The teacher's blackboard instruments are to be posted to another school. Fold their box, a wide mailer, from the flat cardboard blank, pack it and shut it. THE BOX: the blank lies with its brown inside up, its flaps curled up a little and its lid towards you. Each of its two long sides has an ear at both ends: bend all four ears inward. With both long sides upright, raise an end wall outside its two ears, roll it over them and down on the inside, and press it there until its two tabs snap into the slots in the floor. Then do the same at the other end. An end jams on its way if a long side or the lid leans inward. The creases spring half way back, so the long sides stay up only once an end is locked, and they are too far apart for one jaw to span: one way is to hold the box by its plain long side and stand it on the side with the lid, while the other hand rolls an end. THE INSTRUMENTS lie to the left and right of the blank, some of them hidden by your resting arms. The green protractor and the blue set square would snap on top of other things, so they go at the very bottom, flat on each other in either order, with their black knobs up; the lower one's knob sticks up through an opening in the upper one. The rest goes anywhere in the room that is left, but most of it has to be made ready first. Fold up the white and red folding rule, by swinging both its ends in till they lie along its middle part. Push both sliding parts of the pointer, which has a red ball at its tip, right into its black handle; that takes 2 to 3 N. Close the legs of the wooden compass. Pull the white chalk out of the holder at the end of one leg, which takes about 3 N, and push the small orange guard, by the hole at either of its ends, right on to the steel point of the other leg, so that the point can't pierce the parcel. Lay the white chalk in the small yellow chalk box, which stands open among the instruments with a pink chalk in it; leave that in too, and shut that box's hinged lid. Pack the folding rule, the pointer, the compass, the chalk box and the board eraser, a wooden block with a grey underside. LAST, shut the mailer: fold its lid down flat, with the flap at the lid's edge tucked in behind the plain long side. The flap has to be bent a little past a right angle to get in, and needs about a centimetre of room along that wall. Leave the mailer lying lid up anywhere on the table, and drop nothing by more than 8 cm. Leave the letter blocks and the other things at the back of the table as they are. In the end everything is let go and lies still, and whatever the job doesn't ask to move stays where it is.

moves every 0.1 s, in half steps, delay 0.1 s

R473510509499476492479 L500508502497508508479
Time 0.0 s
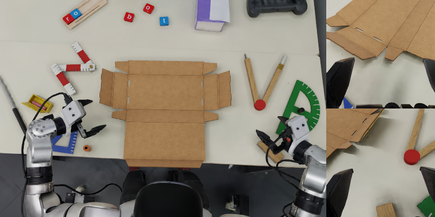C575 R572708290450555567585515551083e575684217 L446708298574553541549500413083e419686231

R448518518498454482479 L502518504494518515479
R430528521495438476468 L501526506492524521468
R427536516493436475478 L498532502488524523478
R429540514493434473468 L498534500489524525468
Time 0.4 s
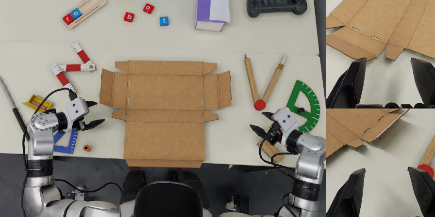C575 R563709294439559553569507572048e575683225 L447710300574559533540502408048e420684236

R431540513493434473478 L496532500489524525478
R431542515491434473468 L496532502488526523468e502474540
R431542513491436473478 L496532502489526525478e504472540
R460532504494458481492e483486550 L496524496492516515491
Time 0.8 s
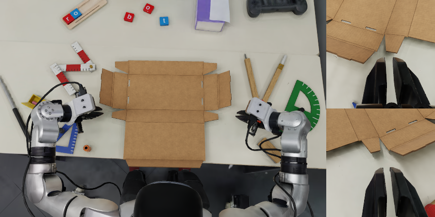C575 R550714298433570526536500593004e573682237 L447715301568571519525502403004e420682243

R485522496495480488500e496488521 L499516494493506507500
R499508494496496498500 L496506496
R494498503
R494494505
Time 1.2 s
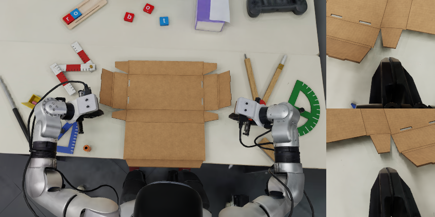C575 R547718297435575514524502597000e571681242 L448717300566574512520499402000e421680245

R495492507 L498498502
R496494504
R496496502
hold
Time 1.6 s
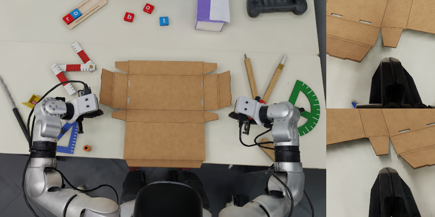C575 R546717298435574515524501597000e571681243 L447717301565575512520499402000e421680245

hold
hold
hold
R498528500 L500526500
R498556502 L500554500
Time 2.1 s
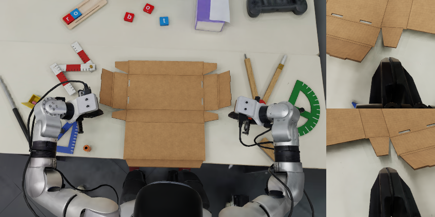C575 R546718298434574515524502597000e570682243 L447718301565575512520499402000e421680246

R494570501 L506568499
R490568501 L512568499
R476544501 L528544497
R464522500 L540522496
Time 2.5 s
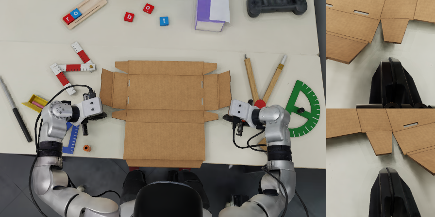C575 R543728298434573515524502597000e568685244 L449727301565575512520499402000e423684246

R466498500e506494497 L540498498e496494500
R468486501e506488501 L538486500e494488503
R474476505 L530476503
R477472508 L531472505
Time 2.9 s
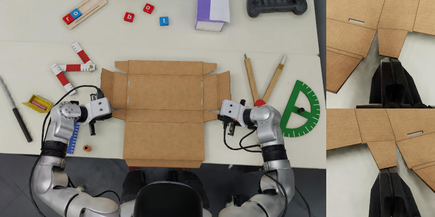C575 R537728299435574515524502597000e568685244 L454727301564576513520499402000e423684246

R481472510 L529472507
R481474508 L529474507
R503444506500504500514 L517462504500502498514
R524414503498508500506 L504450504500502498505
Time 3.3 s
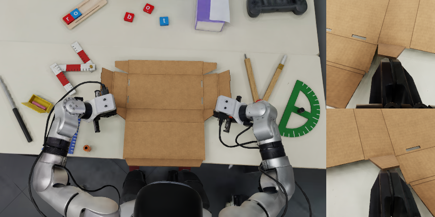C575 R534723300435574515524502597001e568684245 L458723303564576513520499402002e423682248

R533422507493528509505 L496442502
R528450513490546515500 L496438504
R524476516486558518509 L517450510500502500509
R526486519486562518507 L536464516498504504509e511474531
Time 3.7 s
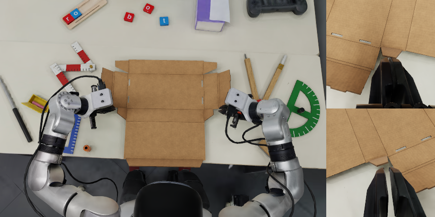C575 R538712302435572523541508591008e571680244 L457713304564576512519500402002e422678250

R524492520486562518510 L550476519497506508513e520478540
R524496520486562518507 L550488517495506509509
R522500520486560518510 L552496517495504511513
R524502520486560518507 L550500519495504513509
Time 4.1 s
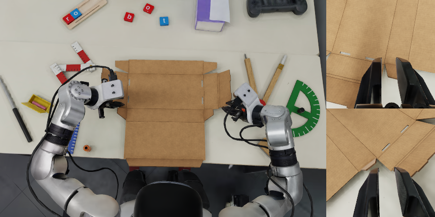C575 R542712305439569540569521569020e570682242 L466707307561578510515501401018e426674256

R524504520486562516510 L549498523495504513513
R524504518486562516507 L549498523495504513509
R528504515484562516510e471530511 L547498523497504512513
R530506513484562516507e463530516 L547500523497504512509
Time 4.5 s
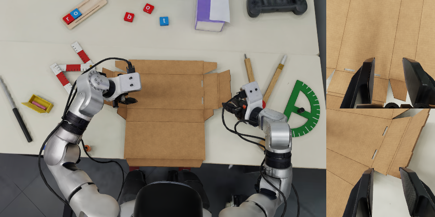C575 R545713309450567554586534537033e566688244 L476706312556582507511500401035e433672264

R525508511484560518510 L551498525497506512513e552472539
R524508514484560518507 L549496527497504512509e556466536
R517500506489538511500 L530500515497502508505
R504496502497514506500 L515506504
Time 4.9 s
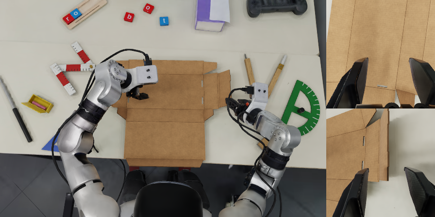C575 R549715311466569563590544501044e560693246 L484704316550586504508500400049e441668270

R502496500 L504504500
L506500501
R496502498 L508498501
L508498501
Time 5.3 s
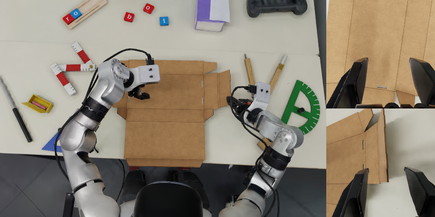C575 R549714311467569564589546497044e560693246 L485706316549587503509499400050e443668271

L506496499
L504496500
L504498500
hold
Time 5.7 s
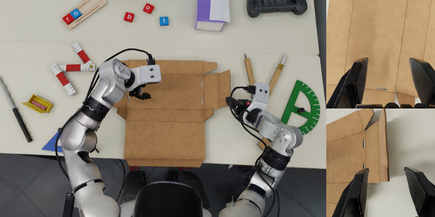C575 R549715311466569564589545498044e560693246 L485705316549587503508499400050e443668271

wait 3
R493512513
R488522523
R491530529
R496520521
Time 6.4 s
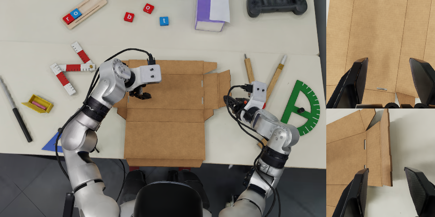C575 R547717313466569564589546498044e560693246 L485705316549587503508499400050e443668271

R498514516
R498514516e510490501
R496514517e510488501
R492512515
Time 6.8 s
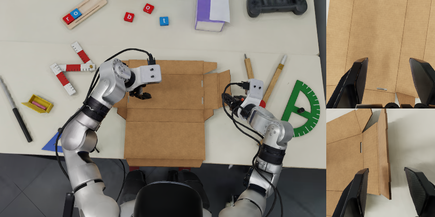C575 R547720316467570564590545498044e560692246 L485705316549587503508499400050e443668271

R490510515
R494506515
R496508515
R497506510
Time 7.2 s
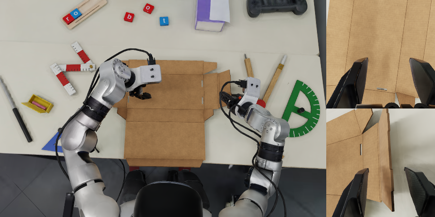C575 R546722318466569564589545498044e561691247 L485705316549587503508499400050e443668271

R499502508
R499500506
R498498504500502500460
R500498504500502500460
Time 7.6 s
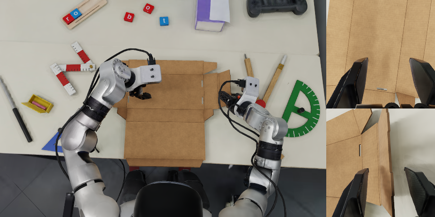C575 R545723318467570563589545498037e560691247 L485705316549587503508499400050e443668271

R500496504500500500470
R500496504502500500490
hold
hold
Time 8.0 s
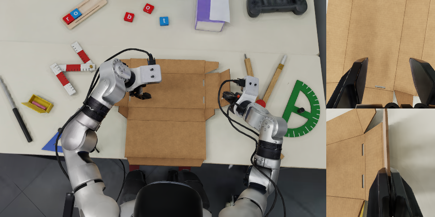C575 R545723319466570564589545498002e560691248 L485705316549587503508499400050e443668271

hold
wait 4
R502504478
R503508455
R501504438498496502498
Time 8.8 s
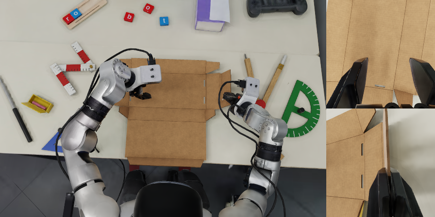C575 R546723317468569565590544497002e560692246 L485705316549587503508499400050e443668271

R497498434500490502498
R497494438500488502498
R499492448500490502498
R498492458500490502498e526492461
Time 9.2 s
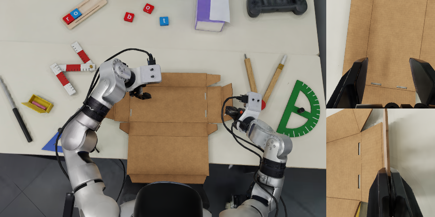C575 R547725306466570563590545499002e563696237 L485705316549587503508499400050e443668271

R497494474500494502498e523488471
R496498478
R488500479500494504498
R497500476
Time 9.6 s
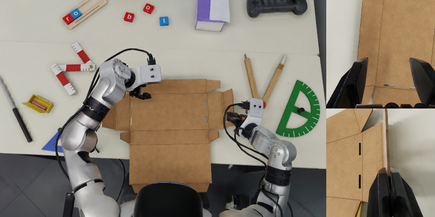C575 R547724301464570562589545502002e566695232 L485705316549587503508499400050e443668271

R500496480
R500496482500496502498
R500498480e516486480
R500500480e518484480
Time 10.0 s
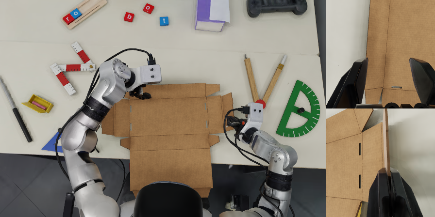C575 R547724298463569562590544504002e567695229 L485705316549587503508499400050e443668271

R497500486
R493500493
R498502496
R498502496
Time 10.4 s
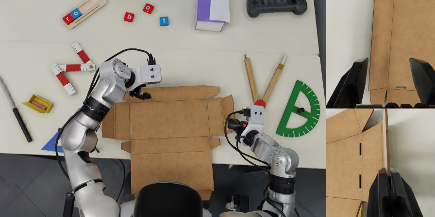C575 R547723297462569562589545505002e568694227 L485705316549587503508499400050e443668271

R500502496
R499502494
R500502496
R500502496
hold
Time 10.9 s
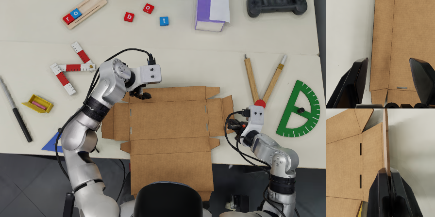C575 R547723296462569561589545505002e569694226 L485705316549587503508499400050e444668272

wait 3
L515524506500502500506
L532548513500502500506
L534556515
L522562518
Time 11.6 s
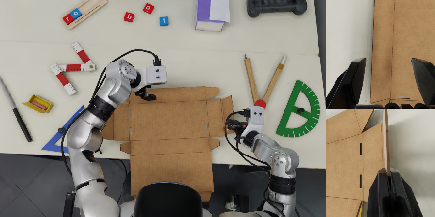C575 R547724296462569561589545505002e569694226 L490709317551586502506499400055e447670272

L522570518500500504500
L517558510
L499552510500498504505
L495550507500498502505
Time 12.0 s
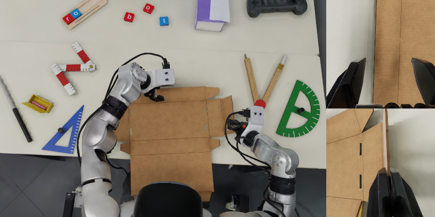C575 R547724296462569561589545505002e569694226 L495719319551586502506499400056e455674273

L498558500
L492558501
L491540489
L492522479
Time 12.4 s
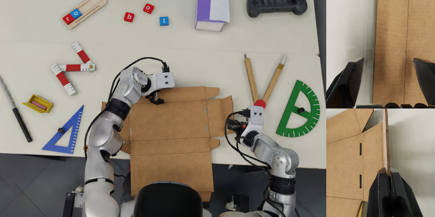C575 R547724296462569561589545505002e569694226 L495728319551586502506498400060e457677273

L499496470
L507482469
L507476469500502500484
L507478467498502500484
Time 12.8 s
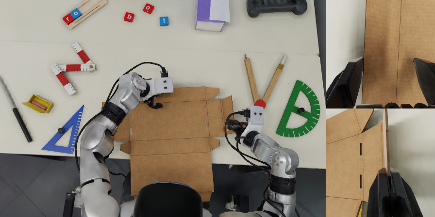C575 R547724295461570560589545505002e569694226 L494727316549587504507501400057e451678271

R503498506 L510482465496504498477
R503496508 L512490461494504497484
R503496508 L513498466492504497491
R503498506 L513506466490506497486
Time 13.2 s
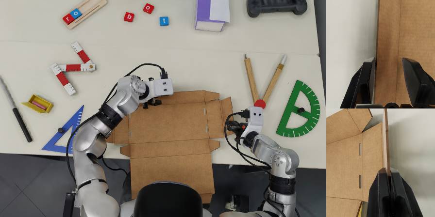C575 R546724295461570560589545505002e569693226 L493723314548587508508504400032e447678270

R503498506 L511512471490504497486
R501498506 L509518475490506497490
R500498504 L508524481490504497500
L505522487492504499500
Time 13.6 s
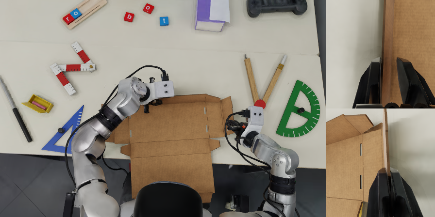C575 R547724295461569560589546505002e569693226 L494723313549587507507504400018e447678270

L503520494492502501495
L502520496492502501495
L500516496494502501500
L499512492494502501486
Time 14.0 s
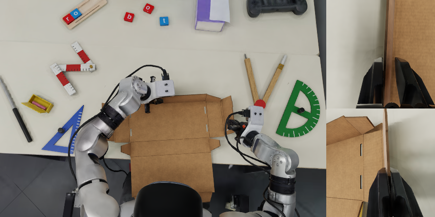C575 R547724296461569561589546505002e569694226 L495725314549587505507502400014e448679270

L499510490494502501487
L499510492
R500502496 L498510496
L498510496
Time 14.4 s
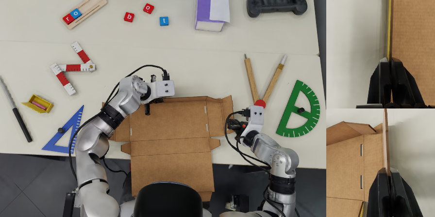C575 R547724296461569561589545505002e569694226 L495725313550587503505500400002e449679271

L498510496
L498510496
L498508496
L498508496
L498508496
L498508496
L498508496
L498508496
L498508496
L498508496
L498508496
L498508496
L498508496
L498508496
R500502498498498500538 L498508496
R500502498498498500538 L498508496
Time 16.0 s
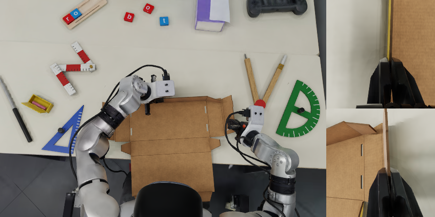C575 R547724296462569561589545505007e569694226 L495725313550587503505500400002e449679271

R498500502500498502527 L498508496
R496496502502498502508 L498508496
L498508496
L498508496
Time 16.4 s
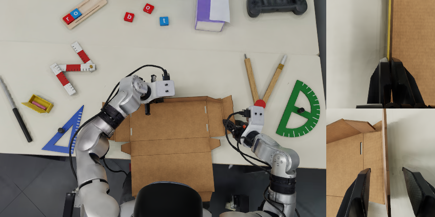C575 R547724296461569561589546505039e569693226 L495725313550587503505500400002e449679271

L498508496
R510480495501488492500 L498508496
R521460486500476484500 L498508496
R526450479500468478500 L498508496
R526450475500466478500 L498508496
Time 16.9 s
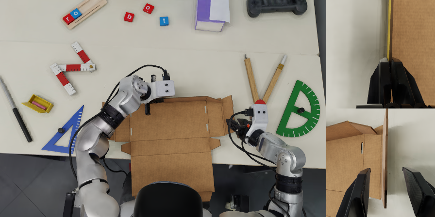C575 R550719295460571558591539514040e572689227 L495725313550587503505500400002e449679271

R486464479508476477487e521460492 L499498506508500501498
R450474483516486476487e505492489 L498488516516502502498
R438482488515490488493 L499486514516502502498
R437480491519492486486 L499478524520504502498
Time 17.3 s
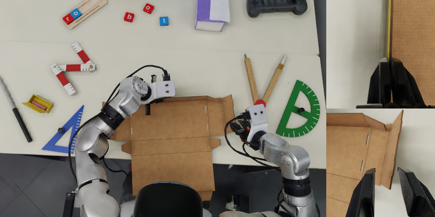C575 R547713292464574556593524528027e576682227 L496725314550587505505503400002e448679270

R435484491520496482486 L497472532524504501498
R443488490517496486492 L497474530522502502498
R441496490515500486492 L500468536524504501498
R435506493514506484493 L503462546528506499498
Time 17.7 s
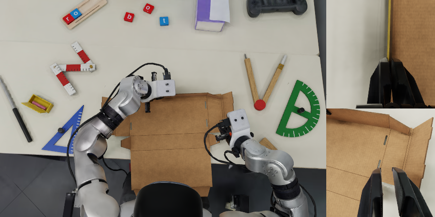C575 R537710291469571564594510533011e573686228 L496722317549586513503513401002e448678271

R421522492515514488491 L502458560530508499498
R427538494511522491500 L501458566530508499498
R455532497507518493500e461542512 L501468548522506500498
R464540500505522493500 L499472548520506500498
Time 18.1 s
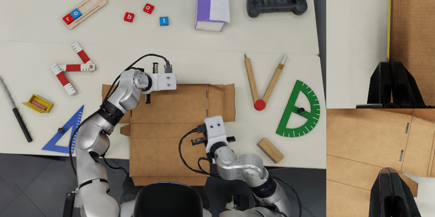C575 R524713290478567571596503527000e566694231 L496717325550583523500527404002e450676272

R464552502504530496500 L502470556520508500498
R466546502502524500500 L499472550516506500498
R490542503502514496500 L495484529510504501498
R502542500502504496500 L495490511
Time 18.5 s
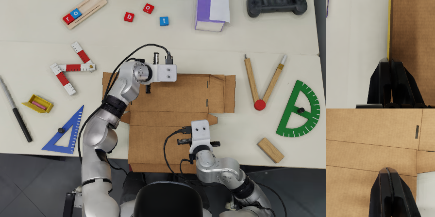C575 R519721290490566575599501513000e558702230 L497714333551581529497535406002e455673274

R496546498 L500490504
R496546498 L502488504
R496536500 L502488502
R496528500 L502490502
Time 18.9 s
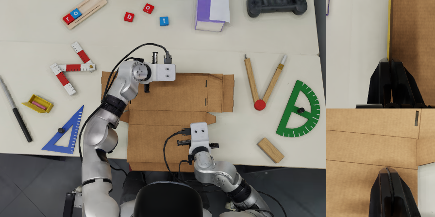C575 R519728290492566575599499512000e558703227 L496714333551581529497536407002e455673274

R496524498 L502490502
R494524497 L500494502
R494518497 L500496502
R495514494
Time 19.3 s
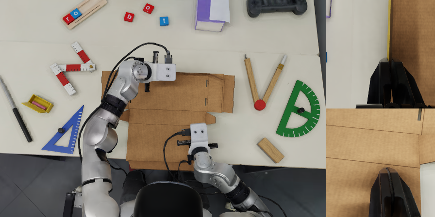C575 R519731291492564576599500511000e558703226 L497713334551581530496537407002e454673274

R495514490 L499488492512500499498
R495512490 L498480480524500497498
R497512488 L505474469534500496498
R497512488 L508472465534502498498
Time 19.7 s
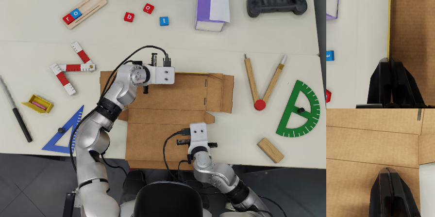C575 R519731291491563577599501512000e558703226 L495711332551577538496546411002e449674272

R497512488 L508472463534502498498
R497512490 L508472461534502496498
R497512490 L504476459534502496498
R499510492 L508478457534502496498
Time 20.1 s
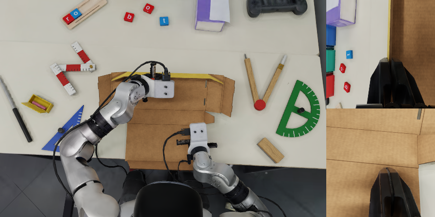C575 R519731291491563577599500511000e557703226 L495706327551566554497565424002e439677267

R499510494 L506480457534502496498
R499510494 L507484455532502497498
R499510494 L507486453532504497498
R499508494 L505490451532504497498
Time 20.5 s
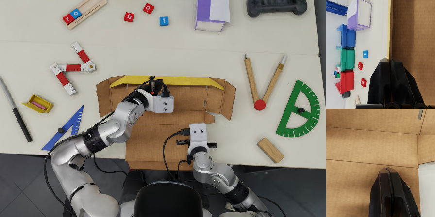C575 R519731291491563577599500511000e557703225 L495702321551553568498580440002e433680262

R499508494 L507494449532504499498
R499510494 L505496449532502499498
R499510494 L504498447532502499498
R499508494 L504500447532504499498
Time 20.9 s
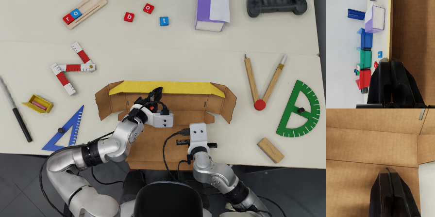C575 R519731291491563577599500511000e557703225 L494700314552536578499591459002e430683257

R499508494 L505504449528504499498
R499510494 L505508455524504497498e494530466
R499510494 L504510461520504498498e497528468
R499510494 L505510471510504499498
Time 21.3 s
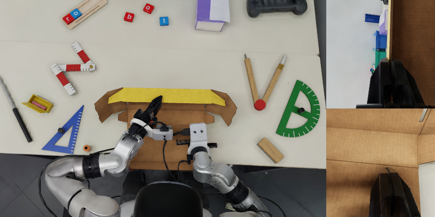C575 R519731291491563577599500511000e557703225 L494699308552520583499597477002e429687252

R499508494 L505512475506502499498
R499508494 L503512476506502499498
R499508494 L503512474508502499498
R499510494 L503512472508504499498
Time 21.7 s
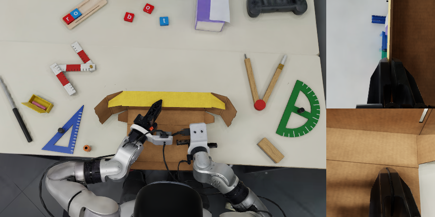C575 R519731291491563577599500511000e557703225 L494699305552513584499599485002e428689249

R499510494 L503514472508502499498
R499510494 L504514477
R499508494 L504512483
R499508494 L505512487
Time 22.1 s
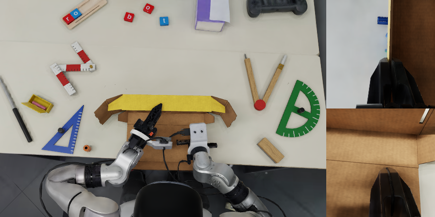C575 R519731291491563577599500511000e557703225 L494699302553507585500600492002e428690248

R499508494 L505512489
R499510494 L505512489
R499510494 L503512490
R499510494 L505512489
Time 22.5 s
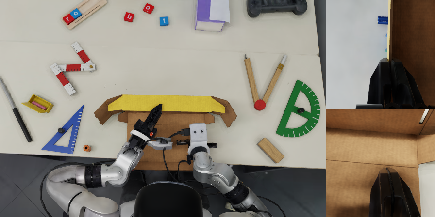C575 R519731291491563577599500511000e557703225 L494699302552507585500600492002e428691248

R499508494 L505510491
R499508494 L503508494
R499510494 L503508494
R499510494 L504506496
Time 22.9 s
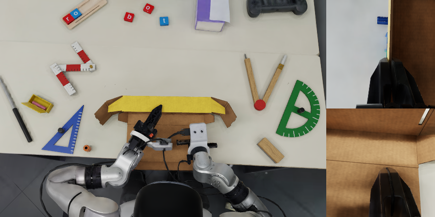C575 R519731291491563577599500511000e557703225 L494699302553507585500600491002e428691247

R499510494 L504504498
R499508494
R499508494
R501482494
R501458492
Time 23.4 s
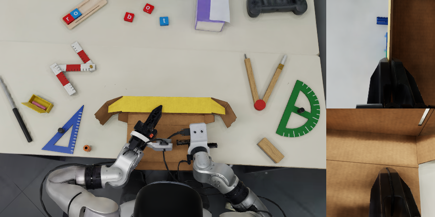C575 R519731291492564577599499511000e558703225 L494700301553508584500600491002e428691247

R516428484502492504500
R535400488515492506500 L494500505
R549388491519486508500 L492502505
R548384493521484512500 L494502503
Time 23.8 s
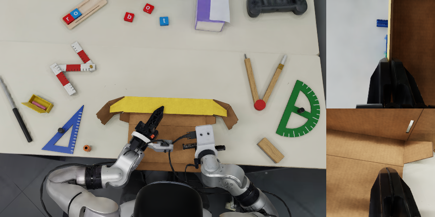C575 R524722287490565575599497516000e563698225 L495700301554508584500600491002e428691247

R551384507521480512500 L494502503
R546380521522480514500 L494502503
R550374535523480512500 L494502503
R554374539521480512500 L494502503
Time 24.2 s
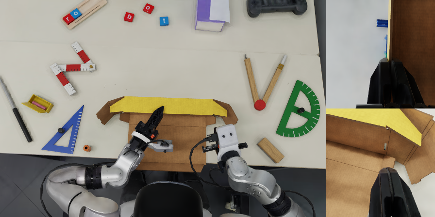C575 R534706287478559578596498528000e575685220 L495700301554508584500600491002e428691247

R537410528517488508500 L496502502
R518444520513496507500
R503470512511500505500
R503478512508502503500
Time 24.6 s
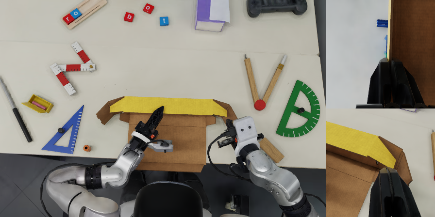C575 R539695290470555578594500535000e578677218 L495700301555507583500600491002e428691247

R505478512508502503500
R503478512508502503500
R503482510508502503500
R503488506
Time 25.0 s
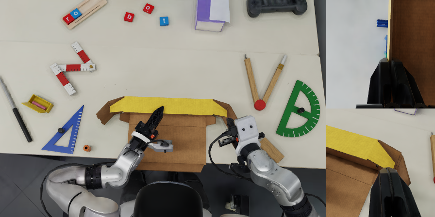C575 R540694290470553580594501535000e578677218 L495700301555507583500600491002e428691247

R502494504
hold
hold
hold
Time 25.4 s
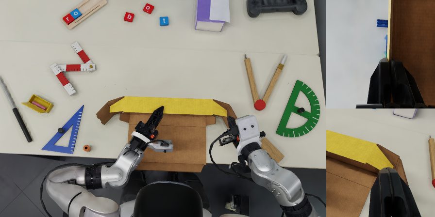C575 R540693291470551581594500535000e578678218 L495700301554507584500600491002e428691247

hold
R496516523
R493530549500502500500
R495546549
R499558532494504499500
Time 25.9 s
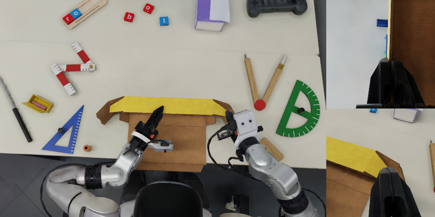C575 R539694296470549582594500535000e577680221 L495700301554507584500600491002e428691247

R495558511494502497500
R490548503
R480540498
R474536497
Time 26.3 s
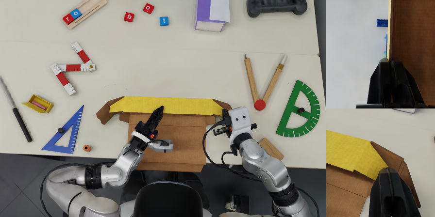C575 R538704299472551581595501533000e575684223 L495700301554507584500600491002e428691247

R495502490500486498500
R521466486502476498500
R541442486502470500500
R541428492504468504500
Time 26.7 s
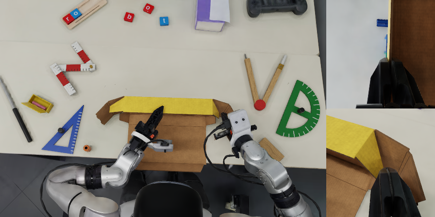C575 R539704296466553577591500541000e576681221 L495700301554507584500600491002e428691247

R557442506500460500514
R570456519498450496511
R586484535495444490522
R590512537489440487515
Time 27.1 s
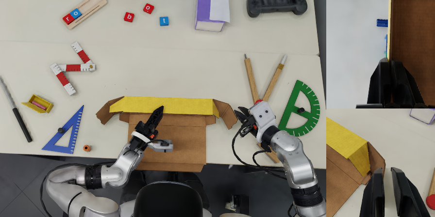C575 R548694298445552566577500564014e579672223 L495700301554507584500600491002e428691247

R566566531484444482519
R541610522478448478512
R509636513479456476514
R495634513485462473509
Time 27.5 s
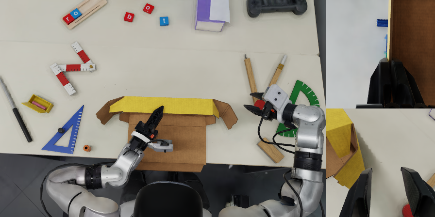C575 R556702306430559541551500586038e575674240 L495700301554507584500600491002e428691247

R498588502490478481505
R508536499497490488500
R500504496500498498500
R476494503505498506500
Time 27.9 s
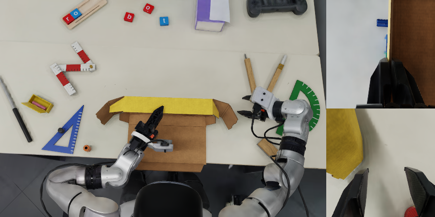C575 R556717306431567528539502592044e568678249 L495700301554507584500600491002e428691247

R461490494507496509500
R460484486509496513500
R461480476510494515500
R463476470510492517500
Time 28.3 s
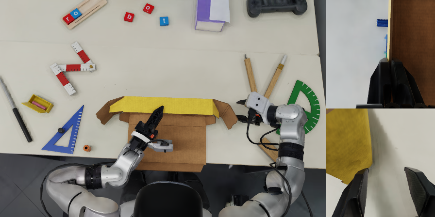C575 R551719303428564527537503593044e570680244 L495700301554507584500600491002e428691247

R461476474512492517500
R456476483512490519500
R453478493512496521500
R454478501512502521500
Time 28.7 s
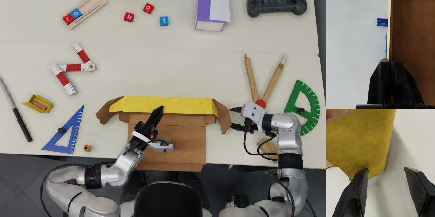C575 R545719297422556526533503594044e573682238 L495700301554507584500600491002e428691247

R460480498510516515500e514494464
R467480495507530507500e523484451
R471482491504538504500
R465482492505538506500
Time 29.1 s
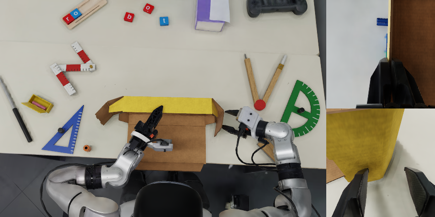C575 R540719295423552538545502589044e575682231 L495700301553507584500600491002e428691247

R466476500507540505500
R468474501506540503500
R470478501504540504500
R472480501504542504500
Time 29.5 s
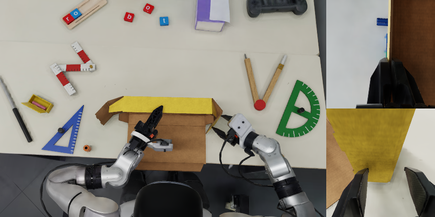C575 R536718293435551556566501575044e577681222 L495700301553507584500600491002e428691247

R472482503504542504500
R472484503504542504500
R474486505504542502496
R474488503502542502500
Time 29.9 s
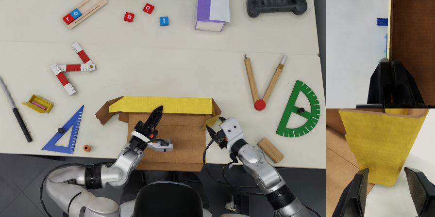C575 R533718293453551572584501555044e576683219 L495700301553507584500600491002e428691247

R474490503502542502500
R474492503502540500500
R474492503502540500500
R472494501500538500500
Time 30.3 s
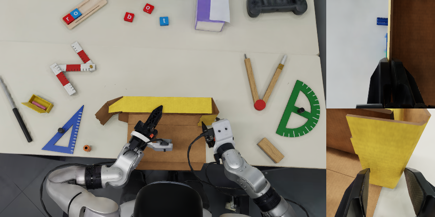C575 R530717295475550583596499529041e571691220 L495700301553507584500600491002e428691247

R479496508500536500500
R483496514500532500500
R492500523500526500492
R499502526500520500492
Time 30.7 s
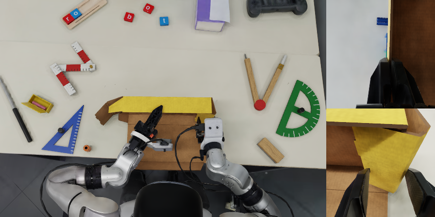C575 R528716297495550587600499506040e563699225 L494700301553507584500600491002e428691247

R503502530500514500490
R505502530500512500493
R504500520500508498500
R503498508
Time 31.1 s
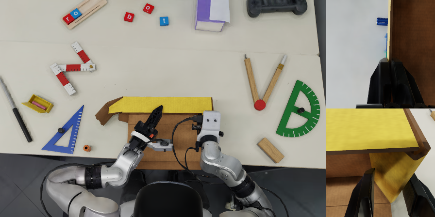C575 R528717302502550586600500497029e559701230 L495700301553507584500600491002e428691247

R504494502502500498494
R508494501502500498494
R510494501502500498491
R512494501502500498493
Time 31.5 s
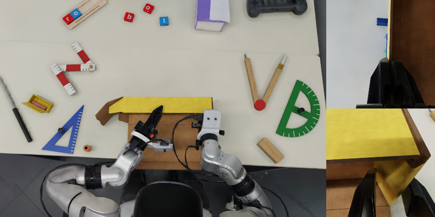C575 R528717303503551586600500497024e559701230 L495700301554507584500600491002e428691247

R510494499502500498477
R508494499502502498480
R504496500502502498490
R500496500502500498492
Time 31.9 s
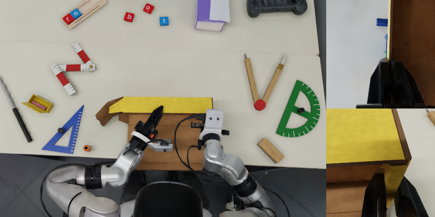C575 R530717303503550586600500496009e560701230 L495700301554508584500600491002e428691247

R500496500502500498492
R500496500502500498492
R500496500
R500496500
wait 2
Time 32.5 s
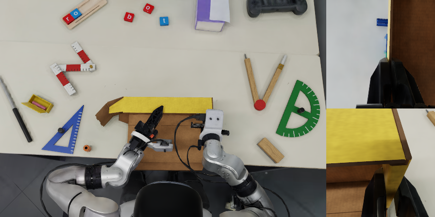C575 R530717303503550586600500496009e560701230 L495700301554508584500600491002e428691247

R500498500500500500522 L498500500500500502528
R500498500500500500522 L500500500500500502528
R496498500500498502516 L500492502504500500519
R494500501 L499480506510500497500
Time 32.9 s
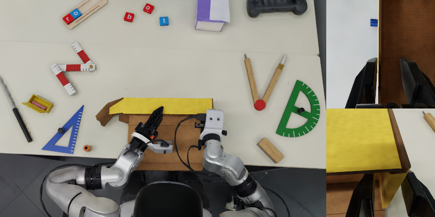C575 R531717303505550587600498495029e560701230 L495703300554513583498599486028e428691247

R494500501 L500480504510500495500
L500482504508500497500
L500488504
R497488472 L488488481
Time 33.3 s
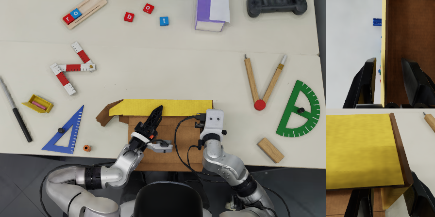C575 R531716303504549587600499496030e560701229 L495701301554510584499599489029e428691246

R498472444 L474492459
R496460424 L466490441
R494456422 L469490439
R489466449509490487500 L473494455478506504500
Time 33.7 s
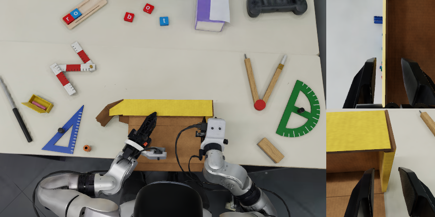C575 R530712294504550587600499496030e562700225 L489701294553510584498599490029e423688241

R483478474515482474500 L475502468457508513500
R483488492520478462500 L474508479440510518500e484504409
R481494494520476460500 L478502480440510518500
R481494494522474459500 L471482491450512519494
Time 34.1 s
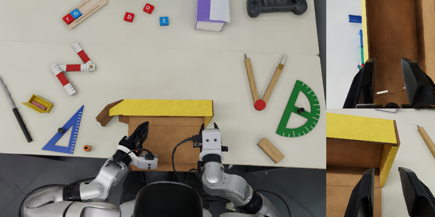C575 R528707290502541591599485505030e564699223 L484705288553539575490591459029e419685232

R481494494522474459500 L463482494452512523494
R479492494522474461500 L457496478444504506492
R477490494522476461500 L453502473443494490495
R479492494522476461500 L450504479460482468494
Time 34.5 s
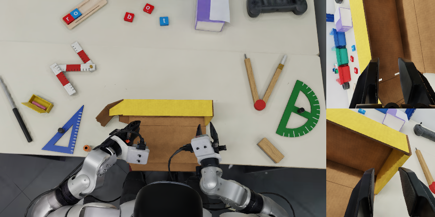C575 R525706289495529596590460516030e567695224 L477702287551563559482574436021e421690227

R477494494522474461500e519472524 L453498491483472454500
R477498494520474462500e519470526 L462492498504466447495
R475500495520476462500 L468484505519464450500
R475500495520476462500 L474484505521464452500
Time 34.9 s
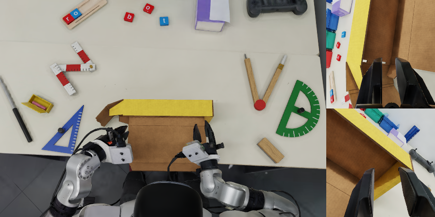C575 R521703289486517597576438522030e570690229 L468703285556554563514568428015e426693213

R477500496520476460500 L476484503519464452500
R478500498520476460500 L478484502513464450500
R477502496520476460500 L478484504509464449500
R478504498522476459505 L478484504499462448494e556518476
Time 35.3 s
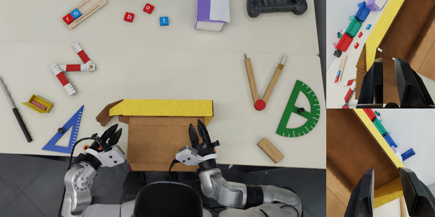C575 R517702290474509596556421523030e571687234 L463700287550530581550567445014e436697201

R476504499522476459505 L478486504489462449494e549520489
R474504501522476459505 L483484506473466451500
R474502501522476459500 L485484508461472454500
R476502503522478459500 L491486507449478457500
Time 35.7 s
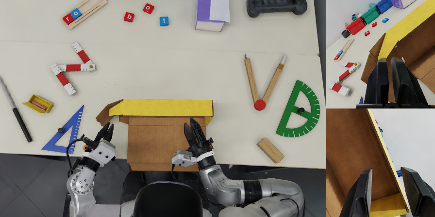C575 R512701290461504592533407518036e571683240 L457696289536523590577547457006e440697201

R476504501522478459500 L502498500437478452500e362348569
R476504501522476459500 L490488505436470448494
R474502501522476459500 L488488503437472454494
R484504500515484472500 L486496501457482470500
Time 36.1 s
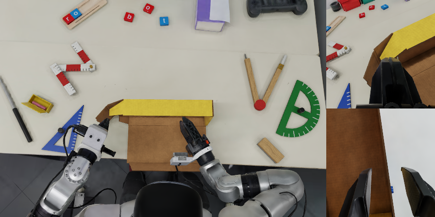C575 R507700291448503586508401508036e570679245 L456693291533542584589516457000e417675211

R496506498509494487500 L492502499476490482500
R500504498 L494504499491494491500
L494502501496496496500
L496502500
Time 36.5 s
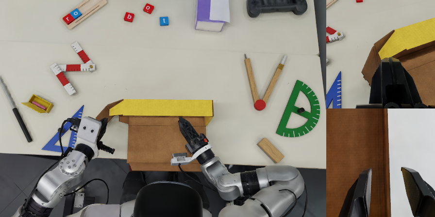C575 R506701292445504583499400504036e569677248 L455693290533550580592502460000e415671215

L496502500
L496502500
hold
hold
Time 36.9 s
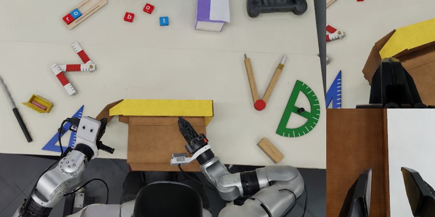C575 R506701291444503583499400503036e569677248 L455693291533551580592501461000e415671216

hold
hold
R491500513498500500500
R481500528496500500500
R485500526
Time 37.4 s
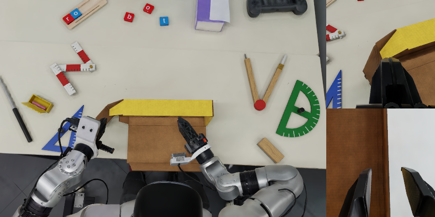C575 R505701292444503583499400503036e569678248 L455693291533551580592501461000e415671216

R489500527496502498500
R489498527496502498500
R485496528
R492498519496502500500
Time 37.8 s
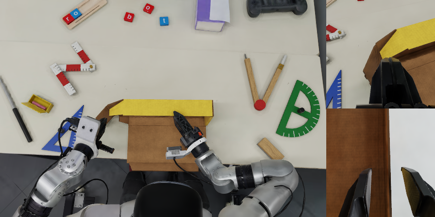C575 R502701296444505583499400505036e566678251 L455693291533551580592501461000e415670216

R496498517
R494496519
R492494521
R492494519498500502500
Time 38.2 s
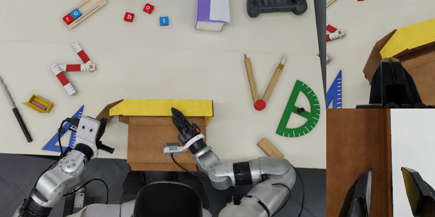C575 R501701299444507583499400507036e565678252 L455693291533551580592501461000e415670216

R492496519
R492496517496502500500
R495494513
R501494508
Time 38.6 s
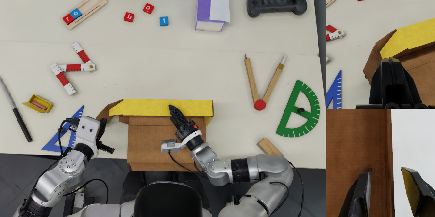C575 R499702301444508583499400509036e564678254 L455693291533551580592501461000e415670216

R501494506500500502463
R501492506502500502463
R501492506502500502478
R502502504
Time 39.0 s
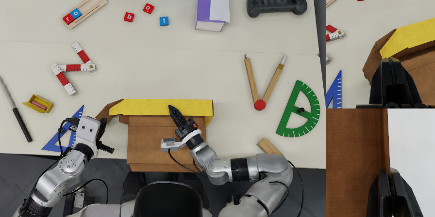C575 R499700302444506583500400508002e564678254 L455693291533551580592501461000e415670216

R502502502
R504502502
hold
hold
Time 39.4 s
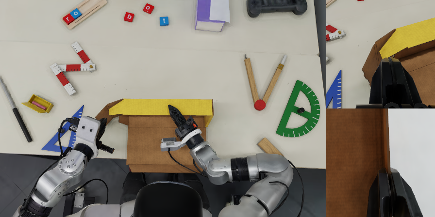C575 R499700302444507583500400508002e564678254 L455693291533551580592501461000e415670216

hold
hold
L506510521
L511520543
L514532553
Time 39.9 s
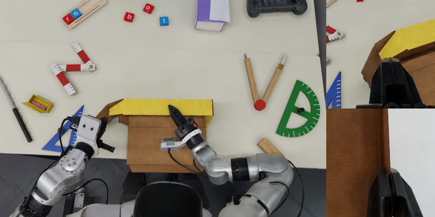C575 R499700302444507583500400508002e564678254 L456693293534550580592501461000e414670218

L507542552
L503546530
L499548510
L506544497
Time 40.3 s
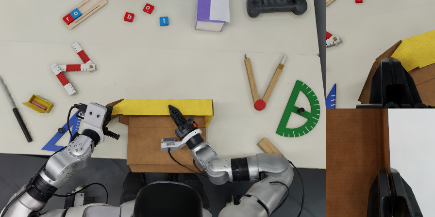C575 R499700302444507583500400508002e564678254 L457699300533551579592500461000e414669227

L514534499
L520530498
L524532495
L501498492500512500500
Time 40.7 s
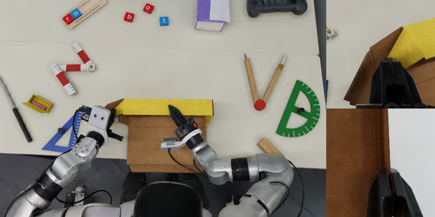C575 R499700302444507583500400508002e564678254 L459705300532551580593500462000e414672227

L478466486500524500500
L461438488502530502500
L462412500510532497500
L449424515508542501514
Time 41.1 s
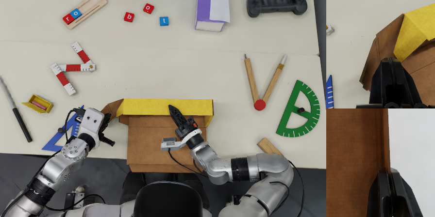C575 R499700302444507583500400508002e564678254 L455703296542555573587498451000e414666223

L433442529505550506510
L416478541497558512522
L411502548493560513515
L432552539490556515520
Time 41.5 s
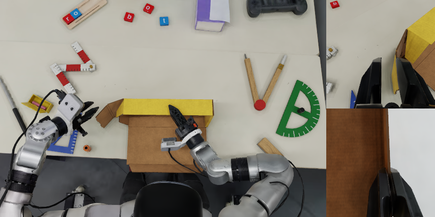C575 R499700302444507583500400508002e564678254 L446692303563553556566501425021e414662228

L454612521480548520513
L484668502469542529514
L502652504479538532509
L500592502488524521505
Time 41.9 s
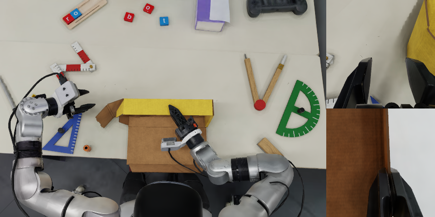C575 R499700302444507583500400508002e564678254 L442708309572561533541500409042e418672245

L494540499496510515500
L502506496500502504500
L526496497506504495500
L535490492507504489500
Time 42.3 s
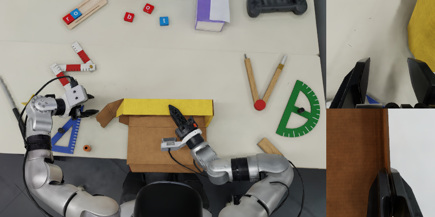C575 R499700302444507583500400508002e564678254 L442718308570567524535497406045e421677249

L541482486508506485500
L539480474510508485500
L537478468510508485500
L539476472512510483500
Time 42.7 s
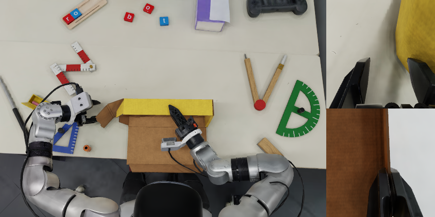C575 R499700302444507583500400508002e564678254 L447719303574563523533496406045e420678245

L546474481512512479500
L549478491512506479500
L550480497512500479500
L542482496511484487500
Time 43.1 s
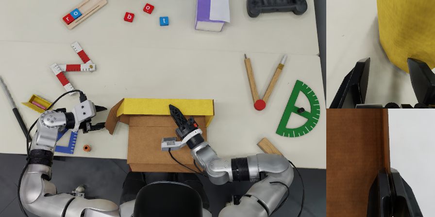C575 R499700302445506583500400508002e564678254 L453718298581554523529497404045e418678240

L536480494507472491500
L533480490506464495500
L536476494508462495500
L536476498508462495500
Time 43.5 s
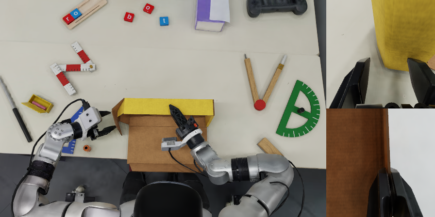C575 R499700302445506583500400508002e564678254 L456719295576553539547498412045e416675232

L534476500508462495500
L532478503508460495500e494478485
L532478503506460497500e497484488
L532482503506458497500
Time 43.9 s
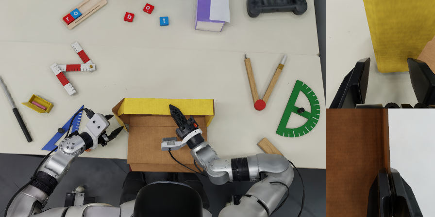C575 R499700302445506583500400507002e564678254 L460717294563552558567500426045e414672227

L532488499504458496500
L530488499504460496495
L530490499502460498495
L530490501502460498500
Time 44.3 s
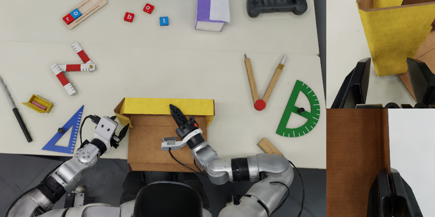C575 R500700302445506583500400507002e564678254 L464717295545550574585501447042e415675226

R496500498 L530492499502460498500
R496500498 L530494497502460498500
L530494497500462498500
R496500498 L527496505500466500500
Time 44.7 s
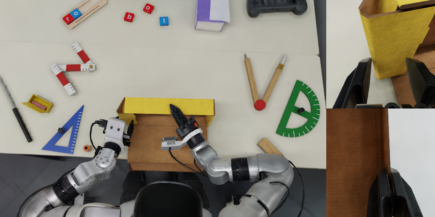C575 R500700302445506583500400507002e564678254 L466716296522549584596501474041e419685229

R496500498 L519498512500470500500
L510500521500476500492
L501500526500480500492
L497500530500486502490
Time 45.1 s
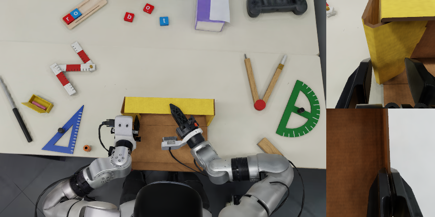C575 R500700302445506583500400507002e564678254 L469716299507550587600500492036e426694234

L493498531502488502494
L496498519502494500500
L501496508
R504500502 L500492504502500500494
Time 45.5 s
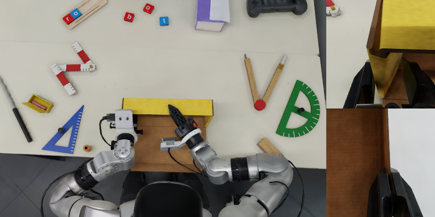C575 R499700302444507583500400508002e564678254 L468717303501550586600501499029e428696237

R504500502 L496492502502500500494
R504500502 L492492503504500500491
R504500504 L492490503504500500494
R504502504 L494490503504500502479
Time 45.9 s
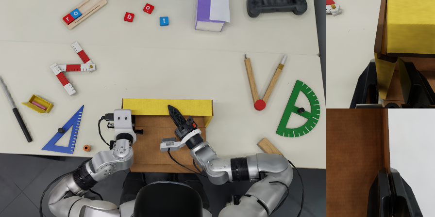C575 R498700302444507582500400508002e564678254 L467717303501551586600500499020e428696237

R504500504 L496488502504500502481
R504500504 L500490502504500502490
R504500502 L504490502504502502492
R504500502 L504490502504500502492
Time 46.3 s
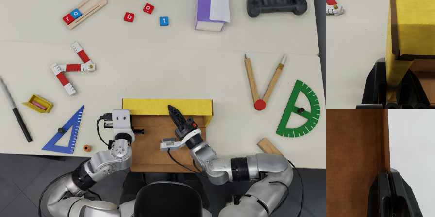C575 R498700302444507582500400508002e564678254 L466717303501551586600500499009e427695236

L504490502504500502492
L502490502
L502492502
L504492502
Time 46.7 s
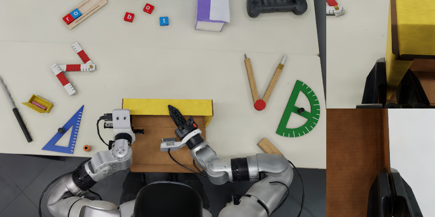C575 R498700301444506582501400508002e564678254 L466717303500550586600501500009e427695237

L502494502
L502496502
hold
hold
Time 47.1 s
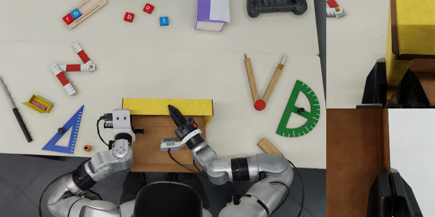C575 R499700302444505582501400507002e564678254 L466716303500550587600501500009e427695237

hold
L502498500500502498522
L502498500500502498522
L500500500500500498516
L500508498
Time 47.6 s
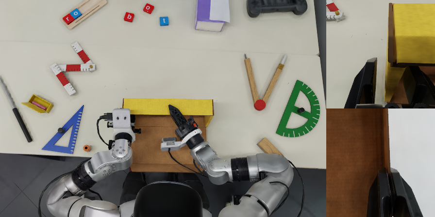C575 R499700302444507583500400508002e564678254 L466715304500548588600501499029e427695237

L498508498
L498508498
L500506498
L499490472
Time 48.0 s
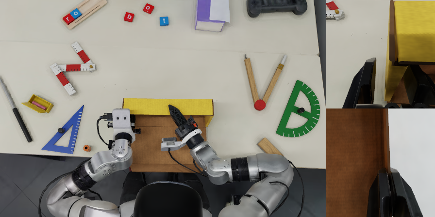C575 R499700302444507583500400508002e564678254 L466716304500549587600501499030e427695236

L500474446
L502458427
L504452427
L509474451500524500494
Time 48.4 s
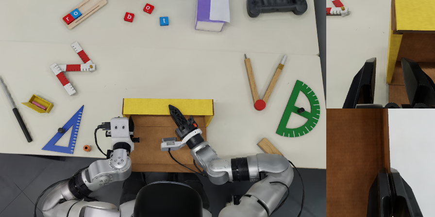C575 R499700302444507583500400508002e564678254 L465712295499550587600501500030e424693232

L516496476498544500494
L517510492496556500490
L522508498496558498493
L516510500498558500491
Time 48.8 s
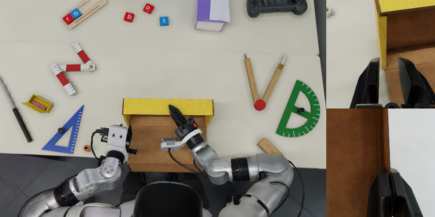C575 R499700302444507583500400508002e564678254 L467712289521553583597502475020e418683227

L516510500498558500494
L514510499498558500492
L512510499496558502495
L508514497496558502490
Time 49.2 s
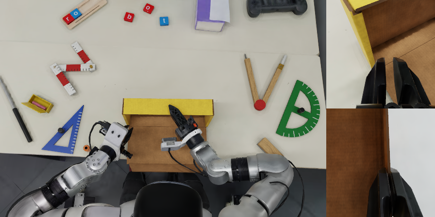C575 R499700302444507583500400508002e564678254 L470714289549555568581500442008e415674227

L508516497496558502493
R499498508486500499498 L503514490496542502500
R500496516474500501498 L496512482498526504500
R500496520464500502498 L496508478498516502500
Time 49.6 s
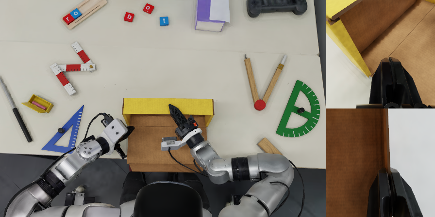C575 R499700303444510583500401511002e564676254 L472716288567556549560499420000e414671229

R498498516460500502498 L496502482500514502500
R496500515460500504498 L497498486502512502500
R496504515460500504498 L496498484502512502500
R494506515460498504498 L496498484502512500500
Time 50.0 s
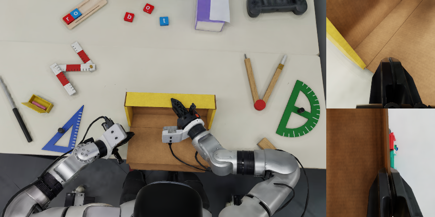C575 R501700307447528580500405533002e565671255 L472717283570557542552499415000e414669228

R492506515460498504498 L496496484502514500500
R494510515460498504498 L496498484502514502500
R493512513460498504498 L496498484502514502500
R493514513460498504498 L496498484502514502500
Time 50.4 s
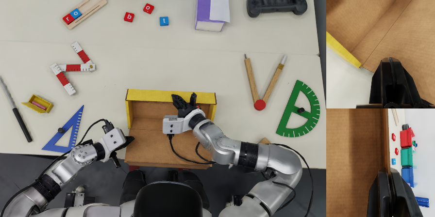C575 R501702310447545572502416554002e565668256 L472716280574557536545499411000e414667227

R491514511460498504498 L496498484502512502500
R491518511460498506498 L496500482500512502500
R491518509460496506498 L496502482500514502500
R493520509462498506498 L496502482500514500500
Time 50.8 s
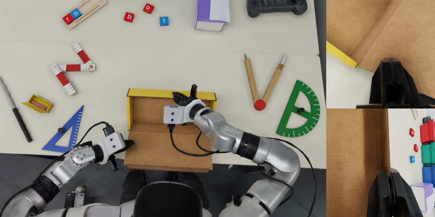C575 R502706313447560560503431572002e563666258 L473716277577556531537500407000e414666226

R493520507462498504498 L494504481500514502500
R491520507462498506498 L494504481498512502500
R493520507462498506498 L494504481498514502500
R493520507464500506498 L494504481498512502500
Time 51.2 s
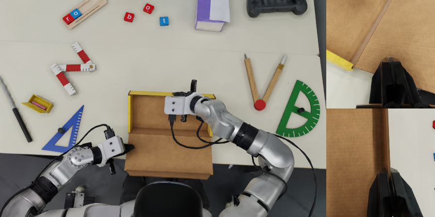C575 R502712314446572544504450586002e560667261 L473716273580556524529500404000e414665226

R493520507464500506498 L494506481498512502500
R495522507466500506498 L494504479498514502500
R495522507466500506498 L494506479498514502500
R495522507468502505498 L494506477498514504500
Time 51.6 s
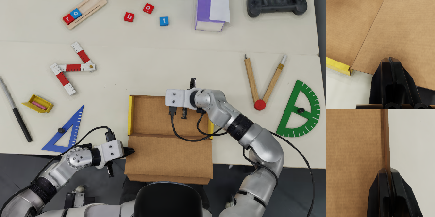C575 R502718313445580525504472596002e555669264 L473715270582555517521500402000e414664226

R497524506468502505498 L494508479498512504500
R496526504468502505498 L494508477496514504500
R500528504468504505498 L494506477496514502500
R501514508480504504498 L480490484496508502500
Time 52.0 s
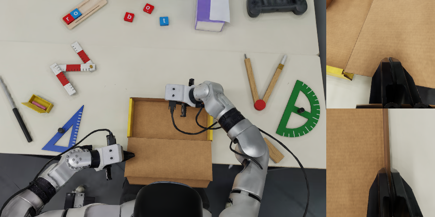C575 R502725311444583507505495600002e547672266 L473715267583555511512501401000e414662226

R501500510494504505498 L469474491
R499490512 L454458507498500502514
R495490509 L451442527506498497514e500490466
R493490509 L434444537510498497540e498510464
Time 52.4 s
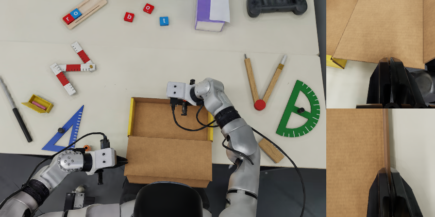C575 R503727311443582502506502600002e543673267 L467712263582558505508496400008e414657224

R491490507 L419452537506498499532
R493490507504500502533 L440474524502498502519
R495490507502498502533 L469486515
R494492505502498502523 L491494507
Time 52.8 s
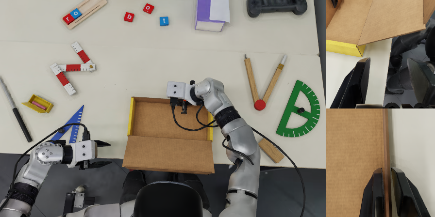C575 R502727312443582502507502600020e543673267 L457706267582557506508499400044e414658220

R496494504502498502505 L495494507
L495496507
L494496505
L496498504
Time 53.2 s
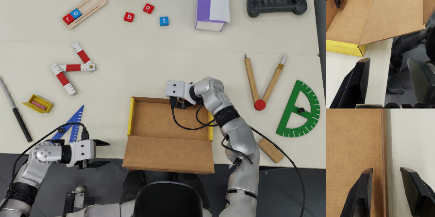C575 R502726312442582503506501600034e542673267 L457705268582557506508500400045e414658220

hold
hold
hold
hold
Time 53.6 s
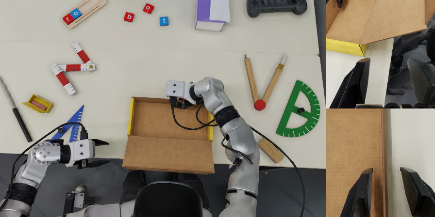C575 R502726312442581503506501600034e544672267 L456705268582557507509500400045e414658220

R518460498 L463508514495482509500
R536420496500502500500 L427516530490464517500
R571426490500524502500 L402520541488450523500
R582456479500540504500 L396520545488448523500
R604484479502556504500 L394520545489446525500
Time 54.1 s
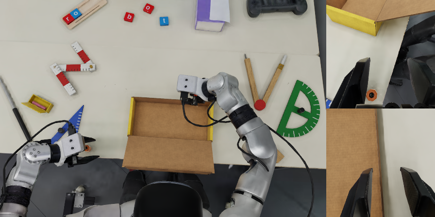C575 R513715313443582510515499599034e553667264 L444708272573565519529495404045e414657219

R598496478503558506500 L392522546487446526500
R603500481503560508500 L390522544487446526500
R605496485505562508500 L390522542487444526500
R609494488507562507500 L387524538487444526500
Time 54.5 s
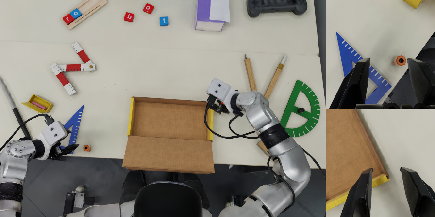C575 R534715309450581531551498586034e569665252 L426711280553577534558496419045e414655221

R616494490507566505500 L387524538487444526500
R612494490509564507500 L422518520490462515500
R616494490509564507500e524500441 L456514501493478507500
R620494491509566507500e517500448 L483508494496492502500e497508494
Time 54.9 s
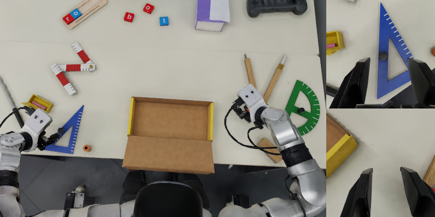C575 R555716306466579551581497559034e576663240 L412714287534585541578500437045e415653228

R622488495509566505500 L492504497
R631484498510568503506 L493506495
R632492492508568503506 L493508491
R636494490508570503506 L496502498
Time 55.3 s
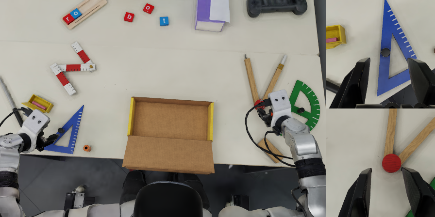C575 R576716305486576563597497524038e578662233 L410714286532585541579499439045e415654227

R639494485506570503500
R641494483506570503500
R645496479506570503500
R595502482502546502500
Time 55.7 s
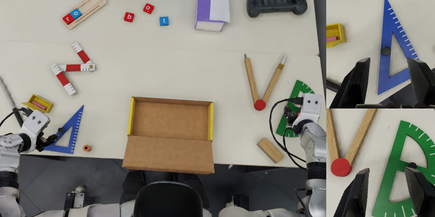C575 R599715304512573567599499484042e579663231 L410715286532585541579500439045e415654227

R551502487500524500500
R519502490498508498500
R509502491
R509502491
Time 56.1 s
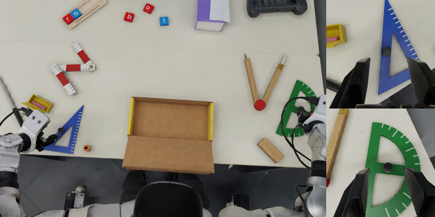C575 R607715303521572566595500470042e578664233 L410715286532585541579500439045e415654227

R507502491
R507502493
R506500495
R504500498
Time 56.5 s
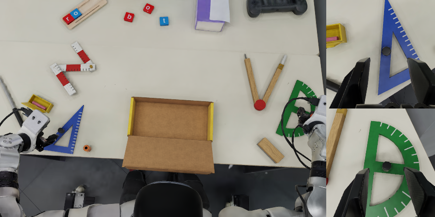C575 R607715302521573565595500469042e578664233 L410715286532585541579500439045e415654227

R504500496
R504500498
hold
hold
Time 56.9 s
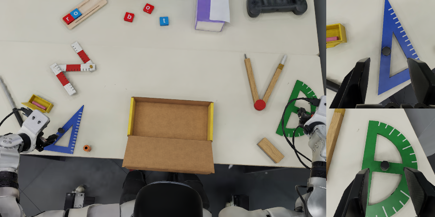C575 R608715302522573565595500468042e579664232 L410715286532585541579500439045e415654227

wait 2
L505524506
L507542511
L505542510
L495554488494496499500
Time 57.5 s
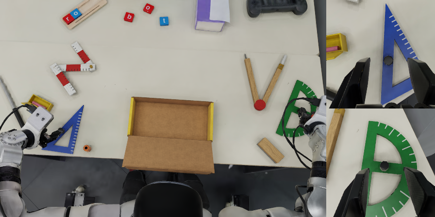C575 R608715302522573565595500468042e579664232 L412716290533584544578502437045e415655230

L492556479490496501500
L495540494494500505500
L496528496494500505500
L496522498
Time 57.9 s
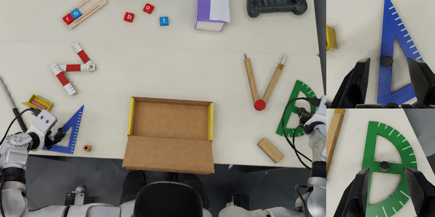C575 R608715302522573565595500468042e579664232 L412724289534584542579499439045e414661230

L498518498
L500516500
L500516502
L498516504
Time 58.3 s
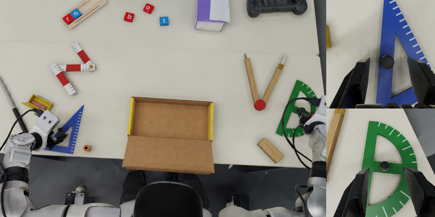C575 R608715302522573565595500468042e579664232 L412728289534585541579498439045e414664231

L498510502
L498504500
hold
hold
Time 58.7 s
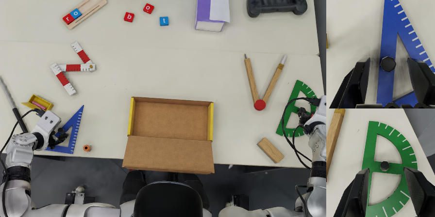C575 R608715302522573565595500468042e579664233 L412730290533585541579499439045e414666231

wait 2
L500498500500502502460
L498498500500502502460
L498498500500502502470
L500498500500500500484
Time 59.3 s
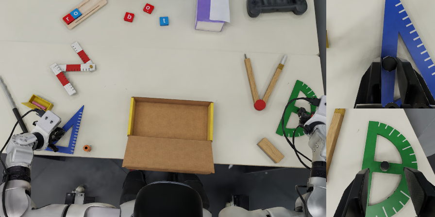C575 R608715302522573565595500468042e579664233 L412730289532585541579499439017e414666231

L500498500500500500484
L500500500500500500484
L502462502
L506424501500504500490
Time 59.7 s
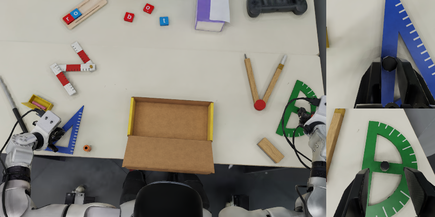C575 R608715302522573565595500468042e579664233 L412729289532586540579500438017e414664231

L541416506502524496490
L581424520505544491490
L601446524507560491490
L598466514504564496490
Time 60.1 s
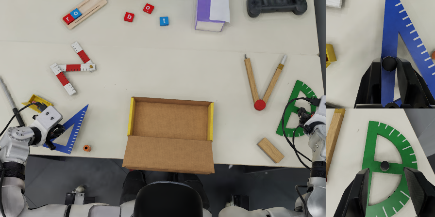C575 R608715302522573565595500468042e579664233 L419716290538586534567500426017e415655232

L593482506500566500490
L588492497494566505490
L596494496494566505490
L602496495494566505490
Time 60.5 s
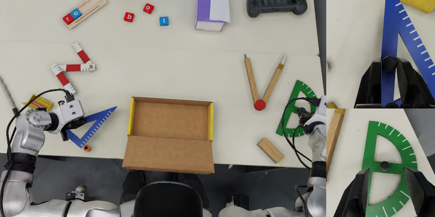C575 R608715302522573565595500468042e579664233 L437710294552583519532502405017e415662237

L610500494494564505490
L614498498496560504490
L618504498497554506490
L620508495496548504490
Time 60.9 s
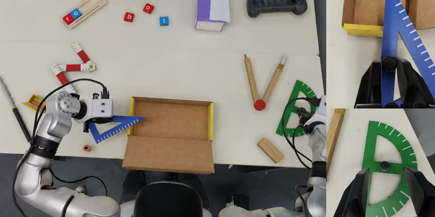C575 R608715302522573565595500468042e579664233 L458709294554584497494501400017e420669248

L620510497498542504490e554508573
L620510497498538504490e562500572
L621510499498536504490
L624512495496536500490
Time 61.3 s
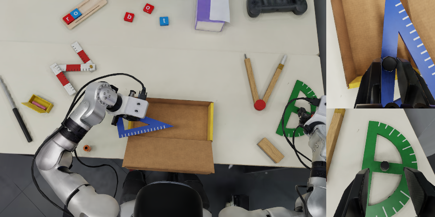C575 R608715302522573565595500468042e579664233 L480710295550585483467500405017e430672262

L621508501500536502490
L619506504502538502490
L575502506502524502490e572484531
L529500507502510502490e530482513
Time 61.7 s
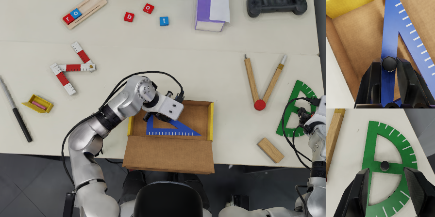C575 R608715302522573565595500468042e579664233 L502712294545584471447499415017e446674271

L506496501
L514492495
L514488499
L512488499
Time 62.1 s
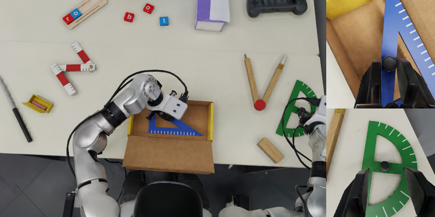C575 R608715302522573565595500468042e579664233 L503713295543585470446498416017e449672273

L510492499
L506496497
L504496498
L504498498
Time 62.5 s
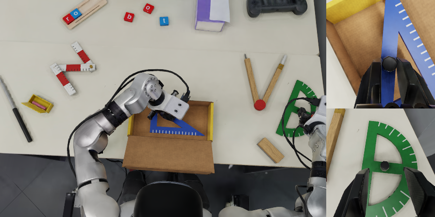C575 R608715302522573565595500468042e579664233 L504712295544585470445499416017e450672273

hold
hold
hold
L500516500
L502534498
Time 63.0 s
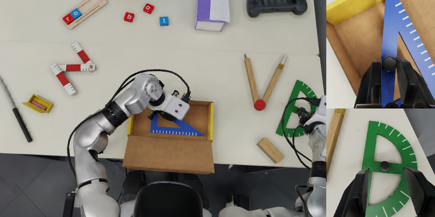C575 R608715302522573565595500468042e579664233 L504712295544585470445499416017e450672273

L500550498
L500554500
L504550496
L507542493e508506499
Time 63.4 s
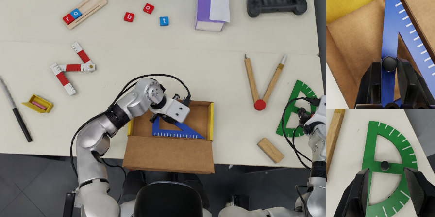C575 R608715302522573565595500468042e579664233 L505719294545584469445499417017e451675272

L507530493e506500501
L503526494
L500524498
L500524498
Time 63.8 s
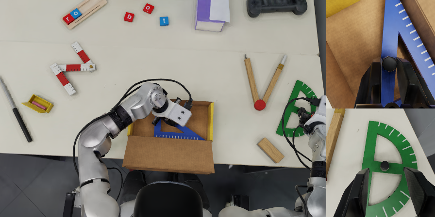C575 R608715302522573565595500468042e579664233 L507724293544585471445499417017e452676272

L498522498
L496522500
L496522500
L496520500
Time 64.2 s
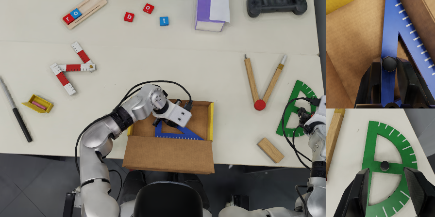C575 R608715302522573565595500468042e579664233 L507727293544584470445499416017e452678272

L496514500
L496510498
L496508498
L496506498
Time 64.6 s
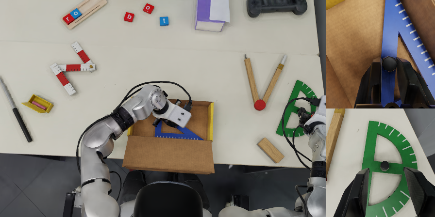C575 R608715302522573565595500468042e579664233 L507728293544585470445499417017e453678272

L496506498
L496506498
L496506498
L496504498
L496504498
L498504498
L498502498
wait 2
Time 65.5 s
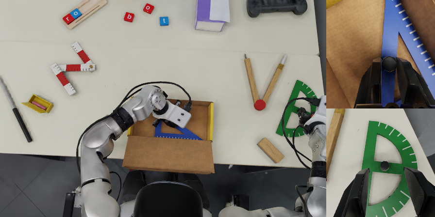C575 R608715302522573565595500468042e579664233 L507729293544585470445500417017e453679272

L498502500498500500516
L498502500498500500516
L498500500498500500513
L506494501
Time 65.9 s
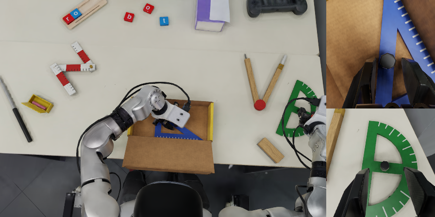C575 R608715302522573565595500468042e579664233 L506730293543585470446498416031e453679271

L506494501
L504494504
L502496504
R503524508 L503464506
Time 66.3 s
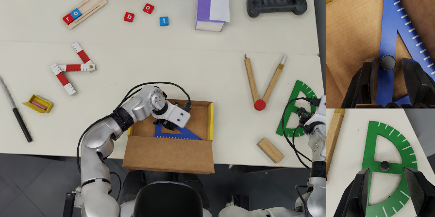C575 R608715302522573565595500468042e578665233 L506730293543585470445498417032e453678272

R508548517500502500500 L503430508
R514558521 L492400521505488493500
R522552516 L481394534509476487500
R521544512 L467398552516460476500
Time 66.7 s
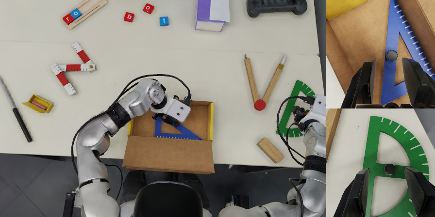C575 R608723305521573565595501468042e576670238 L505718296545585474448502414032e450673272

R519540510 L464402562519452470500
R516524502 L459404571523448467500
R514510497 L457406573525446467500
R508502495 L452406577525444467500
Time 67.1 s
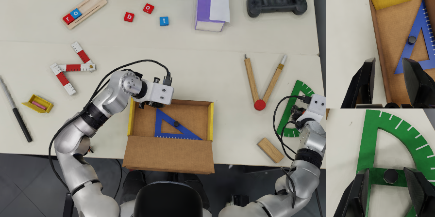C575 R609729307522573565594501467042e573675243 L496701308562579501477519405032e439668269

L452406577524444465500
L450404580526444465500
L446404580527444467500
L442406577525442467500
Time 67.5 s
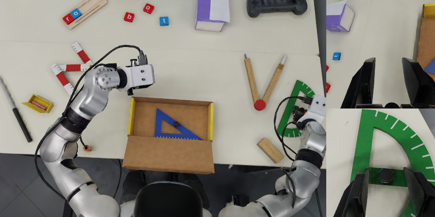C575 R610729307523573565594500467042e573675243 L487685322569563535515535408032e432666265

L437412573523442467500
L430426564519440468500
L425436556517438468500
L420450543511436469500
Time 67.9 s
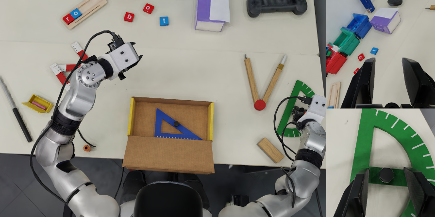C575 R610729307523573565594499467042e573675244 L477671334561544566552541425032e430665263

L417458533509438469500
L414476519505438467500
L412488509503438468500
L411502495498440466500
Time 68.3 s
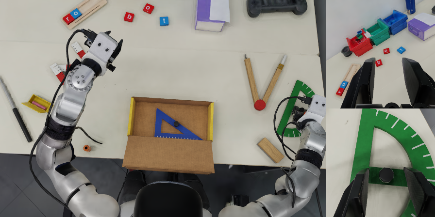C575 R610729307523573565595499467042e573675244 L463666340538531587582531453032e429669262

L408512486494440466500
L403526472490440465500
L403538462488442465500
L398548452484444465500
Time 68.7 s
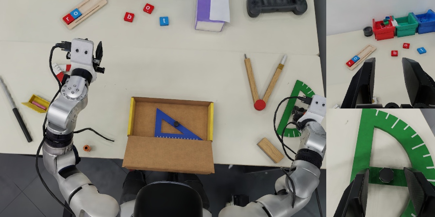C575 R610729307523573565595499467042e573675244 L447670338510530595598511486032e430678260

L398554446484444465500
L401562442482446466500
L401564438480446466500
L401564438481446468500e495530468
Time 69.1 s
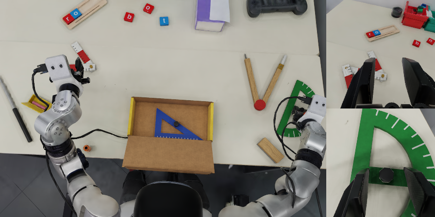C575 R610729307523573565595499467042e573675244 L430681329486540590597488521032e433688257

L403570440478448466500e484522461
L405570440478448466500
L410566443482448464500
L409570441480446464500
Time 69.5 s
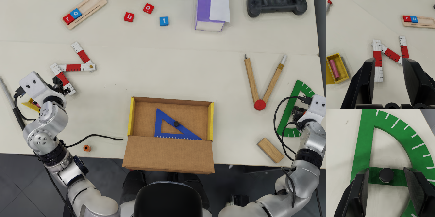C575 R610729307523573565595499467042e573675244 L412692318467556576580474554032e433692252

L407574439478446464500
L407574439478448464500
L405574436476448466500
L435548457484466480500
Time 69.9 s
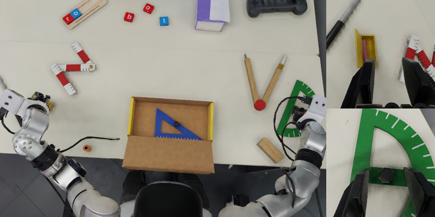C575 R610729307523573565595499467042e573675244 L397705308461572557551465579032e431693250

L469524475489484493500
L491506491494498503500
L493498493497500506500
L493498495497500506500
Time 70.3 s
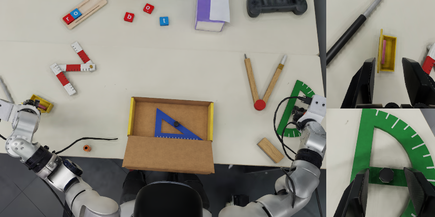C575 R610729307523573565595499467042e573675244 L391710304462578549538465585032e430691249

L493496495497500506500
L498498498496502504500
hold
hold
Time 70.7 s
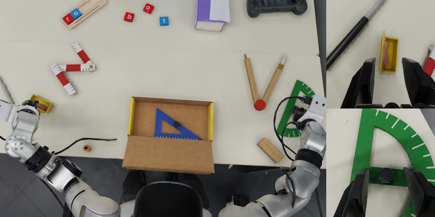C575 R610729307523573565595499467042e573675244 L390709303460578548539466586032e429691249

hold
hold
hold
R500500500500500500460
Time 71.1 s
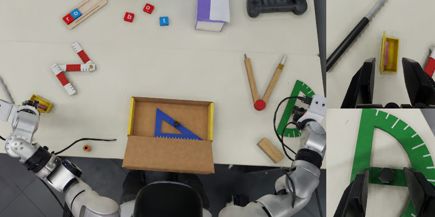C575 R610729307523573565595499467042e573675244 L390709303460578548539467586032e429691249

R500500500500500500460
R500500500500500500472
R500500500500502500485
R500500500500502500484
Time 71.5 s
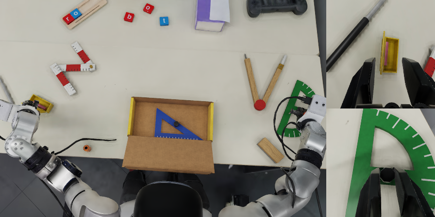C575 R610729307523573565595500467016e573674243 L390709303460578548539467586032e429691249

R500500500500500502484
R498462498
R494422499500496500490
R456418501500472502490
R420436504500448504490
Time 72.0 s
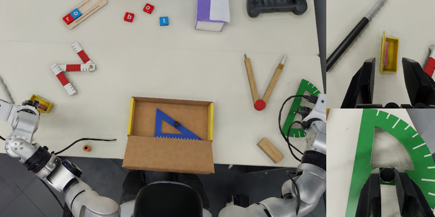C575 R611722306523573564595498469016e575670240 L390709303460578548539467586032e429691249

R400460503502434504490
R398474501500430502490
R403480498500428500490
R405478498502428500490
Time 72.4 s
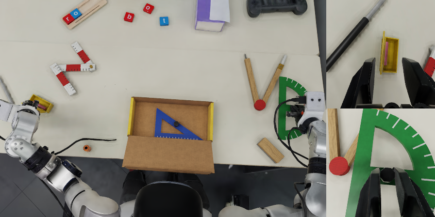C575 R595715306496574568600501505016e578664235 L390709303460578548539467586032e429691249

R407476496504430500490
R407476494504430500490
R401476492504430500490
R396478491504430498490
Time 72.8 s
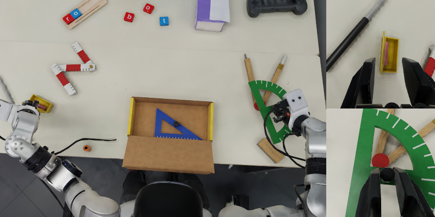C575 R578712305467573560589502546016e578662234 L390709303460578548539467586032e429691249

R384482488502430500490
R374486485502430500490
R370490484502436500490
R367494482502442500490
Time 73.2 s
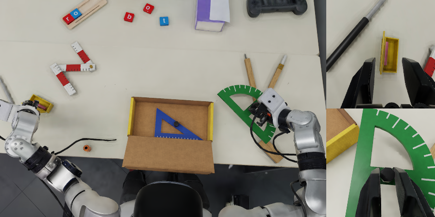C575 R558709303446573542563501578016e577663237 L390709303460578548539467586032e429691249

R365498480502450500490e489524527
R369500478502454500490e485528534
R369494482504456502490
R372490487506458501490
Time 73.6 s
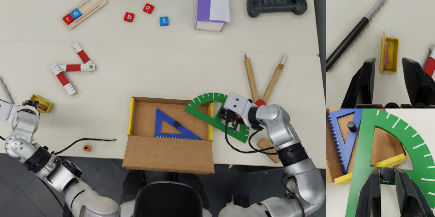C575 R535711298435573522535503594016e575667243 L390709303460578548539467586032e429691249

R372494483504458500490
R373500479502460500490
R375500481502460500490
R375502481502460500490
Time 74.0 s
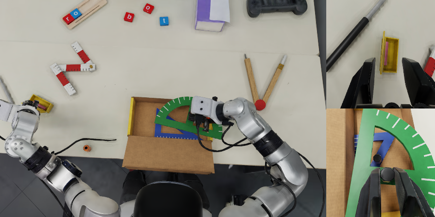C575 R511711295431572505509502600016e568670252 L390709303460578548539467586032e429691249

R423500490502474500490
R470498497502490500490
R496494504
R492490503
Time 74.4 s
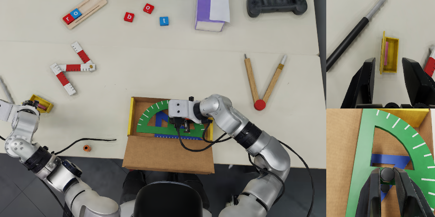C575 R499712293431573495496503600016e561672259 L390709303460578548539467586032e429691249

R494490501
R492490501
R494490501
R494492503
R496494502
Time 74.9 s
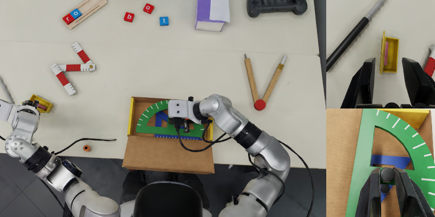C575 R499712293431572495495502600016e561672259 L390709303460578548539467586032e429691249

R498496502
hold
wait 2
R498520498
R494540497502498500490
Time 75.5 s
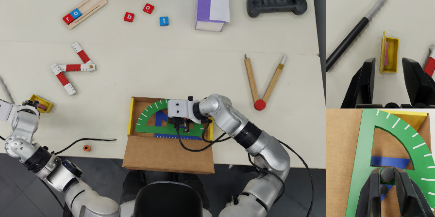C575 R498711293431572495495501600016e560672259 L390709303460578548539467586032e429691249

R491554495
R494554497
R496540496
R500534498
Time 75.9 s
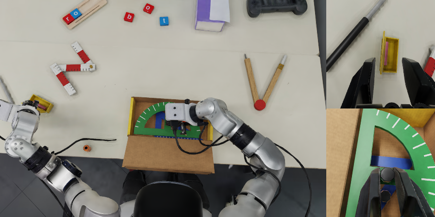C575 R496718293430572496494500600016e559676259 L390709303460578548539467586032e429691249

R502532496
R500532496
R499528494
R501522494
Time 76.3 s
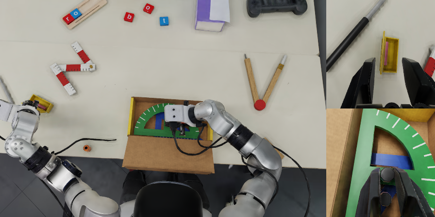C575 R496723293430572496494500600016e558678259 L390709303460578548539467586032e429691249

R501522494
R501522494
R501524494
R504520496
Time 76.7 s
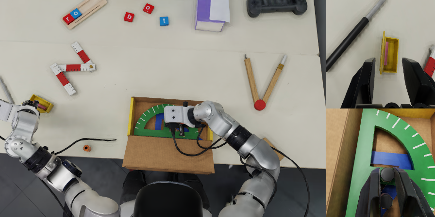C575 R496725293430572496494499600016e557679259 L390709303460578548539467586032e429691249

R501514494
R501510494
R501508492
R501508492
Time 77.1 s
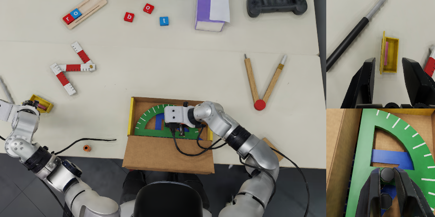C575 R496726293430572496494499600016e557680259 L390709303460578548539467586032e429691249

R501508492
R499506494
R500502496
hold
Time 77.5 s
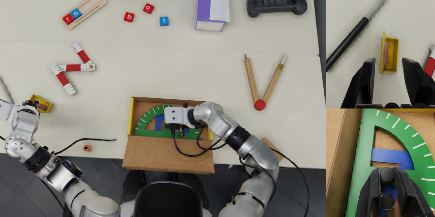C575 R496727293431572496494500600016e557680258 L390709303460578548539467586032e429691249

hold
hold
hold
R502502500500502498516
R502502500500502498516
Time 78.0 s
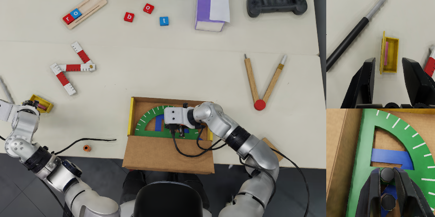C575 R496727292431572496494500600017e557680258 L390709303460578548539467586032e429691249

R502502500500500500513
hold
hold
hold
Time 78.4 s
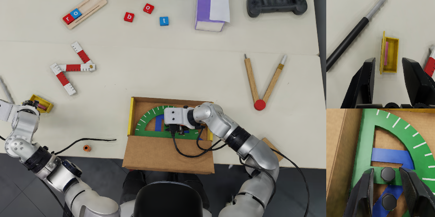C575 R496727292431572496494500600031e557680258 L390709303460578548539467586032e429691249

hold
R500470504 L497522506
R501440508 L494544515500504500500
R497438506 L491544513
R518446496498508500500 L493542513498504502500
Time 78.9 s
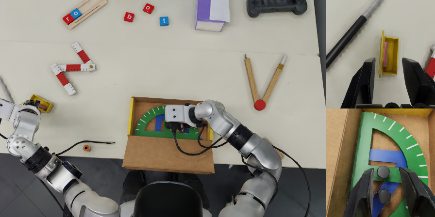C575 R497722294432573497494499600031e559677259 L390713305461578549541467585032e429691248

R543452487496514496500 L491536513
R547456485498514496500 L491534509
R550472483498516496500 L491530507
R558486480498518496500 L491528507
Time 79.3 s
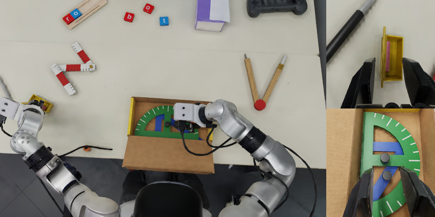C575 R505715292434575500502501600031e565672255 L390720307462578550543467584032e429692247

R570492477495522494500 L491528507
R540492482498514498500 L492518505
R541494484498514498500 L494506503
R554496482498518496500 L496498502
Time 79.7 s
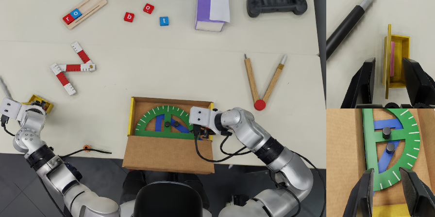C575 R516715289438578506514503599031e572669248 L389725308462578549542468585032e429692247

R574498480497522492500 L496496502
R547496487498514496500 L496496502
R543494487500514498500 L498496502
R555496484498518496500 L498496500
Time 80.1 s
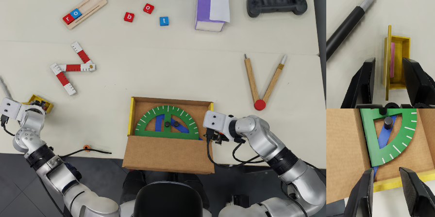C575 R527715285442581511525504597031e576665240 L389724308462578549542468585032e429691248

R574498480497524494500e518478444
R545496487500514498500e510488465
R547494489500514496508
R557490490501516494508
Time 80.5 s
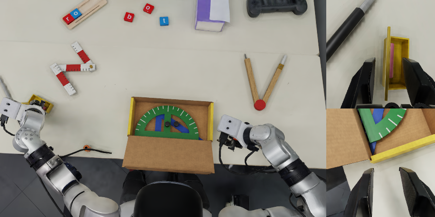C575 R538715282447583516536504593033e578661232 L388724308461578549542467584032e429691248

R579498482497524492500
R549498489500516498500
R549496491500516498506
R563498487500520496506
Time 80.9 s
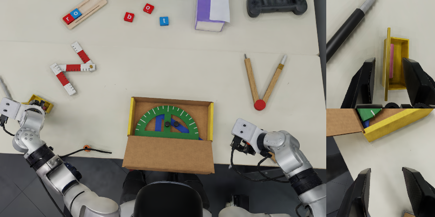C575 R548715279453586520545504589040e579656226 L388724308461578550542467584032e429691248

R582500481497526492500
R555502488498518496500
R555502488498518496508
R567502483495520494508
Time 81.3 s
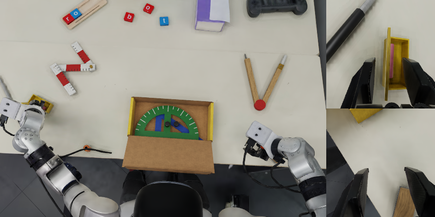C575 R559714276458587524555503584046e578651222 L388724308461578549542467585032e429691248

R582502477495524490505
R561502484495518494500
R553504484498516496508
R549504485498516496507
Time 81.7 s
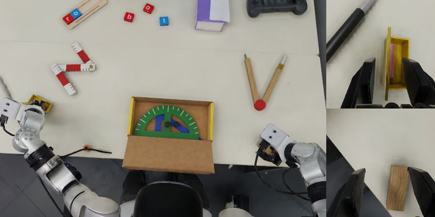C575 R569714274464589527563502578054e577648221 L388724308461578549542467585032e429691248

R548504483495516494500
R543502487495514494500
R537502488496512496500
R533502486498510496500
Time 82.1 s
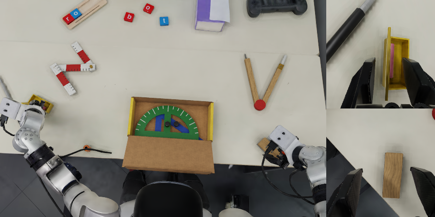C575 R575715272468590528568501573059e577647220 L388724308461578549542467585032e429691248

R531502487498510496500
R529502489498510496500
R529502491498510496500
R529502489498510496500
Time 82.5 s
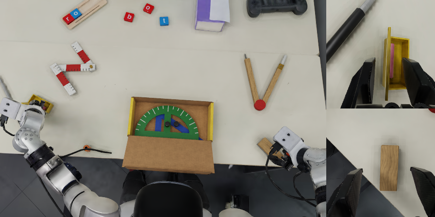C575 R579715271470591529570500571059e577647220 L388724308461578549542467585032e429691247

R523502490498508496500
R517500490496506498500
R515500492
R513500493
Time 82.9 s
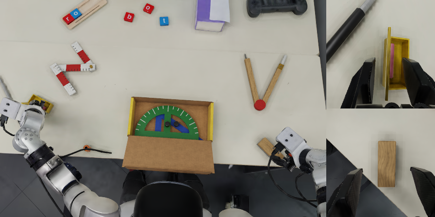C575 R580715271471591529572500570059e577647220 L388724308461578549542467585032e429691247

R512502495
R510502495
R510500497
R506500497
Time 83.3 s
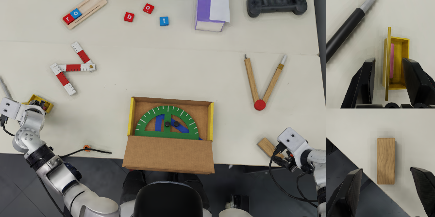C575 R581715270472591529572501569059e577647220 L388724308461578549542467585032e429691247

R504500498
hold
hold
hold
L500500500500502498468
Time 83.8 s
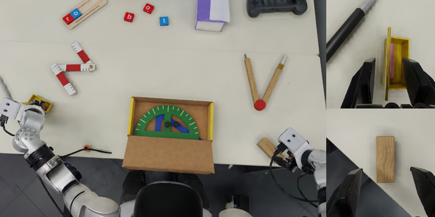C575 R582715270472592529573501569059e577647220 L388724308461578549542467585032e429691247

L500502500500502498468
L500502500500500500482
hold
hold
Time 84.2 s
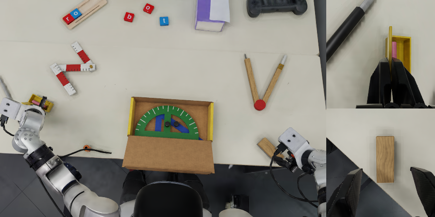C575 R582715270472592529573501568059e577647220 L388724308462578550543467584003e429691247

hold
L502462502500504500498
L506424501500508500498
L528418503502530498498
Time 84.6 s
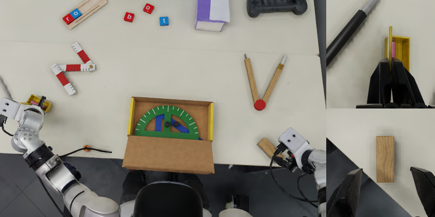C575 R582715270472592529573501568059e577647220 L388721308461578548543469585003e428690248

L547434503504552498498
L558462500502566498498
L562476501502570498498
L566488501500572496498
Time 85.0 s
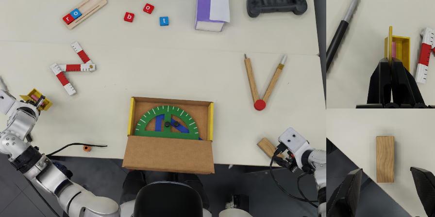C575 R582715270472592529573501568059e577647220 L394710308476577559565468569003e424685247

L568494499498570496498
L564498493496568498498
L562498493496568498498e474434479
L560496494496568498498e480432486
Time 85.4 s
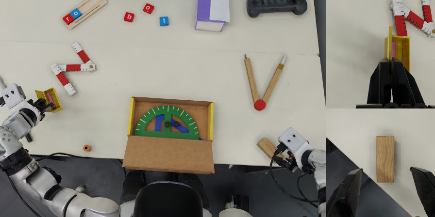C575 R582715270472592529573501568059e577647220 L405707308504577563588467535003e419677244

L562502493496568496498
L564502493496568496498
L559496492498566500498
L559496490498566500498
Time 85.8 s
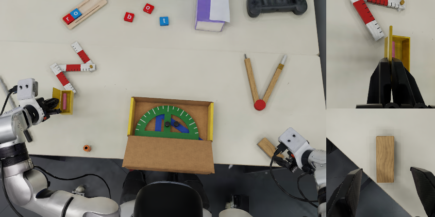C575 R582715270472592529573501568059e577647220 L416705308531577555594465496003e417667243

L559496488500566500498
L561494488500564502498
L563494487500564502498
L571494486500564502498
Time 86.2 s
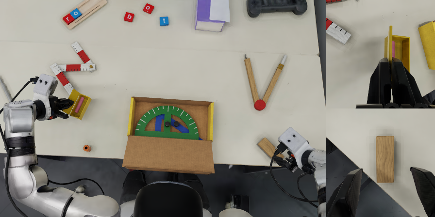C575 R582715270472592529573501568059e577647220 L429704306551577538584465459003e418664247

L577496486500566500498
L591500484500566500498
L599500484502566500498
L609500481502566500498
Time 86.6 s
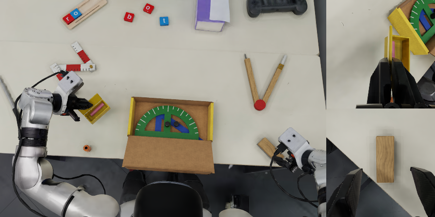C575 R582715270472592529573501568059e577647220 L444704303562577514560465429003e421665252

L613500480504564500498
L615500482504564500498
L615500482502564500498
L613500484502564500498e560492558
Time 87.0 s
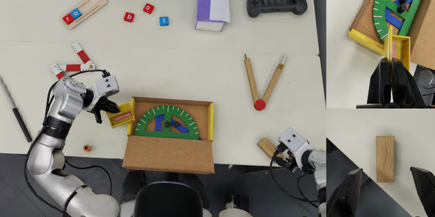C575 R582715270472592529573501568059e577647220 L465705299562577487526464410003e427667259

L611502484502562500498e571488559
L570500493500538498498
L530500497500516498498
L503492508
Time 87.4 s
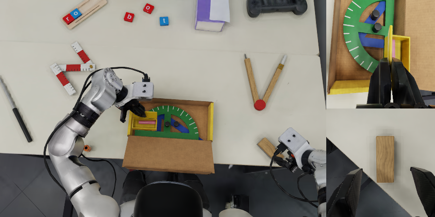C575 R582715270472592529573501568059e577647220 L482707295554578468495465407003e436667268

L507488507
L507488509
L507488509
L505488508
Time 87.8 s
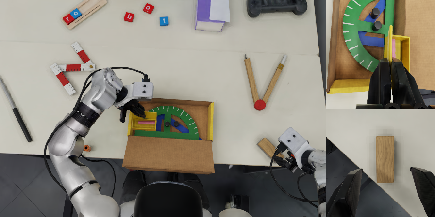C575 R582715270472592529573501568059e577647220 L482707296553578467495465407003e437667268

L505490506
L504494504
hold
hold
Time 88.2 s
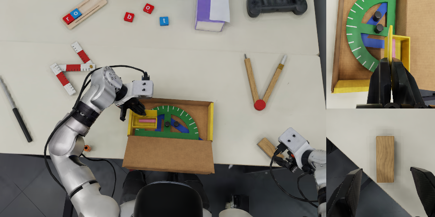C575 R582715270472592529573501568059e577647220 L482706297555578469495466406003e437667268

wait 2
L500518496
L497534492500502498498
L497548492
L500546496
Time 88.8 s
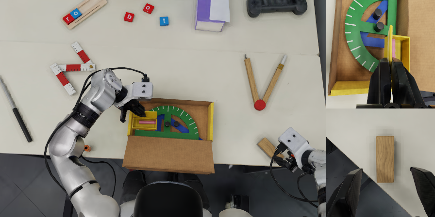C575 R582715270472592529573501568059e577647220 L482709296555577468494465406003e436668268

L500540500e504504502
L496534502e504498502
L496530498
L496528498
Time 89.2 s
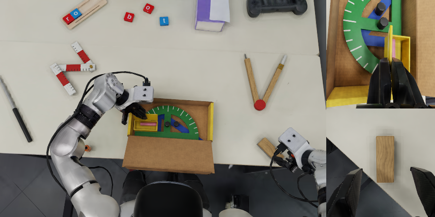C575 R582715270472592529573501568059e577647220 L482715296556577468493466406003e437670268

L498526496
L498520496
L496520498
L496522498
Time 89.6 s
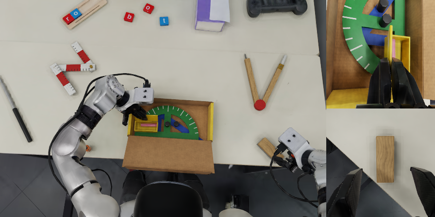C575 R582715270472592529573501568059e577647220 L482718296556577468493466406003e437671268

L496522498e504496504
L494518497e502494502
L496510496
L494508497
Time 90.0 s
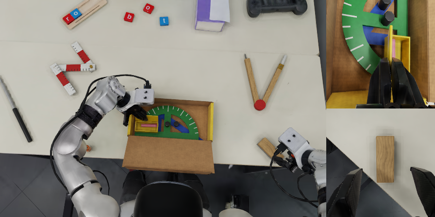C575 R582715270472592529573501568059e577647220 L483720296555577468493466406003e438671268

L494506499
L496504498
L494504499
L496504498
hold
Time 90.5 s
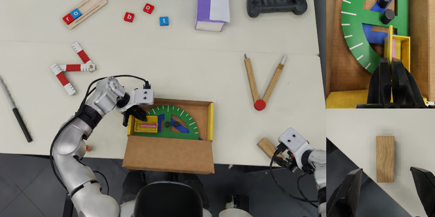C575 R582715270472592529573501568059e577647220 L482721296555577468493466406003e438671268

hold
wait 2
L500500498500500500514
L500500500500500500512
L500500500500500500508
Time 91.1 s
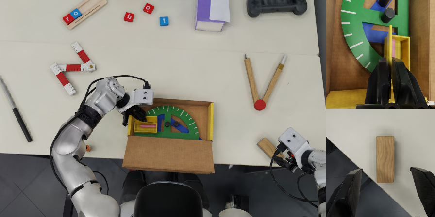C575 R582715270472592529573501568059e577647220 L482721296555577468494466406009e438671268

hold
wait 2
R496526504500502500500 L501474508
R495554509500504500500 L502446516
R497566508 L510426521515498494500
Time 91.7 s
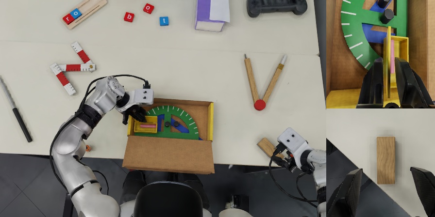C575 R581717271471591529573502568059e577648220 L482719296555577468493466406013e437670268

R499562508500504496500 L518424522531494491500
R501554508 L532428515550494483514
R499550506 L543434512560496480514
R500530502 L533456505541500486508
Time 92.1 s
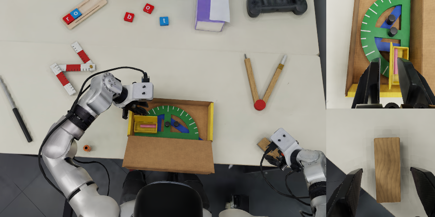C575 R580728272472591530575501566059e579655223 L484707300560579486496486401023e433664266

R502514500 L524474501519502492500
R500504500 L511488505508500497500
L506490503
R498504500 L504492504
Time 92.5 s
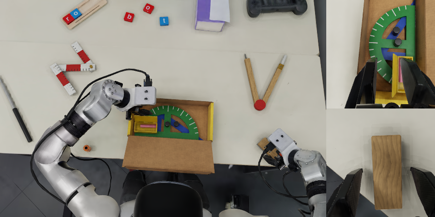C575 R580730272473592530575501566059e579657224 L487704300563578496496498400027e430663263

R496504500 L502492504
L500494504
L500496502
hold
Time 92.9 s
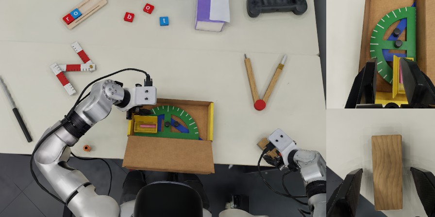C575 R580731272473592529575501566059e579657224 L487703300563577497496499400027e430663263

hold
hold
hold
R500500500500500502460
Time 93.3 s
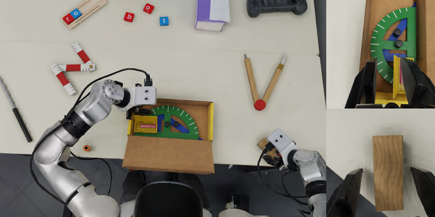C575 R580731272473592529575501566059e579657224 L487703301563577497496500400027e430663263

R500498500500500502460
R502498500500500500460
R500498500500500500469
R502500500500500500469
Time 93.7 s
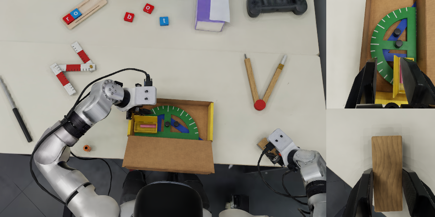C575 R580731272473592529575501566032e579657224 L487703301563577497496500400027e430663263

R502498500500500500469
R500462500
R496426500500498500490
R461412514502482502490
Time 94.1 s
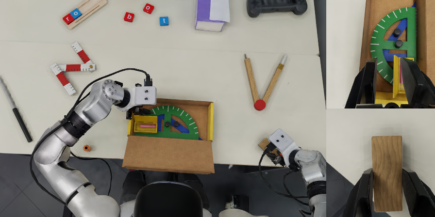C575 R581727272474592529575500567032e579656223 L487703301563577497496500400027e430663263

R427420528502464504490
R401440533500450502490
R397452535500444498490
R389466534500446498490
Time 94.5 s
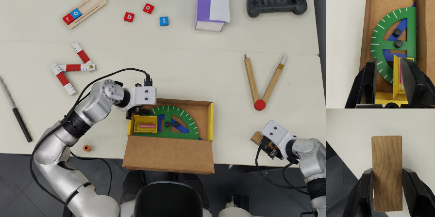C575 R568714277466591523559501581032e578651223 L487703301563577497496500400027e430663263

R389472534502450496490
R389484530502458496490
R389490530502462496490
R386500526502468496490
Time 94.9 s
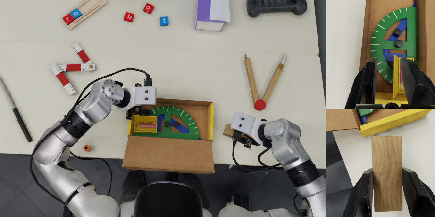C575 R547710283460591512531501595032e578659233 L487703301563577497496500400027e430663263

R388506522499472494490
R388510522499474494490
R390510524502476496490e437534587
R431508515502484498490e455526553
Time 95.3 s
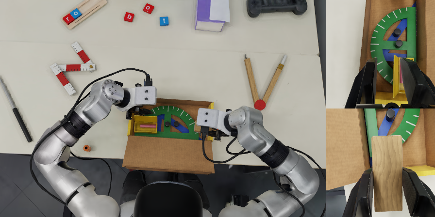C575 R525711287459591503512502599032e572666248 L487703301563577497496500400027e430663263

R477500512
R499494508
R495492507
R492492505
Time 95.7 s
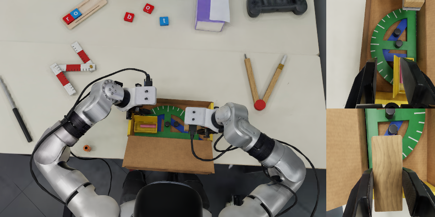C575 R520713288460592501509502600032e567669254 L487703301563577497496500400027e430663263

R492492505
R494492505
R494492505
R496496502
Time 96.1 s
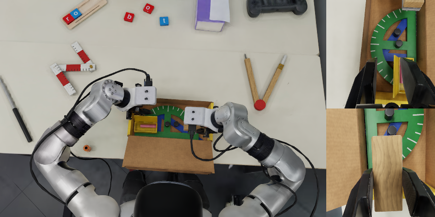C575 R520712288460592502508501600032e567669254 L487703301563577497496500400027e430663263

hold
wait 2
R496518498
R494534499500500498490
R496546498
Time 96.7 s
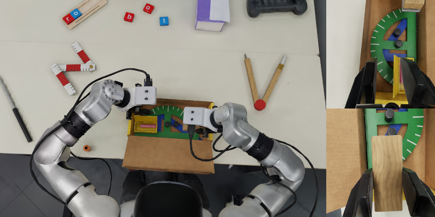C575 R519713288459591502507501600032e567669254 L487703301563577497496500400027e430663263

R500548500
R504544500
R502528500
R502524500
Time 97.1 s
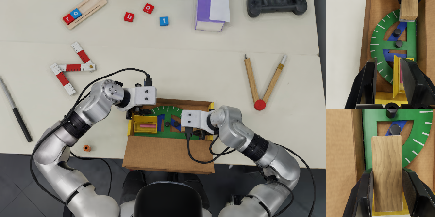C575 R518720288460592502507501600032e566673254 L487703301563577497496500400027e430663263

R502522498
R502524498
R502522498
R502522498
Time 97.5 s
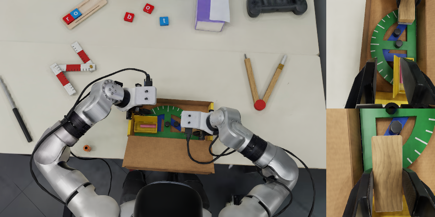C575 R518723288460592503507501600032e566675253 L487703301563577497496500400027e430663263

R504524496
R502522496
R502516496
R502508498
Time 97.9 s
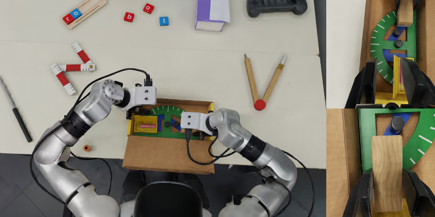C575 R518726288460592503508501600032e566676253 L487703301563577497496500400027e430663263

R502506496
R502506496
R502506496
R502506496
R500504496
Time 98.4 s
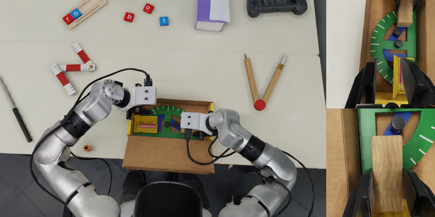C575 R518726288460592502507501600032e565676253 L487703301563577497496500400027e430663263

hold
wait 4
R500500500500500500514
R500500500500500500511
R500500500500500500509
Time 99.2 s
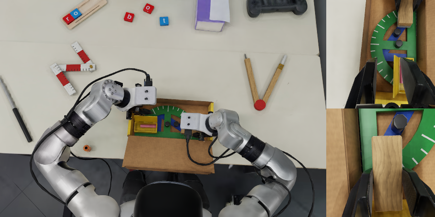C575 R518727288461592502507501600037e565676253 L487703301563577497496500400027e430663263

hold
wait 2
R500464504
R501430508
R524422520500520502500
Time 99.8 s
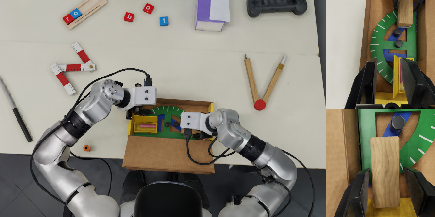C575 R519724289461592503507500600042e566675253 L487703301563577497496500400027e430663263

R548434531502540504500
R568464539505558508500
R575482544507566507500
R581494546509570507500
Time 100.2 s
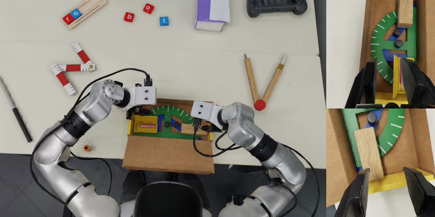C575 R527715293461591513530500595042e569671252 L487703301563577497496500400027e430663263

R586494551511572507500
R590496551511572507505
R592494553511574507505
R590494551511572507509
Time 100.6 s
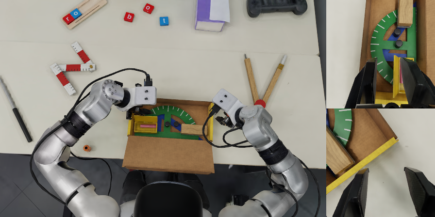C575 R541716301468589532567497574045e570675247 L487703301563577497496500400027e430663263

R592496549509572507507
R593496546509574507512
R595498544509574505509
R599500542509574505516
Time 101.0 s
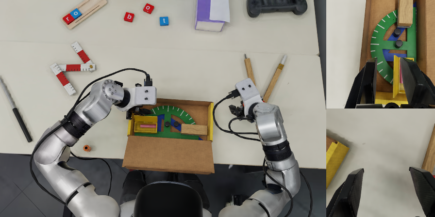C575 R555716309481586547592498540058e568679248 L487703301563577497496500400027e430663263

R603500541506574503512
R603498541508574503516
R603500539506574503511
R571500523504548502506
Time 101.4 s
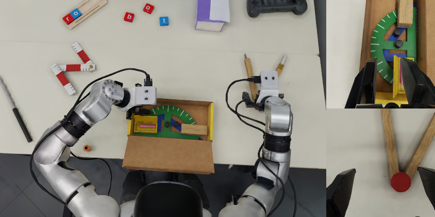C575 R571717317501584555600500497079e563682253 L487703301563577497496500400027e430663263

R539500508502522498500
R516498500502506496500
R506494503
R504494504
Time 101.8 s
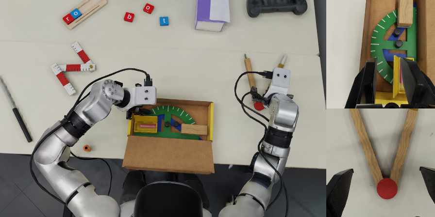C575 R577718319509583555598502482082e561681255 L487703301563577497496500400027e430663263

R502494504
R502494504
R502494502
R502496502
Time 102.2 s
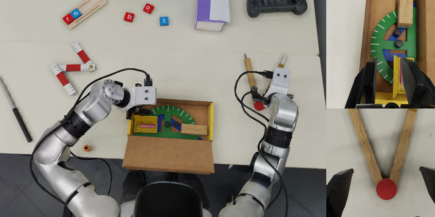C575 R577718319509583555598501482082e561681255 L487703301563577497496500400027e430663263

hold
hold
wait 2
R503522508
R503540514
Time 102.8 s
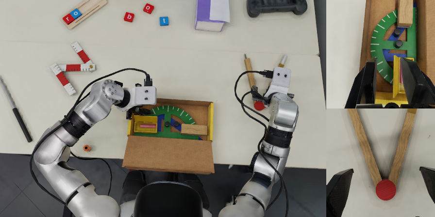C575 R578717319510583555598500482082e561681255 L487703301563577497496500400027e430663263

R503542514
R499538512
R499534512
R497532510
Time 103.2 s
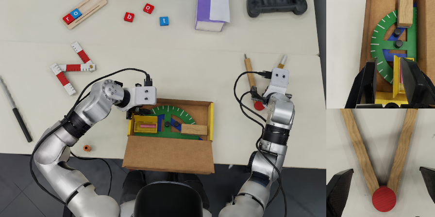C575 R579724321511583555598500481082e560681256 L487703301563577497496500400027e430663263

R497526508
R497520506
R495518507
R494520505
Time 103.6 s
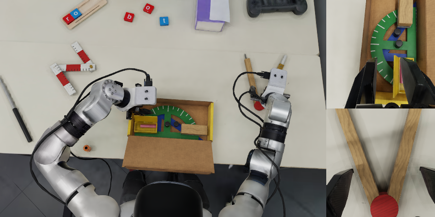C575 R579728323511583555598500480082e558681257 L487703301563577497496500400027e430663263

R495520507
R495518507
R494514505
R496510500
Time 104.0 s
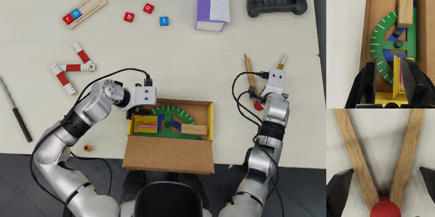C575 R580730323511583555598500480082e557680258 L487703301563577497496500400027e430663263

R494506501
R492504501
R492504501
R492504501
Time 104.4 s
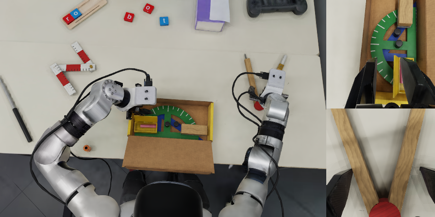C575 R580731324511582555598500480082e557680259 L487703301563577497496500400027e430663263

R496504500
R498502500
hold
hold
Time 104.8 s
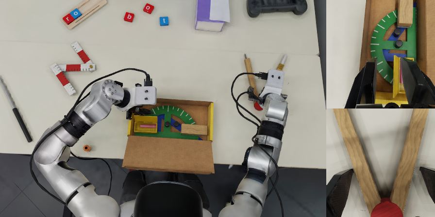C575 R579731323511583555598500481082e557680259 L487703301563577497496500400027e430663263

hold
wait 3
R500500500500500500460
R500500498498500500460
R500500498500500500460
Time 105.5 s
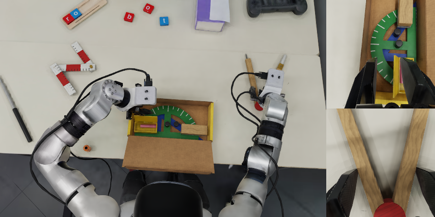C575 R579731324511583555598500481059e557680259 L487703301563577497496500400027e430663263

R500502498498500500460
R500502498500500500463
R500504498498502500469
R500502498500500500469
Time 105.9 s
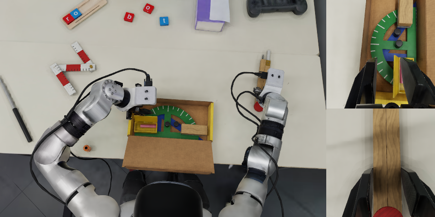C575 R579731324511583555598500482032e557679259 L487703301563577497496500400027e430663263

R500502498498502502469
R498464498500498502490
R497426494498496500490
R479410494502470500490
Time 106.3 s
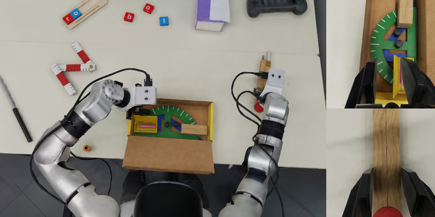C575 R579728323510584554598500481032e558679259 L487703301563577497496500400027e430663263

R465414492504448500490
R454436487504434500490
R448454483500430500490
R446464484500428502490
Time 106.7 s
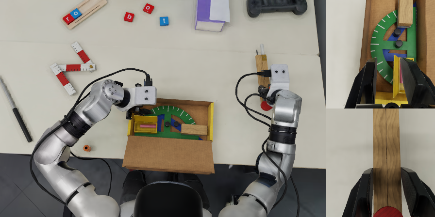C575 R575715321495583555600500509032e564675255 L487703301563577497496500400027e430663263

R448464483502428502490
R446464482502428502490
R445466478504430500490
R445470472504430500490
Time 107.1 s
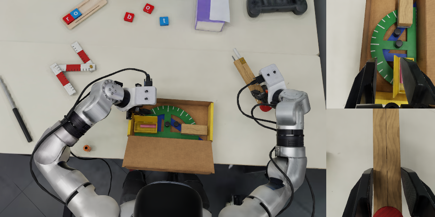C575 R566710317471583547587502550032e568672252 L487703301563577497496500400027e430663263

R444472468504430500490
R437478460502430500490
R433482457504432502490
R422488448504430502490
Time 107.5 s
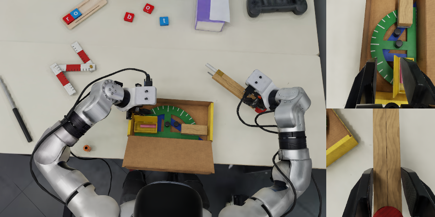C575 R555707310454583531558502581032e570670250 L487703301563577497496500400027e430663263

R415496441504432502490
R409498435504432504490
R405498434504432504490
R437492458504456504490
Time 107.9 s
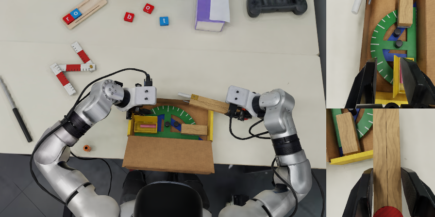C575 R540708299445583510520502598032e571671248 L487703301563577497496500400027e430663263

R472490483504480504490e502492500
R494492501502496504490e504490500
R498490504
R499490506
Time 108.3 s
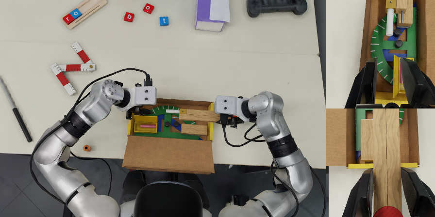C575 R535708295445583501505503600032e571671248 L487703301563577497496500400027e430663263

R501488508505502506490
R501488508504502504490
R501492506
hold
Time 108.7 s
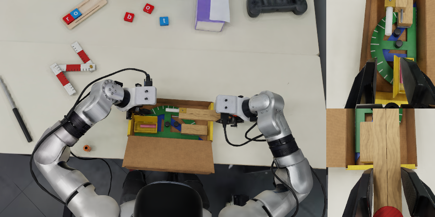C575 R534707295443582502505502600032e571670248 L487703301563577497496500400027e430663263

hold
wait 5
L520510502
L536518502500502498500
L532518503
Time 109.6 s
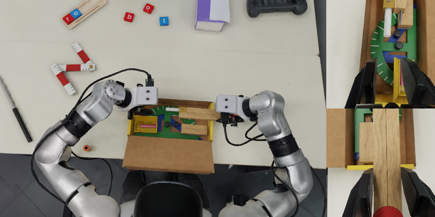C575 R534707295443582502506501600032e571670248 L490703300564577496495500400027e431664264

L524518503502500500500
L524518501
L526518499
L518516500
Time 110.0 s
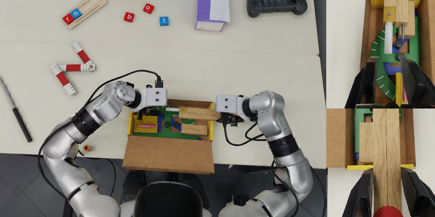C575 R534707295443582502506501600032e571670248 L496706300565576496494501400027e434666266

L514512501
L514510501
L514508501
L514506501500502502500
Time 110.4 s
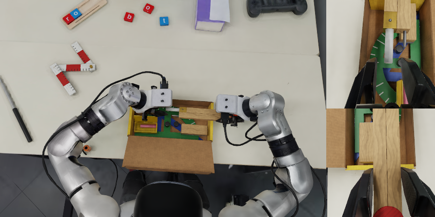C575 R534707295443582502506501600032e571670248 L499707300565576496494500400027e436667268

L514506501
L510506499
L504504500
hold
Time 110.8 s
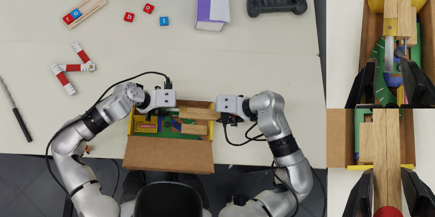C575 R534707295443582502506501600032e571670248 L501708300565576496493500400027e438668269

hold
hold
L502502500500500502472
L500502500500500502472
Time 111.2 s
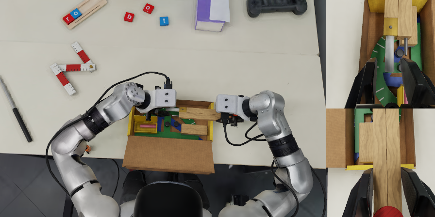C575 R534707295443582502506501600032e571670248 L501708300564576496494500400021e438668269

L500502500500500500486
L500500500500500500492
L500500500500500500492
L500500500500500500492
R506500497 L490502499
R512500499 L480502500
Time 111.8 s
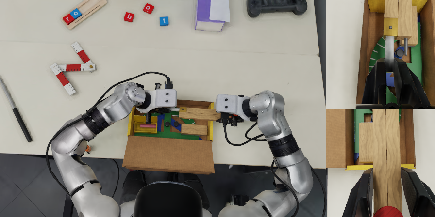C575 R535707296443582502506501600032e572670248 L501708300564577496493500400009e438667269

R516502498 L470502501
R520502498 L464502504
R522502498 L464502506
R516500498e505484493 L472500501
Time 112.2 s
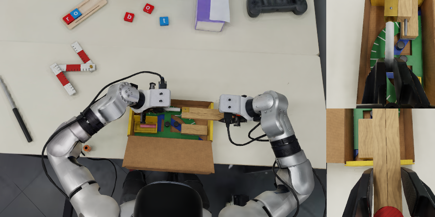C575 R537707296443582503506500600032e572670247 L496708301564577497494501400009e435667267

R510502497e506482495 L452510479500500516492
R503506494 L425520460502498536492
R497510494 L413528439501498548492
R498506498 L412530433499500552492
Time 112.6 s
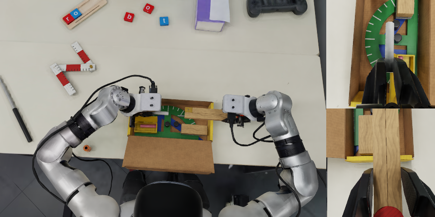C575 R539706295443582503506500600032e573668246 L486710297554584498495501400009e430664264

L443522456498500534492
L474512479498500516492
L493506495
L496502498
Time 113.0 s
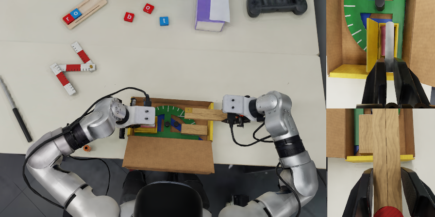C575 R539707295443582503506501600032e573668246 L477713290538593498494500400009e427660260

L496502500
L496502500
hold
L496518498
L496530496
L498530496
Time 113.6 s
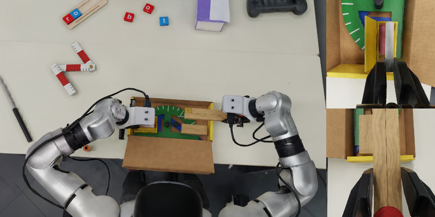C575 R539707295443582502506501600032e573668246 L477715290537593497495499400009e427661260

L502524498
L502522500
L500520500
L500514500
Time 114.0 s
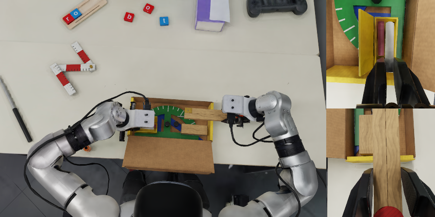C575 R539707295443582502506501600032e573668246 L477719289537593497495499400009e427663260

L500514500
L502516500
L502518500
L502514500
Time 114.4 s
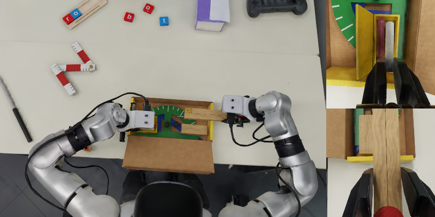C575 R539707295443582502506501600032e573668246 L476721289537593497495499400009e427664260

L500508500
L500504500
L500504498500500500514
L500504498500500500512
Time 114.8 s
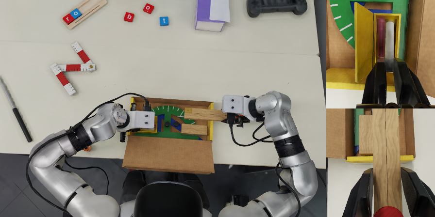C575 R539707295443582502506501600032e573668246 L476722290537593497495499400010e427665260

L502502498500500500508
hold
hold
hold
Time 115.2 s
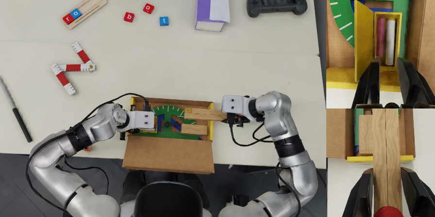C575 R539707295443582502506501600032e573668246 L476723290537593498495499400020e427665260

hold
hold
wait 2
L500470500500500500491
L500442500500500500492
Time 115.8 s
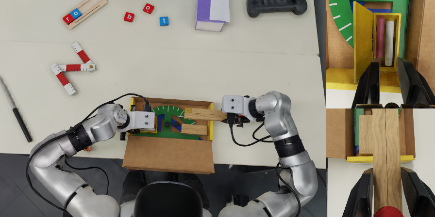C575 R539707295443582502506501600032e573668246 L476722290536593498495500400018e427665261

L508438521500500498491
L516454541498500498495
L518480560498498498492
L516496571502496500495
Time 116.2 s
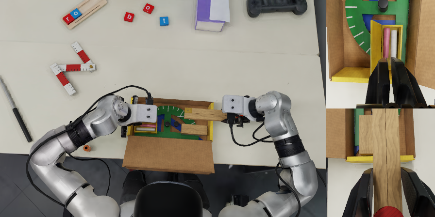C575 R539707295443582502506501600032e573668246 L479714293537593497494499400002e429662263

L505516548
L497522524
L494516499
L497506486
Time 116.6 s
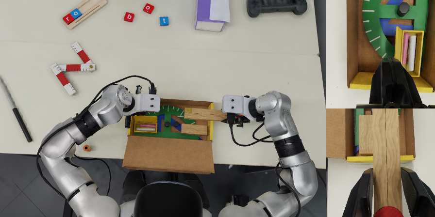C575 R539707295443582502506501600032e573668246 L481716300538593497495499400000e433663266

L498500478
L499500476
L502502478
L502504480
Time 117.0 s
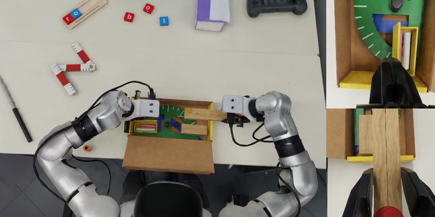C575 R539707295443582502506501600032e573668246 L480718296536593498495499400000e432664265

L500508484
L501510486
L501512490
L499510494
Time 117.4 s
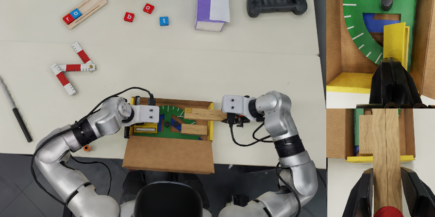C575 R539707295443582502506501600032e573668246 L480720293537593498495499400000e430665263

L500508496
L500510498
L500512500
L500512500
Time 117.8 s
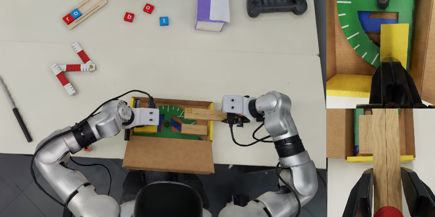C575 R539707295443582502506501600032e573668246 L480722292537593498495500400000e430666263

L500508500
L500504500
hold
hold
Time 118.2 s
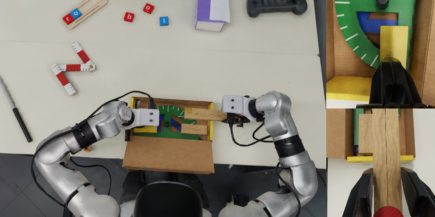C575 R539707295443582502506501600032e573668246 L480723291538593498495500400000e430666263

hold
L498504500
L498504500
hold
hold
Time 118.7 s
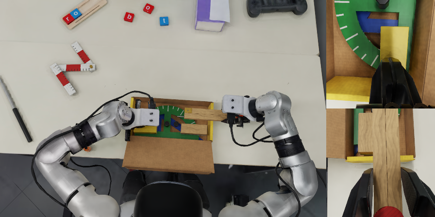C575 R539707295443582502506501600032e573668246 L480723292537593498495500400000e430666263

hold
hold
hold
hold
L494460497
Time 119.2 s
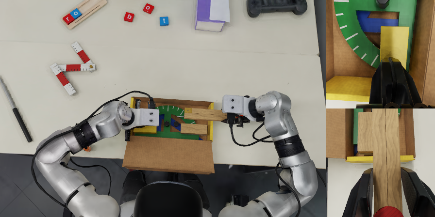C575 R539707295443582502506501600032e573668246 L480723292537593498495500400000e429666262

L489420495
L466428483500500496500
L449460475499502492500
L443484472499502492500
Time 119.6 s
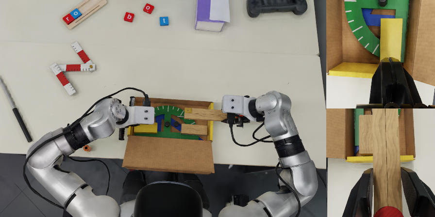C575 R539707295443582502506501600032e573668246 L474714291536593499497500400000e426661259

L447488475501506490514
L441492476501504490506
L441494478501504490500
L442492480503504490505
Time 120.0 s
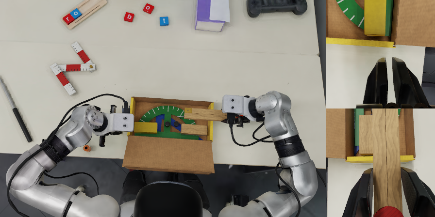C575 R539707295443582502506501600032e573668246 L462714285540592497497498400005e419657248

L435494479503502492509
L437498478503502492506
L437498476503502492518
L435498477501502490517
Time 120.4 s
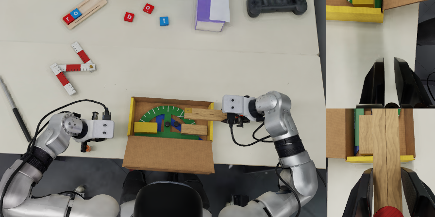C575 R539707295443582502506501600032e573668246 L450714281543590497495499400015e417652239

L437498478501500490509
L459498488501500492500
L463496490502498496520
L465498490500498496520
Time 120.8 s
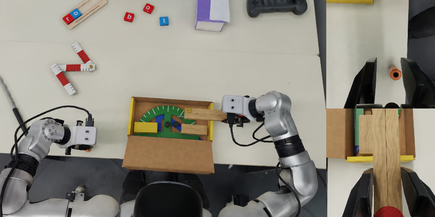C575 R539707295443582502506501600032e573668246 L441715277547588496493499400033e417650236

L463498490500496496510
L467498491
L473496493
L475496495
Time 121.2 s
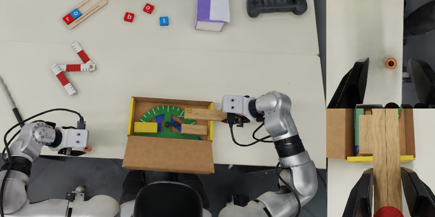C575 R539707295443582502506501600032e573668246 L436715275548588496493499400047e417650235

L477496496
L477496494
L477496494500496498500
L479498496
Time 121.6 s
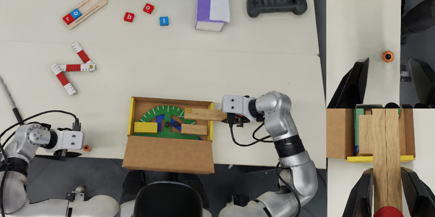C575 R539707295443582502506501600032e573668246 L433715274549587496493499400047e417650235

L486496499
L494498501
L494498501
L494498501
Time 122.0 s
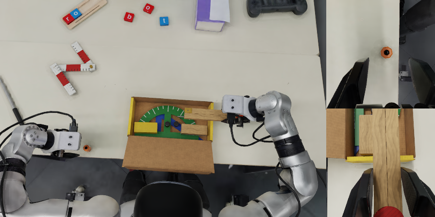C575 R539707295443582502506501600032e573668246 L432715274549587496493499400047e417650235

L494496501
L496496498
hold
hold
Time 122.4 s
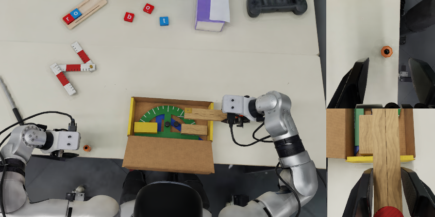C575 R539707295443582502506501600032e573668246 L431715274549587496494499400047e417650235

hold
hold
L506524501
L512542503
L510544501
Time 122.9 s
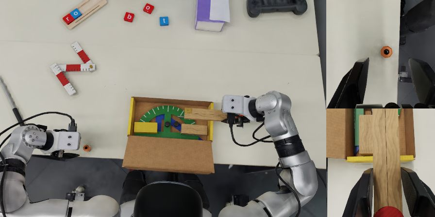C575 R539707295443582502506501600032e573668246 L432717274550587496495499400047e417651235

L504538500
L504534500
L506532501
L502524500
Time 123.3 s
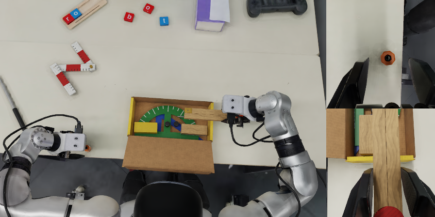C575 R539707295443582502506501600032e573668246 L434723274550587496495499400047e416654237

L502522500
L502520500
L504520500
L502518500
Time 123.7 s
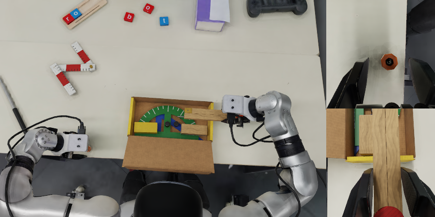C575 R539707295443582502506501600032e573668246 L435727274550587497495499400047e416656238

L502520498
L500514498
L500508498
L500504500
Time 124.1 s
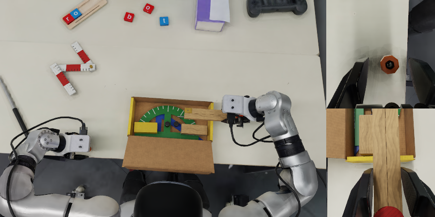C575 R539707295443582502506501600032e573668246 L435729274550587497495499400047e416657239

hold
hold
hold
hold
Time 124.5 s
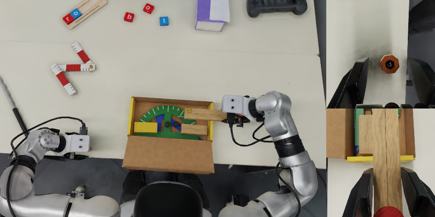C575 R539707295443582502506501600032e573668246 L435729274549587497495499400047e416657239

L500502500500500500460
L500500500500500500460
L500500500502500500467
L500500500500500500481
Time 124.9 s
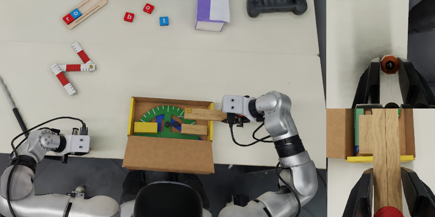C575 R539707295443582502506501600032e573668246 L435730274549587496495499400019e416658239

L500500500500500500481
L500500498500500500481
L504454502500500498490
L508410503500500496490
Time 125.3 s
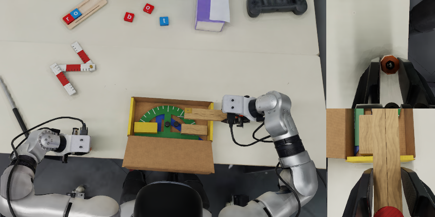C575 R539707295443582502506501600032e573668246 L435729274549587497495499400019e416657239

L537392526500498482490
L571406543498500466490
R492498501499500512490 L588418557498500458490
R484498502500500522490 L591422563497498456490
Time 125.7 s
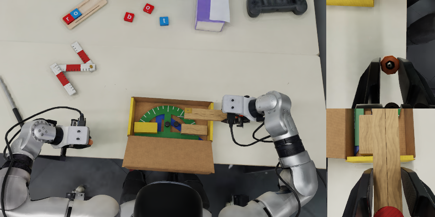C575 R538707295443582502506501600032e573668246 L442713278558581496494499400019e417652237

R478494504501500530490e500506500 L593422563499498454490
R477492506503498532490e498506500 L595422560499498452490
R478494504501498532490 L596422554499496450490
R478498502501500532490 L600422552499496448490
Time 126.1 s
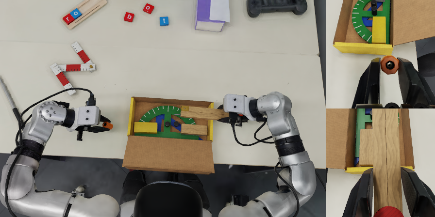C575 R535707296430572503505501600032e572669247 L458701288578563494494498400019e418657244

R478496502501500532490 L607422541498498444490
R479490506503500532490 L610422535500498442490
R479490508503498532490 L612422528500498440490
R478490504501498532490 L617420522499498438490
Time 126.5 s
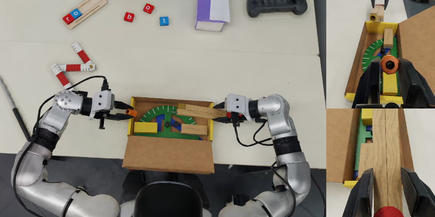C575 R531707297419558503505501600032e571674247 L477691295594535494495497400019e420662251

R480492504501500532490 L576440516502498458490
R480492504501500532490 L533460509504498479490e507520507
R481490506502500534490 L507476505505500493490e500510500
R481490506504500534490 L504482504506502495490
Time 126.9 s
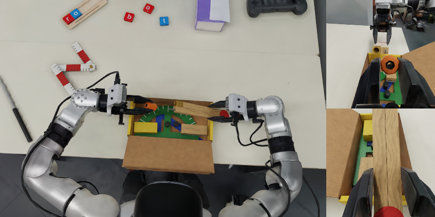C575 R527706297409542503504502600032e569678248 L488685297599515495496496400019e423667255

R490492503502500522490 L506480501508502495490
R496494500501500510490e496498504 L506484501506502497490
L504486500
L502492500
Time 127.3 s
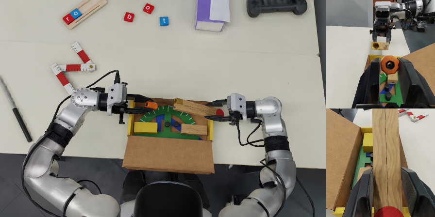C575 R525705298405532503503501600032e566681249 L489683297599514495495498400019e423667255

hold
hold
hold
hold
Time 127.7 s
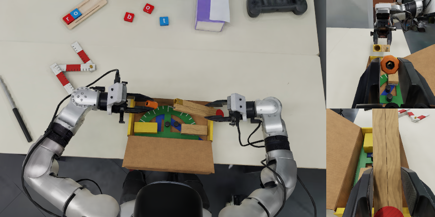C575 R525705298405531503503501600032e567680249 L489682297599513495495499400019e423667255

hold
L512496499
L522492500
L528490497
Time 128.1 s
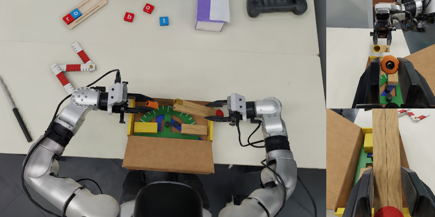C575 R525705298405531503503501600032e567680249 L490682297599513495495499400019e423667255

L526492499
L522494498
L514496499
L510504499
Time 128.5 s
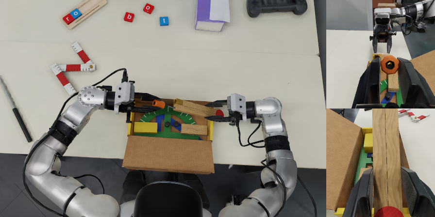C575 R525705298405531503503501600032e567680249 L494680297599513495495499400019e424667257

L512508499
L514510499
L514512499
L510510499
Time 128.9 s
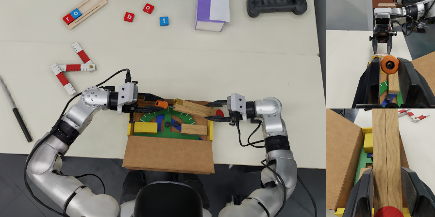C575 R525705298405531503503501600032e567680249 L496681297599513495495499400019e425668257

L504506500
L500504498
hold
hold
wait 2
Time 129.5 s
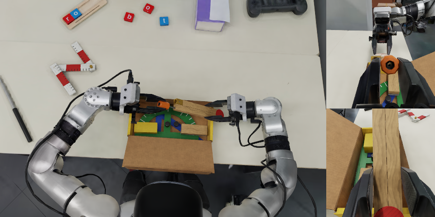C575 R525705298405531503503501600032e567680249 L497682297599513494494499400019e425668258

L506508499
L512510501
L518514500
L518514500
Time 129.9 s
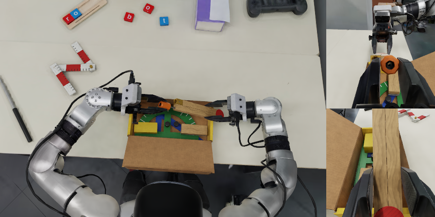C575 R525705298405531503503501600032e567680249 L498683297599514494495499400019e426669258

L514512501
L512510501
L514510501
L514512501
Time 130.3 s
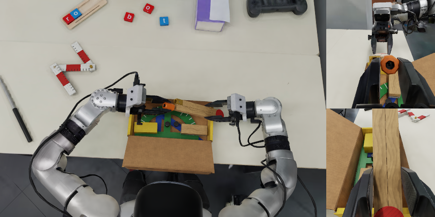C575 R525705298405531503503501600032e567680249 L501685297599514495495499400019e427670259

L512510499
L506506499
L504504500
L504504498
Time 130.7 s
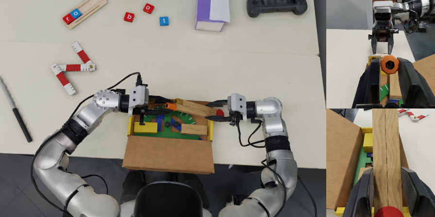C575 R526705298405531503504501600032e567680249 L502686297599513495495500400019e427671260

L504504498
L504502498
L504502498
L502502498
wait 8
L502502500500500500517
L502502500500500500517
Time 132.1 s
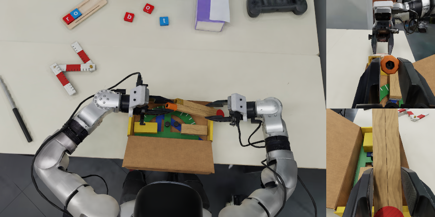C575 R526705298405532503504502600032e567680249 L502686297599513495495499400020e428671260

L500500500500500498514
R508504503 L494494505
R508504503 L494492505
R506504501 L496494504
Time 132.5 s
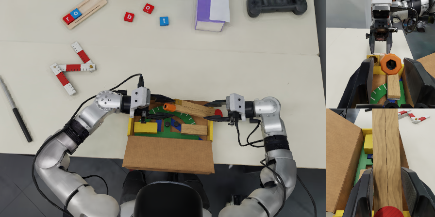C575 R525705298405531502503501600032e567680250 L503687296599514494494498400036e428671260

R504502500 L498494504
R489504509497500476490 L474478505
R474504521497502452490 L450464505
R460516522495502432490 L426464502494490503500
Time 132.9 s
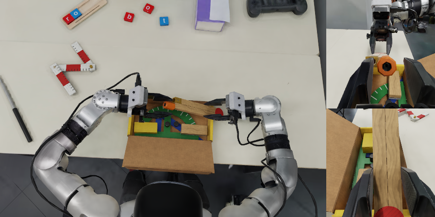C575 R524704299407537503504501600032e566678251 L500685297599513495495499400036e426670258

R454532519490502429490 L417472499488482505500
R439552514490504427490 L405500492479466510500
R429566512492506426490 L400522490473454513500
R456554503493504450490 L396534491469446515500
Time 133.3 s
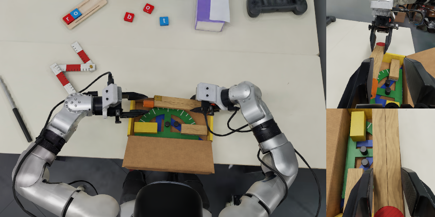C575 R513707303429571501504502600032e563670257 L483683297598520510512491401036e420661248

R492530503497506474490 L399532493471444513500
R513512507501506490490 L395536493469442513500
R503504506 L389542494467440514500
R503502506 L385544494467440515500
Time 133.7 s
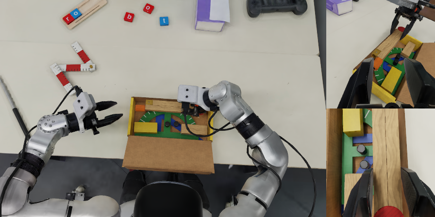C575 R509713303441581500506505600032e558668262 L463688296586534539547479414036e417650235

R501500506 L381548492465438516500
L378550491465438516500
L374554489464436518500
L368554488464436518500
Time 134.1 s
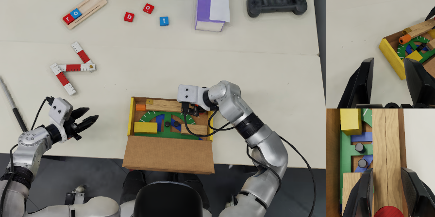C575 R509713303442581501506504600032e558668262 L443694295564550558576472441036e420642229

L364554486464434520500
L362552484464434520500
L359552483462434520500
L357552479462434520500
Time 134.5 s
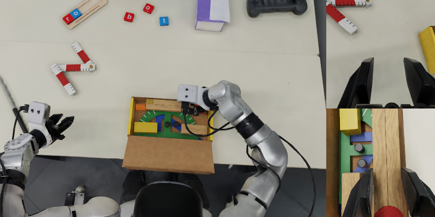C575 R509713304442581501506503600032e558668262 L423701295535567566594473477036e421641229

L354560469458432521500
L353562461456430521505
L351564457456430521505
L348570448448434520500
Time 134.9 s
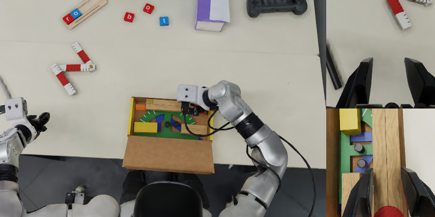C575 R509713304442581501506503600032e558668262 L402706298504578563597482515039e418647231

L384574428454448517500
L398550452469446515500
L452478525507470509500
L464474522509480507500
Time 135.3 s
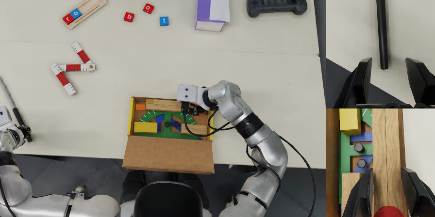C575 R509713304442581501506503600032e558668262 L384718289482591538589499546040e417654239

L472490485499490506500
L482500484494496505500
L482502482494496505500
L484502484494496505500
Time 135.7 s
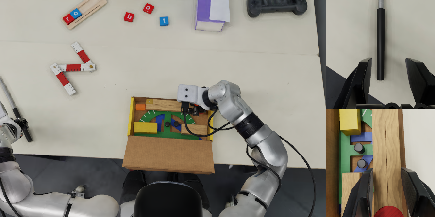C575 R509713304442581501506503600032e558668262 L382716291479589540586498550040e417656241

L488504485496498504500
L491502489
L495502494
hold
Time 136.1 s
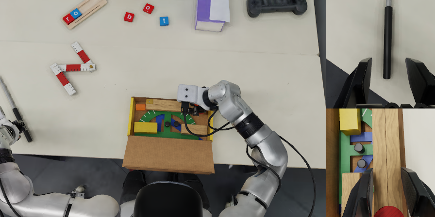C575 R509713304442581501506503600032e558668262 L380716289477590538586500551040e417656241

hold
hold
R502520498
R502538496498500502490
R502536496
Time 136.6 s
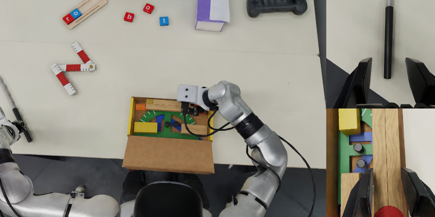C575 R509714304442581501507503600032e558669262 L380716289477590538586501551040e417656241

R502534498
R502532498
R502536496
R502530498
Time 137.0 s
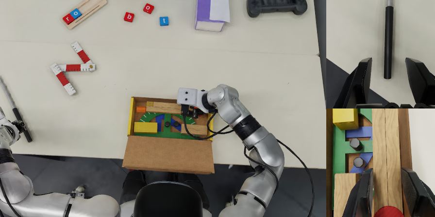C575 R509720303441581501507504600032e557672261 L380716289477590538586501551040e417656241

R502524498
R502518498
R502518498
R500518496
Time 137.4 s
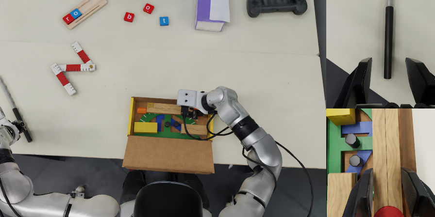C575 R509723304441581501507503600032e557674261 L380716289477590538586501551040e417656241

R500522496
R502520496
R504516498
R504510498
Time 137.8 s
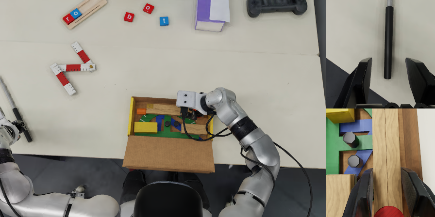C575 R509725304441581501506504600032e556675261 L380716289477590538586501551040e417656241

R502508496
R502508496
R502506496
R502508496
R502506496
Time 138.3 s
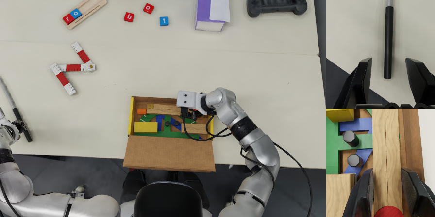C575 R509726304441581501506504600032e556676261 L380716289477590538586501551040e417656241

R502502496
R500500498
hold
hold
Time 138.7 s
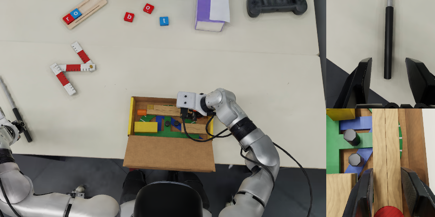C575 R509727303441581500506504600032e556676261 L380716289477590538586501551040e417656241

hold
R502500500500500500514
R502500500500500500506
hold
hold
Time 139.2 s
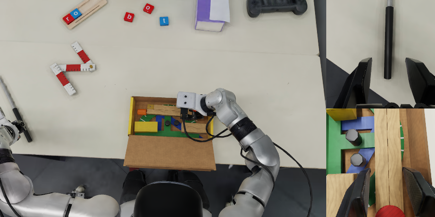C575 R509727303441581500506504600039e556676261 L380716289477590538586501551040e417656241

hold
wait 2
R500470504 L500522504
R501440508 L499542508
R497438506 L495540509500498500500
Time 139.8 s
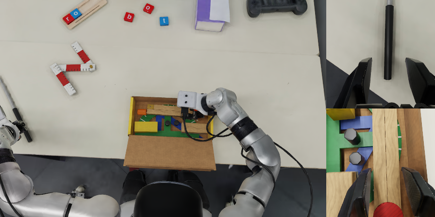C575 R510724304442582501507503600037e557675261 L380719289477590537586501551040e417657241

R518448496 L491532509
R545456487499500506500 L489530507
R551456487501500508500 L488528505
R550470483503498510500 L488524503e503532508
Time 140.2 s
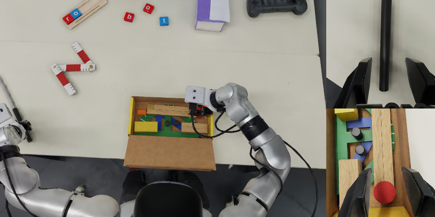C575 R516716304442582502508503600037e561670259 L381726292478590538586499551040e418662245

R556486480503496510500 L488522501e503532506
R566492479503498510500 L490518505
R543490487503496508500 L491504511
R547490489503498508485 L492500505
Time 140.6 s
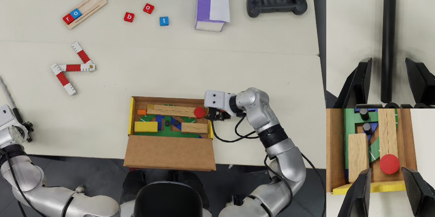C575 R528714300439580503508503600037e568669253 L380731292478590537585500552040e418667246

R557492486503498508485 L496496504
R571494484503502508492 L498496504
R551492491503500508500 L500496504
R541492492503500508485 L500496504
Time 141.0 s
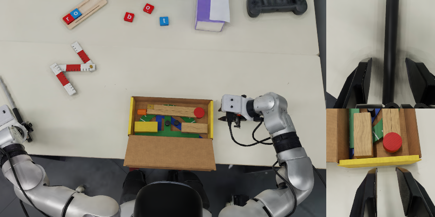C575 R539714297437578503508502600023e571668248 L379731292477590537585500552040e419668247

R539494492503500506485
R539494492503502506493
R534494494
R528494495
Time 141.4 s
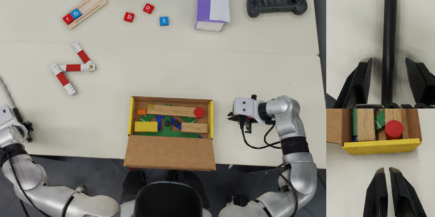C575 R545714295436576504507501600007e573669246 L379731292477590538586500552040e419668247

R524496497
R520496498 Le499508494
R518496498500502504500 Le499510494
R518498496
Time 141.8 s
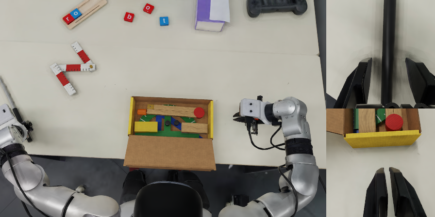C575 R549713295435576504507501600007e573669246 L379731292477590538586500552040e419668247

R518498496
R510498497 L500504496
R504498500 L500504496
hold
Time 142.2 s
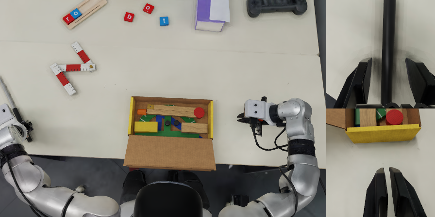C575 R552713294435576504507501600007e573669245 L379731292477590538586500552040e419669247

hold
hold
hold
hold
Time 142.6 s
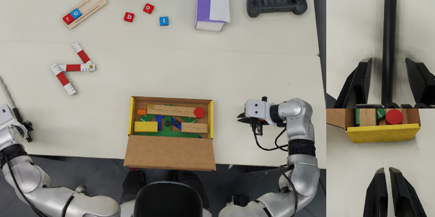C575 R552713294434575504507501600007e573669245 L379731292477590538586500552040e419669246

L500500500500498500460
L500500500500498500460
L500500500500500500475
L502502500500500500487
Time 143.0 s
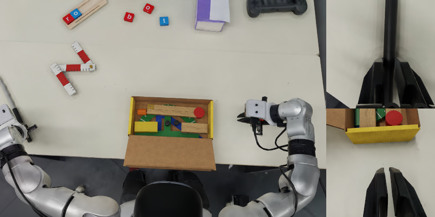C575 R552713294434575504508501600007e573669246 L379731292477590538585500552013e419669246

L502500500500500500487
L500500500500500500487
L502464500500502500490
L504426500500504500490
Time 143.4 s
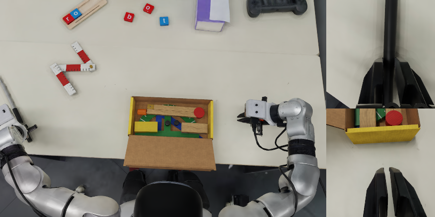C575 R552713294434575504508501600007e573669246 L379730292476590537585501552013e418668246

L533418509500528498490
L554428514502548498490
L572458517500564498490
L574474514500568500490
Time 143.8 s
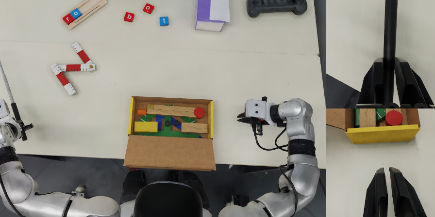C575 R552713294434575504508501600007e573669246 L384718292484590541593500537013e417660241

L572480517502570500490
L568478517502570500490
L568476517502570502490
L566476515502570504490
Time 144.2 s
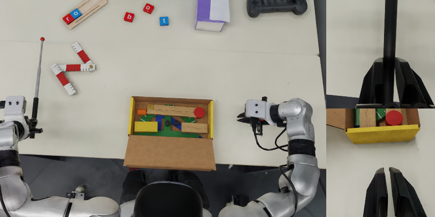C575 R552713294434575504508501600007e573669246 L396715294503590543600499497013e416655238

L568474515504570502490
L572476515504570502490
L576476514504570502490
L582476513504570502490
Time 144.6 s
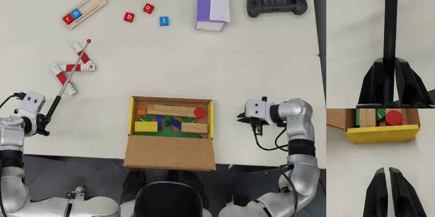C575 R552713294434575504508501600007e573669246 L408712296520590539590498457013e417654237

L590480513504570502490
L598484514504570502490
L612486514504570502490
L618488514506568501490
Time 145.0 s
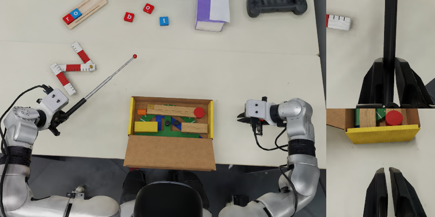C575 R552713294434575504508501600007e573669246 L424710297535590527566497425013e417655239

L626492509504566502490
L626494509504562502490
L626496509504560502490e520544554
L623502505504556502490e528544559
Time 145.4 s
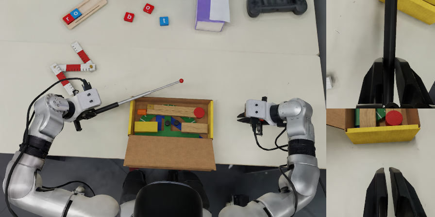C575 R552713294434575504508501600007e573669246 L446710299543589512531497405013e419660247

L622496511506556501490
L622488515508556501490
L575496508504536502490
L527496505504514502490
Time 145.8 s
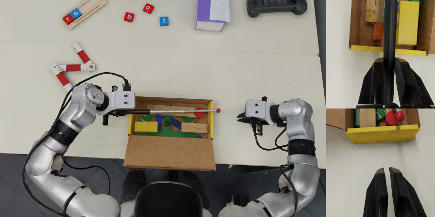C575 R552713294434575504508501600007e573669246 L468711300546589497498498400013e425667257

L502492504
L509488505506504497490
L509488505506504497490
L509490505506504497490
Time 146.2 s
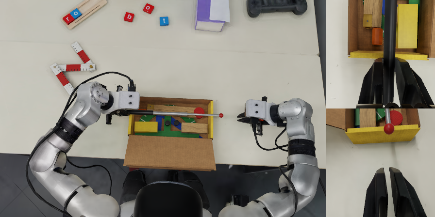C575 R552713294434575504508501600007e573669246 L469712300544590496496497400013e426668259

L508490503
L506490503
L504494504
L502496502
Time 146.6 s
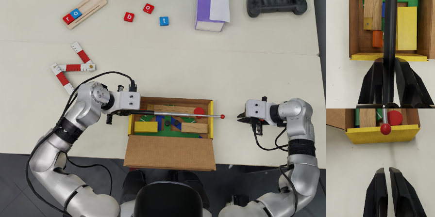C575 R552713294434575504508501600007e573669246 L470711300545589496494499400013e426668259

hold
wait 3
R478504502
R458506504500498502500
R450508503
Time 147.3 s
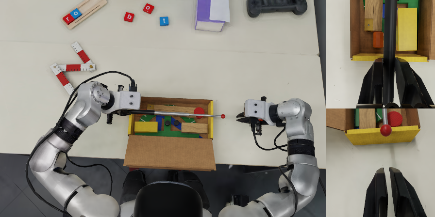C575 R550713294433574504508501600007e573669246 L470710300545589497494499400013e426668259

R458508502
R462506502
R468504501
R464502502 L514500501
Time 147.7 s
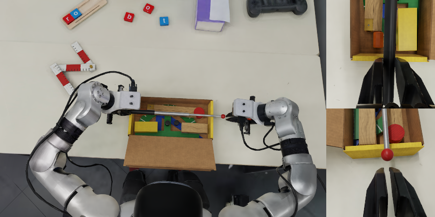C575 R543714295433574504507501600007e573670246 L470710300545589497494499400013e427667259

R458500502 L530500499e512492515
R454500503 L542500498e518492518
R450500499 L546504493
R450502499 L546508493
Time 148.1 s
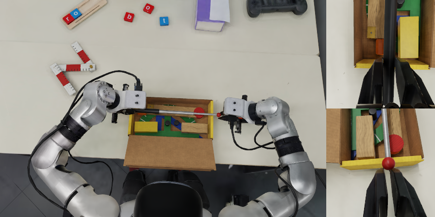C575 R537714296434574505509501600007e572669246 L475709300545590498494501400013e428666261

R450500499 L546506493
R450498501 L546504495
R450498499 L546502495
R448498499 L546502495
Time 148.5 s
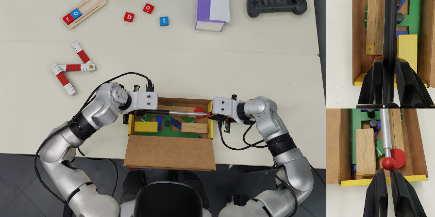C575 R529715297434575505509501600007e571670248 L482710300545589498494500400013e432667265

R450498499 L542502494
R462498498 L530502497
R470498499 L526502495
R472498499 L526500497
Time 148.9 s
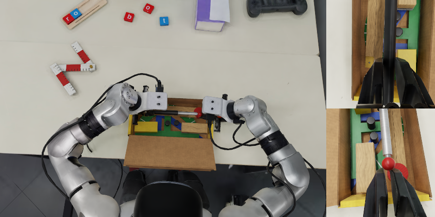C575 R523715297434575505509501600007e570670250 L488710299545589497495500400013e436668267

R470496499 L526500497
R472496497 L524500497
R476496497 L516502498
R476496499 L518502498
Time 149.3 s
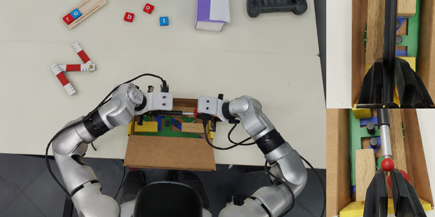C575 R520715297434575505509501600007e569671251 L492710299545589497495500400013e438668269

R474496499 L520502498
R474496499 L520502498
R481496496 L512502497
R488496497 L508500497
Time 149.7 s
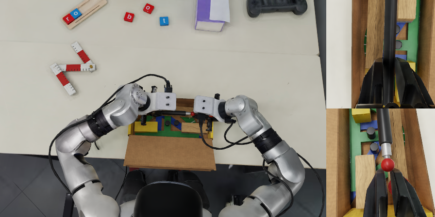C575 R517715297434575505509501600007e568671252 L494710299545589497495500400013e440669270

R490494497 L506500499
R490494497 L506500499
R490494497 L506500499
R492496497 L506500499
R494496499 L504502500
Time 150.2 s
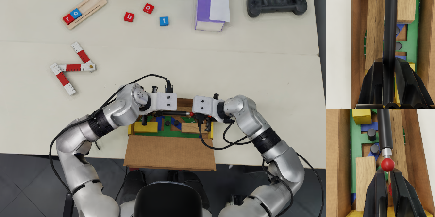C575 R517715297434575505509501600007e568671253 L495710299545589497494500400013e440669270

R496496498
R496498498
R496498498
R496496498
R496498498
R496498500
R496498500
R496498500
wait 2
R522492500 L512510501500502502490
R546486497 L524522501
R564472497498500498500 L520538502
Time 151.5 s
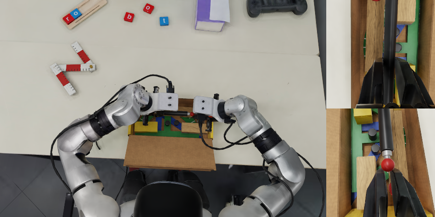C575 R518714297434575504507501600007e568670252 L496711299545589496493499400013e441669270

R568464501496500498500 L504550504500500504490
R569450509489504495511 L490550505
R570450513487508491511 L486542505
R564454513485510490506 L490530501
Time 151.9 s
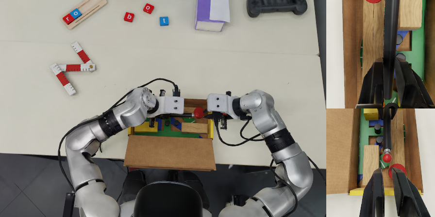C575 R526706296433574499501503600014e570666251 L500718299545589496492500400013e444673271

R551478509487512491500 L490520499
R547486509489512491540 L490514499
R545488507489512491540 L490510499
R543486510491512491529 L490512499
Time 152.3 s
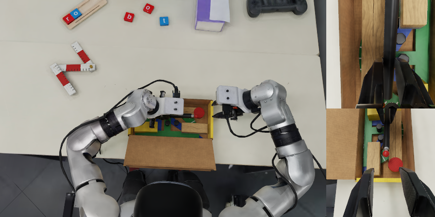C575 R531698297434575494500508600041e569663252 L500721299545589497492500400013e445675270

R541492508491512491509 L490510499
R537496506491510491500 L490510497
R533496507493510493500e498478502 L490510497
R533498507493512493500e498476500 L490510497
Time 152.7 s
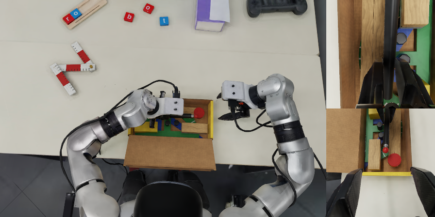C575 R534695298436576492500511599059e568660253 L500722299545589497492500400013e445675270

R530498503491512495500 L490508497
R534502502491514495500 L490508499
R531502505493512495500 L490508497
R525504505495512494500 L490506499
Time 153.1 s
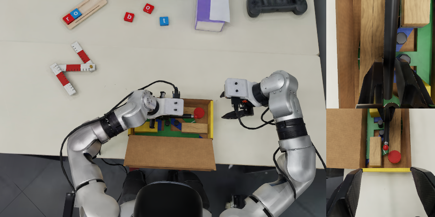C575 R536693298437577490500513599059e567657254 L500722299545589497492500400013e445675270

R523508506495512494500 L490506497
R523510504495512494500 L490506497
R523510504495512494500 L492504497
R521508504498512496500 L494502499
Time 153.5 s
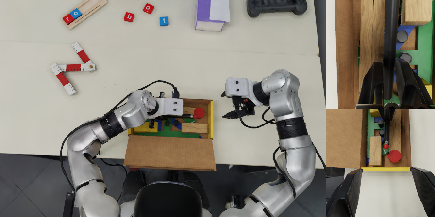C575 R536692298437577490500513599059e567657254 L499723299544590497493500400013e445675270

R517506504498510496500
R510504503500506498500
R508504501
hold
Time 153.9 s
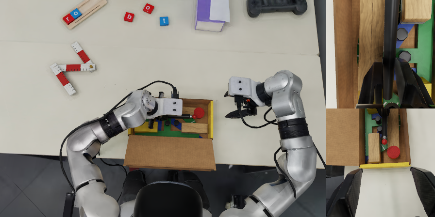C575 R538693299438578492505514599059e567657254 L498723299543590497493500400013e444675270

hold
hold
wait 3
L500500500500500500514
L500500500500500500507
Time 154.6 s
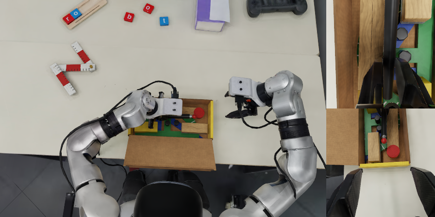C575 R539693299438578492505514599059e568657254 L498723299543590497493500400014e444675270

hold
hold
hold
hold
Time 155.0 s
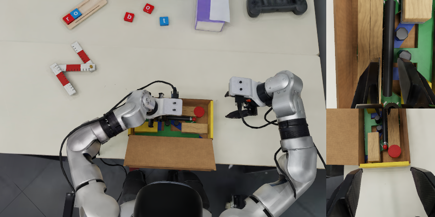C575 R539693299438578492505514599059e568657254 L498723299543590497493500400020e444675270

hold
L500466504
L501432508
L479422514502482498500
L460432518501462494500
L434462523503444494500
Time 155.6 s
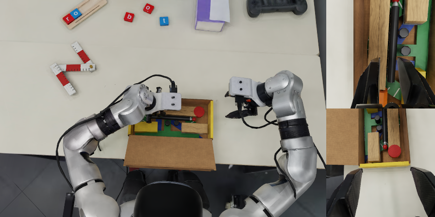C575 R539693299438578492505514599059e568657254 L495714302543590501499502400020e443671270

L432484523505438493500
L424498524505434493500
L423496528507432493500
L421494530509432493500
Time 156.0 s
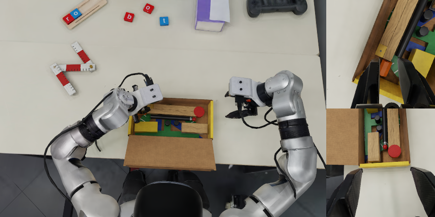C575 R539693299438578492505514599059e568657254 L482712305541589519536503407020e436673266

L419492531509432493500
L417494531510432495500
L415494531510430495500
L416498525505432493500
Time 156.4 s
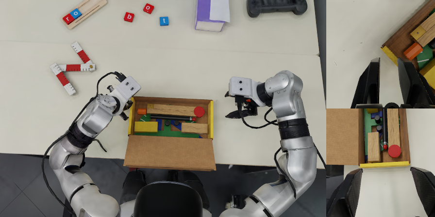C575 R539693299438578492505514599059e568657254 L466712311529587540571508430020e432680261

L420502521503434492500
L420502523505434489507
L418502523507432491507
L416502523507432491508
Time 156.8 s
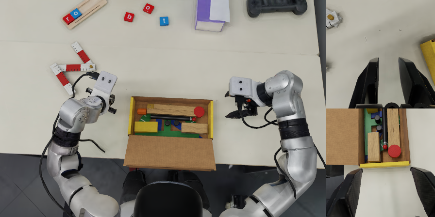C575 R539693299438578492505514599059e568657254 L451713315512584552593509465024e430682258

L416502523505432493505e493506489
L412502523507432493507e487496489
L414506523505432493505
L420510521505432493507
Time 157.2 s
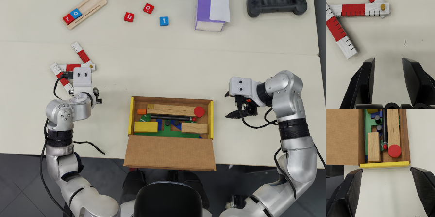C575 R539693299438578492505514599059e568657254 L435713319491581557600507507034e430684256

L416506523507432493505
L410504524508430495508
L406502524508430497506
L439504512504454498500
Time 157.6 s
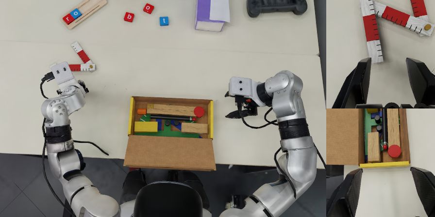C575 R539693299438578492505514599059e568657254 L421714324471580553589501546043e431684258

L470504503500478500500
L494502499
hold
hold
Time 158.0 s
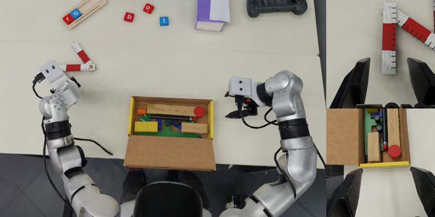C575 R539693299438578492505514599059e568657254 L415715324464580548581500559044e433683260

hold
hold
L499522508
L495542513500498502500
L493544511
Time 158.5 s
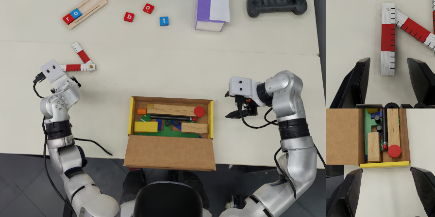C575 R539693299438578492505514599059e568657254 L415717325464580548581500559044e433683260

L491536511
L491530511500498502500
L493530507
L492524505
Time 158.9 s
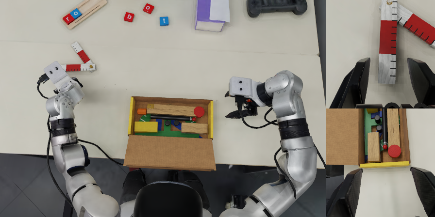C575 R539693299438578492505514599059e568657254 L414724327463580548580501560044e434683261

L494518505
L494516505
L494518505
L494518505
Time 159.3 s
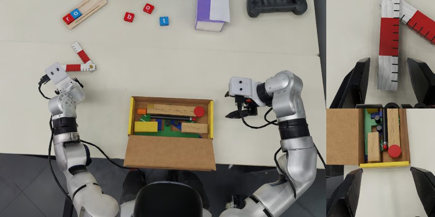C575 R539693299438578492505514599059e568657254 L413727328463580548579501561044e435683262

L494518503
L496512502
L496506502
L498502500
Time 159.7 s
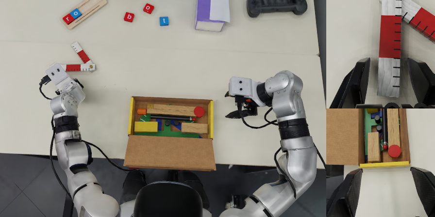C575 R539693299438578492505514599059e568657254 L413730328463580548579501561044e436683263

hold
hold
hold
hold
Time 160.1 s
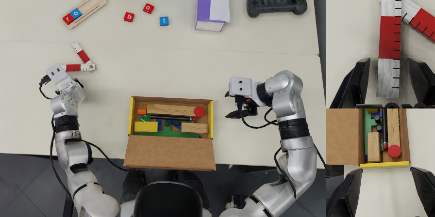C575 R539693299438578492505514599059e568657254 L413730328463580548579501561044e436682263

L500500500500498500460
L500500500500498500460
L500500500500500500470
L500500500500500500477
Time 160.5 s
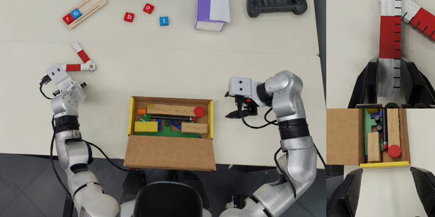C575 R539693299438578492505514599059e568657254 L413730329463580548579501561024e436683262

L500500500500500500477
L500500500500500500477
L499496470
L498492442
L499490418
L505488415
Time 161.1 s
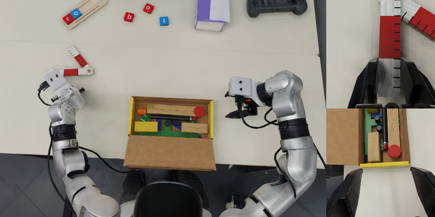C575 R539693299438578492505514599059e568657254 L411730322461579547579502562024e433687256

L506488423502516496490
L505486433504530498490
L506484459506548497490
L512488477506558495490
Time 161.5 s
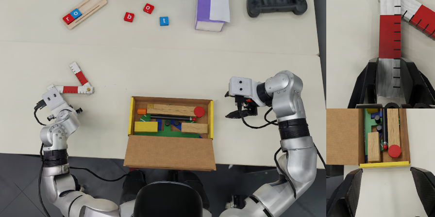C575 R539693299438578492505514599059e568657254 L411730307467580550585503552024e426691241

L509490489504564496490
L505496489502564500490
L503500492500564500490
L503500494502564500490
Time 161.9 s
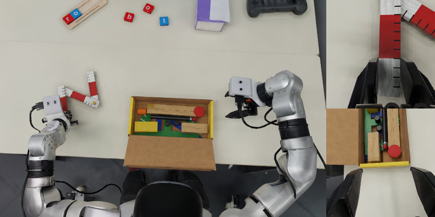C575 R539693299438578492505514599059e568657254 L413729304490580559599501515024e419684234

L497500492502562500490
L495502490502562500490
L493500491502564500490
L491498491502564502490
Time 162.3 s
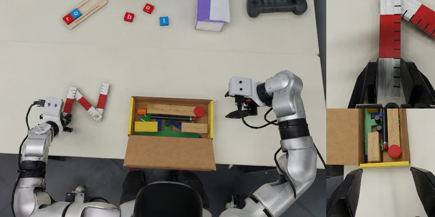C575 R539693299438578492505514599059e568657254 L415730303516580558597499476024e416677233

L491498489502564504490
L489500487500564504490
L485500488500540504490
L483504488498516504490
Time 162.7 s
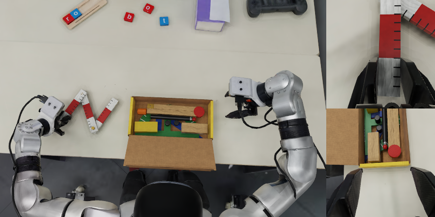C575 R539693299438578492505514599059e568657254 L416729303537579550581499441024e417676237

L487502489
L490498497
L488496499
L488496499
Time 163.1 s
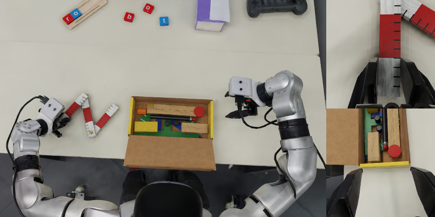C575 R539693299438578492505514599059e568657254 L415730302539580546577500437024e417677238

L490496501
L494494503
L496496500
hold
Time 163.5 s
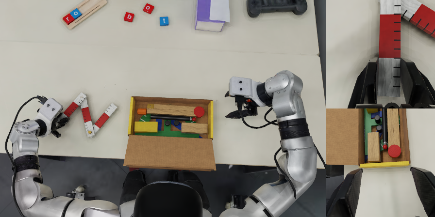C575 R539693299438578492505514599059e568657254 L414730301538580547578500437024e417677238

hold
hold
hold
L502498502500500498517
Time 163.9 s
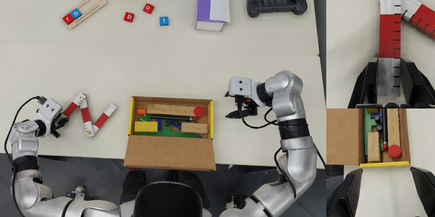C575 R539693299438578492505514599059e568657254 L414730301538580547578500438024e417676238

L502498502500500498517
L500500500500500500514
L498504498
hold
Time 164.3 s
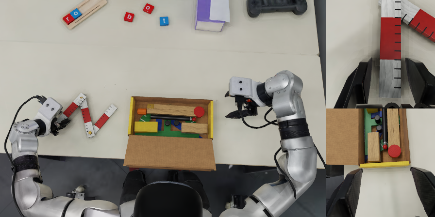C575 R539693299438578492505514599059e568657254 L414729302538579547578500438040e417676238

hold
hold
L506462503494492503500
L513422507486486505500
L532430517473470509500
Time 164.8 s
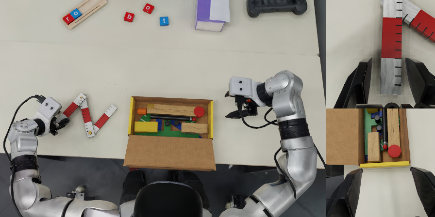C575 R539693299438578492505514599059e568657254 L414726302535581547580500439040e417674239

L543462524463458512500
L542494518454450517523
L531510505446446522523
L516530500450450523532
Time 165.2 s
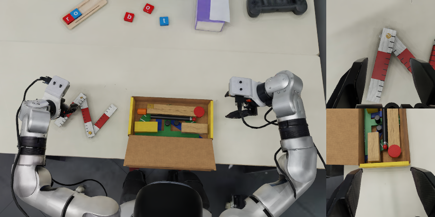C575 R539693299438578492505514599059e568657254 L423715310522590539591496459056e420669248

L504546500454452525521
L494564497470468517511
L486566497485484514500
L482560500495494509500
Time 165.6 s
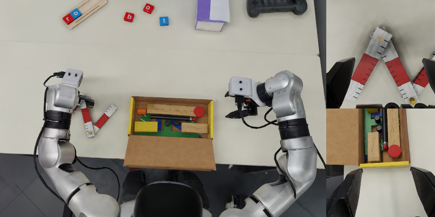C575 R539693299438578492505514599059e568657254 L427723310507598520598497482082e430671262

L497550510
L495526511
L495512507
L498500504
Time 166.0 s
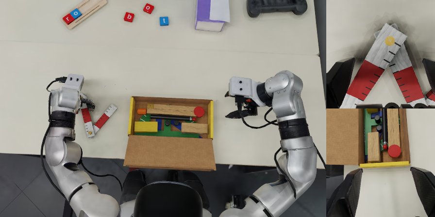C575 R539693299438578492505514599059e568657254 L426731310505598519599498484082e433675263

hold
hold
L502498504
hold
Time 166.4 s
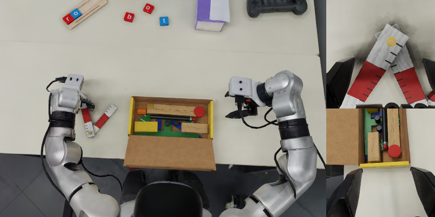C575 R539693299438578492505514599059e568657254 L425732311505598519599498484082e433675263

hold
hold
hold
hold
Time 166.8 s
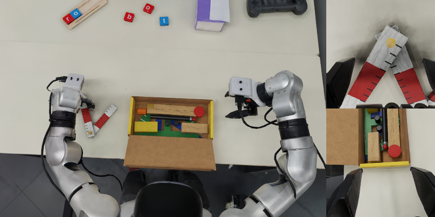C575 R539693299438578492505514599059e568657254 L425731311504598519599499483082e433675263

L500500500500500500460
L500500500500500500460
L500500500500500500460
L500500500500500500460
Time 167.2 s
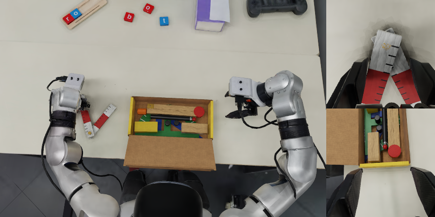C575 R539693299438578492505514599059e568657254 L426731311504598519599499483044e433675263

L498502500500500500462
L500502498500500500476
L500502498500500500477
L500502498500500500477
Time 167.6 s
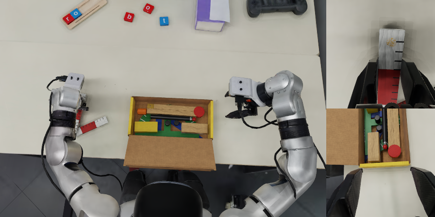C575 R539693299438578492505514599059e568657254 L425731311503598519598500483024e433675264

L500502498500500500477
hold
hold
hold
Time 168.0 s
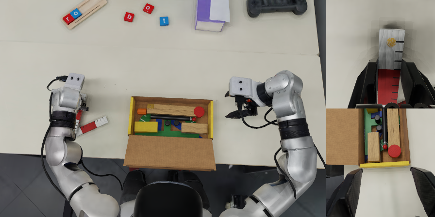C575 R539693299438578492505514599059e568657254 L426731311503598520598500482024e433675263

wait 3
L500502498500500500522
L500502498500500500522
L500500500500500498518
L504496504
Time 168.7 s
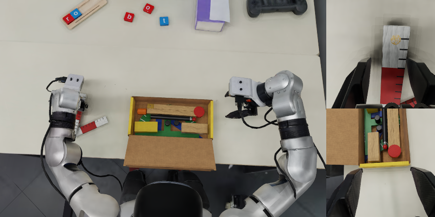C575 R539693299438578492505514599059e568657254 L425732311502598519598501483043e432675263

L502496504
L503496506
L502496504
L499460492504508500500
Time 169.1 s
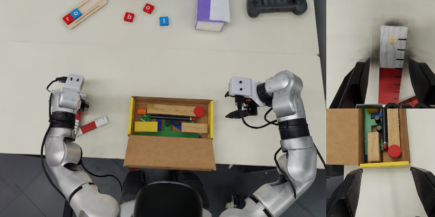C575 R539693299438578492505514599059e568657254 L425732311503598519598500483045e431675262

L498424480508514497500
L503428453517532490500
L511456432524546483500
L519468428534558480524
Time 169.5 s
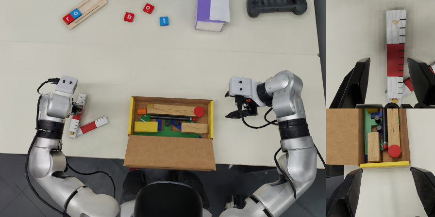C575 R539693299438578492505514599059e568657254 L421723303506597523596500473045e424671254

L530456445542562477524
L535470472542554477527
L536486498542544479516
L529506527533526486508
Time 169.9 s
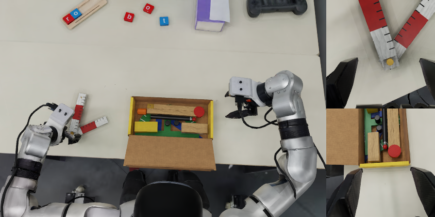C575 R539693299438578492505514599059e568657254 L422724288524592530583496445078e414666232

L515526529520512496500
L505536526508502503500
L494552505
L490534501
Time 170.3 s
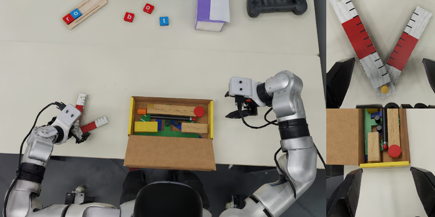C575 R539693299438578492505514599059e568657254 L428728293533586539578499437082e414670231

L488516497
L488504497
L490500499
L490500499
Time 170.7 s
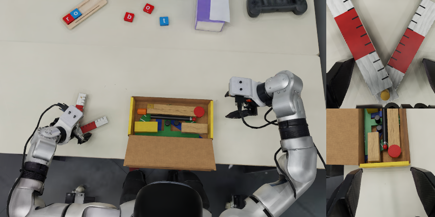C575 R539693299438578492505514599059e568657254 L427731293532587538578499437082e415673232

L490500499
L492498501
L494496503
L496496502
hold
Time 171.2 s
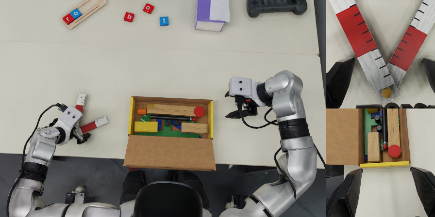C575 R539693299438578492505514599059e568657254 L427731293531587538578499438082e415672231

hold
hold
hold
L500500500500502500460
L500500500500500500460
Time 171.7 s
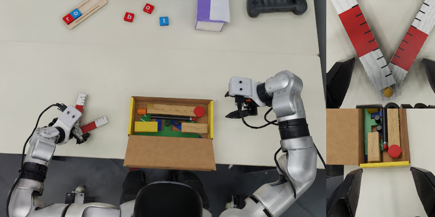C575 R539693299438578492505514599059e568657254 L426731293531587539579500438075e415672231

L500500500500500500460
L502502498500500498460
L502502498500500498462
L502502500500500498477
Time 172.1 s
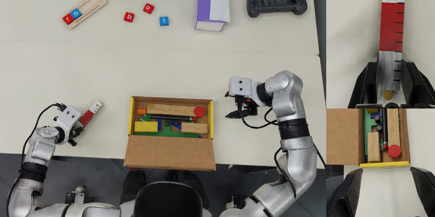C575 R539693299438578492505514599059e568657254 L426731293531587539578500438024e415672231

L502502500500500500477
L502502500500500500477
L504466500
L506430499500502498490
L537414508500520498490
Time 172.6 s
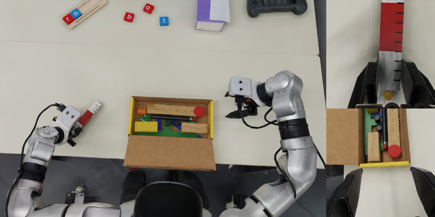C575 R539693299438578492505514599059e568657254 L425729292529588538579501438024e415671232

L571416521502536496490
L595438526502552498490
L600466516496558500490
L604488509494558503490
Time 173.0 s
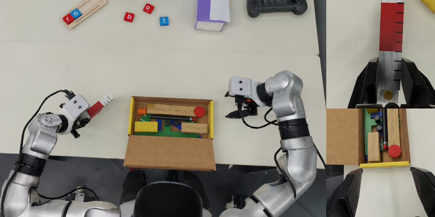C575 R539693299438578492505514599059e568657254 L439713298540585533562501422024e415665237

L604496509492556505490
L604502509493550507490
L602506509495544509490
L602510509497536506490
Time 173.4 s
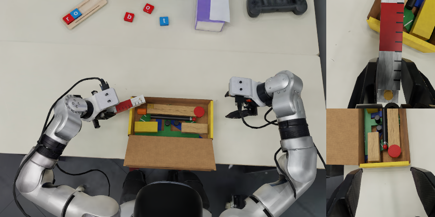C575 R539693299438578492505514599059e568657254 L460710301549585517532500405024e421669250

L604512511499534506490
L606512513498530504490
L606510515501528506490
L604512517500526504490
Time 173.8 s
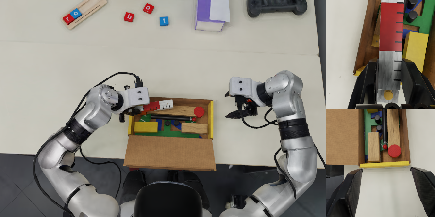C575 R539693299438578492505514599059e568657254 L480712303551586504510499401024e431673262

L611510519500528504490
L564506515502516504490
L523500512502506504490
L499496508
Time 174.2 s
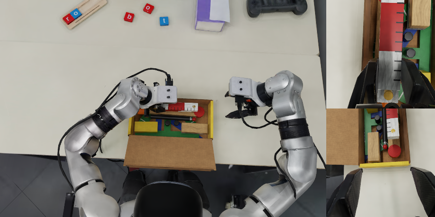C575 R539693299438578492505514599059e568657254 L496714304550586496496497400024e444674270

L504494504e506506501
L508492503504504500490e506506501
L508490503506504499490
L506490503
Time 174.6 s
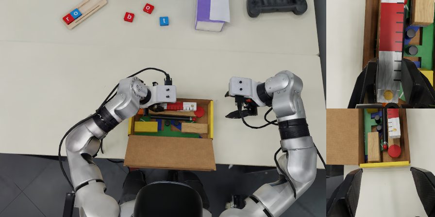C575 R539693299438578492505514599059e568657254 L496714305549587496497498400024e444674270

L504494502
L502496502
hold
hold
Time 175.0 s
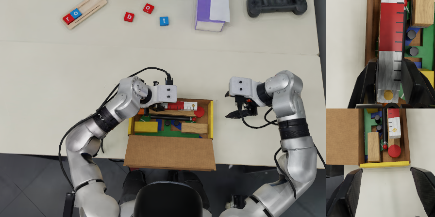C575 R539693299438578492505514599059e568657254 L496713305549587497496499400024e444674270

hold
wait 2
L498516496
L493530495
L493530495
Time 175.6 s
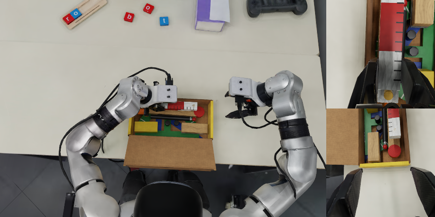C575 R539693299438578492505514599059e568657254 L496714305549587497496499400024e444675270

L498526498
L500524500
L498528498
L496526498
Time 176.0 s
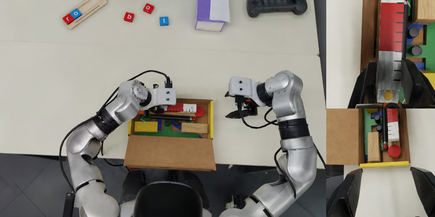C575 R539693299438578492505514599059e568657254 L496718305550587497496500400024e444677269

L496524496
L498524498
L498524496
L498522498
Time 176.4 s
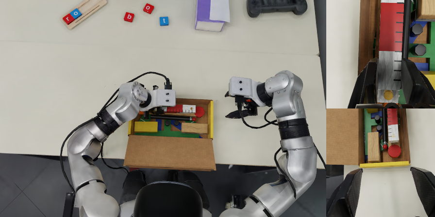C575 R539693299438578492505514599059e568657254 L496721305550587498496500400024e444678269

L498516496
L498512496
L498510496
L498508496
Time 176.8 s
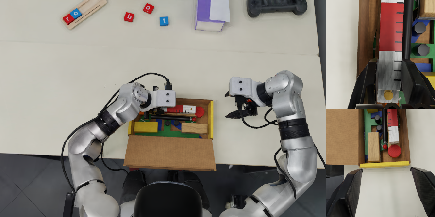C575 R539693299438578492505514599059e568657254 L496723305550587498496500400024e444679269

L498508496
L498508496
L498506496
L498504498
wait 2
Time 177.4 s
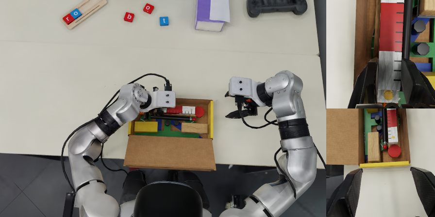C575 R539693299438578492505514599059e568657254 L496724305549587497495499400024e444679269

hold
L500500500498500500514
L500500500498500500508
L500500500500500500505
hold
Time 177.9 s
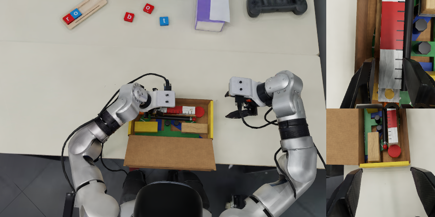C575 R539693299438578492505514599059e568657254 L495724305549587497496499400032e444679269

hold
hold
hold
L500470504
L501438508
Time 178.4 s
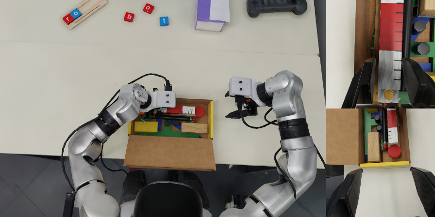C575 R539693299438578492505514599059e568657254 L496723305549587497495500400031e444679269

L490410497507502493500
L478402484514506482500
L466410461527514469500
L462420448536522460500
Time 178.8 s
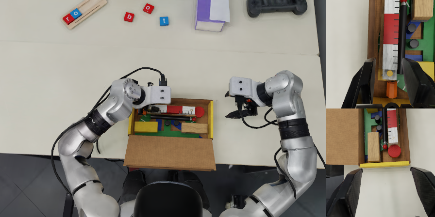C575 R539693299438578492505514599059e568657254 L491710304553585502494506400031e438674266

L461426440544526455500
L468418443549528451500
L463436439549528451500
L461444440553526450500
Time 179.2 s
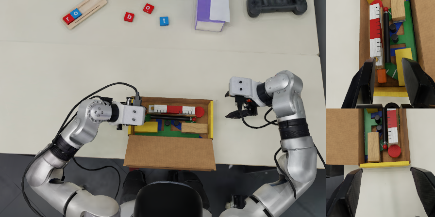C575 R539693299438578492505514599059e568657254 L481702293571569510487528405031e422676249

L457462434555526452500
L453474433557524452500
L445496431559522454500
L438520424556522458500
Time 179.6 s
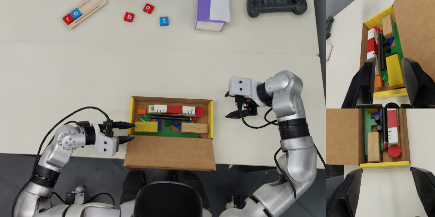C575 R539693299438578492505514599059e568657254 L474699281590541515487556418031e417680229

L435542414550520463500
L432552409546520463500
L455536436528512475500
L475520470513502489500
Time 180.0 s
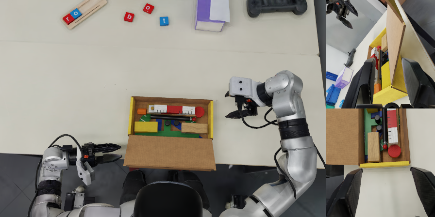C575 R539693299438578492505514599059e568657254 L464704267599514509494580441031e422691223

L492510485
L495506490
L497504492494498499500
L497504494494498499500
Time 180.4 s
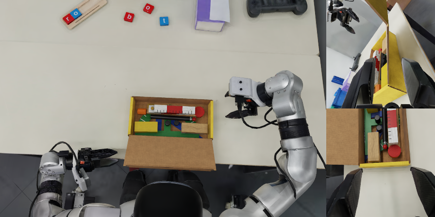C575 R539693299438578492505514599059e568657254 L462706265599511509496583444031e422691224

L498504496
hold
hold
hold
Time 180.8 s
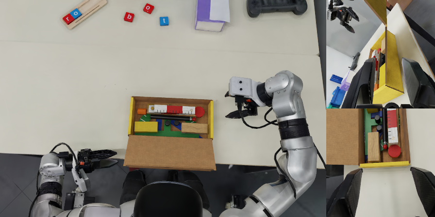C575 R539693299438578492505514599059e568657254 L462706264599510509497582443031e422691223

hold
L522500502498500500500
L545500505496500500500
L561500508496500502500
L563500509496500504500
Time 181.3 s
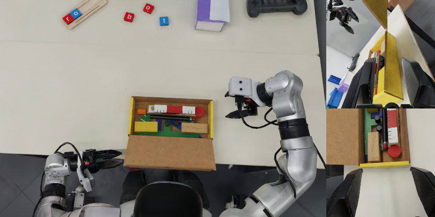C575 R539693299438578492505514599059e568657254 L467706265599509509498581441031e424693221

L542488516476502503500
L520474522458506500500
Re498484500 L507464527443508496500
Re498482500 L507458531441506490500
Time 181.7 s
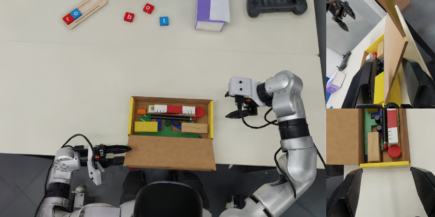C575 R539693299438578492505514599059e568657254 L473704268599513506495570429031e424693221

L508462533438506488494
R502504498 L508464535438504488494
L506468540438504488495e487468544
L504472542438502488500e491472545
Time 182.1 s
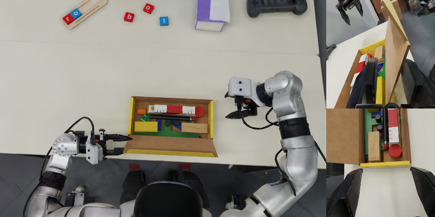C575 R539694298438578491505515599059e567655254 L473698274600509499495540409025e420687228

L503478546438502486500
L503482548438500486500
L501488550440498484500
Re496486500 L499494550440498482500
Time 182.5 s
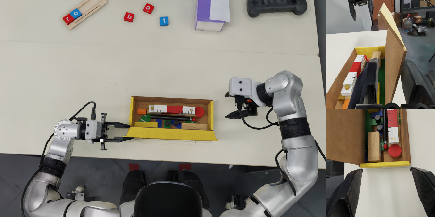C575 R539693298438578492505514599059e567655254 L474694281600501495495506400024e419684236

Re496484500 L499498552444496480500
L499502552443494478500
R500506498 L501508550443492478495
L501510548443490478495
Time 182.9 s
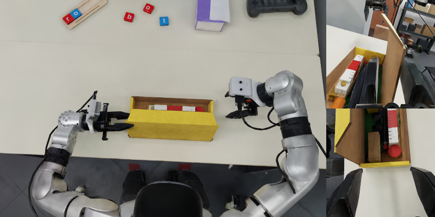C575 R539693298438578492505514599059e567653254 L474695290599488500497471404023e423686243

L501514548444488480500
L499516548444488482500
L501522548444486484500
L501524546444486486500
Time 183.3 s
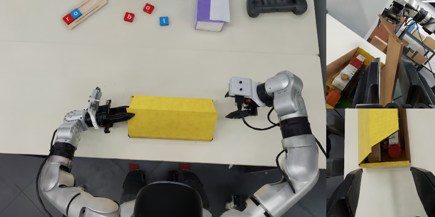C575 R539693298438578492505514599059e567653254 L475699298597479513497440420020e426688247

L501528544444486488500
L501530544445486490500
R454502505500500500505e487484509 L501518530465490494500
R411504511500500500505e474480521 L502504516485496496500
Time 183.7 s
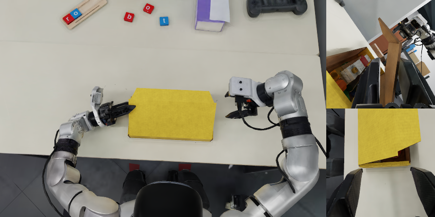C575 R538693299438578493506514599060e566652255 L474705304594479528498417444020e429689250

R382508510496500500507 L503494508
R380512509494502499505 L505494506
R380508511496504498508 L504492504502500500489
R379504515498504500505 L506492503502500500489
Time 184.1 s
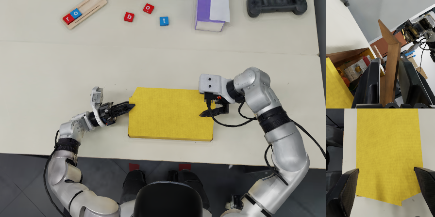C575 R518694301438578491504515599069e559650260 L474706305593479531498415448017e429690250

R379500517500504502507 L506492503502500500486
R377498519502502502505 L502494504502500500491
R382496523502506502508 L500496504
R380496521500504502505 L500496504
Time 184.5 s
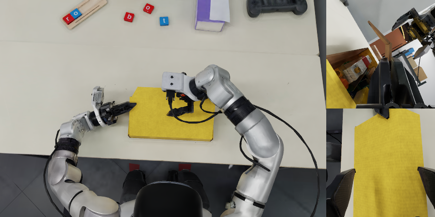C575 R495696303439579490503515599078e546650267 L475705305593479530498415447002e429690250

R430494519500506502500
R476492517502506502500
R503492512
R500496504
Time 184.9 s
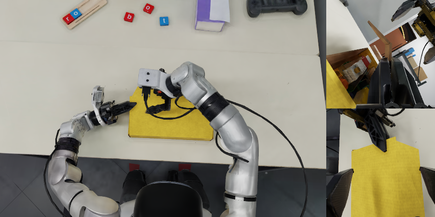C575 R483696305438578491504515599082e535651269 L475705305593479530498415447002e430690251

R500496504
R500496502
R500496502
hold
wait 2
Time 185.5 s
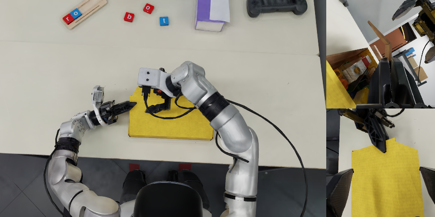C575 R483695305438578491505515599082e535652269 L475705306593479530498415447002e430689251

hold
R500522504
R501544508
R501550506
R502542500
R501536492
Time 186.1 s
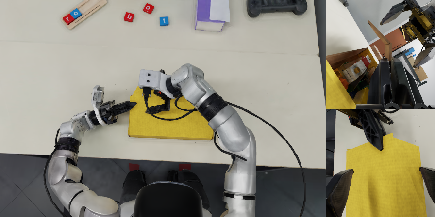C575 R482700306437577492505515599082e535655270 L475705306593479530498415447002e430689251

R501536486
R500534482
R501540476
R502532478494502497500
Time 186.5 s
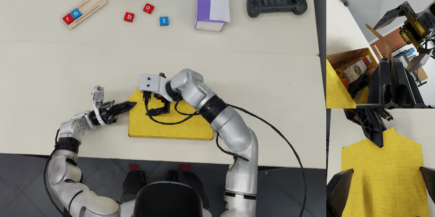C575 R482704305437577494505511599082e536657270 L475705306593480531499415447002e430689251

R501528476494500497500
R501526470492500497500
R501526468492500497500
R501524468488498497500
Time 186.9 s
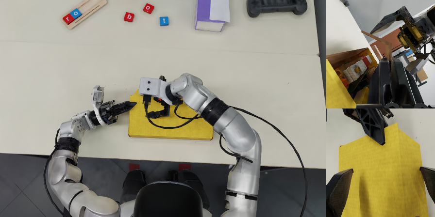C575 R482706305437578497506509599082e539657270 L475705306593480530499415447002e430689251

R500522466488498497500
R500522464488498499500
R500522458488496499500
R498522458488496499500
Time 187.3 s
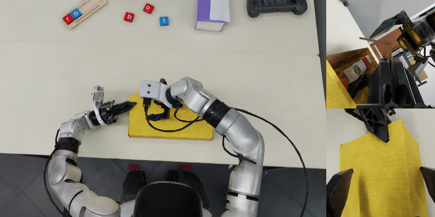C575 R482707303437578498508508599083e540657269 L475705305593479530498415447002e430689251

R498520462486496497500
R496518466486494497500
R497516470486494499500
R497516470486494499500
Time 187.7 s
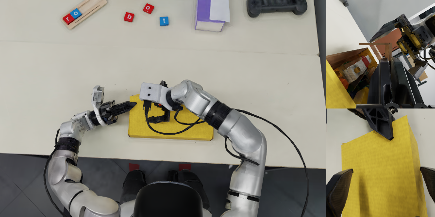C575 R483708302438578499508508599083e542657269 L475705305593479530498415447002e430689251

R497516470488494499500
R497516470488494499500
R497514474490496499500
R498512478490496499500
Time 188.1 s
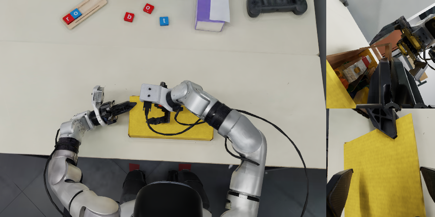C575 R483709301438578497507510599083e542658269 L475705305593479530498415447002e430690251

R496508484492496499500
R499504492
R499504494
R500504496
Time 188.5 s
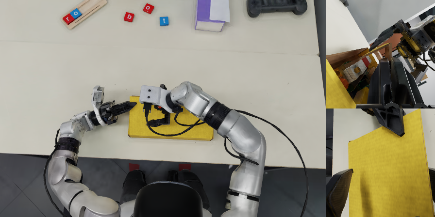C575 R483709299438578494507513599083e541658269 L475705305593479530498415447002e429690251

R500502496
hold
hold
hold
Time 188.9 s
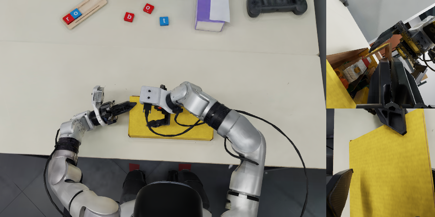C575 R483710298438578493506514599083e541658269 L475705305593479530498415447002e430689251

R501506506494500501500 L501510506486500499498
R499512512486500501500 L499522512472500501498
R500516520484502502500 L500530516462500502498
R503514524484502502500 L501536514460500502498
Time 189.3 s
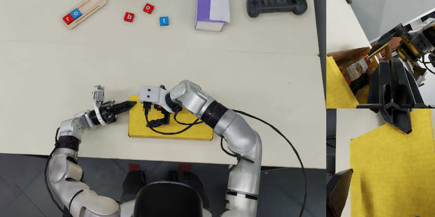C575 R482712298438578487506521598083e538660270 L475706307593483532499411455002e431689252

R505512526486502501500 L501540512458500502498
R505510524486500501500 L501542510456500503498
R506504523490500501500 L501538506462500502498
R508498523494500501500 L500536500470500503498
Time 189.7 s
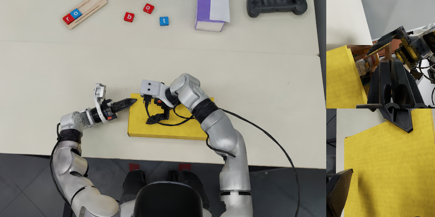C575 R482715301438575479507532594083e531664270 L475711310593489535499403475002e434688257

R516488539514508501500 L502528496480502504498
R528480555536514498500 L503524492488502505498
R540482552536526496500 L505522489490504505498
R545490548530540495500 L505520487492504505498
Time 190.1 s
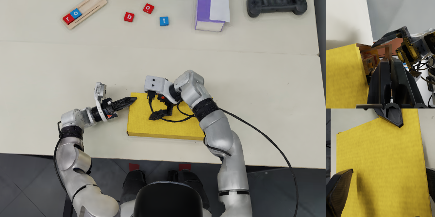C575 R485715304437576484511528595083e531665269 L475712311593492537499402482002e436687259

R555490548526550495500 L503518488492504503498
R559490548524552495500 L503518488492504503498
R540498540518536498500 L503518488492504503498
R524506534516522498500 L503514490494502503498
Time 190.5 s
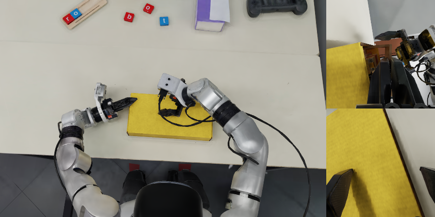C575 R495717309439579507535519592083e544662268 L475713311593493537500401483002e436687259

R515500533514514499500 L501508494
R514494533514510497500 L504500498
R515492533514510497500 L504496500500502498514
R517492532514510497500 L504492500500502498509
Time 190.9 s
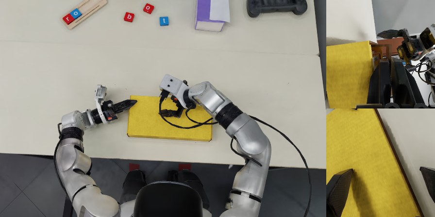C575 R495718309439578509538519590083e546663268 L474715310593496537501401485004e436688259

R515490531514510497500 L477496488500500498505
R517492530512510497500 L449502477
R515492525510508497500 L424486468520500498519
R510492517506504497500 L416466465542500498519
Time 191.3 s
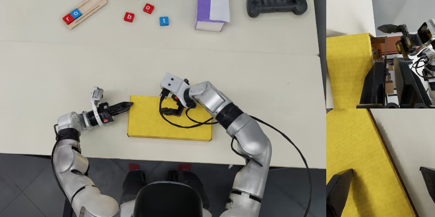C575 R496718311439578514541516590083e547663268 L470714307593495536500401485015e434687258

R505506510 L443472476536500498510
R503518506 L479482488522500498500
R498528500 L494490501510498497500
R498534496 L494494501
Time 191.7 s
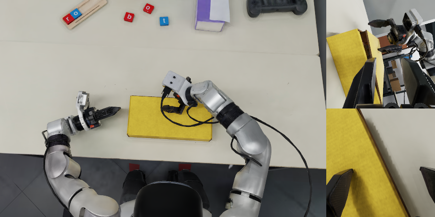C575 R498719313440579517543513589083e546664268 L462711303594489534500405470029e430686254

R498522496 L492494503
R500518496 L492494503
R501518492 L494496503
R503518492 L496496502
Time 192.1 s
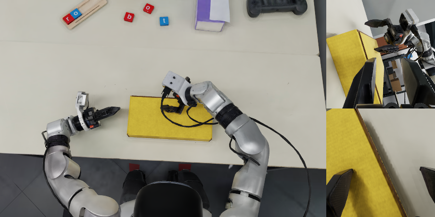C575 R497720314439577518542513590083e546666268 L461711303593489534500405469029e429686254

R503518490
R503518490
R503518490
R503518490
R503518490
R503518490
R503518490
R503518490
R503518490
R507492489
R509466489
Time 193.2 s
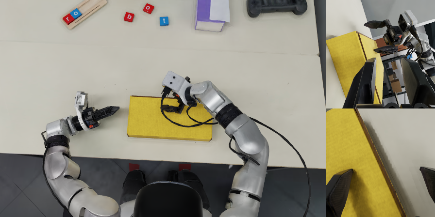C575 R497720314439577518543512590083e547665268 L461710303593488535500405468029e429686254

R534444480
R554428476
R571428470497496506500
R571430464497494506500
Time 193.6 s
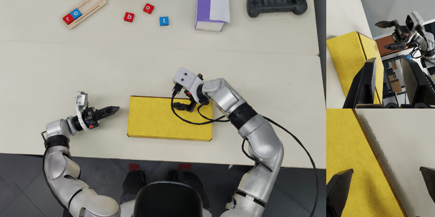C575 R508711313443580520546511588083e553659265 L461710303593488535500405468029e429686254

R537456474498492504500
R508482481498492502500
R491498489496494500500
R491496495
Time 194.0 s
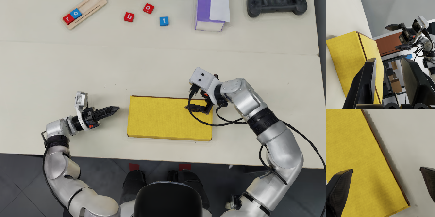C575 R516704310441579518544512589083e560654261 L461710303593488535500405468029e429686254

R494496497
R494496497
R494498497
R496498498
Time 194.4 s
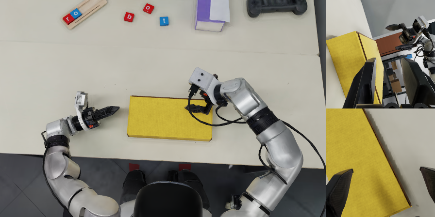C575 R515704310441579517544513589083e560654261 L461710303593488535500405468029e429686254

R496498498
hold
hold
hold
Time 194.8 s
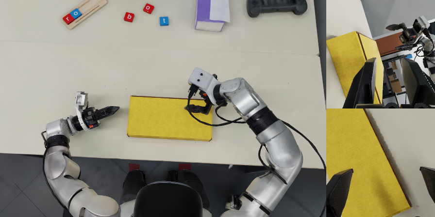C575 R515704310441579517543513589083e560654261 L461710303593488535500405468029e429686254

hold
hold
hold
hold
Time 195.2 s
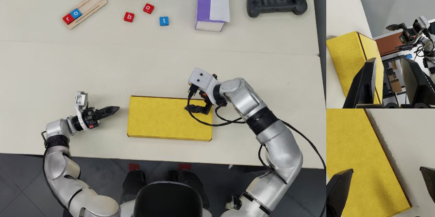C575 R515704309441579517543513589083e560654261 L461710303593488535500405468029e429686254

hold
hold
hold
hold
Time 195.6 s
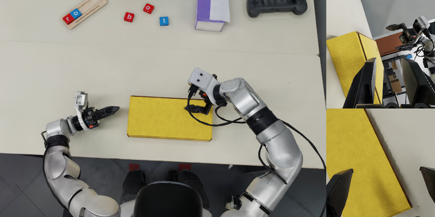C575 R515704309441579517543513589083e560654261 L461710303593488535500405468029e429686254

hold
hold
hold
hold
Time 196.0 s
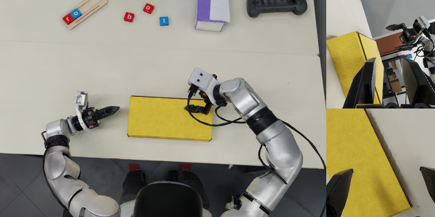C575 R515704309441579517543513589083e560654261 L461710303593488535500405468029e429686254

done
